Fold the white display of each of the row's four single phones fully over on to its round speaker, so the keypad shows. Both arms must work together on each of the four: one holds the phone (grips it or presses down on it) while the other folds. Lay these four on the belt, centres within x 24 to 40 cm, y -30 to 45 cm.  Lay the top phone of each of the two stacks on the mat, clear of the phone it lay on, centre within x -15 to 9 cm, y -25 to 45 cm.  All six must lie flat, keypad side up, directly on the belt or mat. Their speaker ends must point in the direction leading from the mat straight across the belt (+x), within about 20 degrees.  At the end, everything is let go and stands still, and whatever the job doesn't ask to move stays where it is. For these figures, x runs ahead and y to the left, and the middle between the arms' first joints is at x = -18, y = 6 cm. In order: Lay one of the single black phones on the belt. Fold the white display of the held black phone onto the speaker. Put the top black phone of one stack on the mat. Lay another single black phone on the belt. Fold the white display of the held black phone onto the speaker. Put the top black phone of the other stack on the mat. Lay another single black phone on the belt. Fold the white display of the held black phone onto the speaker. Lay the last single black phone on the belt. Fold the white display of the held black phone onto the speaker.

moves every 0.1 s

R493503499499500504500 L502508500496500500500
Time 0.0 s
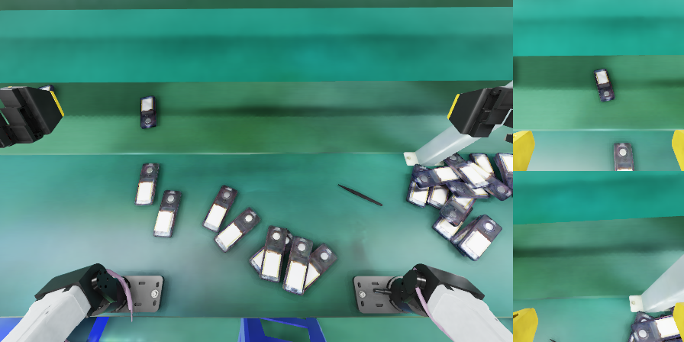C566 R590565310498559581600502502095 L411562307499556583600500502094

R486506499498501507500 L504517499492500500500
R467514497495502517492 L509538498482500500491
R452520495492504526492 L512556496474499500491
R436526492488507537492 L515579494463498500491
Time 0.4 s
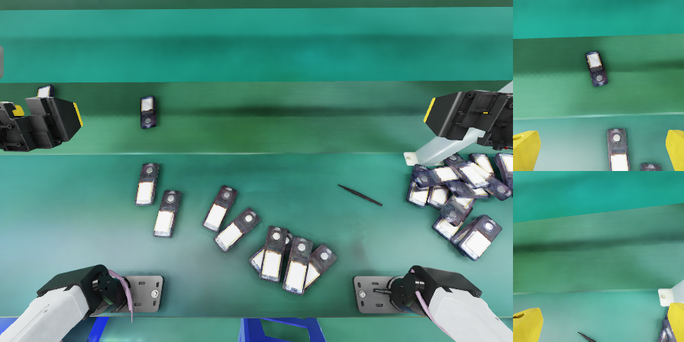C566 R580569310489561578599513504087 L415569307501564576600499499086

R428531491485510544500 L515591491457497501500
R420534491483513550494 L515594488454496502493
R416532494483515554495 L514593486454496503495
R417526498484517555493 L512583487460496504493
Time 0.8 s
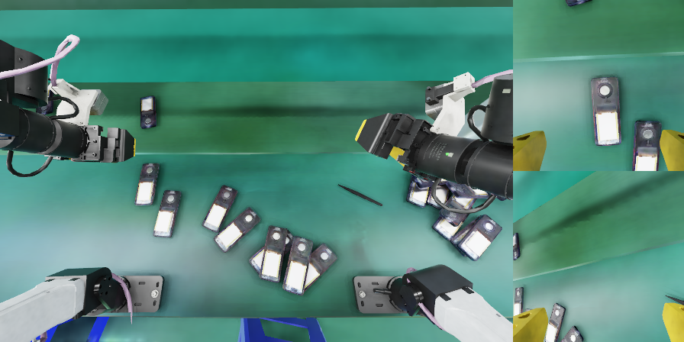C566 R550586303459567562582557493079 L423603306503595531600497498077

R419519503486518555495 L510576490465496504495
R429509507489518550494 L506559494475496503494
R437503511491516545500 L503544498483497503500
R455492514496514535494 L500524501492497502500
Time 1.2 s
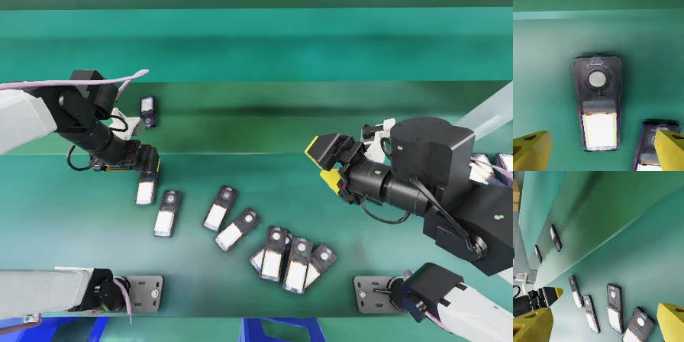C566 R529597300442559556555579473073 L426622305502600505600498500071

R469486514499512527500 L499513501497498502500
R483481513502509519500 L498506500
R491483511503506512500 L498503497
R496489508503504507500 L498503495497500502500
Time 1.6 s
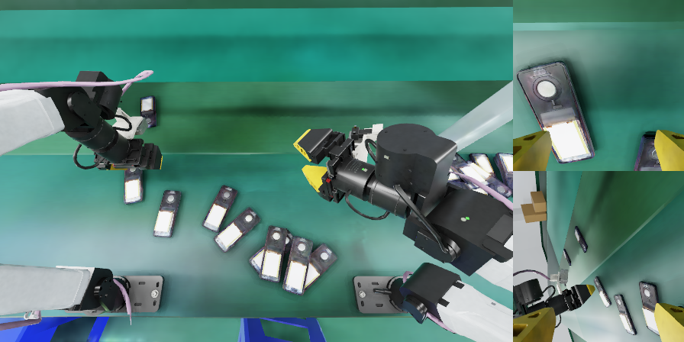C566 R522595302436548560535588467069 L426624308502600506600498502071

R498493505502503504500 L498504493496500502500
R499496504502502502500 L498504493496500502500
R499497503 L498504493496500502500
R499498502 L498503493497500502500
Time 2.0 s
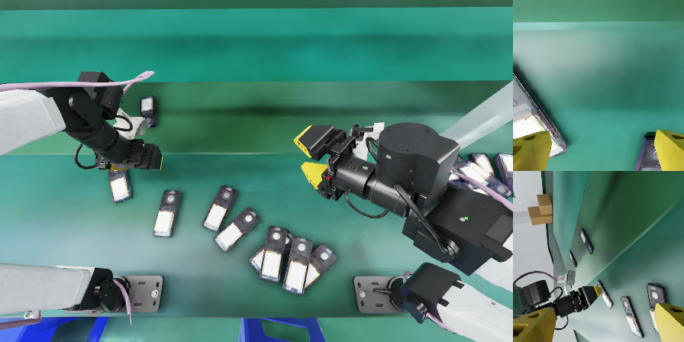C566 R521593303436545562532589467069 L426624307501600505600499502071

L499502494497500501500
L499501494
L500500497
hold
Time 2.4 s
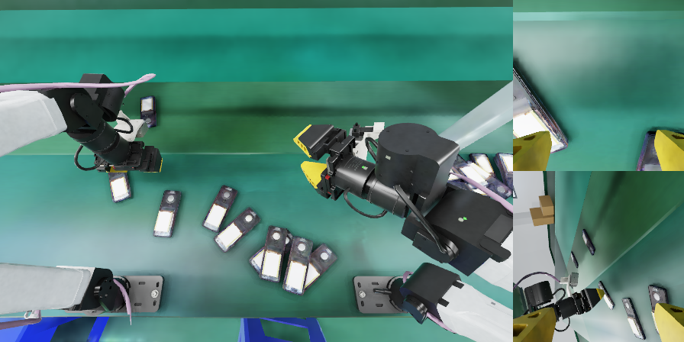C566 R521593303436545562531589468069 L426625306500600503600500502071

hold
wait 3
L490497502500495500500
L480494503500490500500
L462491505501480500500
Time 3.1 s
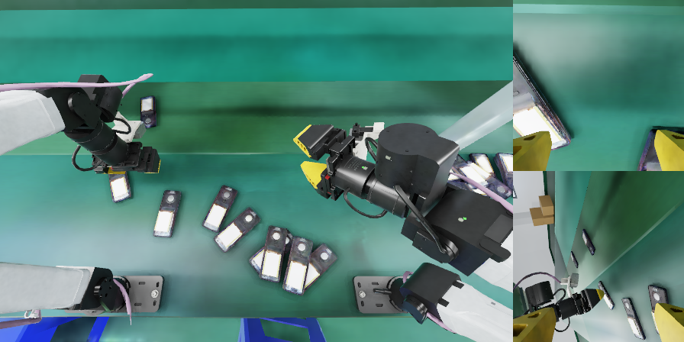C566 R521593303436545562531589468069 L423625305500600501600500506071

L445488510502472500500
L444492512502472500500
L450498513501475500500
L470504510501485500500
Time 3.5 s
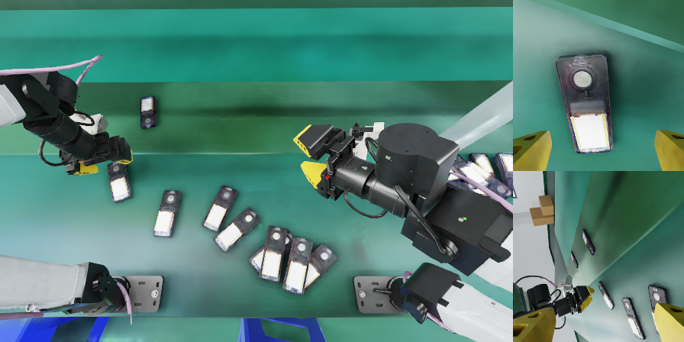C566 R521593303436545562531589468069 L407624308500600501594500534071

L484506509501492500500
L493503508502497500500
L495500508503498501500
L495498508503498501500
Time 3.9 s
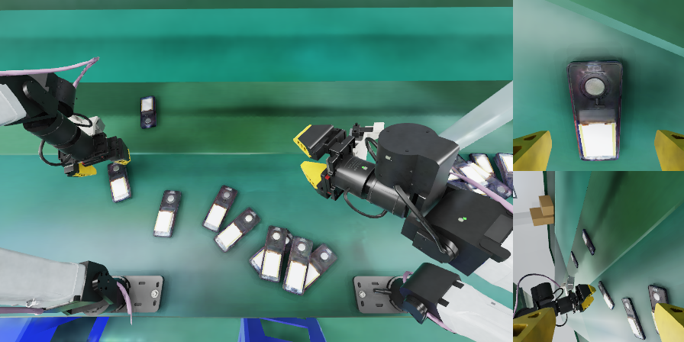C566 R521593303436545562531589468069 L405626308500600499593500538070

L495497508504498501500
L495497507503499501500
L495497507503499501500
L495497506
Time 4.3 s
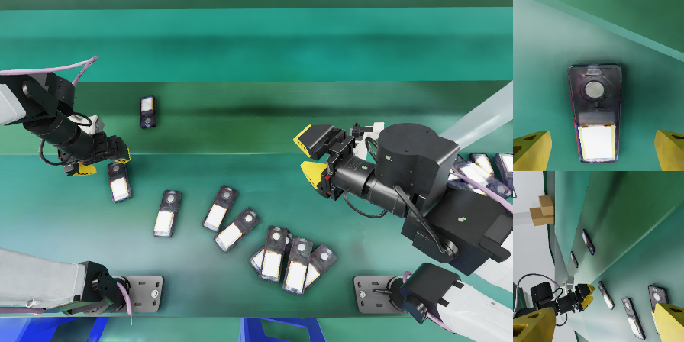C566 R521593303436545562531589468069 L405625309500600501592500538070

L496497505
L497498503
hold
hold
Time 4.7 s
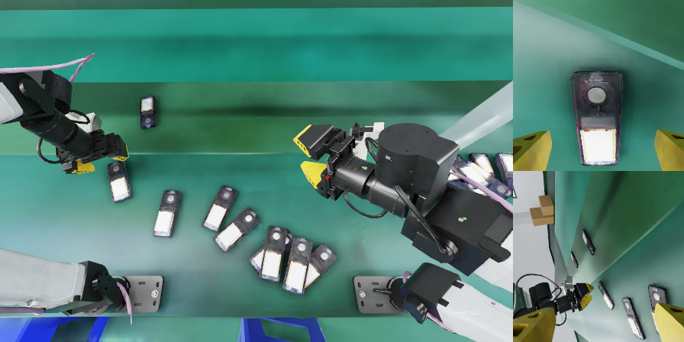C566 R521593303436545562531589468069 L404625310499600502592500539070

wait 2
L498504502
L496508506
L493516510
L492522514
L494525512
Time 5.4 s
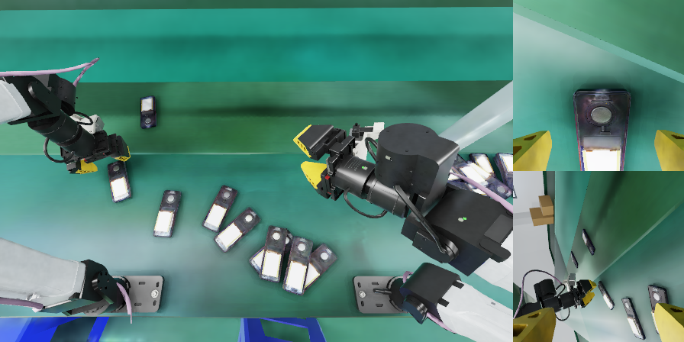C566 R521593303436545562531589468069 L402630312500600500591500540070

L496525510
L498520506502502500500
L499517501
L501513497
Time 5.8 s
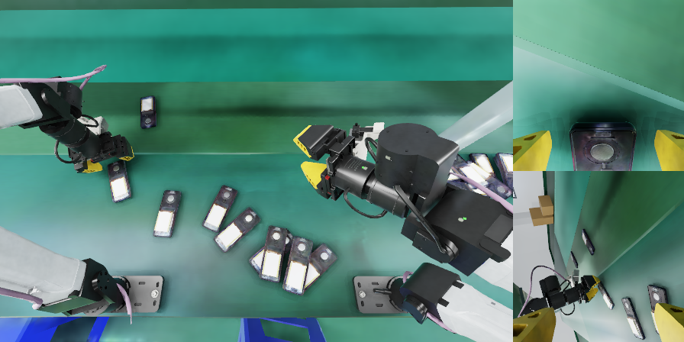C566 R521593303436545562532589468069 L401635315499600503591500540070

L502509496
L502506496
L503505495
L503506494
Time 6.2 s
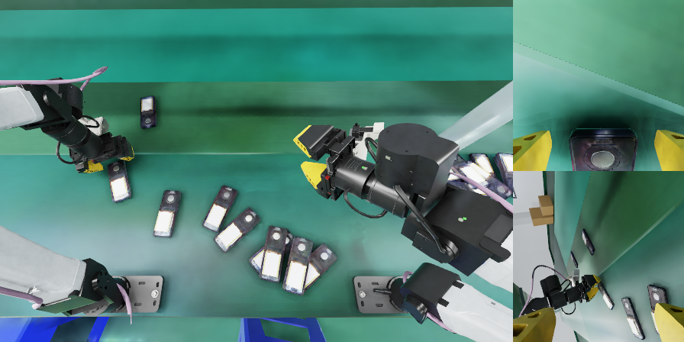C566 R521593303436545562532589468069 L400636315499600503592500540070

L503505494
L502503496
L502501498
hold
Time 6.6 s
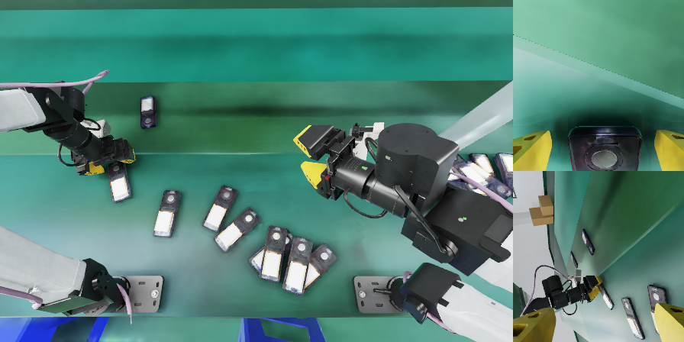C566 R521593303436545562532589468069 L401637314499600502592500539070

hold
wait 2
L501500501500500500465
L501500500500500500465
L500500500500500500481
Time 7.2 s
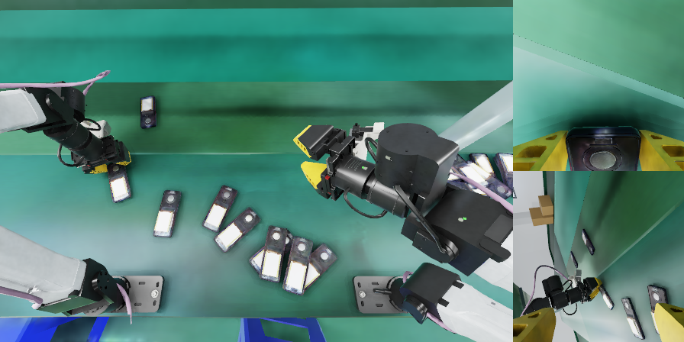C566 R521593303436545562532589468069 L401637314499600502592500539046

L500500500500500500491
L500497500500500500491
L500495500500500500491
L501485500
L501474500
L513460502499497499490
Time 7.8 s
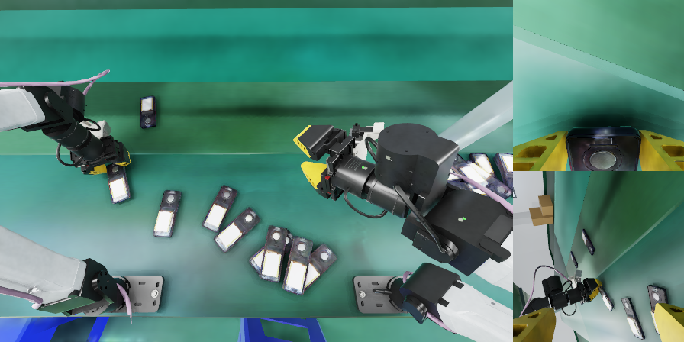C566 R521593303436545562532589468069 L401637313500600500592500539046

L525448505500495498490
R495501499 L547443506497490496490
R490503497 L567444503494486494490
R472508493 L584454499489481491490
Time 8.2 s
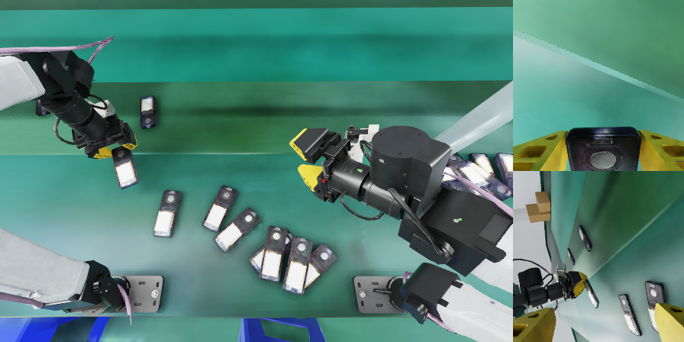C566 R518595301435547560534588468069 L415621319502600500590498543046

R457510491 L592463494486477490490
R441513491501504502500 L592478492483474490490
R434510495502507504500 L589491490480473491490
R433502507504510507500 L576497491481475493490
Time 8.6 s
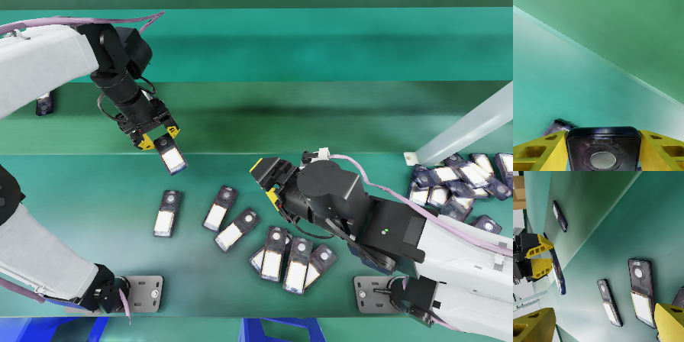C566 R502606293435554553543584467069 L442615321512599491583495555046

R432492518506511511500 L565496492483477495490
R448485527506511512500 L543493493488482497490
R463484529505509511500 L526492493491486498490
R480481524505508510500 L510493493493490499490
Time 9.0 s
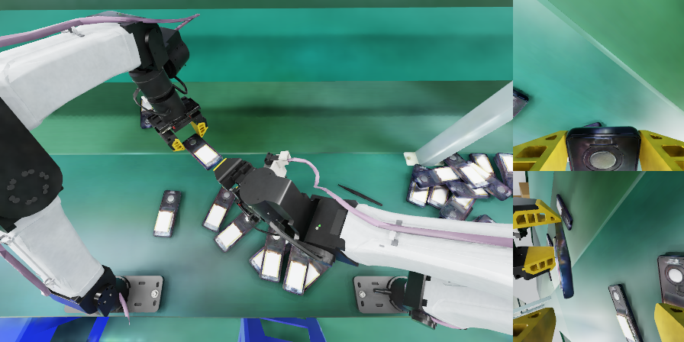C566 R485611295436552557540585467069 L459615321518597483574498567046

R488482518504506508500 L504494494495493500490
R494484513503505506500 L503495495496496500490
R496486511502505506500 L503496495497497500490
R496487510502505505500 L502496496497498500490
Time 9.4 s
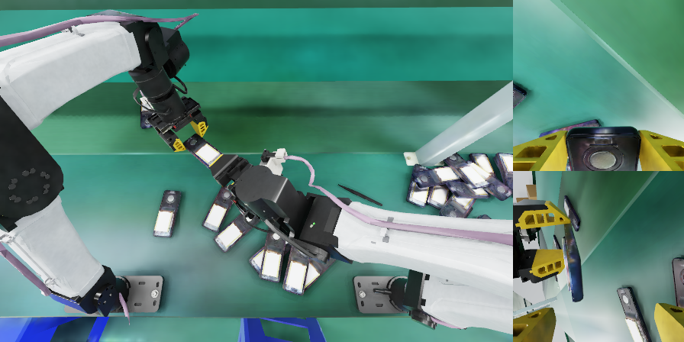C566 R482609297436549559537587468069 L460615320519596482571500571046

R497488510501504505500 L502496496497498500490
R497489510501504504500 L502496497
R497490508501503504500 L501498497
R498494506501503503500 L500499497
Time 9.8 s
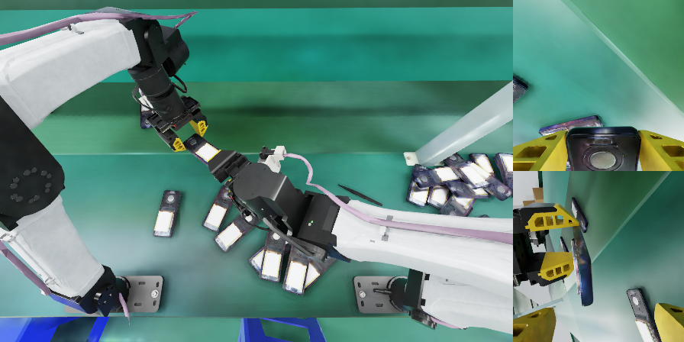C566 R481607299435546561534589469069 L460614320519596480569501572046

R500498504
R501500502
hold
hold
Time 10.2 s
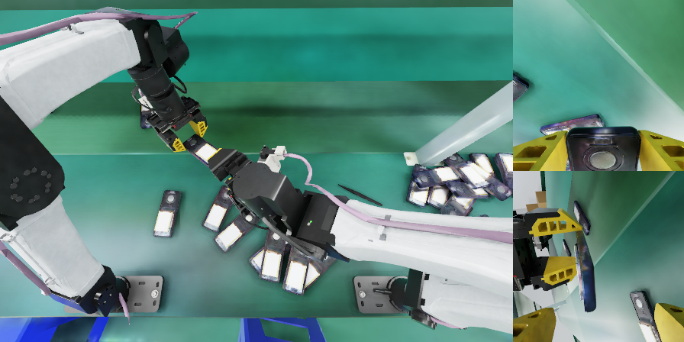C566 R481606299436545562532589468069 L460613319519596479569502572046

hold
R500500503
R499501506
R497503509
R493505510
R492505507
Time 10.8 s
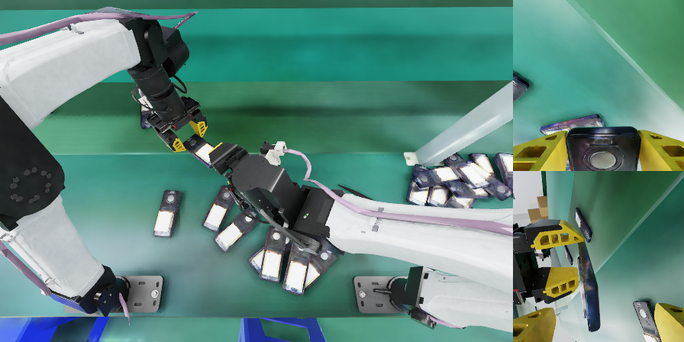C566 R481607303438545564531589467069 L460613319519596479569502572046

R491503505500497499500
R493501500500496499477
R495501498500496499477
R497502497500496499488
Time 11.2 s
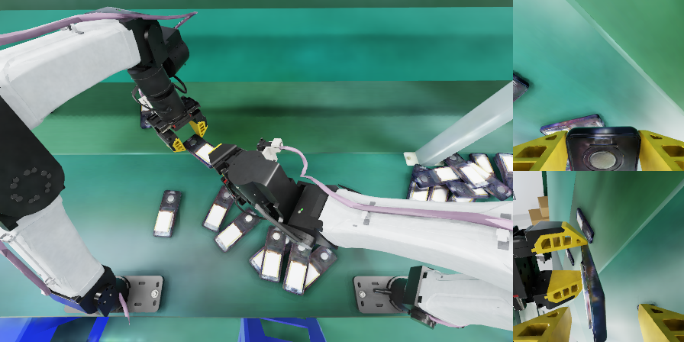C566 R479607305437545564530589467046 L460613319519596479569502572046

R498503497500496499500
R498503496500496499500
R498504496500497498500
R498504496500497498500
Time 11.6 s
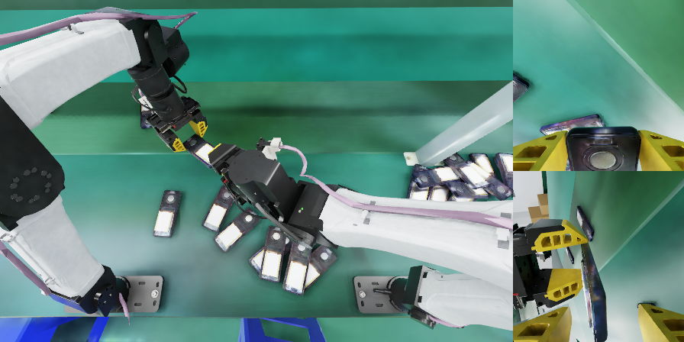C566 R479607304437545563531589468046 L460613319519596479569502572046

R499504497
R499503497
R500502498
R501502499
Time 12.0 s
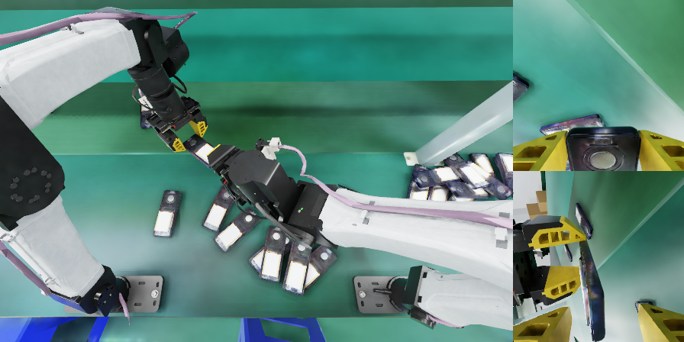C566 R479607304436545562532589468046 L460614319519596479569502572046

R501502499
R501502499
R501502499
R501502500
R501502500
R501502500
R501502500
R501502500
hold
R500501500500500500469
R499501500500500500469
R498501501500500500484
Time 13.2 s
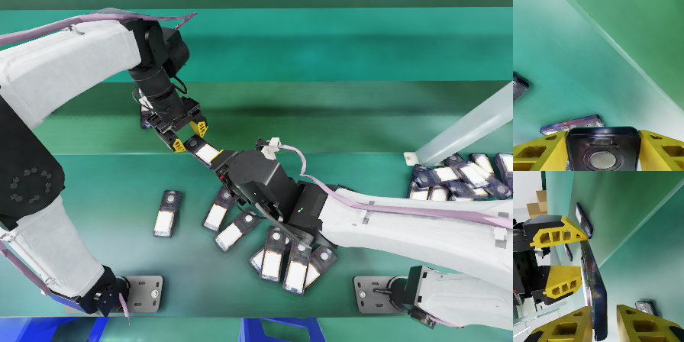C566 R479607304436545562532589469016 L460614319519596479569502572046

R498503501
R497504503
R495504505
R494504506
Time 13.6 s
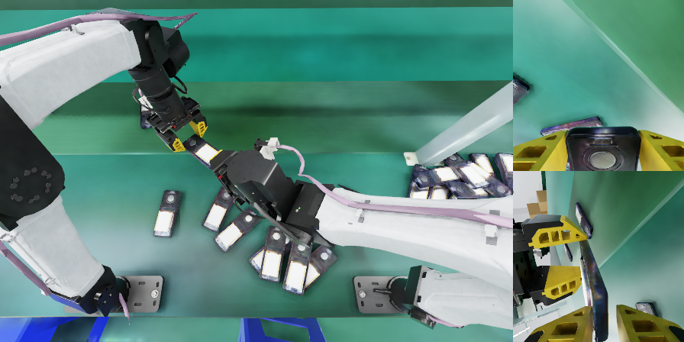C566 R478608305436545562532589469016 L460614320518596480569502572046

R493504507 L502499499
R494503506 L502499499
R495502505 L503498498
R496501504500500500517 L504498496498500497490
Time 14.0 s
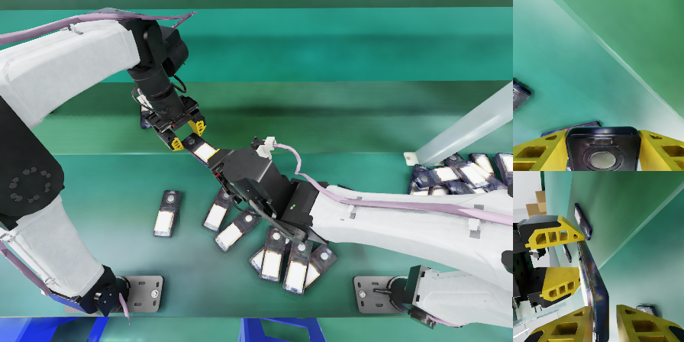C566 R476609306436545562532589468016 L459614321517597482569502572046

R497501504500500500517 L505498496498500497490
R495498505500500501528 L505498495498500497490
R494495506501500502519 L506498494497501497490
R491492508501500503528 L506498494497501498490
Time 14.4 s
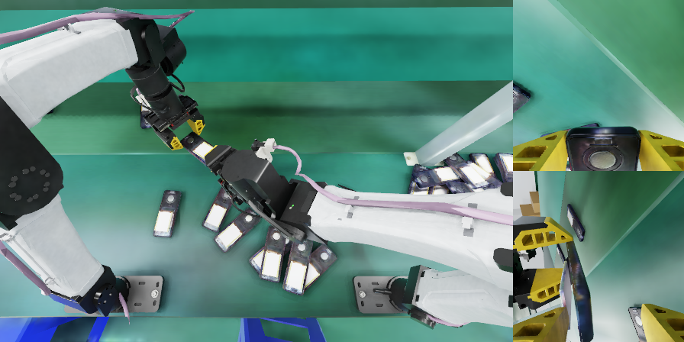C566 R477611305437548561535588467055 L458614322517597483569501572046

R489491511502500503519 L507498493497501498490
R485492514502500503528 L508497492497500498490
R485497515501500502519 L508497492497500497490
R487504514500499499512 L507497493497500498490
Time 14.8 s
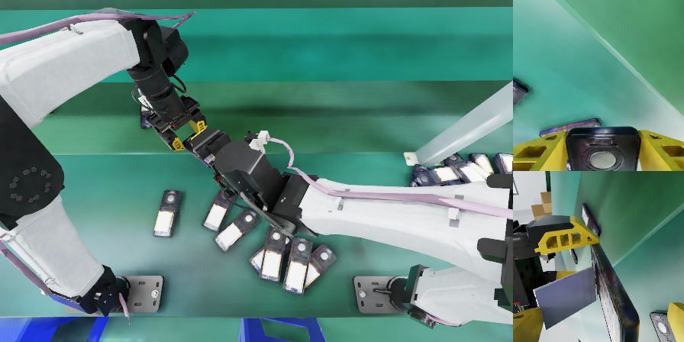C566 R472607309435542563529591470087 L460614320520596480570501572046

R489508512498499497500 L502498497
R490512512497499496500 L495500502
R490513512497499496500 L492501506503499503490
R492512511498499496500 L492501508504500503490
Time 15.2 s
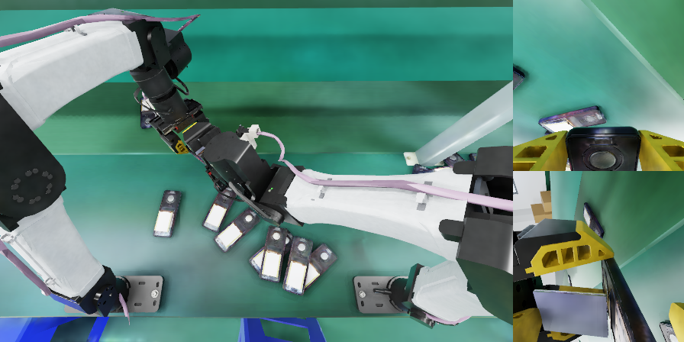C566 R468608313435543563530590469089 L462613318522595477570501572046

R493509511499500497500 L493502507504500503490
R496502508 L493501507504500503490
R497494506 L495501506503500502490
R504487499 L497500504
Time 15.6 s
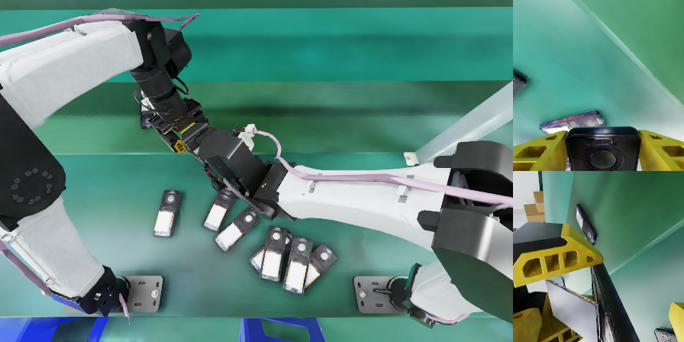C566 R467611314436547562533588467089 L461614319520595478570502572046

R509482494 L498500503
R522475481 L498500503
R534466469 L499500502
R542463461501500502500
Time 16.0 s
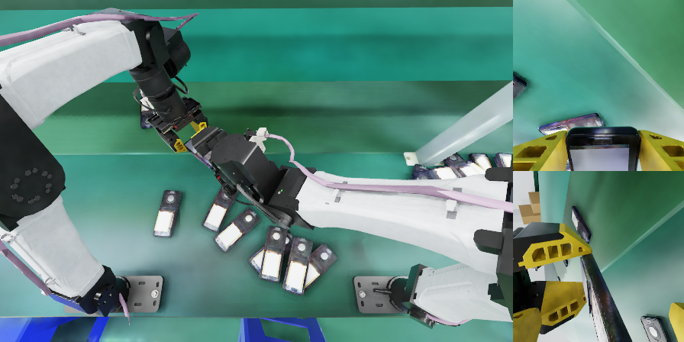C566 R473609310438549561535587466089 L461614319520596479570501572046

R541464456501499501500
R540481453496496492495
R541498451491493483495
R541518448485487469493
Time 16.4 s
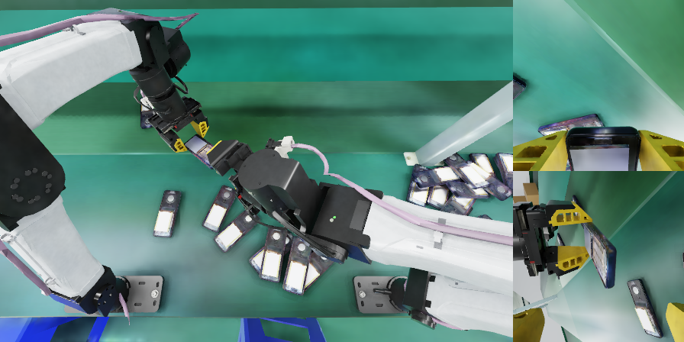C566 R486600295437554556543584467084 L461614319520596480570501572046

R544534442480481458500
R546542435476476450494
R549541430473473447500
R552545431473473447495
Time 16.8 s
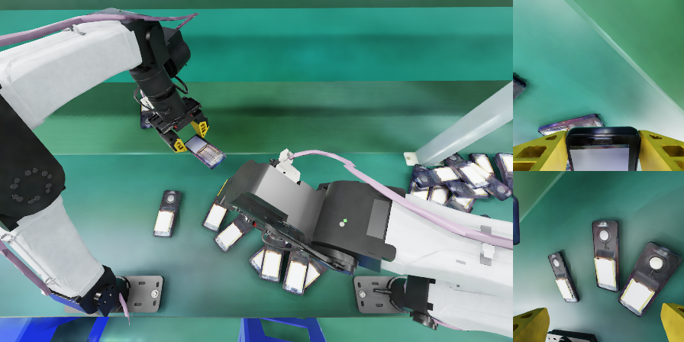C566 R494607281454582535575556466078 L461614319520596480570501572046

R555548434474474447500
R551542446478479457494
R542533459483484467500
R529519477490491480500
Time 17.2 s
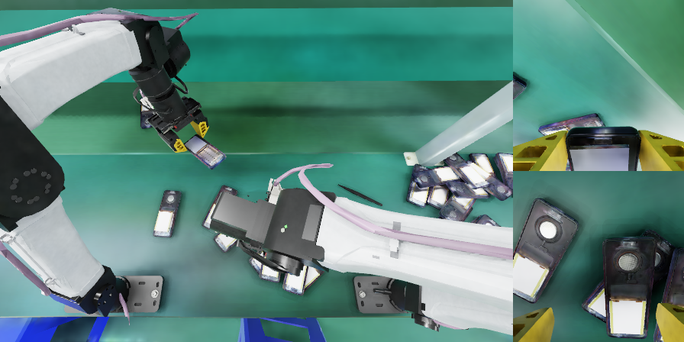C566 R508623264494600507598507479071 L461614319520596480570501572046

R517510489494495489500
R509503494497497495500
R507500496498498497500
R507500496498499497500
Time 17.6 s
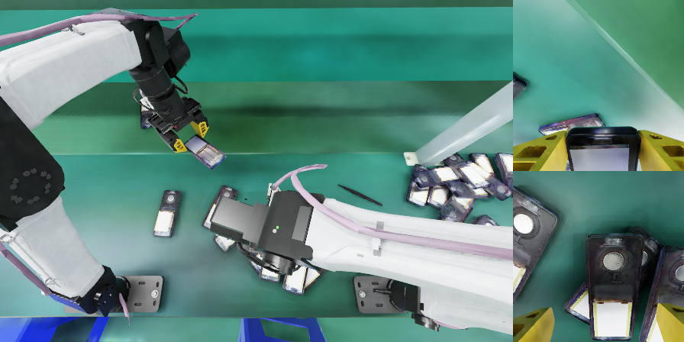C566 R509625263499600504598502482071 L461614319520596480570501572046

R507500496498499497500
R507500496499500497500
R507500497499500497500
R506500497499500497500
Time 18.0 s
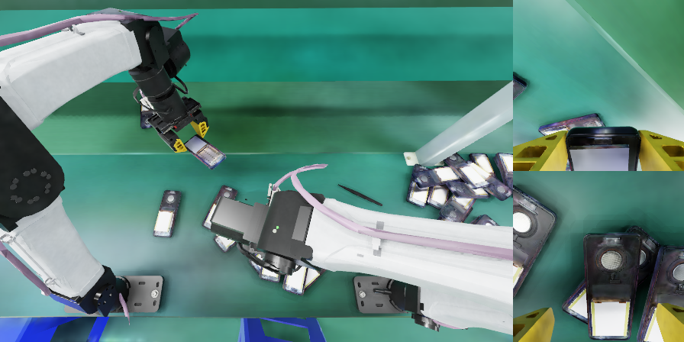C566 R510625263499600504599501483071 L461614319520596480570501572046

R505500497
R503500498
R502499499
R500500499
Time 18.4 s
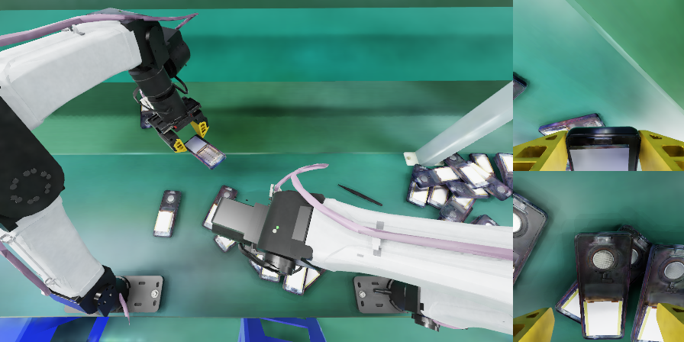C566 R511625262501600503599499483071 L461614319520596480570501572046

hold
hold
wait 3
R500502503500501501488 L495503507501504500490
R500504505500501501488 L491505514503508500490
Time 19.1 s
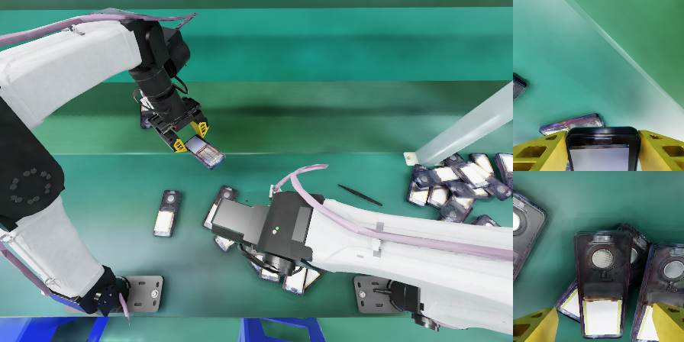C566 R511625262502600503599499483063 L460614320520596480571500571046

R501509510500501501493 L479512533507518501490
R502513514500502500500 L469520550510525502490
R503517518 L459532565512535505490
R503518519500502501500 L453540570513541507490
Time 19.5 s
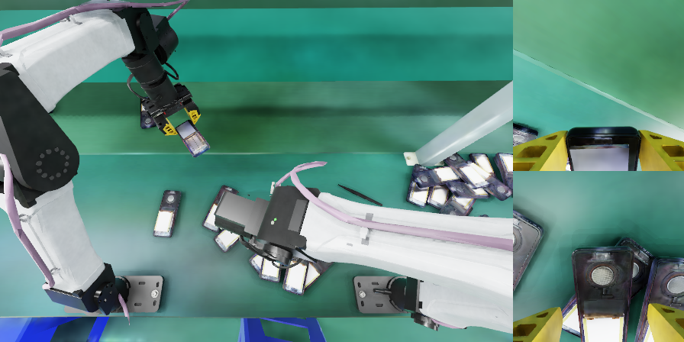C566 R512628265502600502598498481059 L451617335516598488584493554046

R502515516 L452539571514544509490
R501511513 L453536570515545510490
R498506509 L461530558513539510490
R499504507 L468526548510533509490
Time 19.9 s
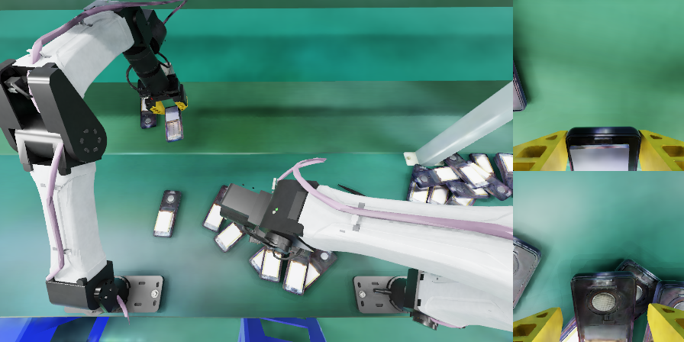C566 R512631268502600503598499481059 L438626355505600499598495518046

R500503505 L480520529505523507490
R500503504 L489516517503515505490
R501503504 L494514506500508503490
R501503503 L496513504499504502490
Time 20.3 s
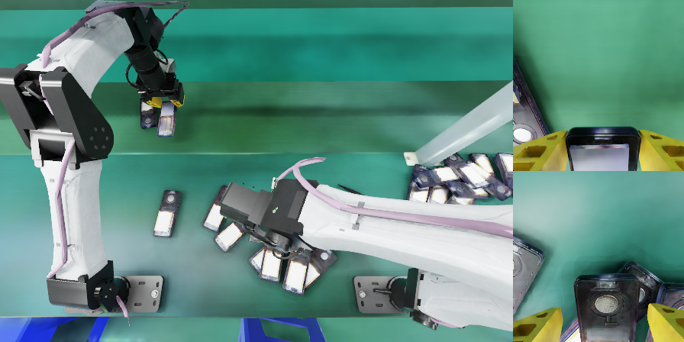C566 R512631268501600503598500481059 L434627359502600503600498503046

R501503503 L497513504
R501502502 L497513504
L497512503
L498508503
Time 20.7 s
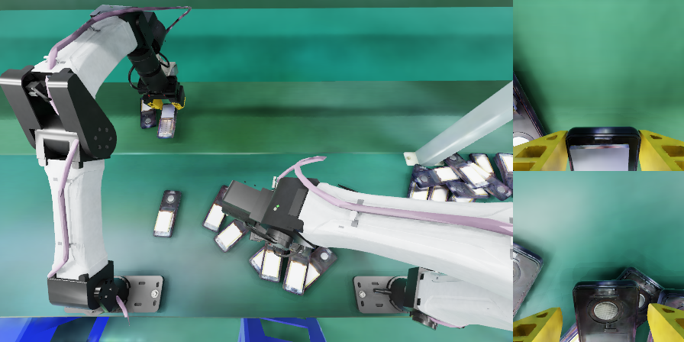C566 R512632269501600503598500481059 L434630359501600501600499501046

L499503504
L499499504
L499498502
hold
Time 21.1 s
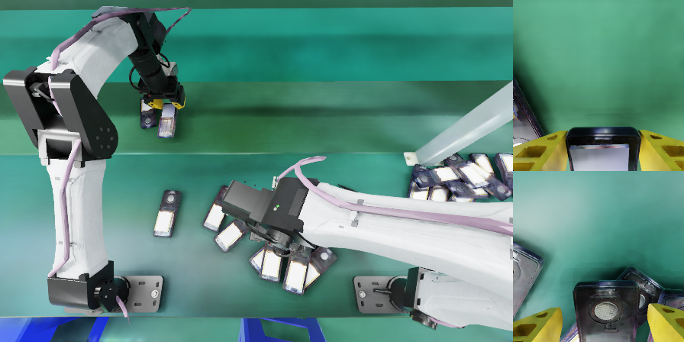C566 R512632269501600503598500481059 L434630360500600502600500501046

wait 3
R500503500 L500503499
R500507500 L500506499
R500512500 L500511499
R499516500 L500515499
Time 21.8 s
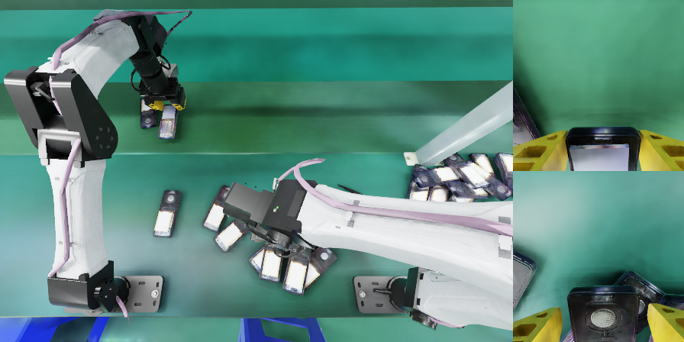C566 R513633269501600502598499481059 L434632361500600502600500501046

R498513501 L500516499
R497508501 L500517500
R500505500 L501513502
R501504499 L501509503
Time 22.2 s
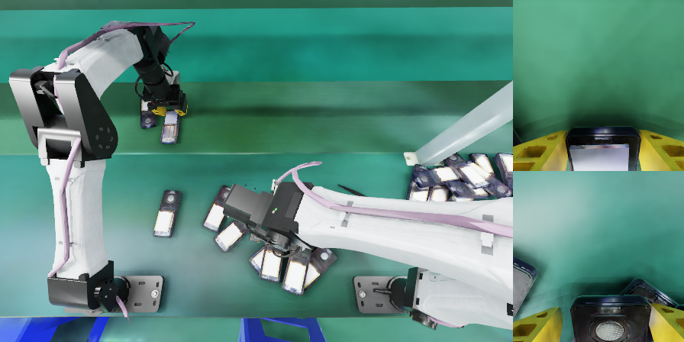C566 R512636269500600503598501481059 L433637360500600500600500501046

R501506499500501499493 L501509502
R501508499500501499493 L501511501
R501509499 L501514501
R500509499 L501516502
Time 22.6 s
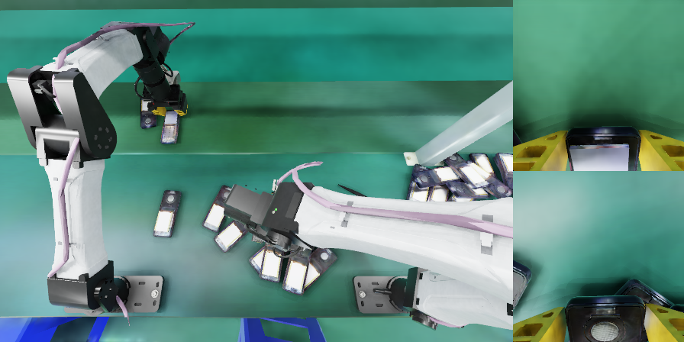C566 R513636269501600503598499481053 L433637360500600501600500501046

R500509499 L501515501501500500508
R500509499 L501516501
R500509499500501499484 L500515501500500500514
R500509499500501499484 L501515501500500500507
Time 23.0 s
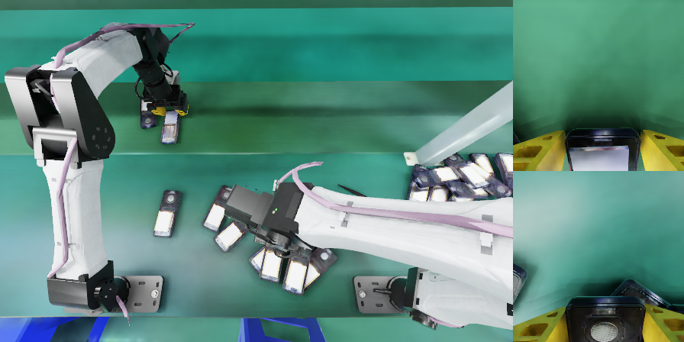C566 R514636269502600503598498481047 L434638360501600503600499502053

R497508500500500500490 L501504501499500500506
R500500500500500500490 L500500500500500500500
R500500500500500500490
R500499500
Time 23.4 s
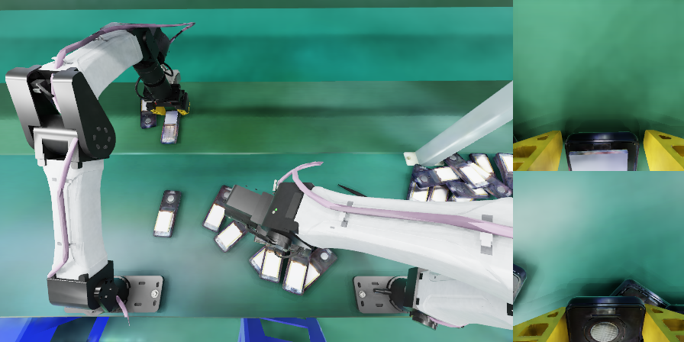C566 R514636269502600503598498481047 L434638361501600503600499502056

R498498501
R498497501
R499497501
R498498501
R498497501
R499498501
R499498501
R498498501
R499492501 L500495499
R499487501 L500489499
R499477501 L500477499
R498468501 L500466499
R501464503 L501463495
R506464504501499503490 L502468485
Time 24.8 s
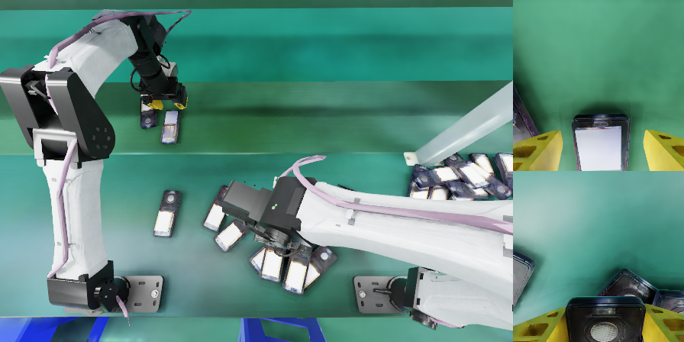C566 R514631269503600502598497481047 L434632360501600503600499502056

R528473506501496502490 L504477463498501500500
R546481509501493502490 L506476450
R567488511500490501490 L511474438504503500506
R578491513500487501490 L514473437509503499506
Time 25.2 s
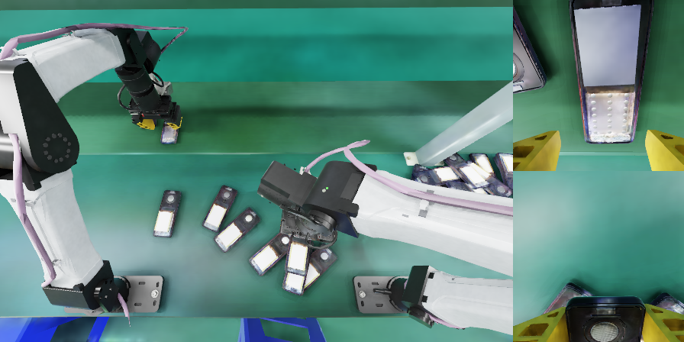C566 R530627273502600502598499482047 L433629338500600494600500501059

R578492514501484501490 L519476430510504499505
R574492513501482502490 L519480427510503498500
R559493509501481501490 L518483426509503498500
R545494507500482501490 L517485426508502499500
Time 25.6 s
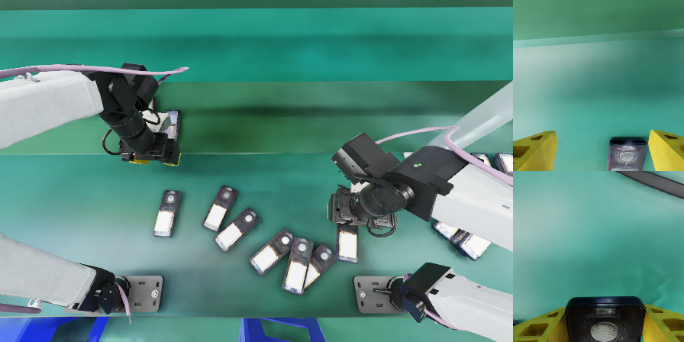C566 R555626279501600503599500488047 L438624308499600497600500495062

R523495502500484501490 L516487435506501499500
R509495500500487501490 L514491441505500499500
R501495498501491501490 L510498458504499499506
R499495499501494501490 L508505469502499499506
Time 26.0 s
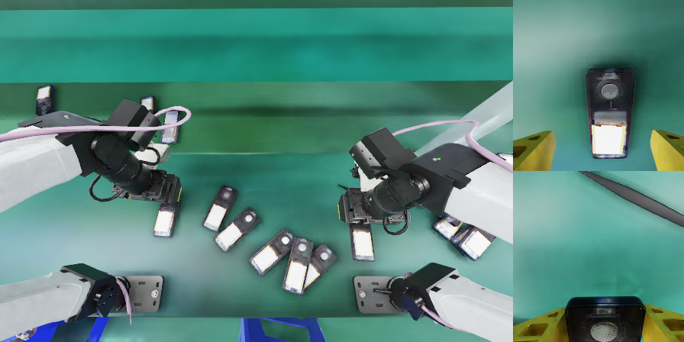C566 R559626280501600502600499498047 L441623287500600500600500491066

R498495499501497501490 L506507488
R498495499501498502490 L506508500
R499495499 L506503507503498499500
R499496500 L506501507503499499500
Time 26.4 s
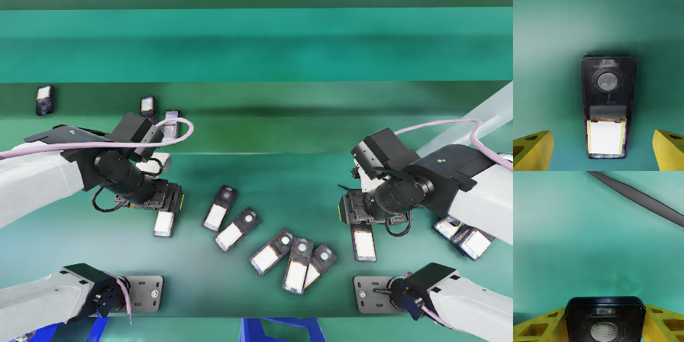C566 R559625280500600502600500500047 L442626285500600501600500493068

R499498500 L505499505
L504499503
L503499502
L503499502
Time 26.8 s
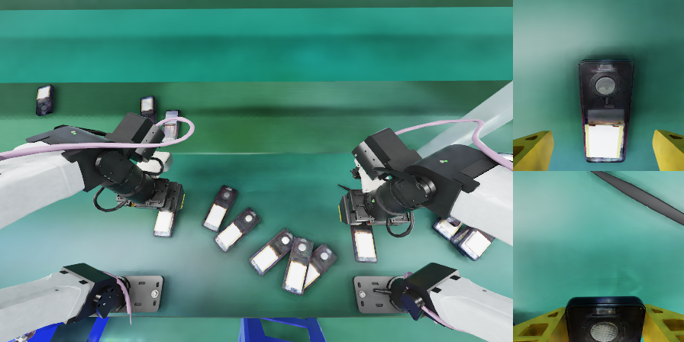C566 R559625279499600502600501501047 L442626286501600502600500493068

L503499502
L502499502
L501498502
L501498502
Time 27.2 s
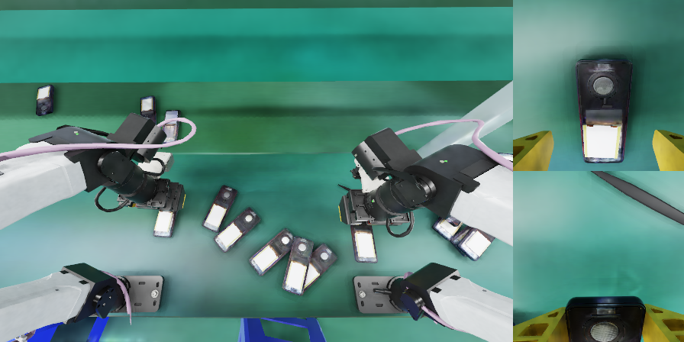C566 R559625279499600502600501501047 L443626285500600501600500493068

R499499502 L501498502
L501498502
L501498502
L501498502
L500498501
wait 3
R500504500 L500502505
R500508500 L501505509
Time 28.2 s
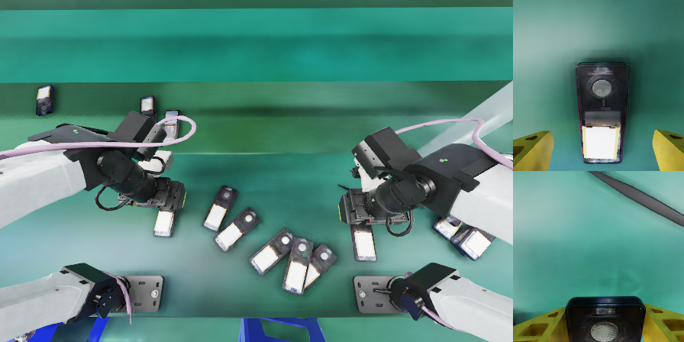C566 R559625280499600503600501501047 L443626286500600502600500493068

R500516500 L502513517
R501524499 L503520522500502500500
R502531497 L502524521
R501532498 L501524517502502499500
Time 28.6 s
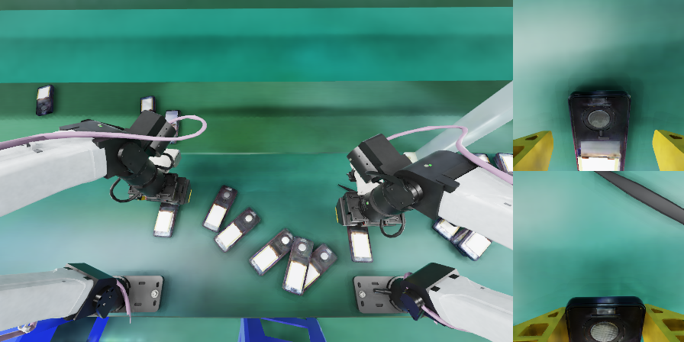C566 R559630279500600502600500501047 L444631290499600499600501492068

R500526501 L501519512503501499500
R499520502 L499517506
R499513502 L497514501
R500509500 L496510498
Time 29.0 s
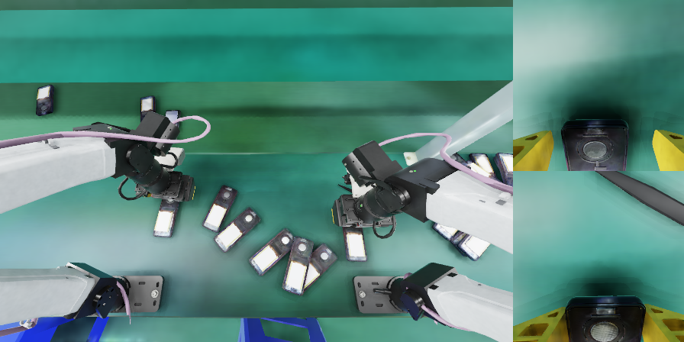C566 R558636280499600502600501501047 L445635294500600503600500492068

R501506498 L496507498
R502506496 L496506497
R503506495 L495506496
R503505495 L495506495
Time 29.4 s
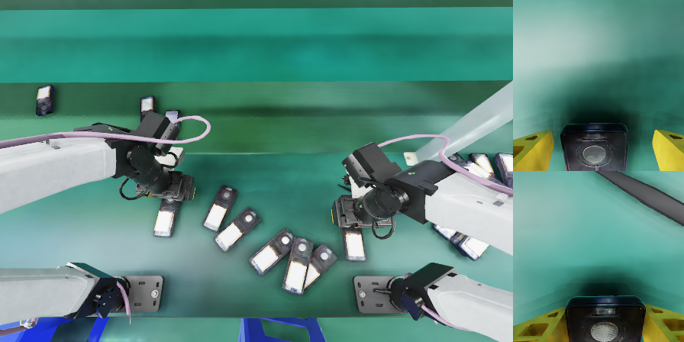C566 R559637280499600503600501501047 L445636294501600503600500492068

R501502497 L496506496
L497504497
L499502499
hold
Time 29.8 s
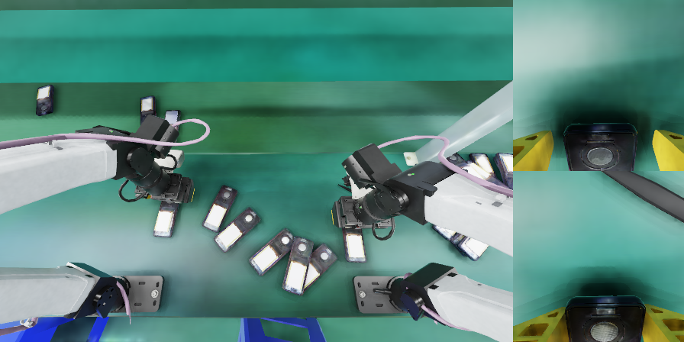C566 R559637280499600503600501501047 L444637293500600502600500491068

hold
hold
R501500499500500500514 L500499500500500500467
R501501499500500500505 L500500500500500500467
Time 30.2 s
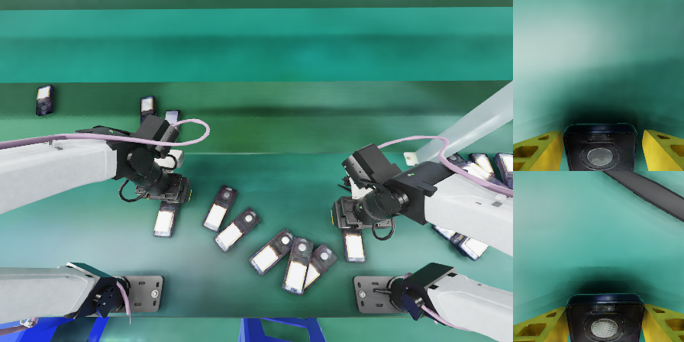C566 R559637279499600503600501501052 L444637293500600502600500491050

R500497499500500500508 L500500500500500500482
R500493500 L500500500500500500491
R500480501 L500497500500500500491
R499468502 L500495500500500500491
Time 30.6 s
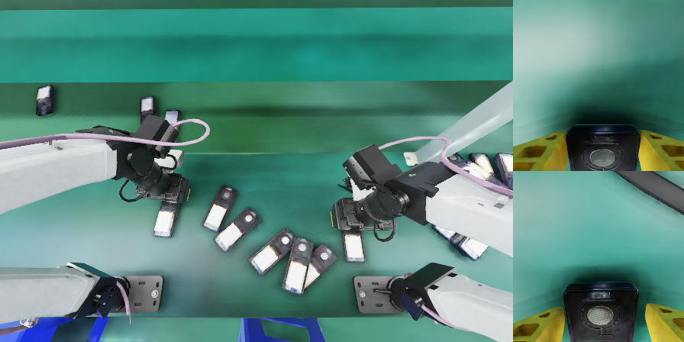C566 R559636279500600502600500501056 L444637293500600502600500491045

R491460505503502504500 L500484500
R485459505504505508500 L501474501
R470466504506513518500 L507460511498491497490
R455471505509518527500 L513451521497482495490
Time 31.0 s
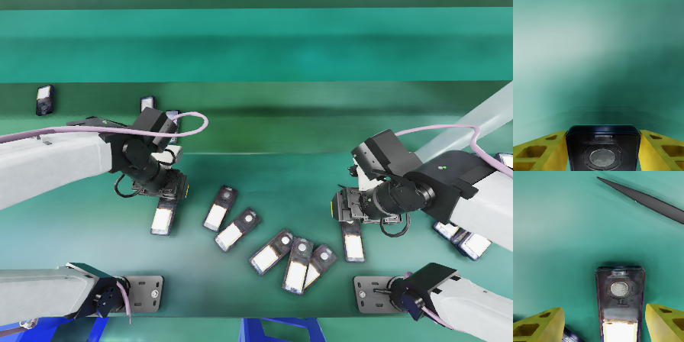C566 R556626281493599507600508496056 L444633294500600501600500492045

R435471511513525539505 L521450532491467493490
R420469518517531547505 L527456534484455491490
R408466524518534552505 L531468534477448491490
R399460531519537556500 L532474531474444491490
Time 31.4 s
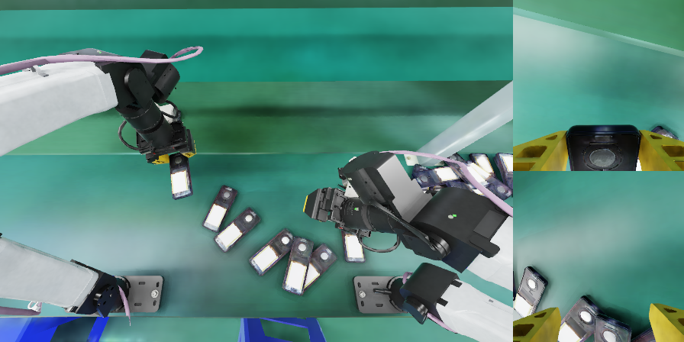C566 R532621280458587527585548478062 L453617314509600496594493533045

R398453538519537555500 L528482521474450493490
R400446543519537553500 L524489513476456495490
R409444547516532544500 L515493498481470497490
R416443547515527537500 L509494491486481498490
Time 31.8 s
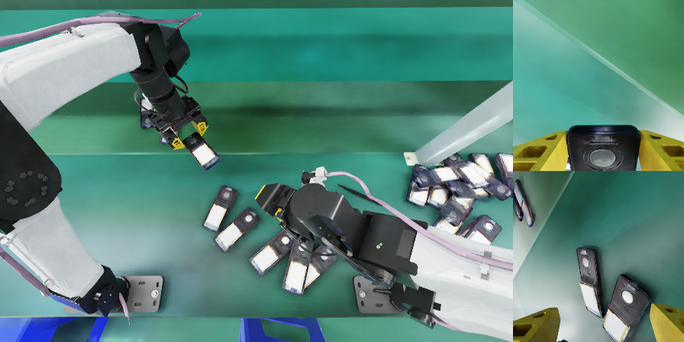C566 R507619284442567545559574467063 L459615322517598486576496564045

R427444549513519529505 L505494488490489498490
R435450546511513522505 L504493491493493498490
R455465537508509515500 L504494494495495498490
R470478528506506510500 L504495495496497498490
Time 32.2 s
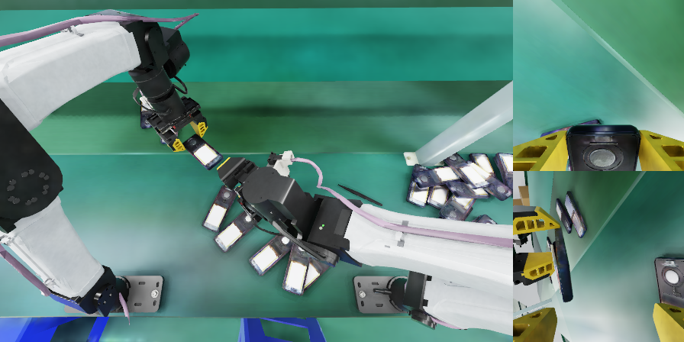C566 R485610296437552558539585466067 L460614320518597482571500571045

R484484518505504508500 L503497496497498499490
R491485513504503506500 L502499497
R493482511504503506500 L501500498
R493482511504503506500
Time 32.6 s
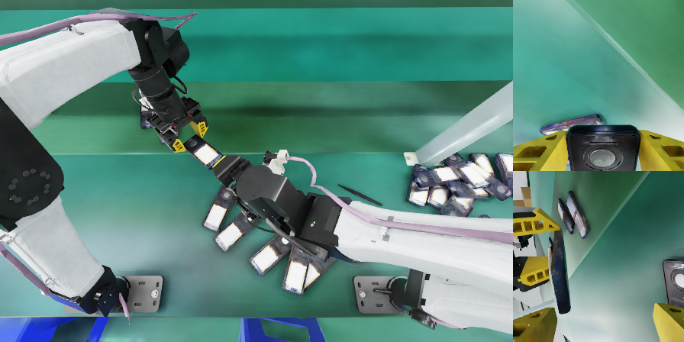C566 R484611297437551558538586466067 L460614319519596480570501572045

R493482510504503506500
R494482510504503506500
R495485509504503505500
R497491507503502503500
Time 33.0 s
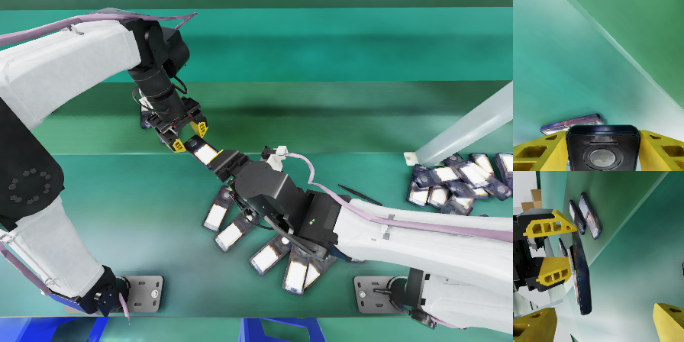C566 R482607299436547561534588467067 L460614319519596479570501572045

R499496503
hold
hold
hold
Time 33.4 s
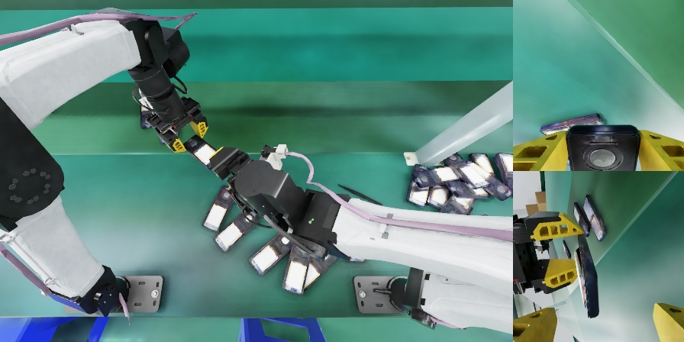C566 R482606300436546562533589468067 L460614319519596479570501572045

hold
R499502501
R498503503
R495504506
R493505508
R492503507
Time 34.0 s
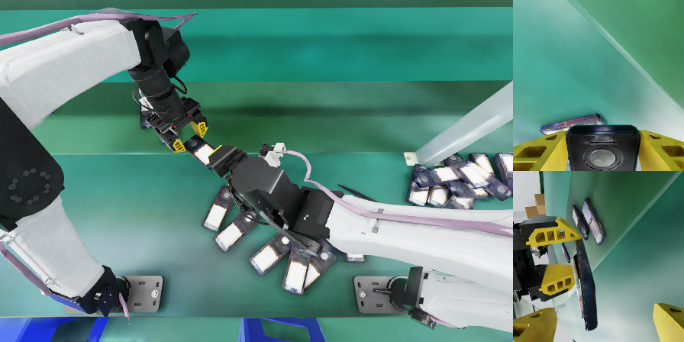C566 R481608302437546563533589467067 L460614319519596479570501572045

R492502505
R494501502500498500479
R496500500500498500479
R498500498500498500488
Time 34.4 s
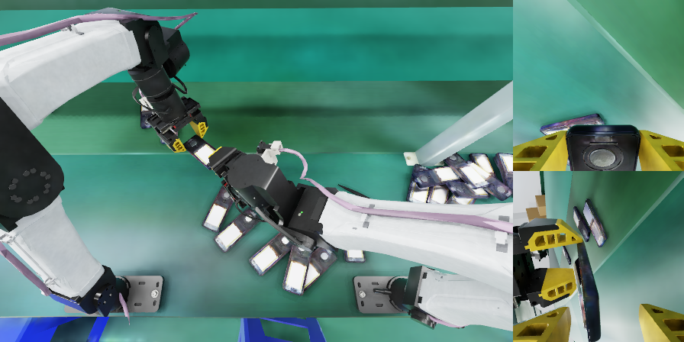C566 R479608303438546563532589467047 L460614319519596479570501572045

R498501498
R498501498
R498501498
R498501498
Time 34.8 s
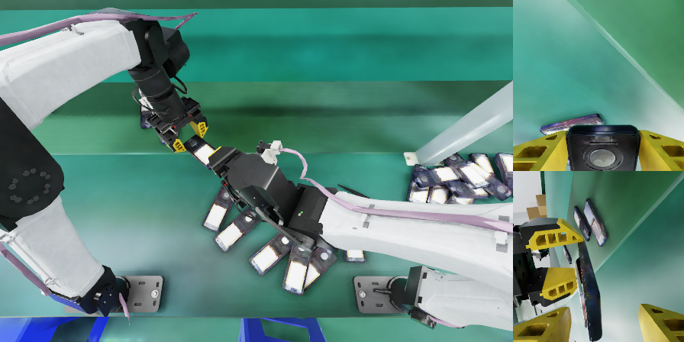C566 R479608303437546563532589468047 L460614319519596479570501572045

R499501498
R499501499
hold
hold
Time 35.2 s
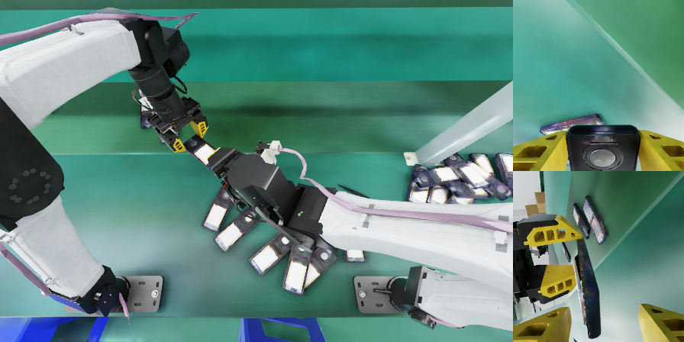C566 R479608303436546562533589468047 L460614319520596480570501572045

hold
hold
hold
R499501500500500500471
R498501501500500500471
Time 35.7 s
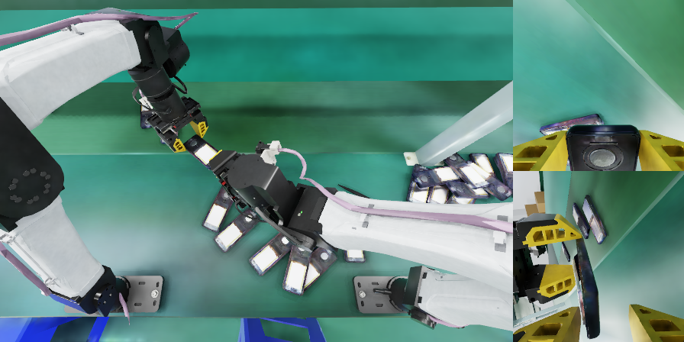C566 R479608303436545562532589468026 L460614319519596480570501572045

R497501502500500500485
R498504502
R497504503
R496504504
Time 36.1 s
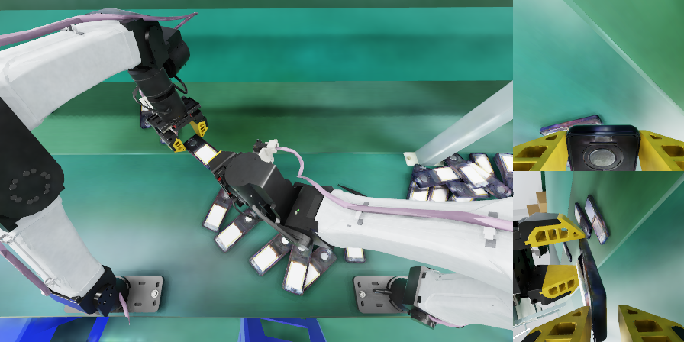C566 R477608304436545562532589468018 L460614320519596480570501572045

R496505505
R495505505
R495504505 L502499497
R496503504 L503499496497500498490
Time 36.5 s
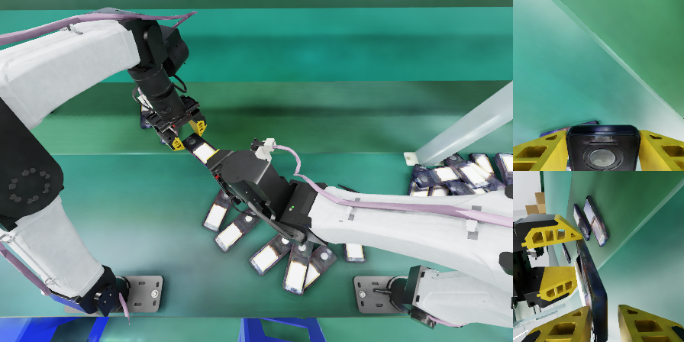C566 R476609305437546562533589468018 L459614321517597482569501572045

R497502502499499500518 L503498495497499498490
R498502501499499500518 L504498494497500498490
R497501502500499500528 L504499493497500498490
R496501503500500500519 L505499492496500498490
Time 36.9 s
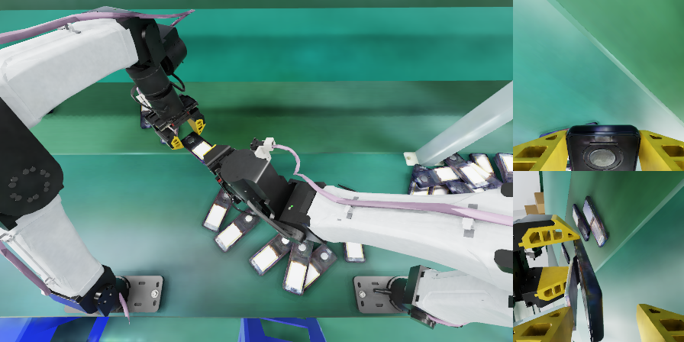C566 R476609306437546562533589468049 L458614322518597483569500572045

R494501505500500500528 L505499492496500498490
R493502506499500500518 L505499492496500498490
R493507507499499499528 L505498493497500498490
R494514507498499497519 L504498496
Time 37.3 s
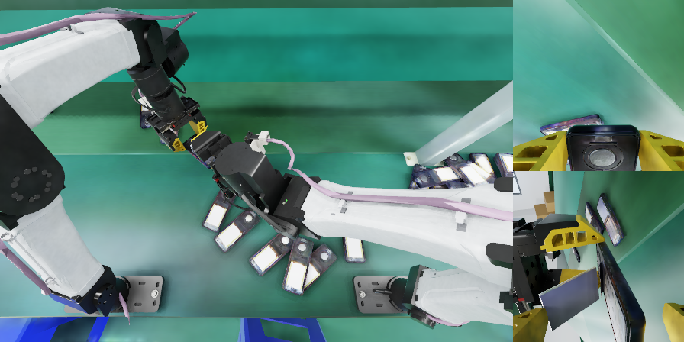C566 R472606308435541563529591470085 L460614319520595478569501572045

R494517508497499495512
R492516509497499495500 L495501505
R492517509496499494500 L493501507503499502490
R492516509496500495500 L494501507503500502490
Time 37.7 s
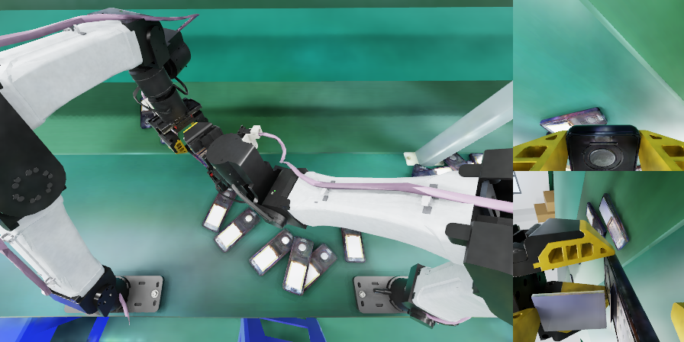C566 R468607313435542563529591470091 L462613318522595477570502572045

R493515508497500495500 L495502506503500502490
R494513507497500496500 L496501506503500502490
R497506504498500497500 L496501506503500502490
R499498502498500497500 L497501505503500502490
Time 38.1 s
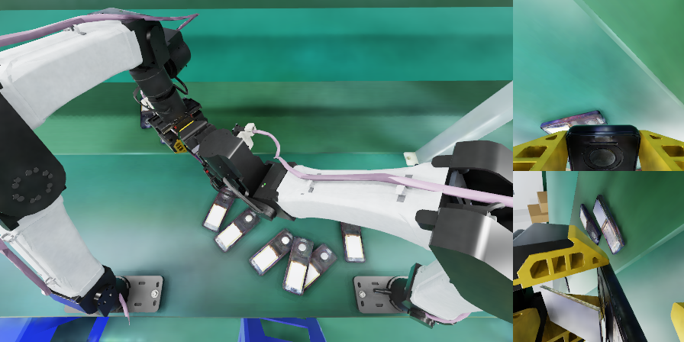C566 R466610315436545562531590468091 L461613318520595478570502571045

R506492495 L498500504
R512490489 L499500503
R525482475
R536475463
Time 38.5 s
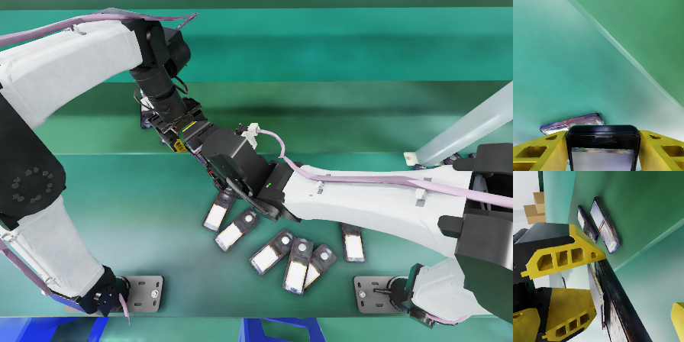C566 R470608312437547562533588467091 L461614319520596479570501571045

R545473455500500499500
R546475451499499499500
R549492448494497490495
R553507447489495481495
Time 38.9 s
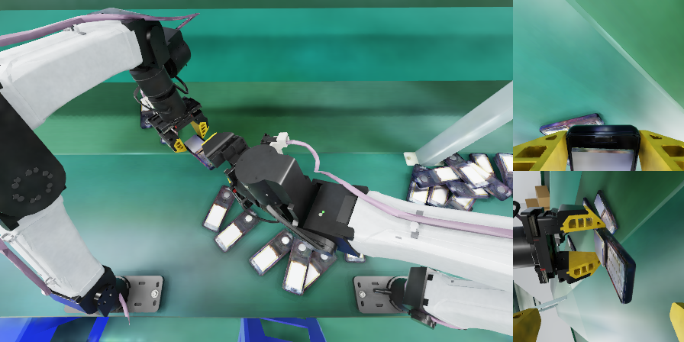C566 R482598300434545560534589470090 L461614319520596479570501571046

R557526442483490469493
R564543436478486458495
R571556427473481449493
R576555421470478444500
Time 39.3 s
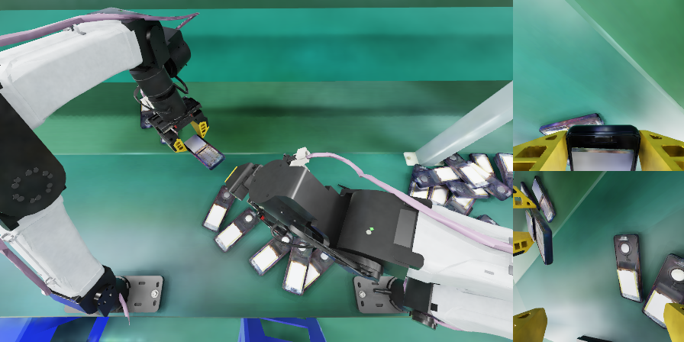C566 R496603285446571545561570463081 L461614319520596479570501571046

R578550421470477446494
R580546424472478447500
R573546436476482454494
R564541448480485461500
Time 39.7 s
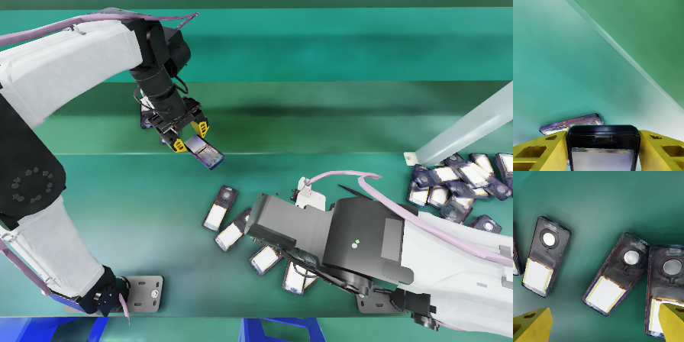C566 R515618264484598513593520469073 L461614319520596479570501572046

R547529467486491474500
R536524480491495482500
R527516487494497488500
R521510490496498491500
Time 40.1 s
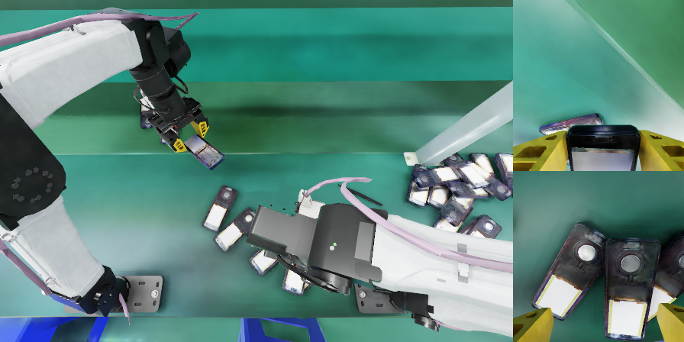C566 R521623259495600505596506474072 L461614319520596479570501572046

R518506492497499492500
R518506492498500493500
R518506493498500493500
R518505493498500493500
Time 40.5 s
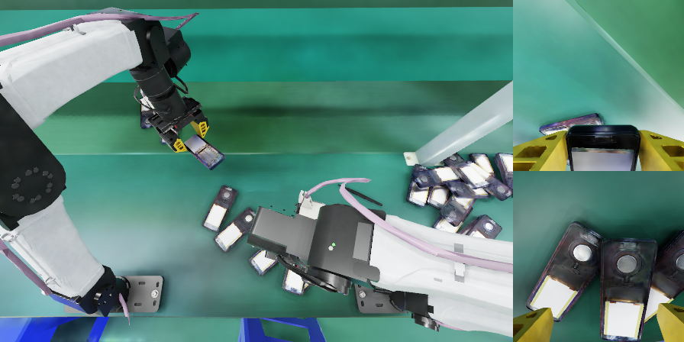C566 R522624259497600504597504475072 L461614319520596479570501572046

R515503494498500494500
R511501495499500496500
R507500497
R504500498
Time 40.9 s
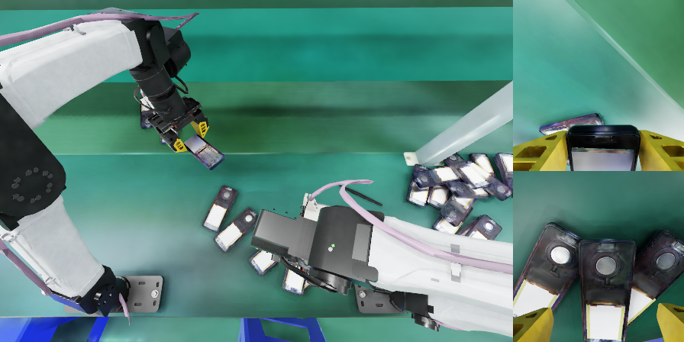C566 R526625258502600503597499475072 L461614319520596479570501572046

hold
R499498500
R498498501
R499499501
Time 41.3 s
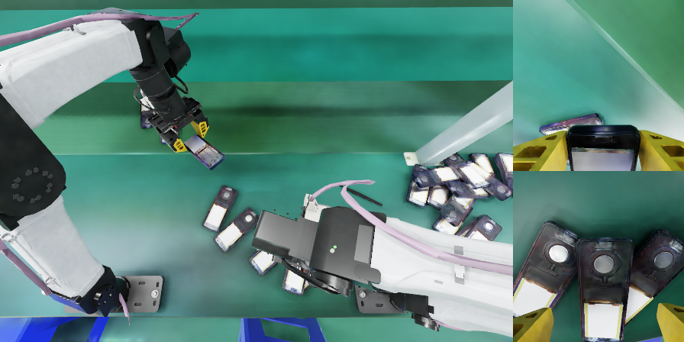C566 R526625257502600503597499475072 L461614319520596479570501572046

hold
hold
R500504502500501500500 L498503507502504500490
R501509503500502500500 L496506515503509500490
R502518506500504500500 L491515535507519501490
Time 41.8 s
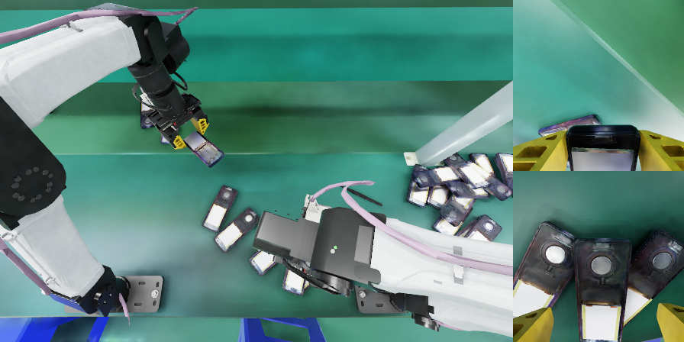C566 R526625257502600503597498475072 L461613321520596482571499570045

R502525508501506500500 L487526550509529502490
R500527508501505501500 L482538562511538505490
R497527508501504501500 L479542567512545508490
R495521507501503502500 L479541566513546510490
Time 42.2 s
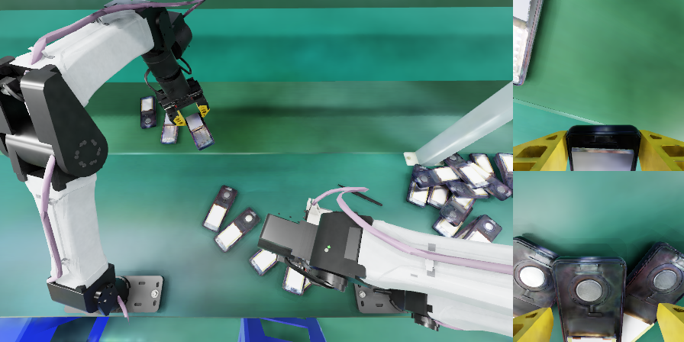C566 R528633258504600502596497473072 L456621344512599493590492542045

R493516507501503502500 L480539562513546511490
R494513506501503502500 L483538543509537511490
R496513506 L486536530505530510490
R498511505 L490534514501519507490
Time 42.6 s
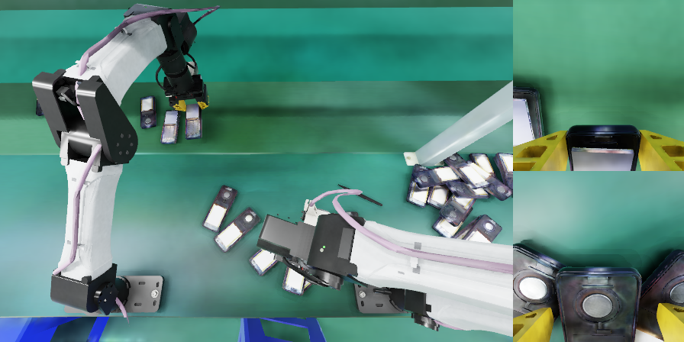C566 R527636258502600503596499472072 L452629359503600502599497510045

R498509505 L494531508500512505490
R499509504500502499464 L495527502499507503490
R499509504500502499464 L496526501499504502490
R501509504500502499481 L497525501499503502490
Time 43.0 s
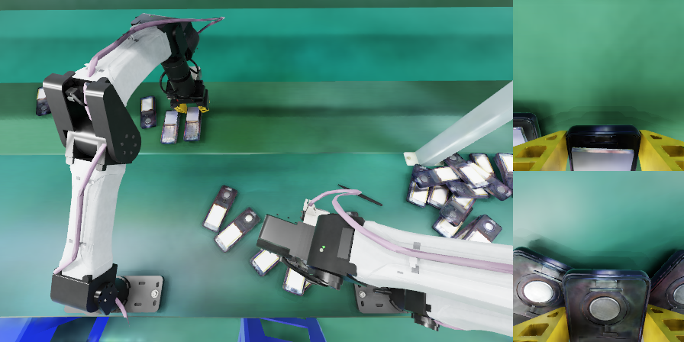C566 R527636258501600503596500472047 L451634360501600502600499503046

R500509504500502499490 L498522502
R501505504500502499490 L498521502
R502501503500502498490 L498522501
R502489503 L498520500499502501504
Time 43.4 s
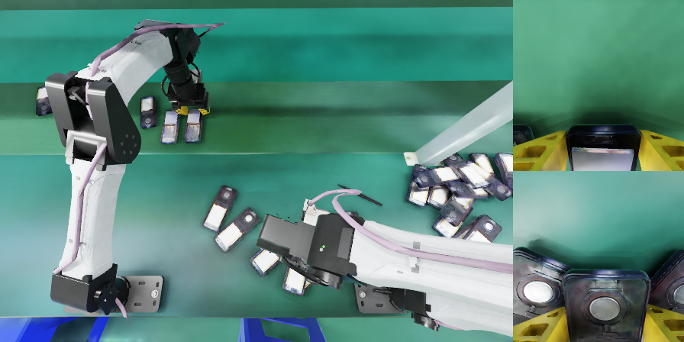C566 R527636258501600503596500472047 L451637360501600502600499503046

R500478504 L498517500
R501470506 L498517499498502501514
R500465509501500500490 L498516499498502501506
R505473525501496500490 L498508499499502501508
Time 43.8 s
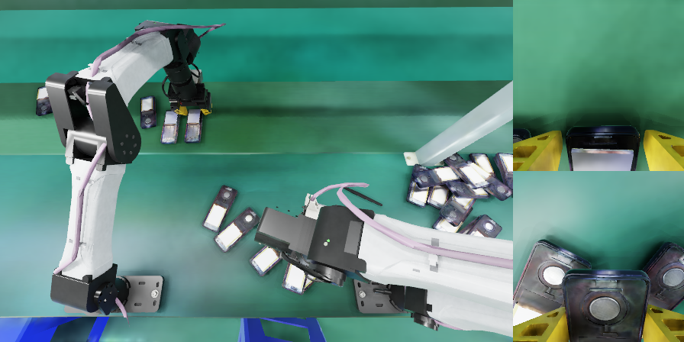C566 R526629260501600503596500470047 L451637360501600503600499503054

R511482539500492499490 L498501499
R516490559500485499490 L498487498
R517494571500478499490 L498472498
R515496575500474499490 L502468489499503501500
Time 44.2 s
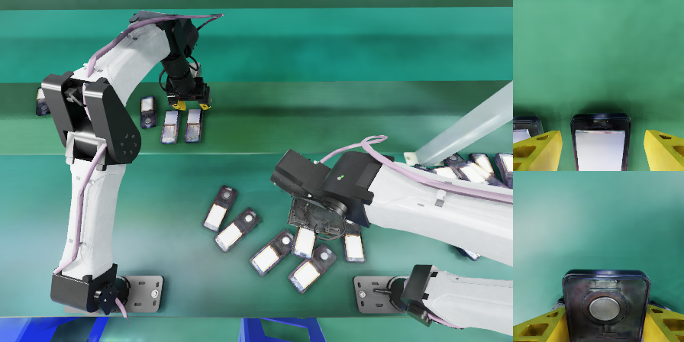C566 R532627279502600502597499475047 L451630362502600506600498502056

R513497574501471500490 L505475476497504501500
R507496558501474501490 L511490450493508502500
R504496544501477501490 L520487441497511501500
R499496525501483501490 L532481432503515500506
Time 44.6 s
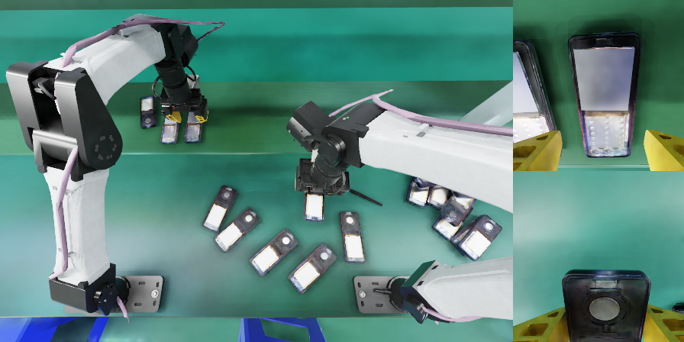C566 R536627296502600502600498490047 L450629348499600494600501499056

R497496513501488501490 L542479432508518498506
R496497506501493501490 L544482428509519497505
R497497506501496501490 L543487425508518497500
R497497506 L540491425506516497500
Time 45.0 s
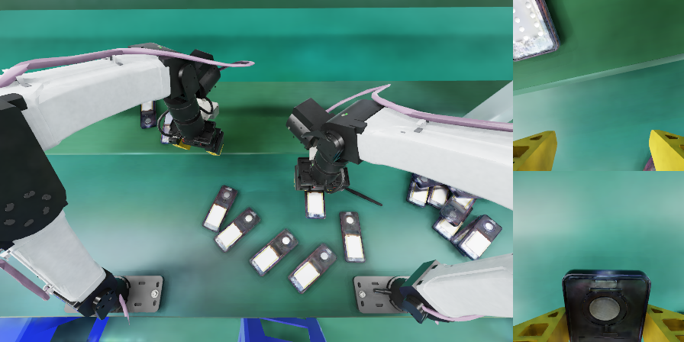C566 R536627298502600502600498499047 L463624320499600497598501479063

R497497506 L538492426505515497500
R497497505 L533496437504512497500
R498498504 L529500445504509498500
R499499502 L522507464503505498506
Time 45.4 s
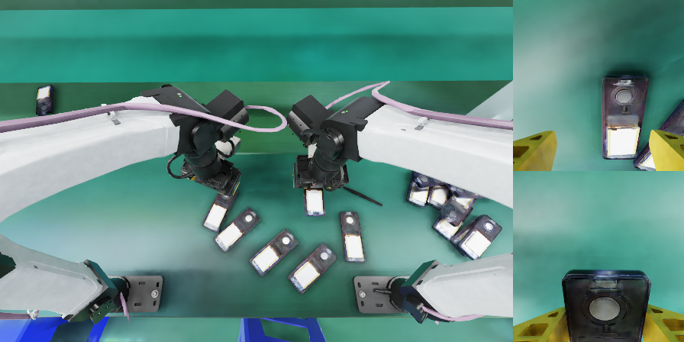C566 R535626299501600503600499501047 L475622296500600500592500461063

L517512477502503499506
L510512493
L507511500
L504509501
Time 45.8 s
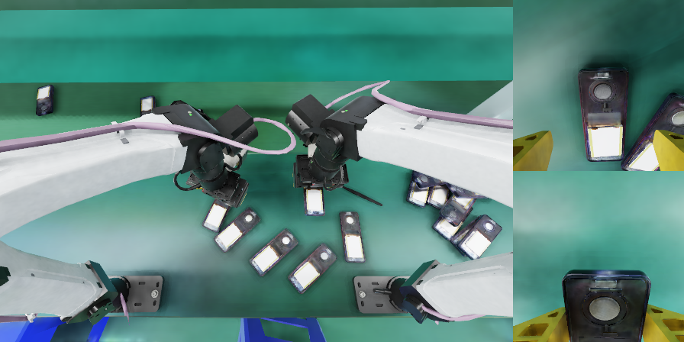C566 R535626299501600503600499501047 L479624292502600502591499459069

L502508499
L500508498
L500508497
L499508497
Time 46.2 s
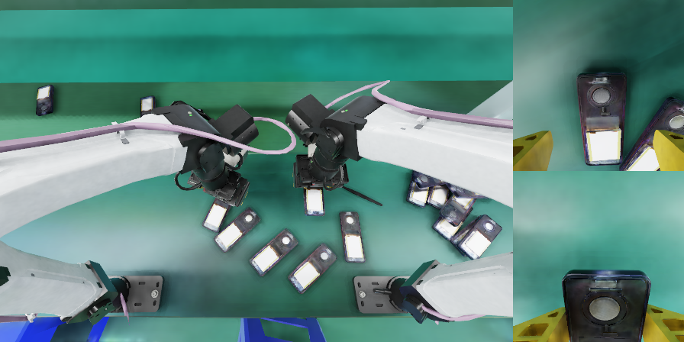C566 R535626299501600503600499501047 L479624292502600502591499460069

L499508497
L499507497
L500504498
L501502499
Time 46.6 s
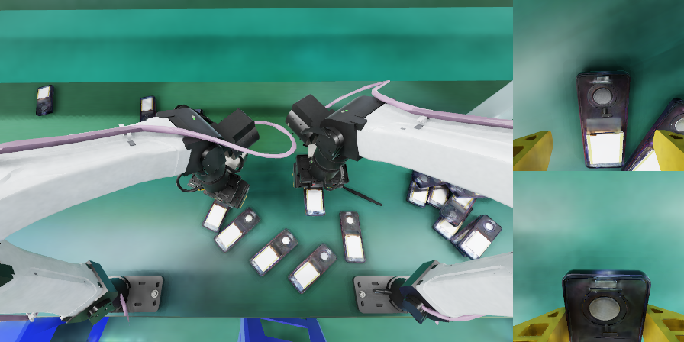C566 R535626299501600503600499501047 L479626292501600502591500460069

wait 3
R500504500 L502503503
R500507500 L503506506
R500515500 L506513511
R500523500 L508517516
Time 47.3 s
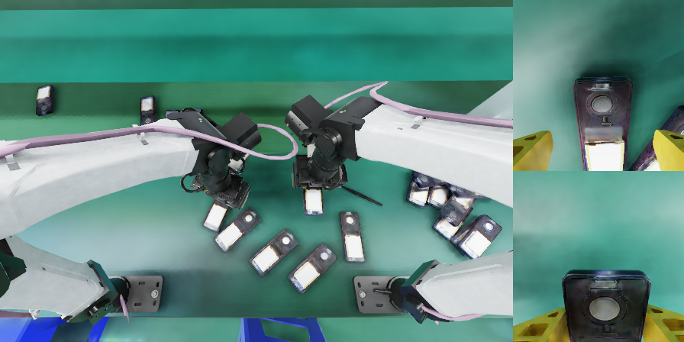C566 R534628299501600503600499501047 L479630292499600500591501459069

R501529499 L509518516
R501531498 L509518514502500497500
R500525500 L507512513503500497500
R499519501 L504510510503500497500
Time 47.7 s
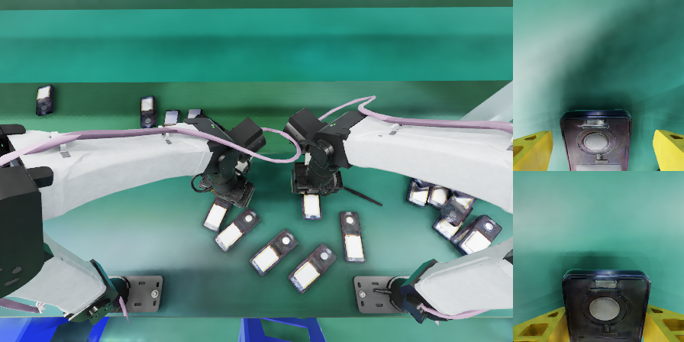C566 R535635299502600502600498501047 L481635294499600500591501459069

R499512501 L501506507
R500508500 L499503505
R501506499 L499501505
R502506497 L498500504
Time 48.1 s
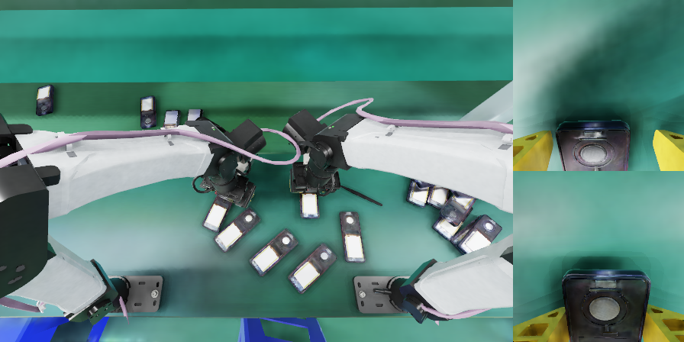C566 R534636300500600504600500501047 L482637295501600502591500459069

R503506497 L497500503
R503506496 L497500503
R503505497 L497500503
R501503498 L498500502
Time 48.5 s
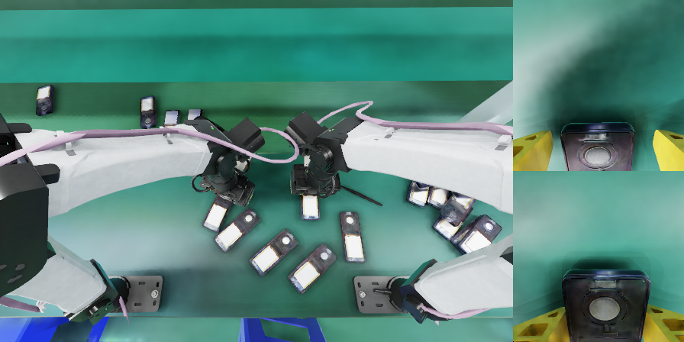C566 R535638299501600503600499501047 L481637296501600502592500460069

hold
hold
hold
hold
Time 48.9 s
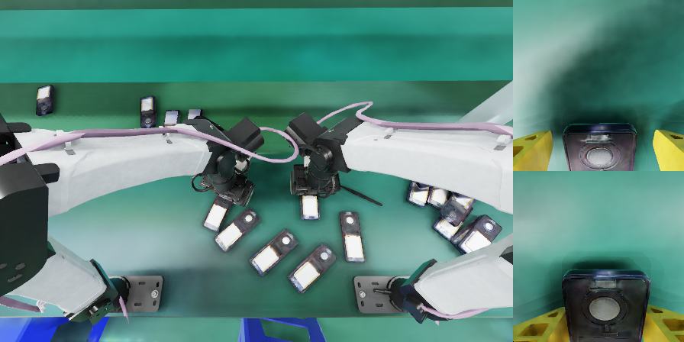C566 R535638299500600503600500501047 L481637296501600502591500459069

R501500500499500500514 L500500500500500500467
R501500500499500500505 L500500500500500500467
R500496500500500500508 L500500500500500500481
R500492500 L500500500500500500491
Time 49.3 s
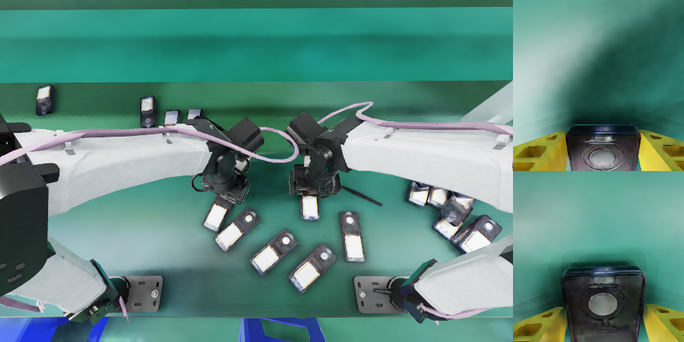C566 R535638299500600503600500501055 L481637296501600502591500459045

R500480500 L500498500500500500491
R500468500 L500495500500500500491
R494458502503502505500 L500485500
R488453502505505510500 L500475500499499500490
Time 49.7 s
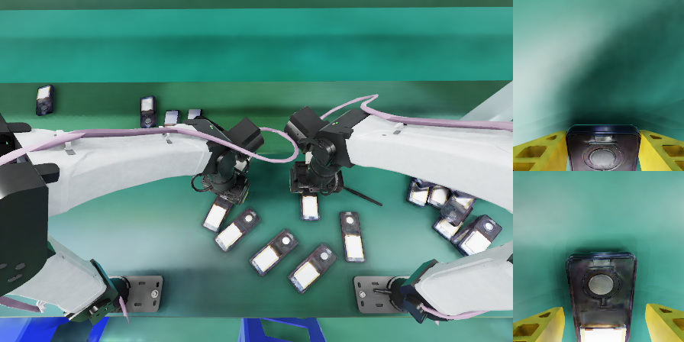C566 R535632299500600502600500500056 L481637295500600501591500459045

R478458499509512520500 L495461506498491498490
R468464497511518528500 L492449513498483496490
R455467496515525539505 L482444522494467494490
R444466497518530547505 L476443525491456492490
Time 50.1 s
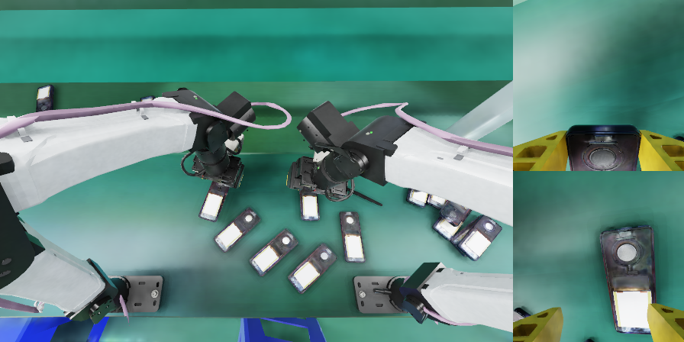C566 R530624297482598512597520487058 L478627301501600501596499472045

R431461501521533553505 L470453527485446493490
R423452508523535558500 L467462525481440493490
R421446513523534556500 L470476521478440495490
R424441517522534554500 L472490518475442496490
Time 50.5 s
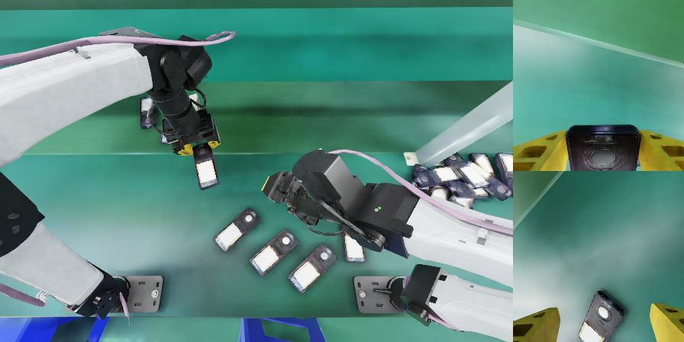C566 R510620289447575539569565469063 L465615317512599493593492536045

R431439522519529545500 L480496510476452497490
R439443524515524536500 L487495505480461498490
R449454528510518526505 L497492498486475498490
R451459531509512519505 L503491493490485498490
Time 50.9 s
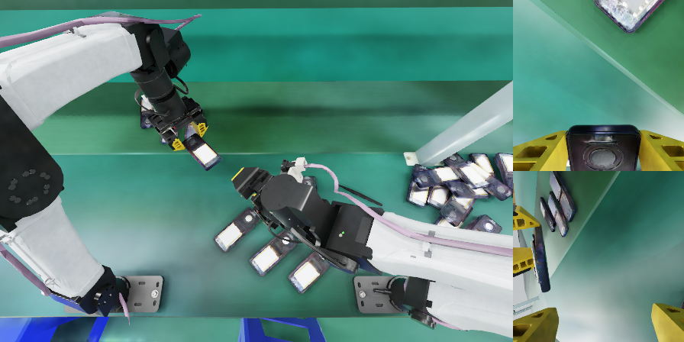C566 R492613293439556556544583465066 L459615321516597483574499568045

R461466529507508515500 L505492491493492498490
R470475524506505511500 L505493492495495498490
R482480516505504508500 L505494494496497498490
R488480511505503507500 L505494495496497498490
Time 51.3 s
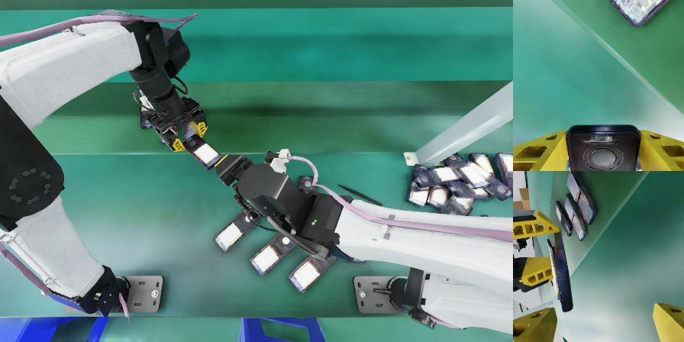C566 R485612298438552558539585465067 L459615320517597482571501570045

R491479508505502507500 L504495496497498498490
R491478507505502507500 L503497497
R492479507505502507500 L501499497
R492479507505502506500
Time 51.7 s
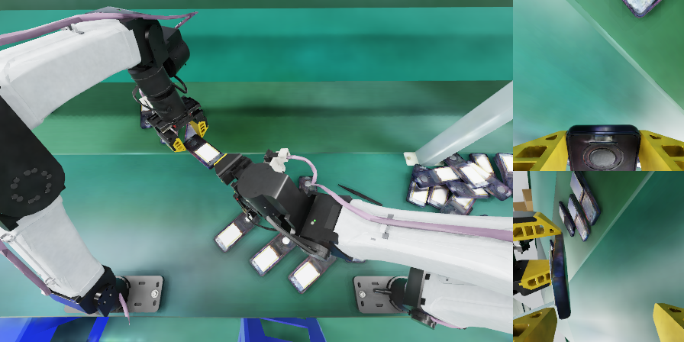C566 R484610298438550560537586466067 L460613319520596479570501572045

R493482506504502506500
R495486504503501504500
R498493502
R500498500
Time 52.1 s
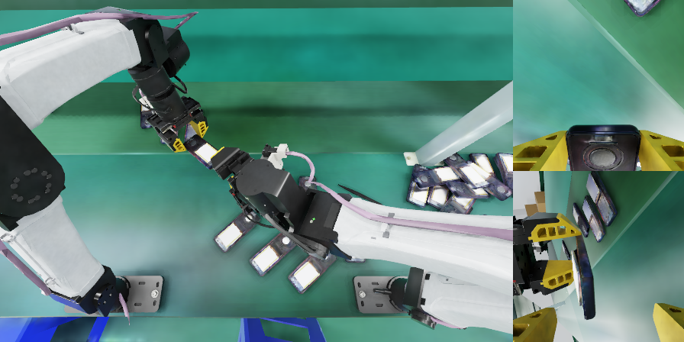C566 R482607300436546562533589468067 L460613319520596479570501572045

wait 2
R498500501
R496501502
R492502504
R489506506
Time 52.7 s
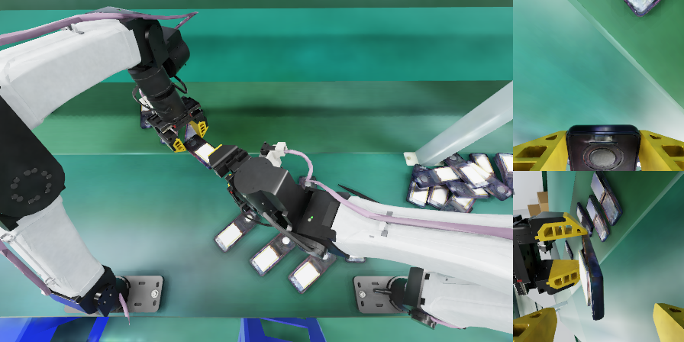C566 R481606301436545562532589468067 L460613319520596479570501572045

R490508506
R493508505
R496506502499500499479
R498505501499499499479
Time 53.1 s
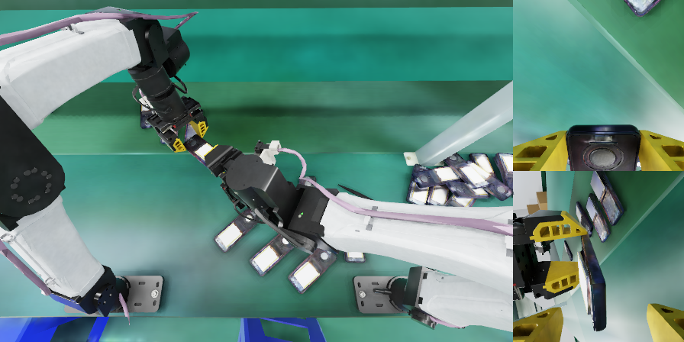C566 R478606302436545562532589468053 L460613319520596479570501572045

R499505501499499499488
R499505500
R499505500
R499506500
R500505500
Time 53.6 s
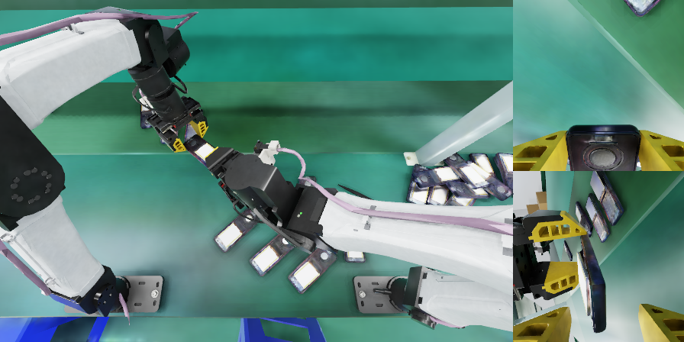C566 R478607302436545562532589468047 L460613319520596479570501572045

R500504500
hold
hold
hold
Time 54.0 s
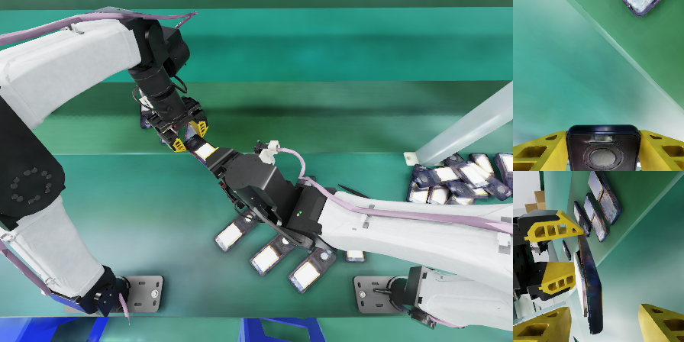C566 R478607302436546562533589468047 L460613319520596479570501572045

hold
R500501501500500500469
R501501503500500499469
R500502504500500499484
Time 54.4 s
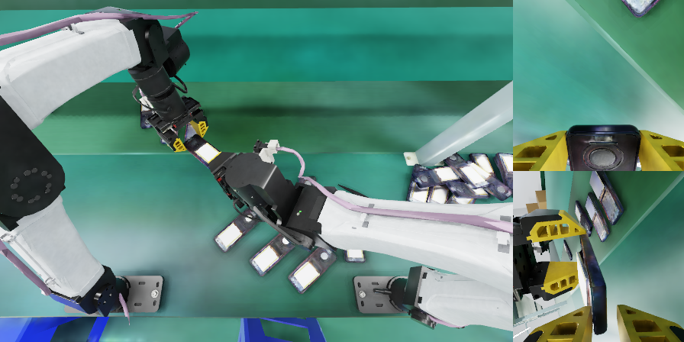C566 R478607303436545562532589468017 L461613319520596479570501572046

R500504503
R498505503
R497504503
R496505505
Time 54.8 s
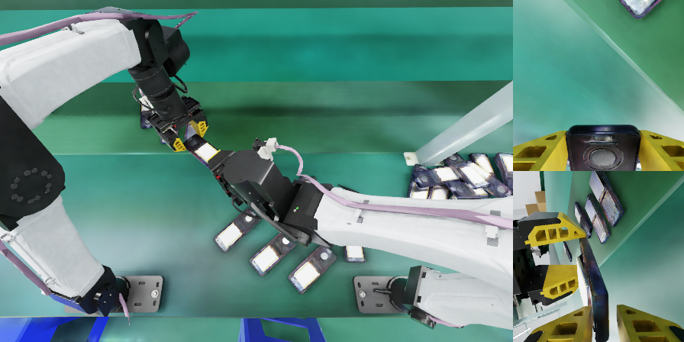C566 R477608304436546562532589467017 L460614320519596480570501572046

R495505505
R496504505 L501500498
R497503504 L503499496
R498502502501500499518 L504499495498500498490
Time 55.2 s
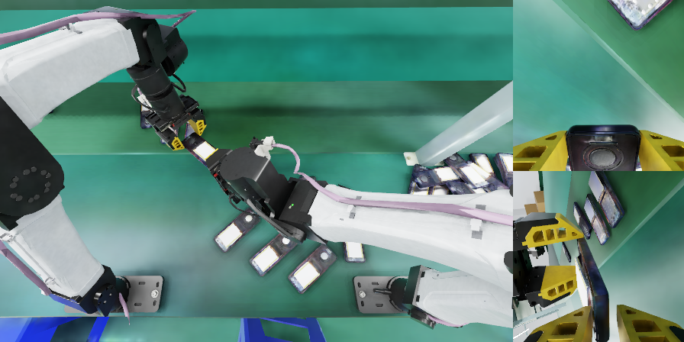C566 R476609305436546561533589467020 L459614321518597482569501572046

R499502502501500499518 L503499495498500498490
R498501503501500500528 L504499494497500498490
R497500504501500500518 L505499494497500498490
R495500506501500500528 L505499493497500498490
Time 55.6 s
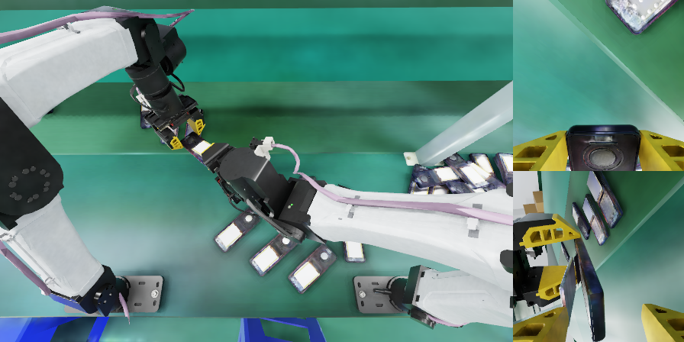C566 R476609306436546561533589467055 L458614322518597482569501572046

R493500508501500500519 L506499493497500498490
R491503510501500499528 L506498493497500498490
R492509508500499498519 L506499493497500498490
R492513509499499496512 L504499495
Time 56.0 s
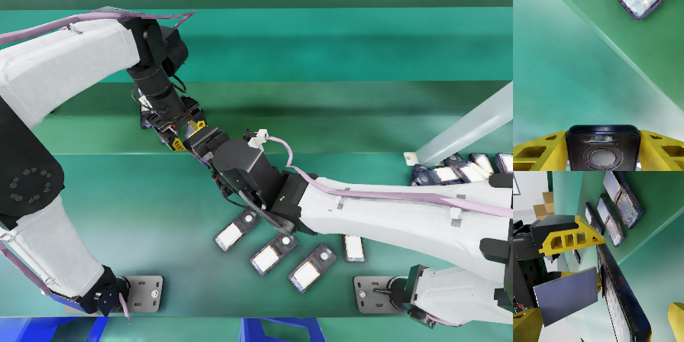C566 R471606310435542563528591469088 L460613319520596479570501572046

R492514509498499495500
R492516509498499494500 L496501503
R492517509498499494500 L494501505502499502490
R493516508498499494500 L495501505502500502490
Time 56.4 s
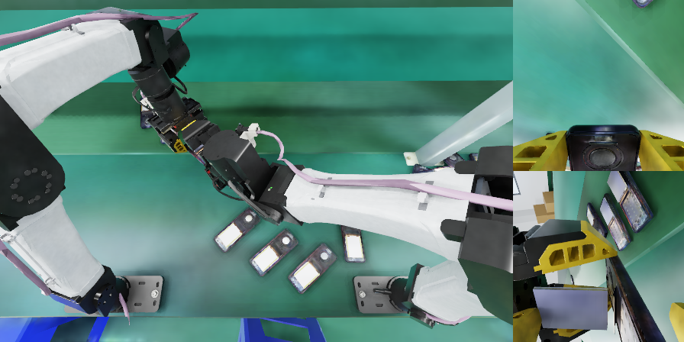C566 R467607314435542563529591469089 L461613318522595478570501572046

R494515507498499495500 L496501505502500502490
R498508503498499495500 L497501504502500502490
R500500501499499496500 L497501504502500502490
R506493494 L498501504
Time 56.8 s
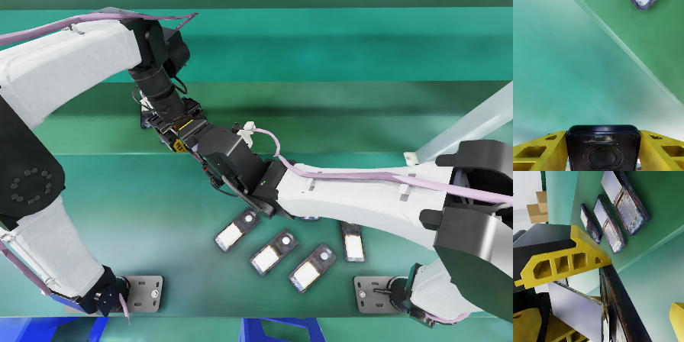C566 R466609315436545562532589468089 L461613319521595478570502572046

R512489489 L499501503
R525482476 L499500503
R536474464 L500500503
R544472456 L500500503
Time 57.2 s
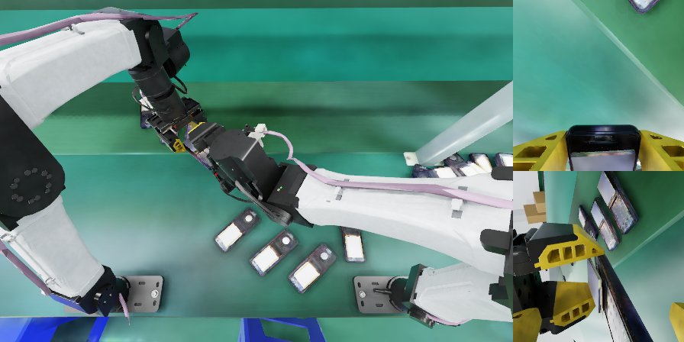C566 R474605310436546562533589468089 L461613319520596478570502572046

R543473454 L500500502
R536483461
R530492471499502498500
R520501484498503498500
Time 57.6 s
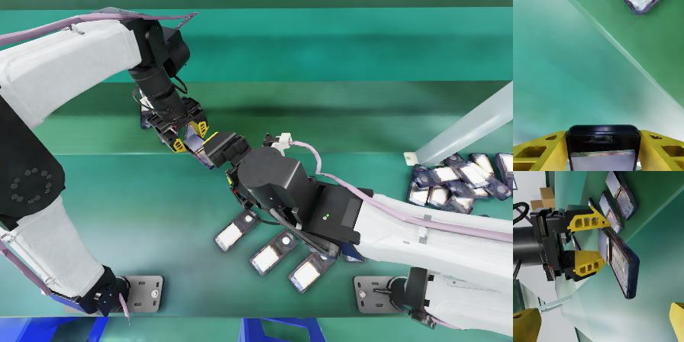C566 R482596300434543561531590470089 L461613319520596479570501572046

R514506490498503497500
R509507493498502498500
R508505494
R507504494
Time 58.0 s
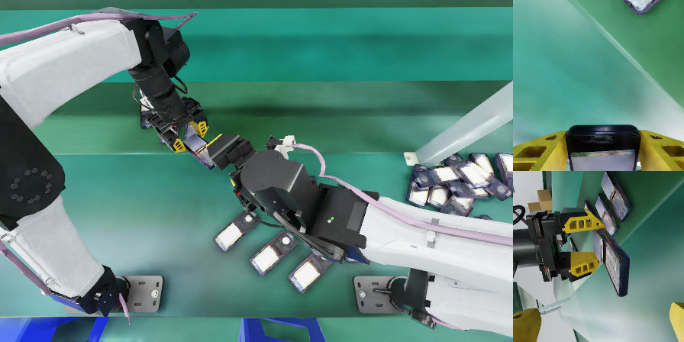C566 R484597298435545562532589468089 L461613319520596479570501572046

R507503494
R505502495
R503499497
R502499499
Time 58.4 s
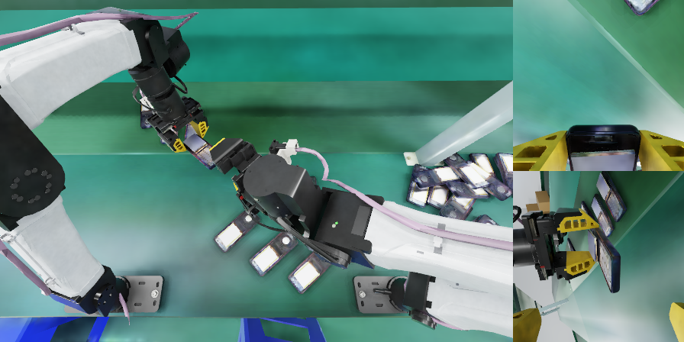C566 R485598297436546562532589468089 L461613319520596479570501572046

hold
hold
hold
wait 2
R509499501501500500496 L502503508502505500490
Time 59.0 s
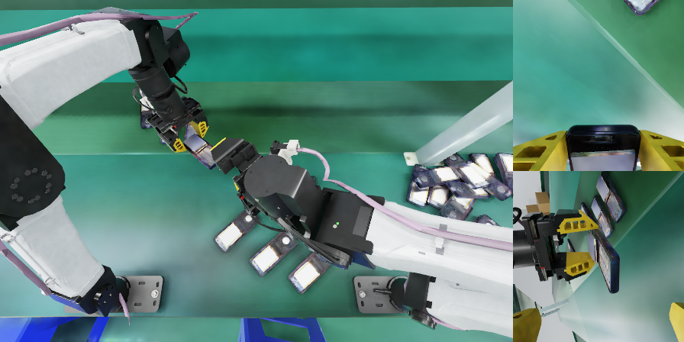C566 R486598297437546562533589467089 L461613319520596479570501572046

R518499503 L503506516505509500490
R540496507501500500492 L506514535510520501490
R555494511501499500494 L509523548513529503490
R570493514500498499492 L512529564518539505490
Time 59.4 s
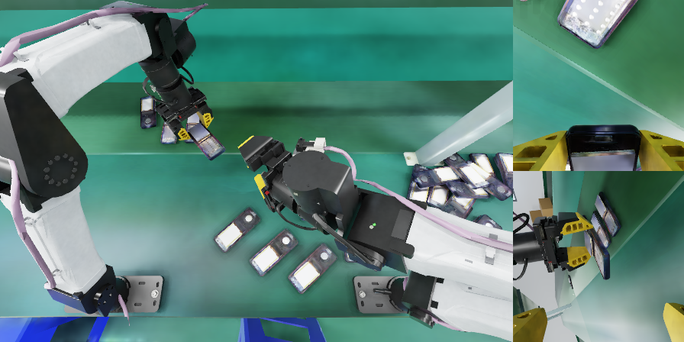C566 R500596300438545565530589467080 L462617331517598486580495560046

R574495511500496498495 L513532572521544508490
R566499507499494497493 L513532570521546510490
R557504502499492496495 L512531566520545512490
R533507497498490496494 L508529550515536512490
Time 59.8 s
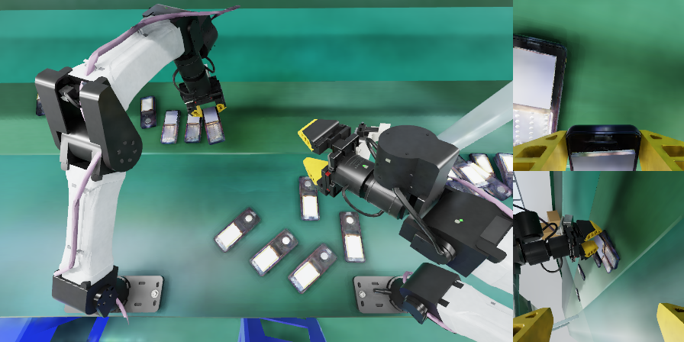C566 R523592306441542569526591467072 L466626352508600501596492527045

R516509493497489497500 L505528536511529511490
R501508492498489498500 L501525517505519508490
R497506493498491498500 L500521508501512505490
R497503496499494499500 L501517504500507503490
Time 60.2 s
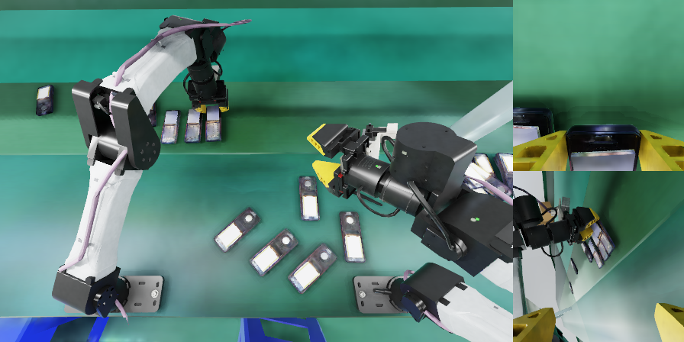C566 R528595304438546564531589466069 L466634360501600507600498506046

R498500498500496499500 L502515503500505502490
R498499500501497500500 L502515501500504502490
R499498501 L502514501500503502490
R499498501 L502516501500503501490
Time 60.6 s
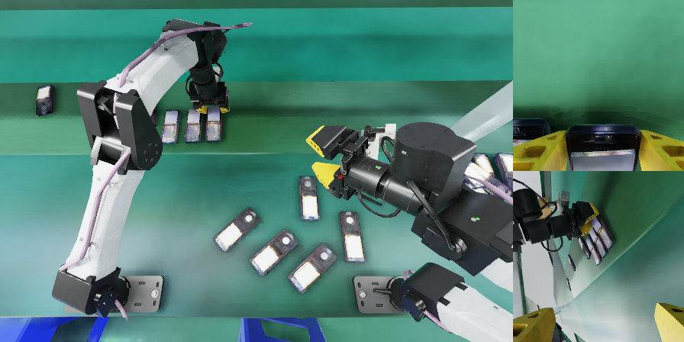C566 R527595304437546562532589466069 L466635361501600507600499505046

R499498501 L502518500500503501490
R499498501 L502518499499503502504
R499498501 L502516497499503502500
R499498502 L501512498499503502514
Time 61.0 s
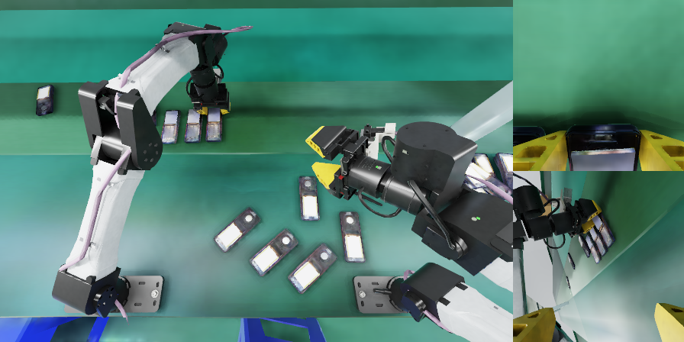C566 R527595304436546561532589467069 L466637361501600507600499505046

R499498502 L501512498499503502506
R500498502 L500504496499503502508
R500499501 L499498494499502502500
L497482491
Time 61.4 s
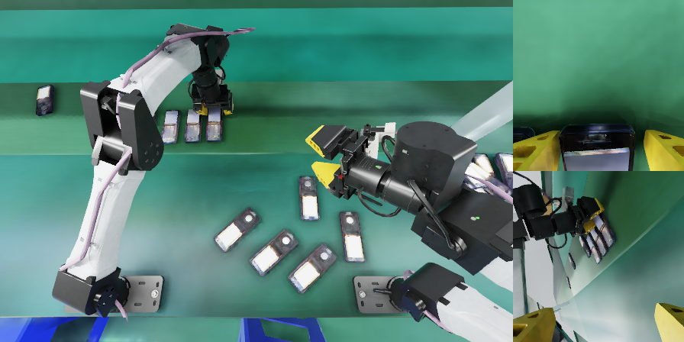C566 R527595304436546562532589467069 L467637361501600507600499503056

L494468488
L497460478499505501500
L501454471501508500500
L508459457502513500500
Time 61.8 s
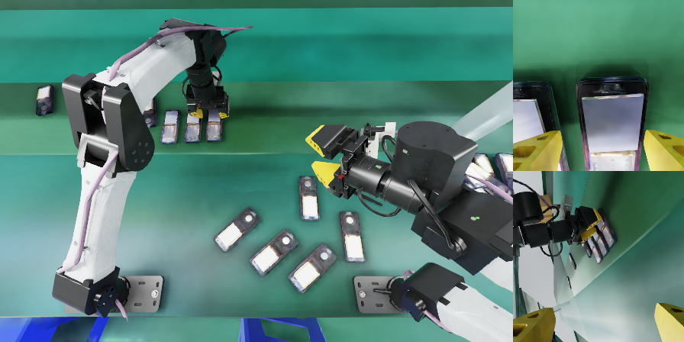C566 R527595304436545562532589468069 L464632352498600501600502500056

L517467450504517499500
L528477438505524498506
L533482432506528497506
L535484424506530497505
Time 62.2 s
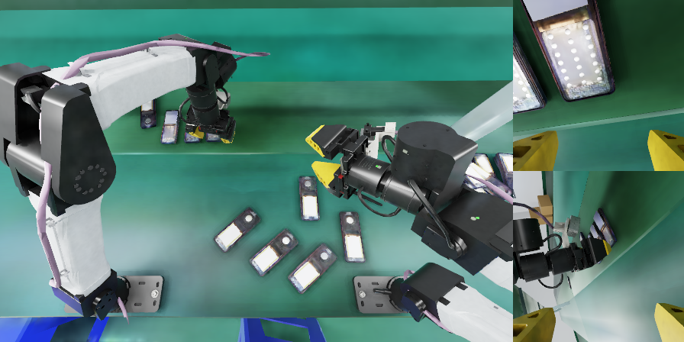C566 R527595304436545562532589468069 L471627328497600498597503478062

L536482421506531495500
L536482419506532495500
L535484418504532495500
L532487423503529495500
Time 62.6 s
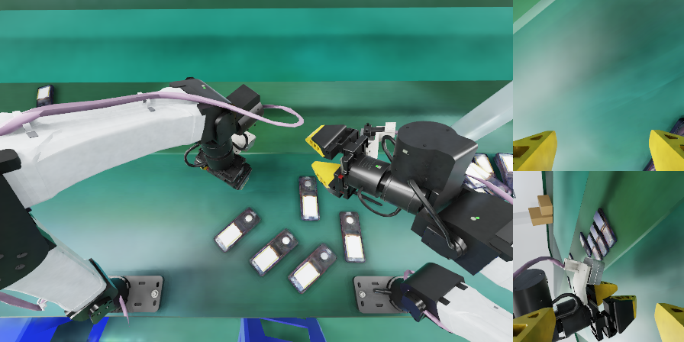C566 R527595304436545562532589468069 L481623299498600501584502446063

L529490427501526496500
L525496441501521496505
L522500452500517496505
L517506470500510496500
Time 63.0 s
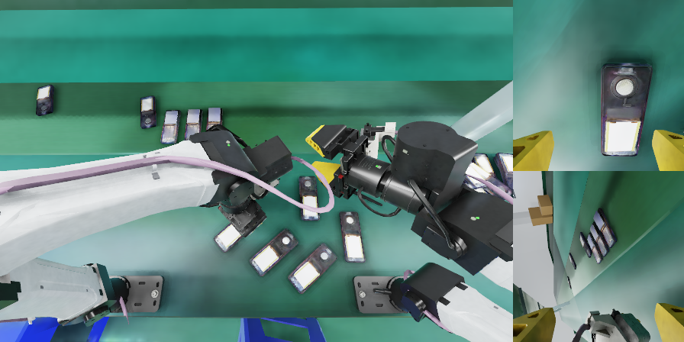C566 R527595304436545562532589468069 L489623279498600501568502426067

L513508484500506496500
L510506495500502496500
L508505498500500496500
L505504499
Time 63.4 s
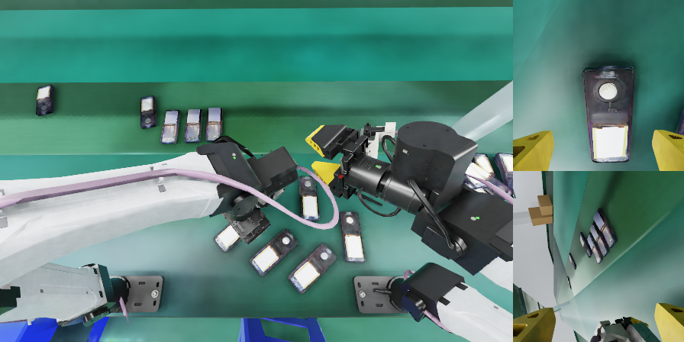C566 R527595304436545562532589468069 L491625278500600502566502425067

L503504498
L502503497
L502503496
L501503496
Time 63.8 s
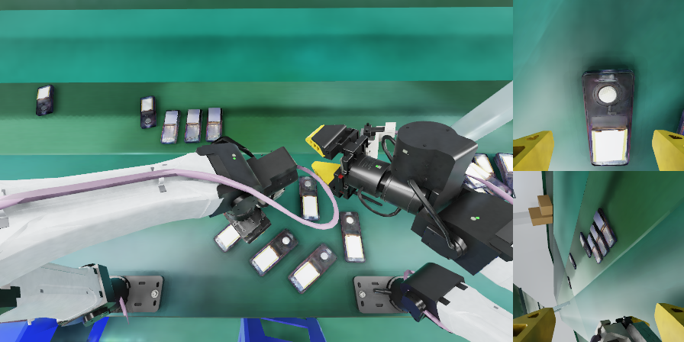C566 R527595304436545562532589468069 L492625278501600503566501425067

L501503497
L501502498
hold
hold
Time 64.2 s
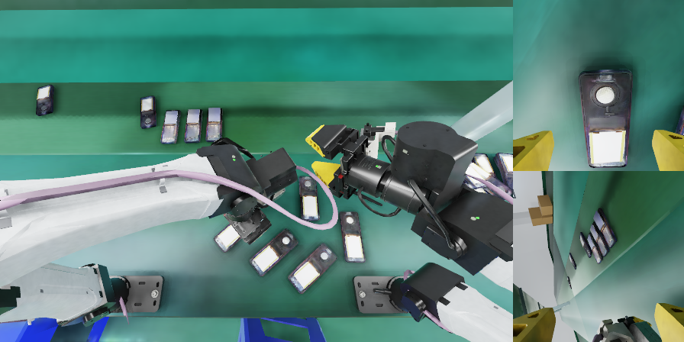C566 R527595304436545562532589467069 L492626277502600502566500425067

hold
L503503501
L506506504
L511514507500499500500
L516518510500498500500
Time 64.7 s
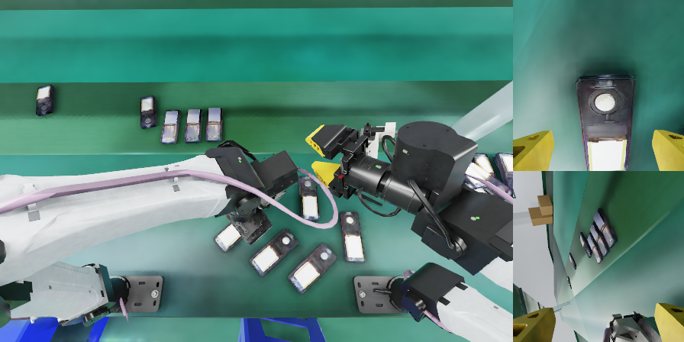C566 R527595304436545562532589467069 L492630277499600500566500425067

L517519511
L516518510502498497500
L512512508503499496500
L509509506502499497500
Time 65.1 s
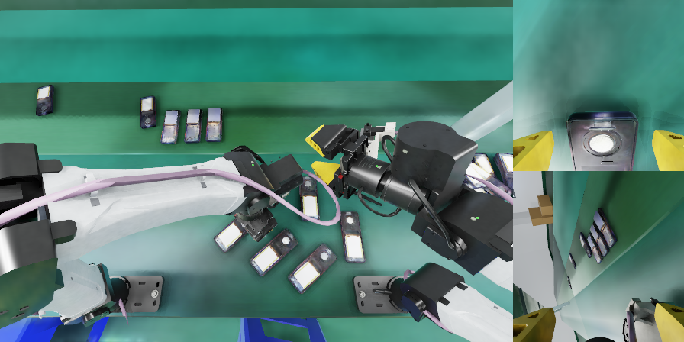C566 R527595304436545562532589467069 L496636279500600501568500426067

L504506504
L502504502
hold
hold
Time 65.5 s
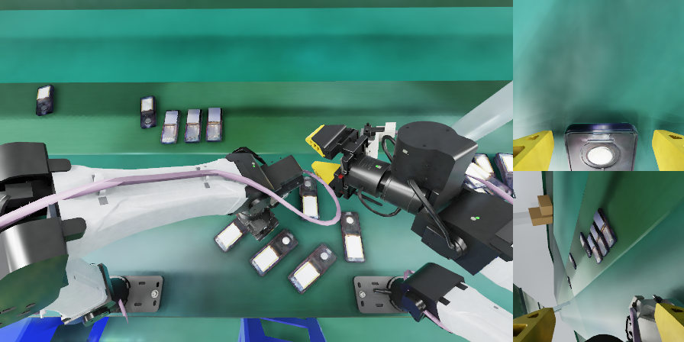C566 R527595304436545562532589467069 L497637280501600501568500427067

hold
hold
L499500501500500500468
L499500501500500500468
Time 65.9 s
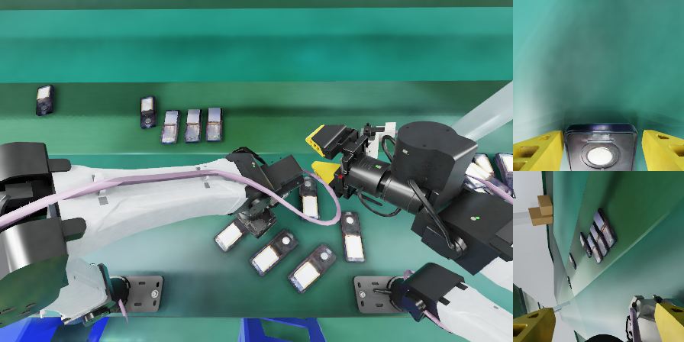C566 R527595304436545562532589467069 L497637280501600501568500427053

L499501500500501500482
L500501500500501500491
L500498500501501500491
L500495500500500500491
L499485500
L499475501
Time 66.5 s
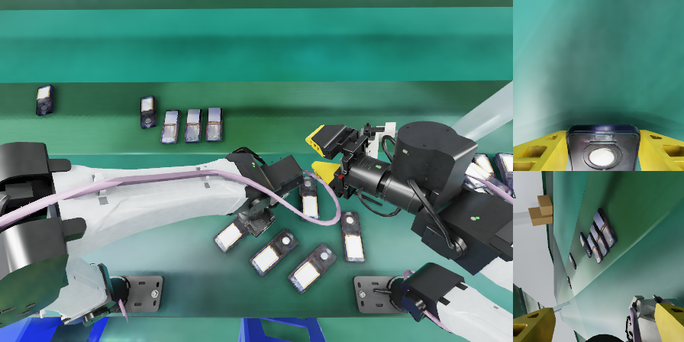C566 R527595304436545562532589467069 L497637280501600501568500427045

L494461507500493499490
L492448514500487496490
L481442525498473495490
L470441534495462494490
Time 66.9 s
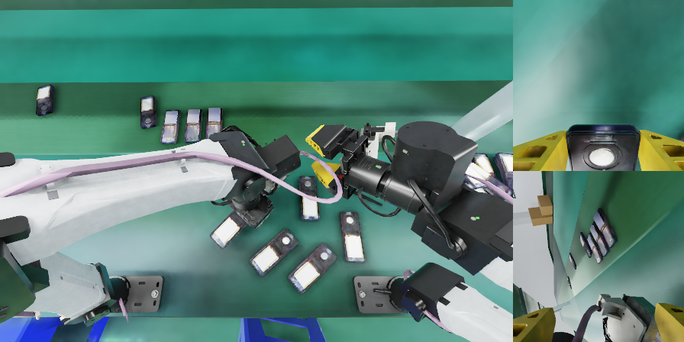C566 R527595304436545562532589467069 L495628283502600500575498433045

R491502498 L459451541491450495490
R483503496 L453460543488443496490
R462508491 L451472544485438497490
R447511489 L452480544484435498490
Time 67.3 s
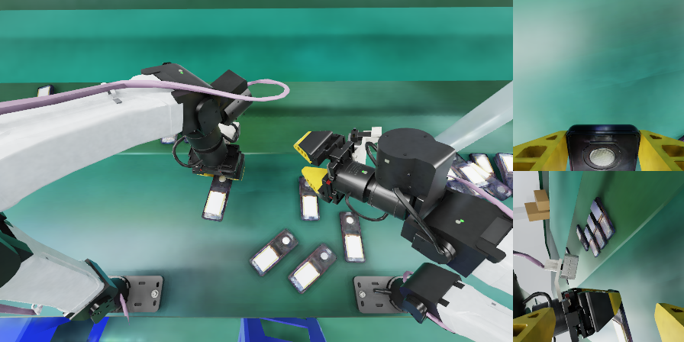C566 R519597300434547558534588467069 L479616301510599494599490493045

R434513488501504500500 L455488542482437499490
R431509493503507502500 L457495539480439501490
R430500505505509505500 L464495531480448501490
R430493515507510507500 L470493525482455501490
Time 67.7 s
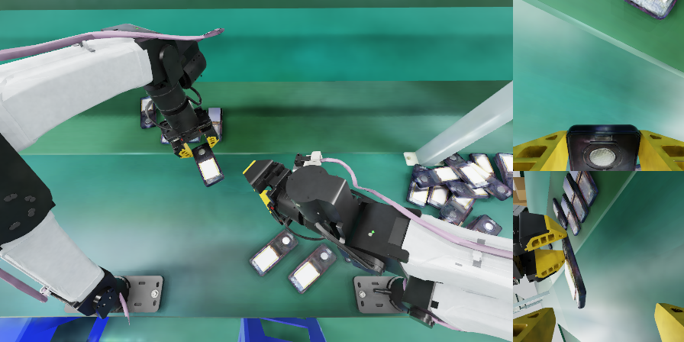C566 R499608292435554554542584466069 L466616315515598487588493547045

R445489524507510508500 L481491513486468501490
R458489526506508508500 L488491504489478501490
R477488522504507506500 L494492496492487500490
R486489516503505505500 L497492495494493500490
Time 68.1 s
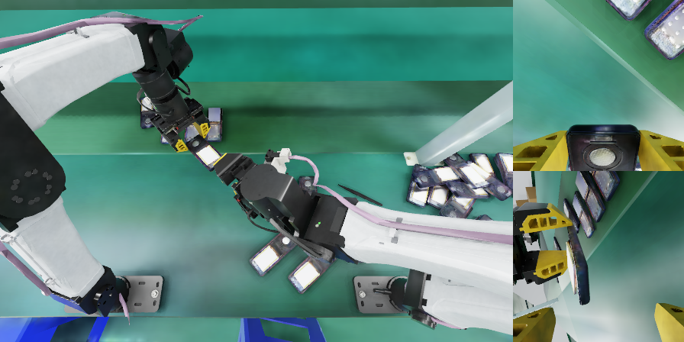C566 R484609297436549559536587467069 L461615320519597482573499569045

R493490511503503503500 L497493496496495500490
R495493508502503502500 L497493497497497500490
R496495506502502501500 L497494497498497500490
R496495506502502501500 L497494497498498500490
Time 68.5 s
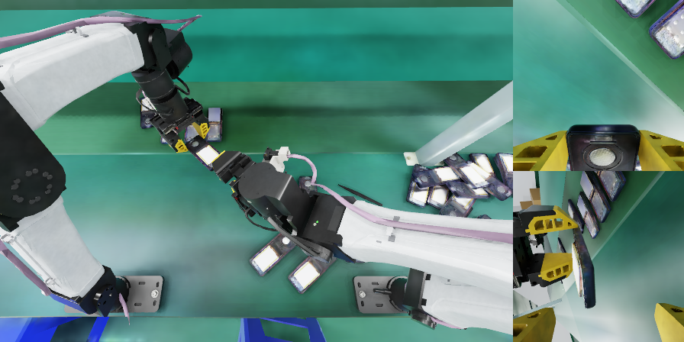C566 R483608298436548560535588467069 L461615320519596480571500571045

R496495506502502501500 L497494498
R496495506502502501500 L498495499
R497495505 L499497500
R498496504
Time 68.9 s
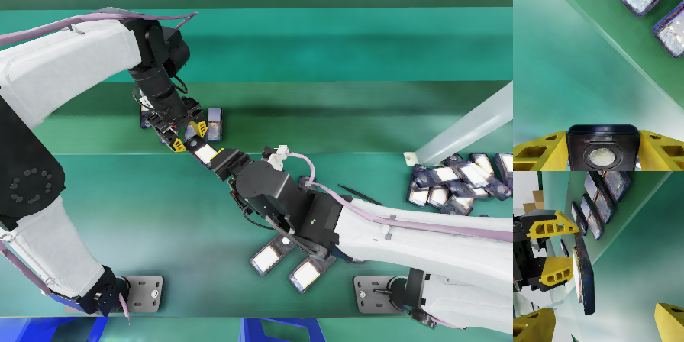C566 R482607299436546561533589468069 L460613319519596479570501572045

R499498502
hold
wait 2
R498502501
R497503502
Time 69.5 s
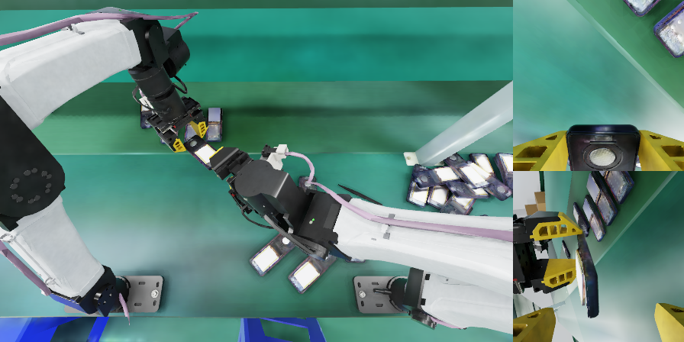C566 R482607300437546562533589468069 L460613319519596479570501572045

R494505505
R492505507
R492503508
R494501507
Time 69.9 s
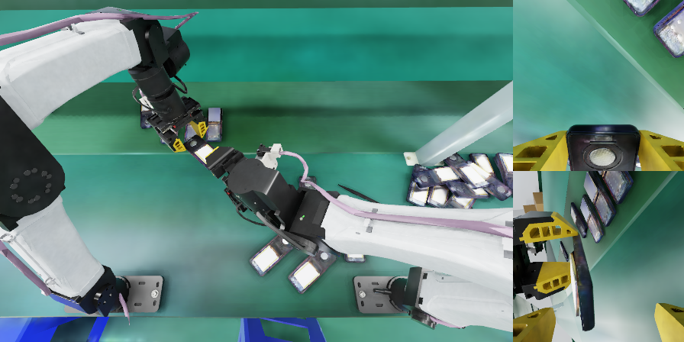C566 R480609301437547562533588468069 L460613319519596479570501572045

R497500505500499501477
R498499502500499501477
R499500501500499500488
hold
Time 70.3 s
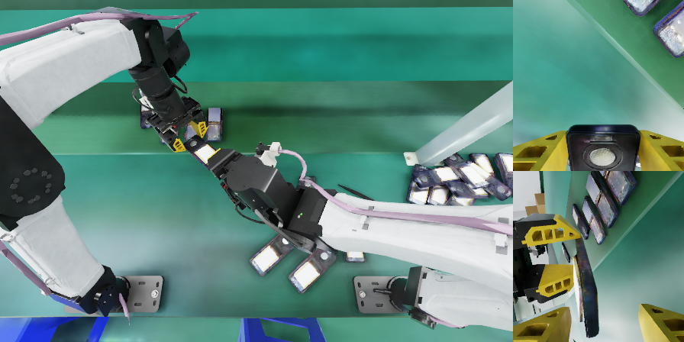C566 R479608302437546563533589468047 L460613319519596479570501572045

hold
hold
hold
hold
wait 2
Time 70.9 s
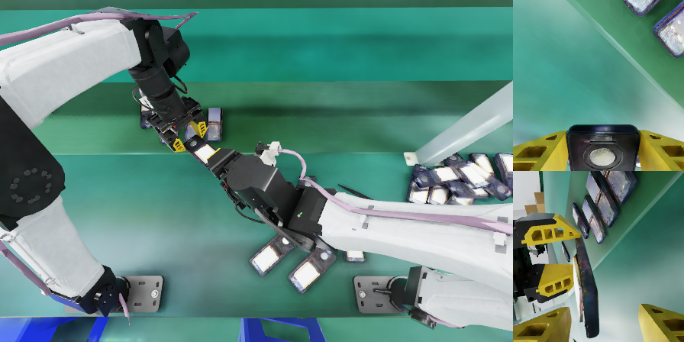C566 R479608302437546562533589468047 L460613319519596479570501572045

hold
R499501501500500500474
R499501502500500500474
R498501502500500500486
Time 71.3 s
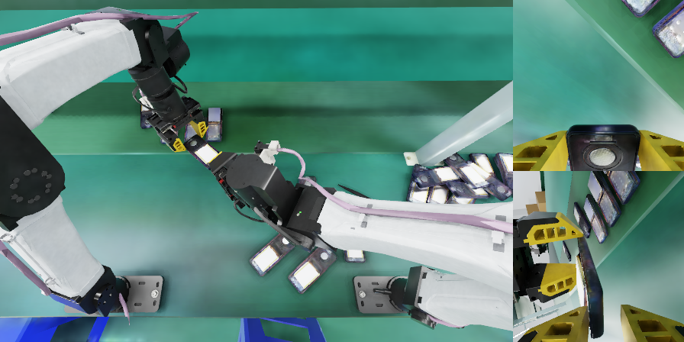C566 R478608303436545562532589468022 L460613319519596480570501572045

R499503501
R498504502
R496504504
R495505505
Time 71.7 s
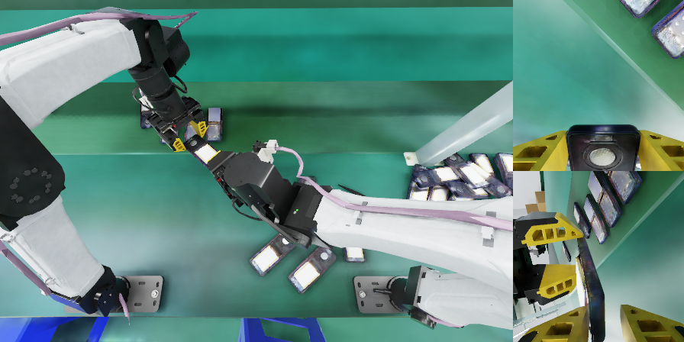C566 R477609304436546562533589468022 L460614320519596480570501572045

R495505505
R496504504 L502499497
R497504503 L504499496
R498503502500500500518 L504499495
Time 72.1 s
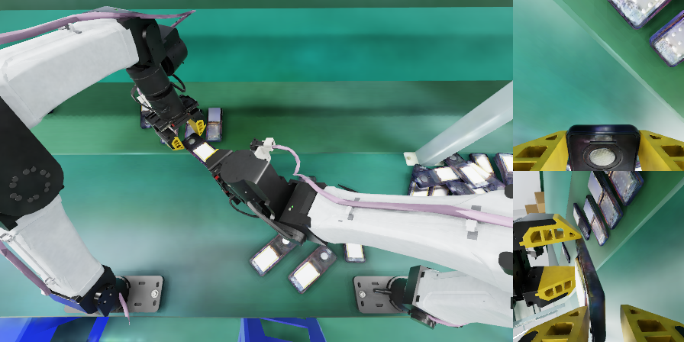C566 R476609305436546562533589468022 L459614321518597482569501572045

R498503501500500500518 L503499495
R497502502500500500528 L504499494497500498490
R497501503500500501519 L506499494497501498490
R495500505500500501528 L506499493497501498490
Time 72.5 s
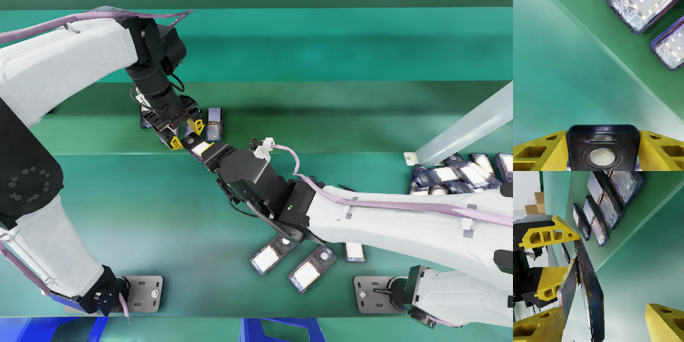C566 R476610305437546562533589468056 L458614321517597482569501572045

R493502506500499500519 L507498493497501498490
R492506507499499499528 L506499493497500498490
R492511506498499497519 L505499495498500498490
R492515507497499496511
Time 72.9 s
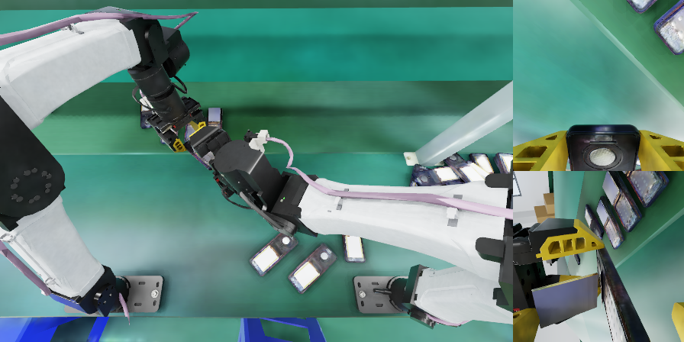C566 R472606310435541564529591470093 L461613319521595478570501572045

R491514507497499495500 L497501503
R491516507497499495500 L495502505
R491516507497499495500 L494502505502499502490
R492515506497499495500 L495502505502500502490
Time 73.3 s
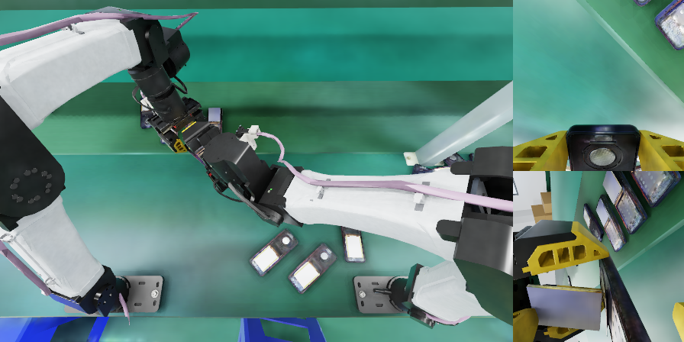C566 R468609313436543563530590469094 L461613318522595478570501572045

R493512507498499497500 L496502505502500502490
R496503505 L496502504502500502490
R499497502 L497502504
R506493494 L497501503
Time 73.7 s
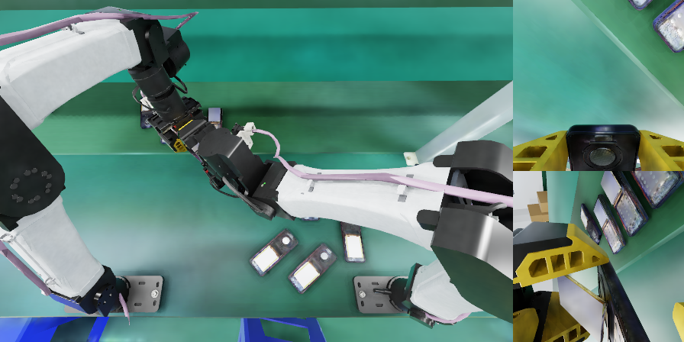C566 R466610315436545562532589468094 L461613319521595479570501572045

R512490488 L498501502
R525483475 L498501501
R536476463
R544472456
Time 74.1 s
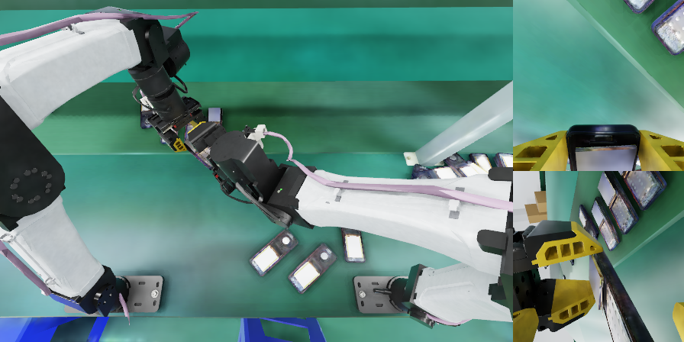C566 R473605309436545562533589468094 L461613319520596479570501572045

R543474453
R537483462
R531493471498503498500
R521503484497503497500
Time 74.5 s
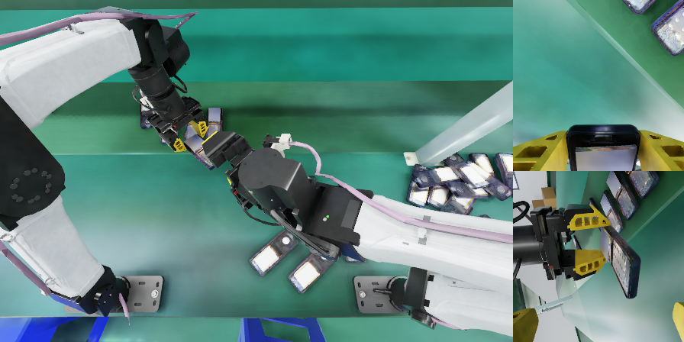C566 R482596299434543562531590471094 L461613319520596479570501572045

R514508490497503497500
R510509493497503497500
R509507494498502498500
R508506494
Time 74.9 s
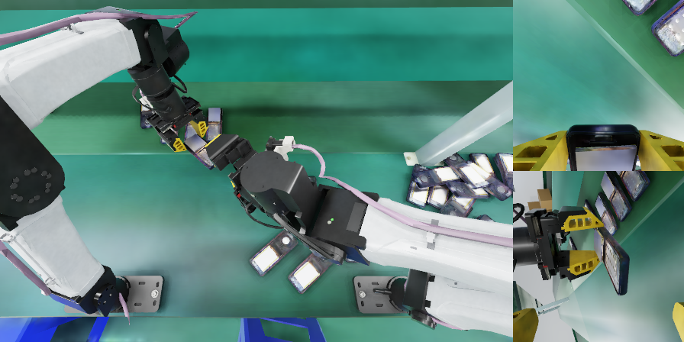C566 R484597298435545562533589469094 L461613319520596479570501572045

R507505494
R506503495
R504500497
R502498499
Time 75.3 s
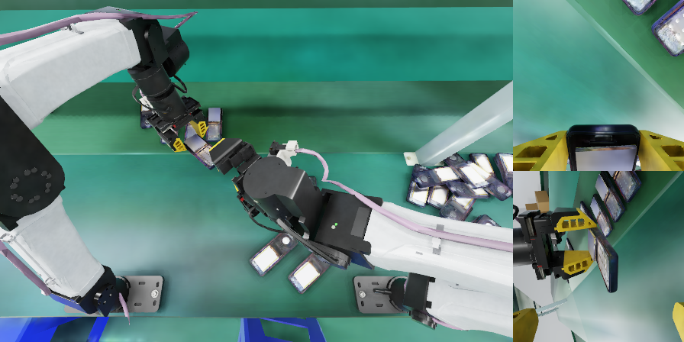C566 R485598297436546562533589468094 L461613319520596479570501572045

hold
hold
hold
R506500500500499498500 L505502507503504500490
R513500500499498495500 L509505515506508500490
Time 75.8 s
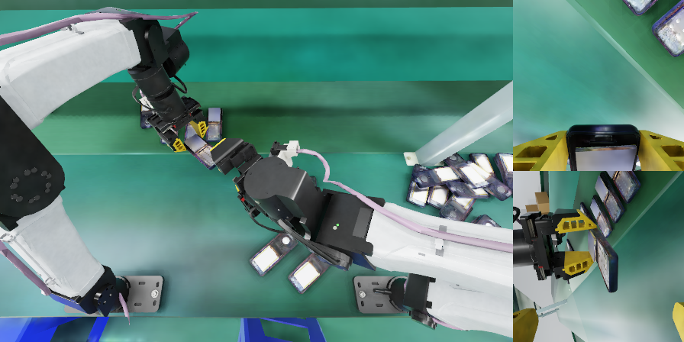C566 R486598296437547562533589468094 L461614320520596480570501571045

R531499501499495489500 L521511534513519502490
R544498502498492483500 L532517551519528503490
R565500503497488475500 L543522567525537505490
R576504500495484468500 L548524573528543508490
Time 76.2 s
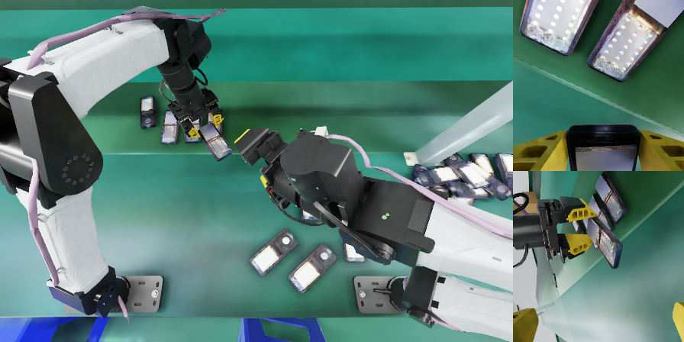C566 R502594299442554560545583468094 L469620335513599491585493552045

R588507496493480461500 L546524575529543511490
R594506493492476458500 L542523573529542514490
R599504489491473456500 L532522559523534513490
R602505485489471455500 L523521546518527513490
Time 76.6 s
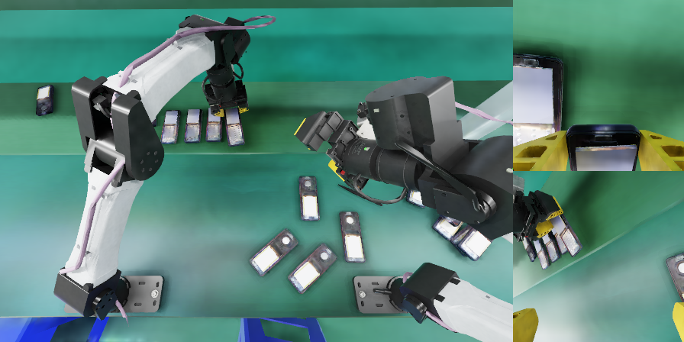C566 R534592304461575553576559471094 L482629355504599513599494515045

R598505483487470456500 L512519527510518509490
R593503483487470458500 L507516514505511507490
R580503484487471463500 L503512505501507504490
R571504486488473467500 L503511504501505503490
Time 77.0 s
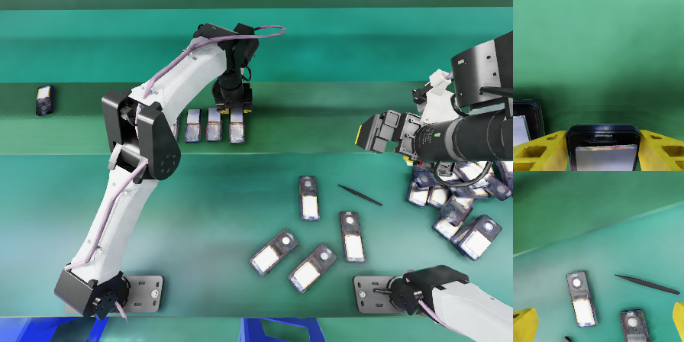C566 R564591304487590541596522483094 L483633359501599517600498505046

R554502489490477474500 L503513502500504503490
R542500493493481480500 L503515503500503502490
R524498497495486487500 L503518502500503502490
R513498499496490493500 L503521502501503502490
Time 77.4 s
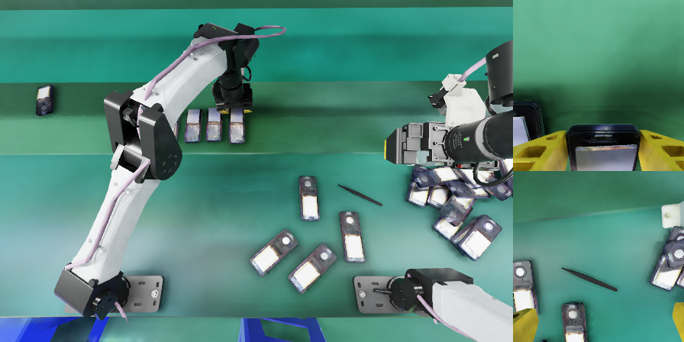C566 R577592302499594535600502496094 L483634359501599516600499504046

R505498501498493497500 L503521502501503502490
R503498502498496499500 L503516502501503502490
R502498502 L503507502501503502514
R501498502 L503507501501503502505
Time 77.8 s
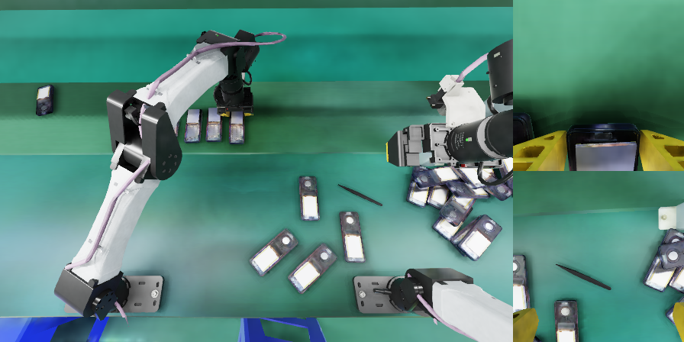C566 R578592302500594533600500500094 L483637360500599516600499503051

R501498502 L502502500501502502508
L502496500
L500482495
L498468492
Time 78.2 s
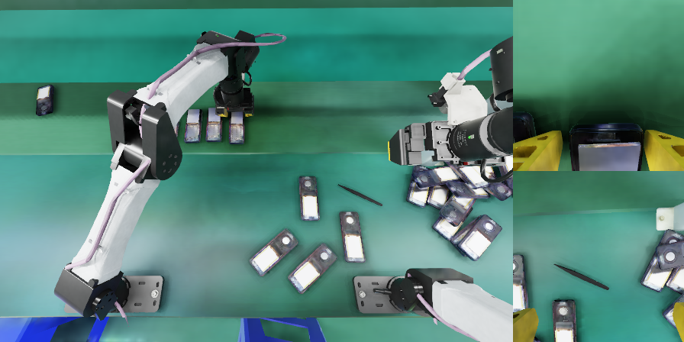C566 R579591302500594533600499501094 L483637359500599516600500503055

L493456486
L488444483504502500500
L478441475506502499500
L471443474509501497500
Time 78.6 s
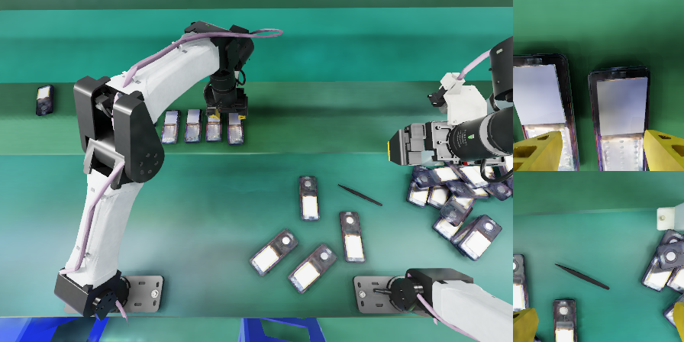C566 R578591302500595533600500501094 L477628349497599511600503502055

L460448469511501497510
L452451468513500496510
L445451461514501497511
L442448458515501497506
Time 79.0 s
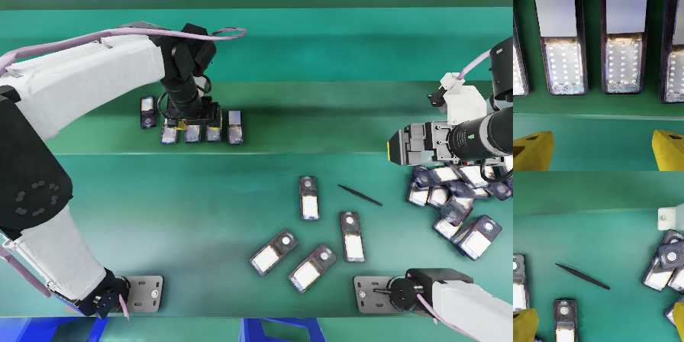C566 R578591302500595533600500501094 L459616331497599514600503503069

L440447455516502497509
L439448453515502498506
L440453453513503499509
L444457453510504499507
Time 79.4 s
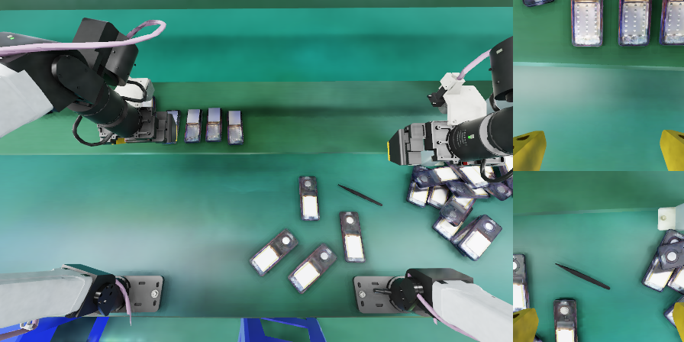C566 R578591302500595533600500501094 L438601314498596527600501506080

L453466456507505499510
L461473458504506499506
L475482468502506499509
L485487476501506499506
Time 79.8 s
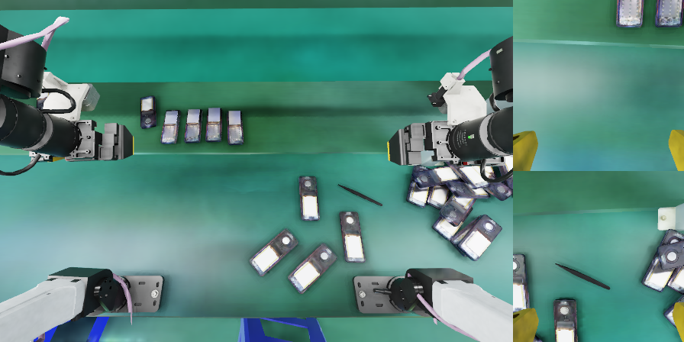C566 R578591302500595533600500501094 L423592301497595532600501506091

L496493487501506499500
L501496493501505498500
L504496498501504498500
L504495500502503498500
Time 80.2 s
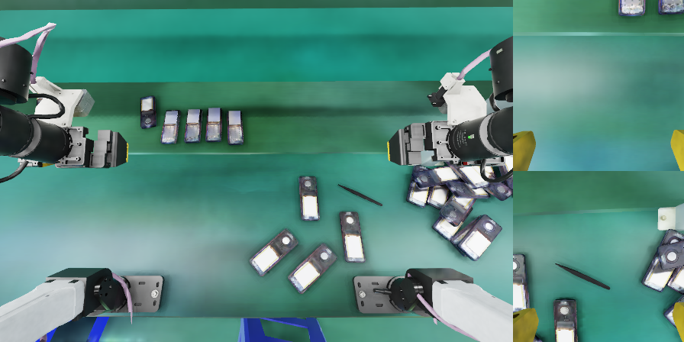C566 R578591302500595533600500501094 L422592298497595530600502503093

L504495501503502498500
L503494502503502498500
L503494502503501498500
L502495502503501499500
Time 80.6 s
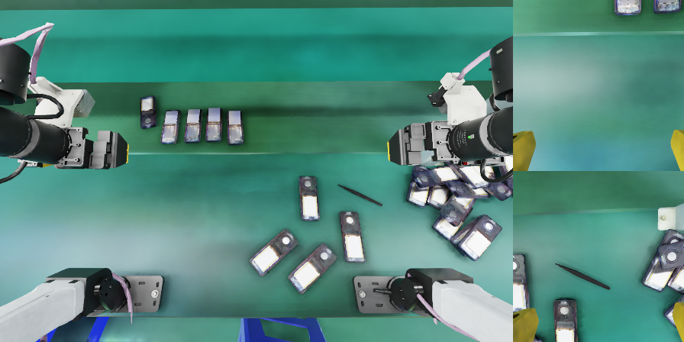C566 R578591302500595533600500501094 L423592298499595531600500502093

L501496502
L500497503
L500498503
L500499503
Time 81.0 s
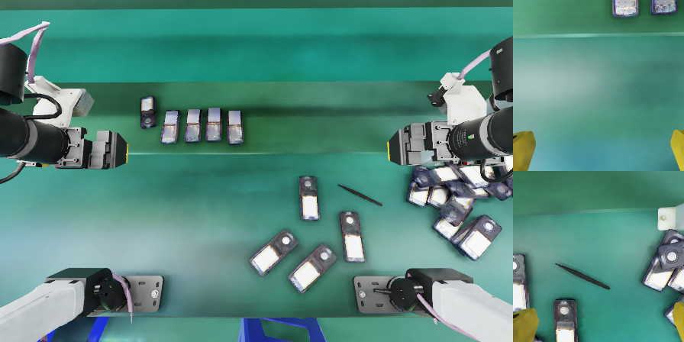C566 R578591302500595533600500501094 L423591298500595532600500501093

L500499503
L500499502
hold
hold
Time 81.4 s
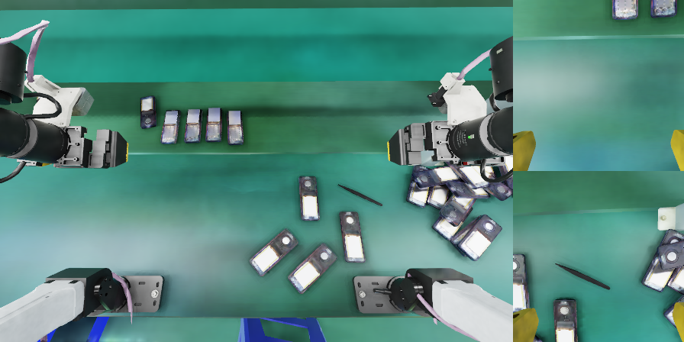C566 R578591302500595533600500501094 L423591299500595532600500501093

hold
hold
hold
hold
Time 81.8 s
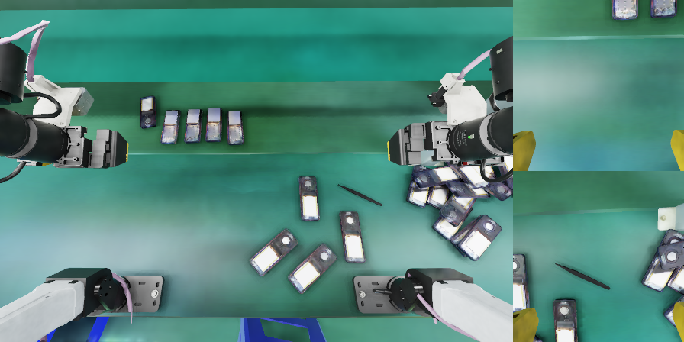C566 R578591302500595533600500501094 L423591299500595532600500501093

hold
hold
hold
hold
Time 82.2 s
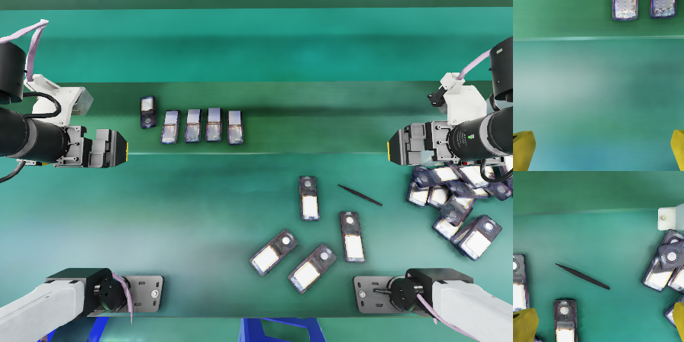C566 R578591302500595533600500501094 L423591299500595533600500501093

hold
hold
hold
hold
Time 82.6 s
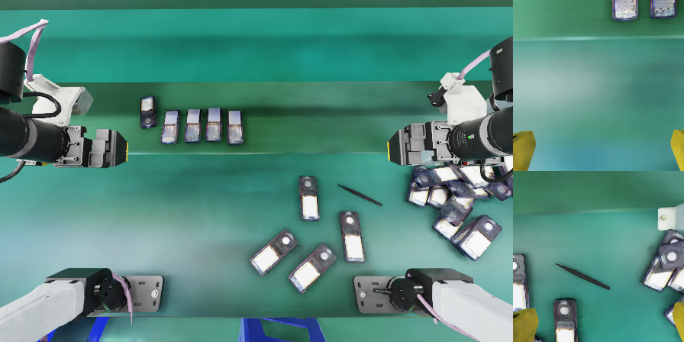C566 R578591302500595533600500501094 L423591299500595533600500501093

done
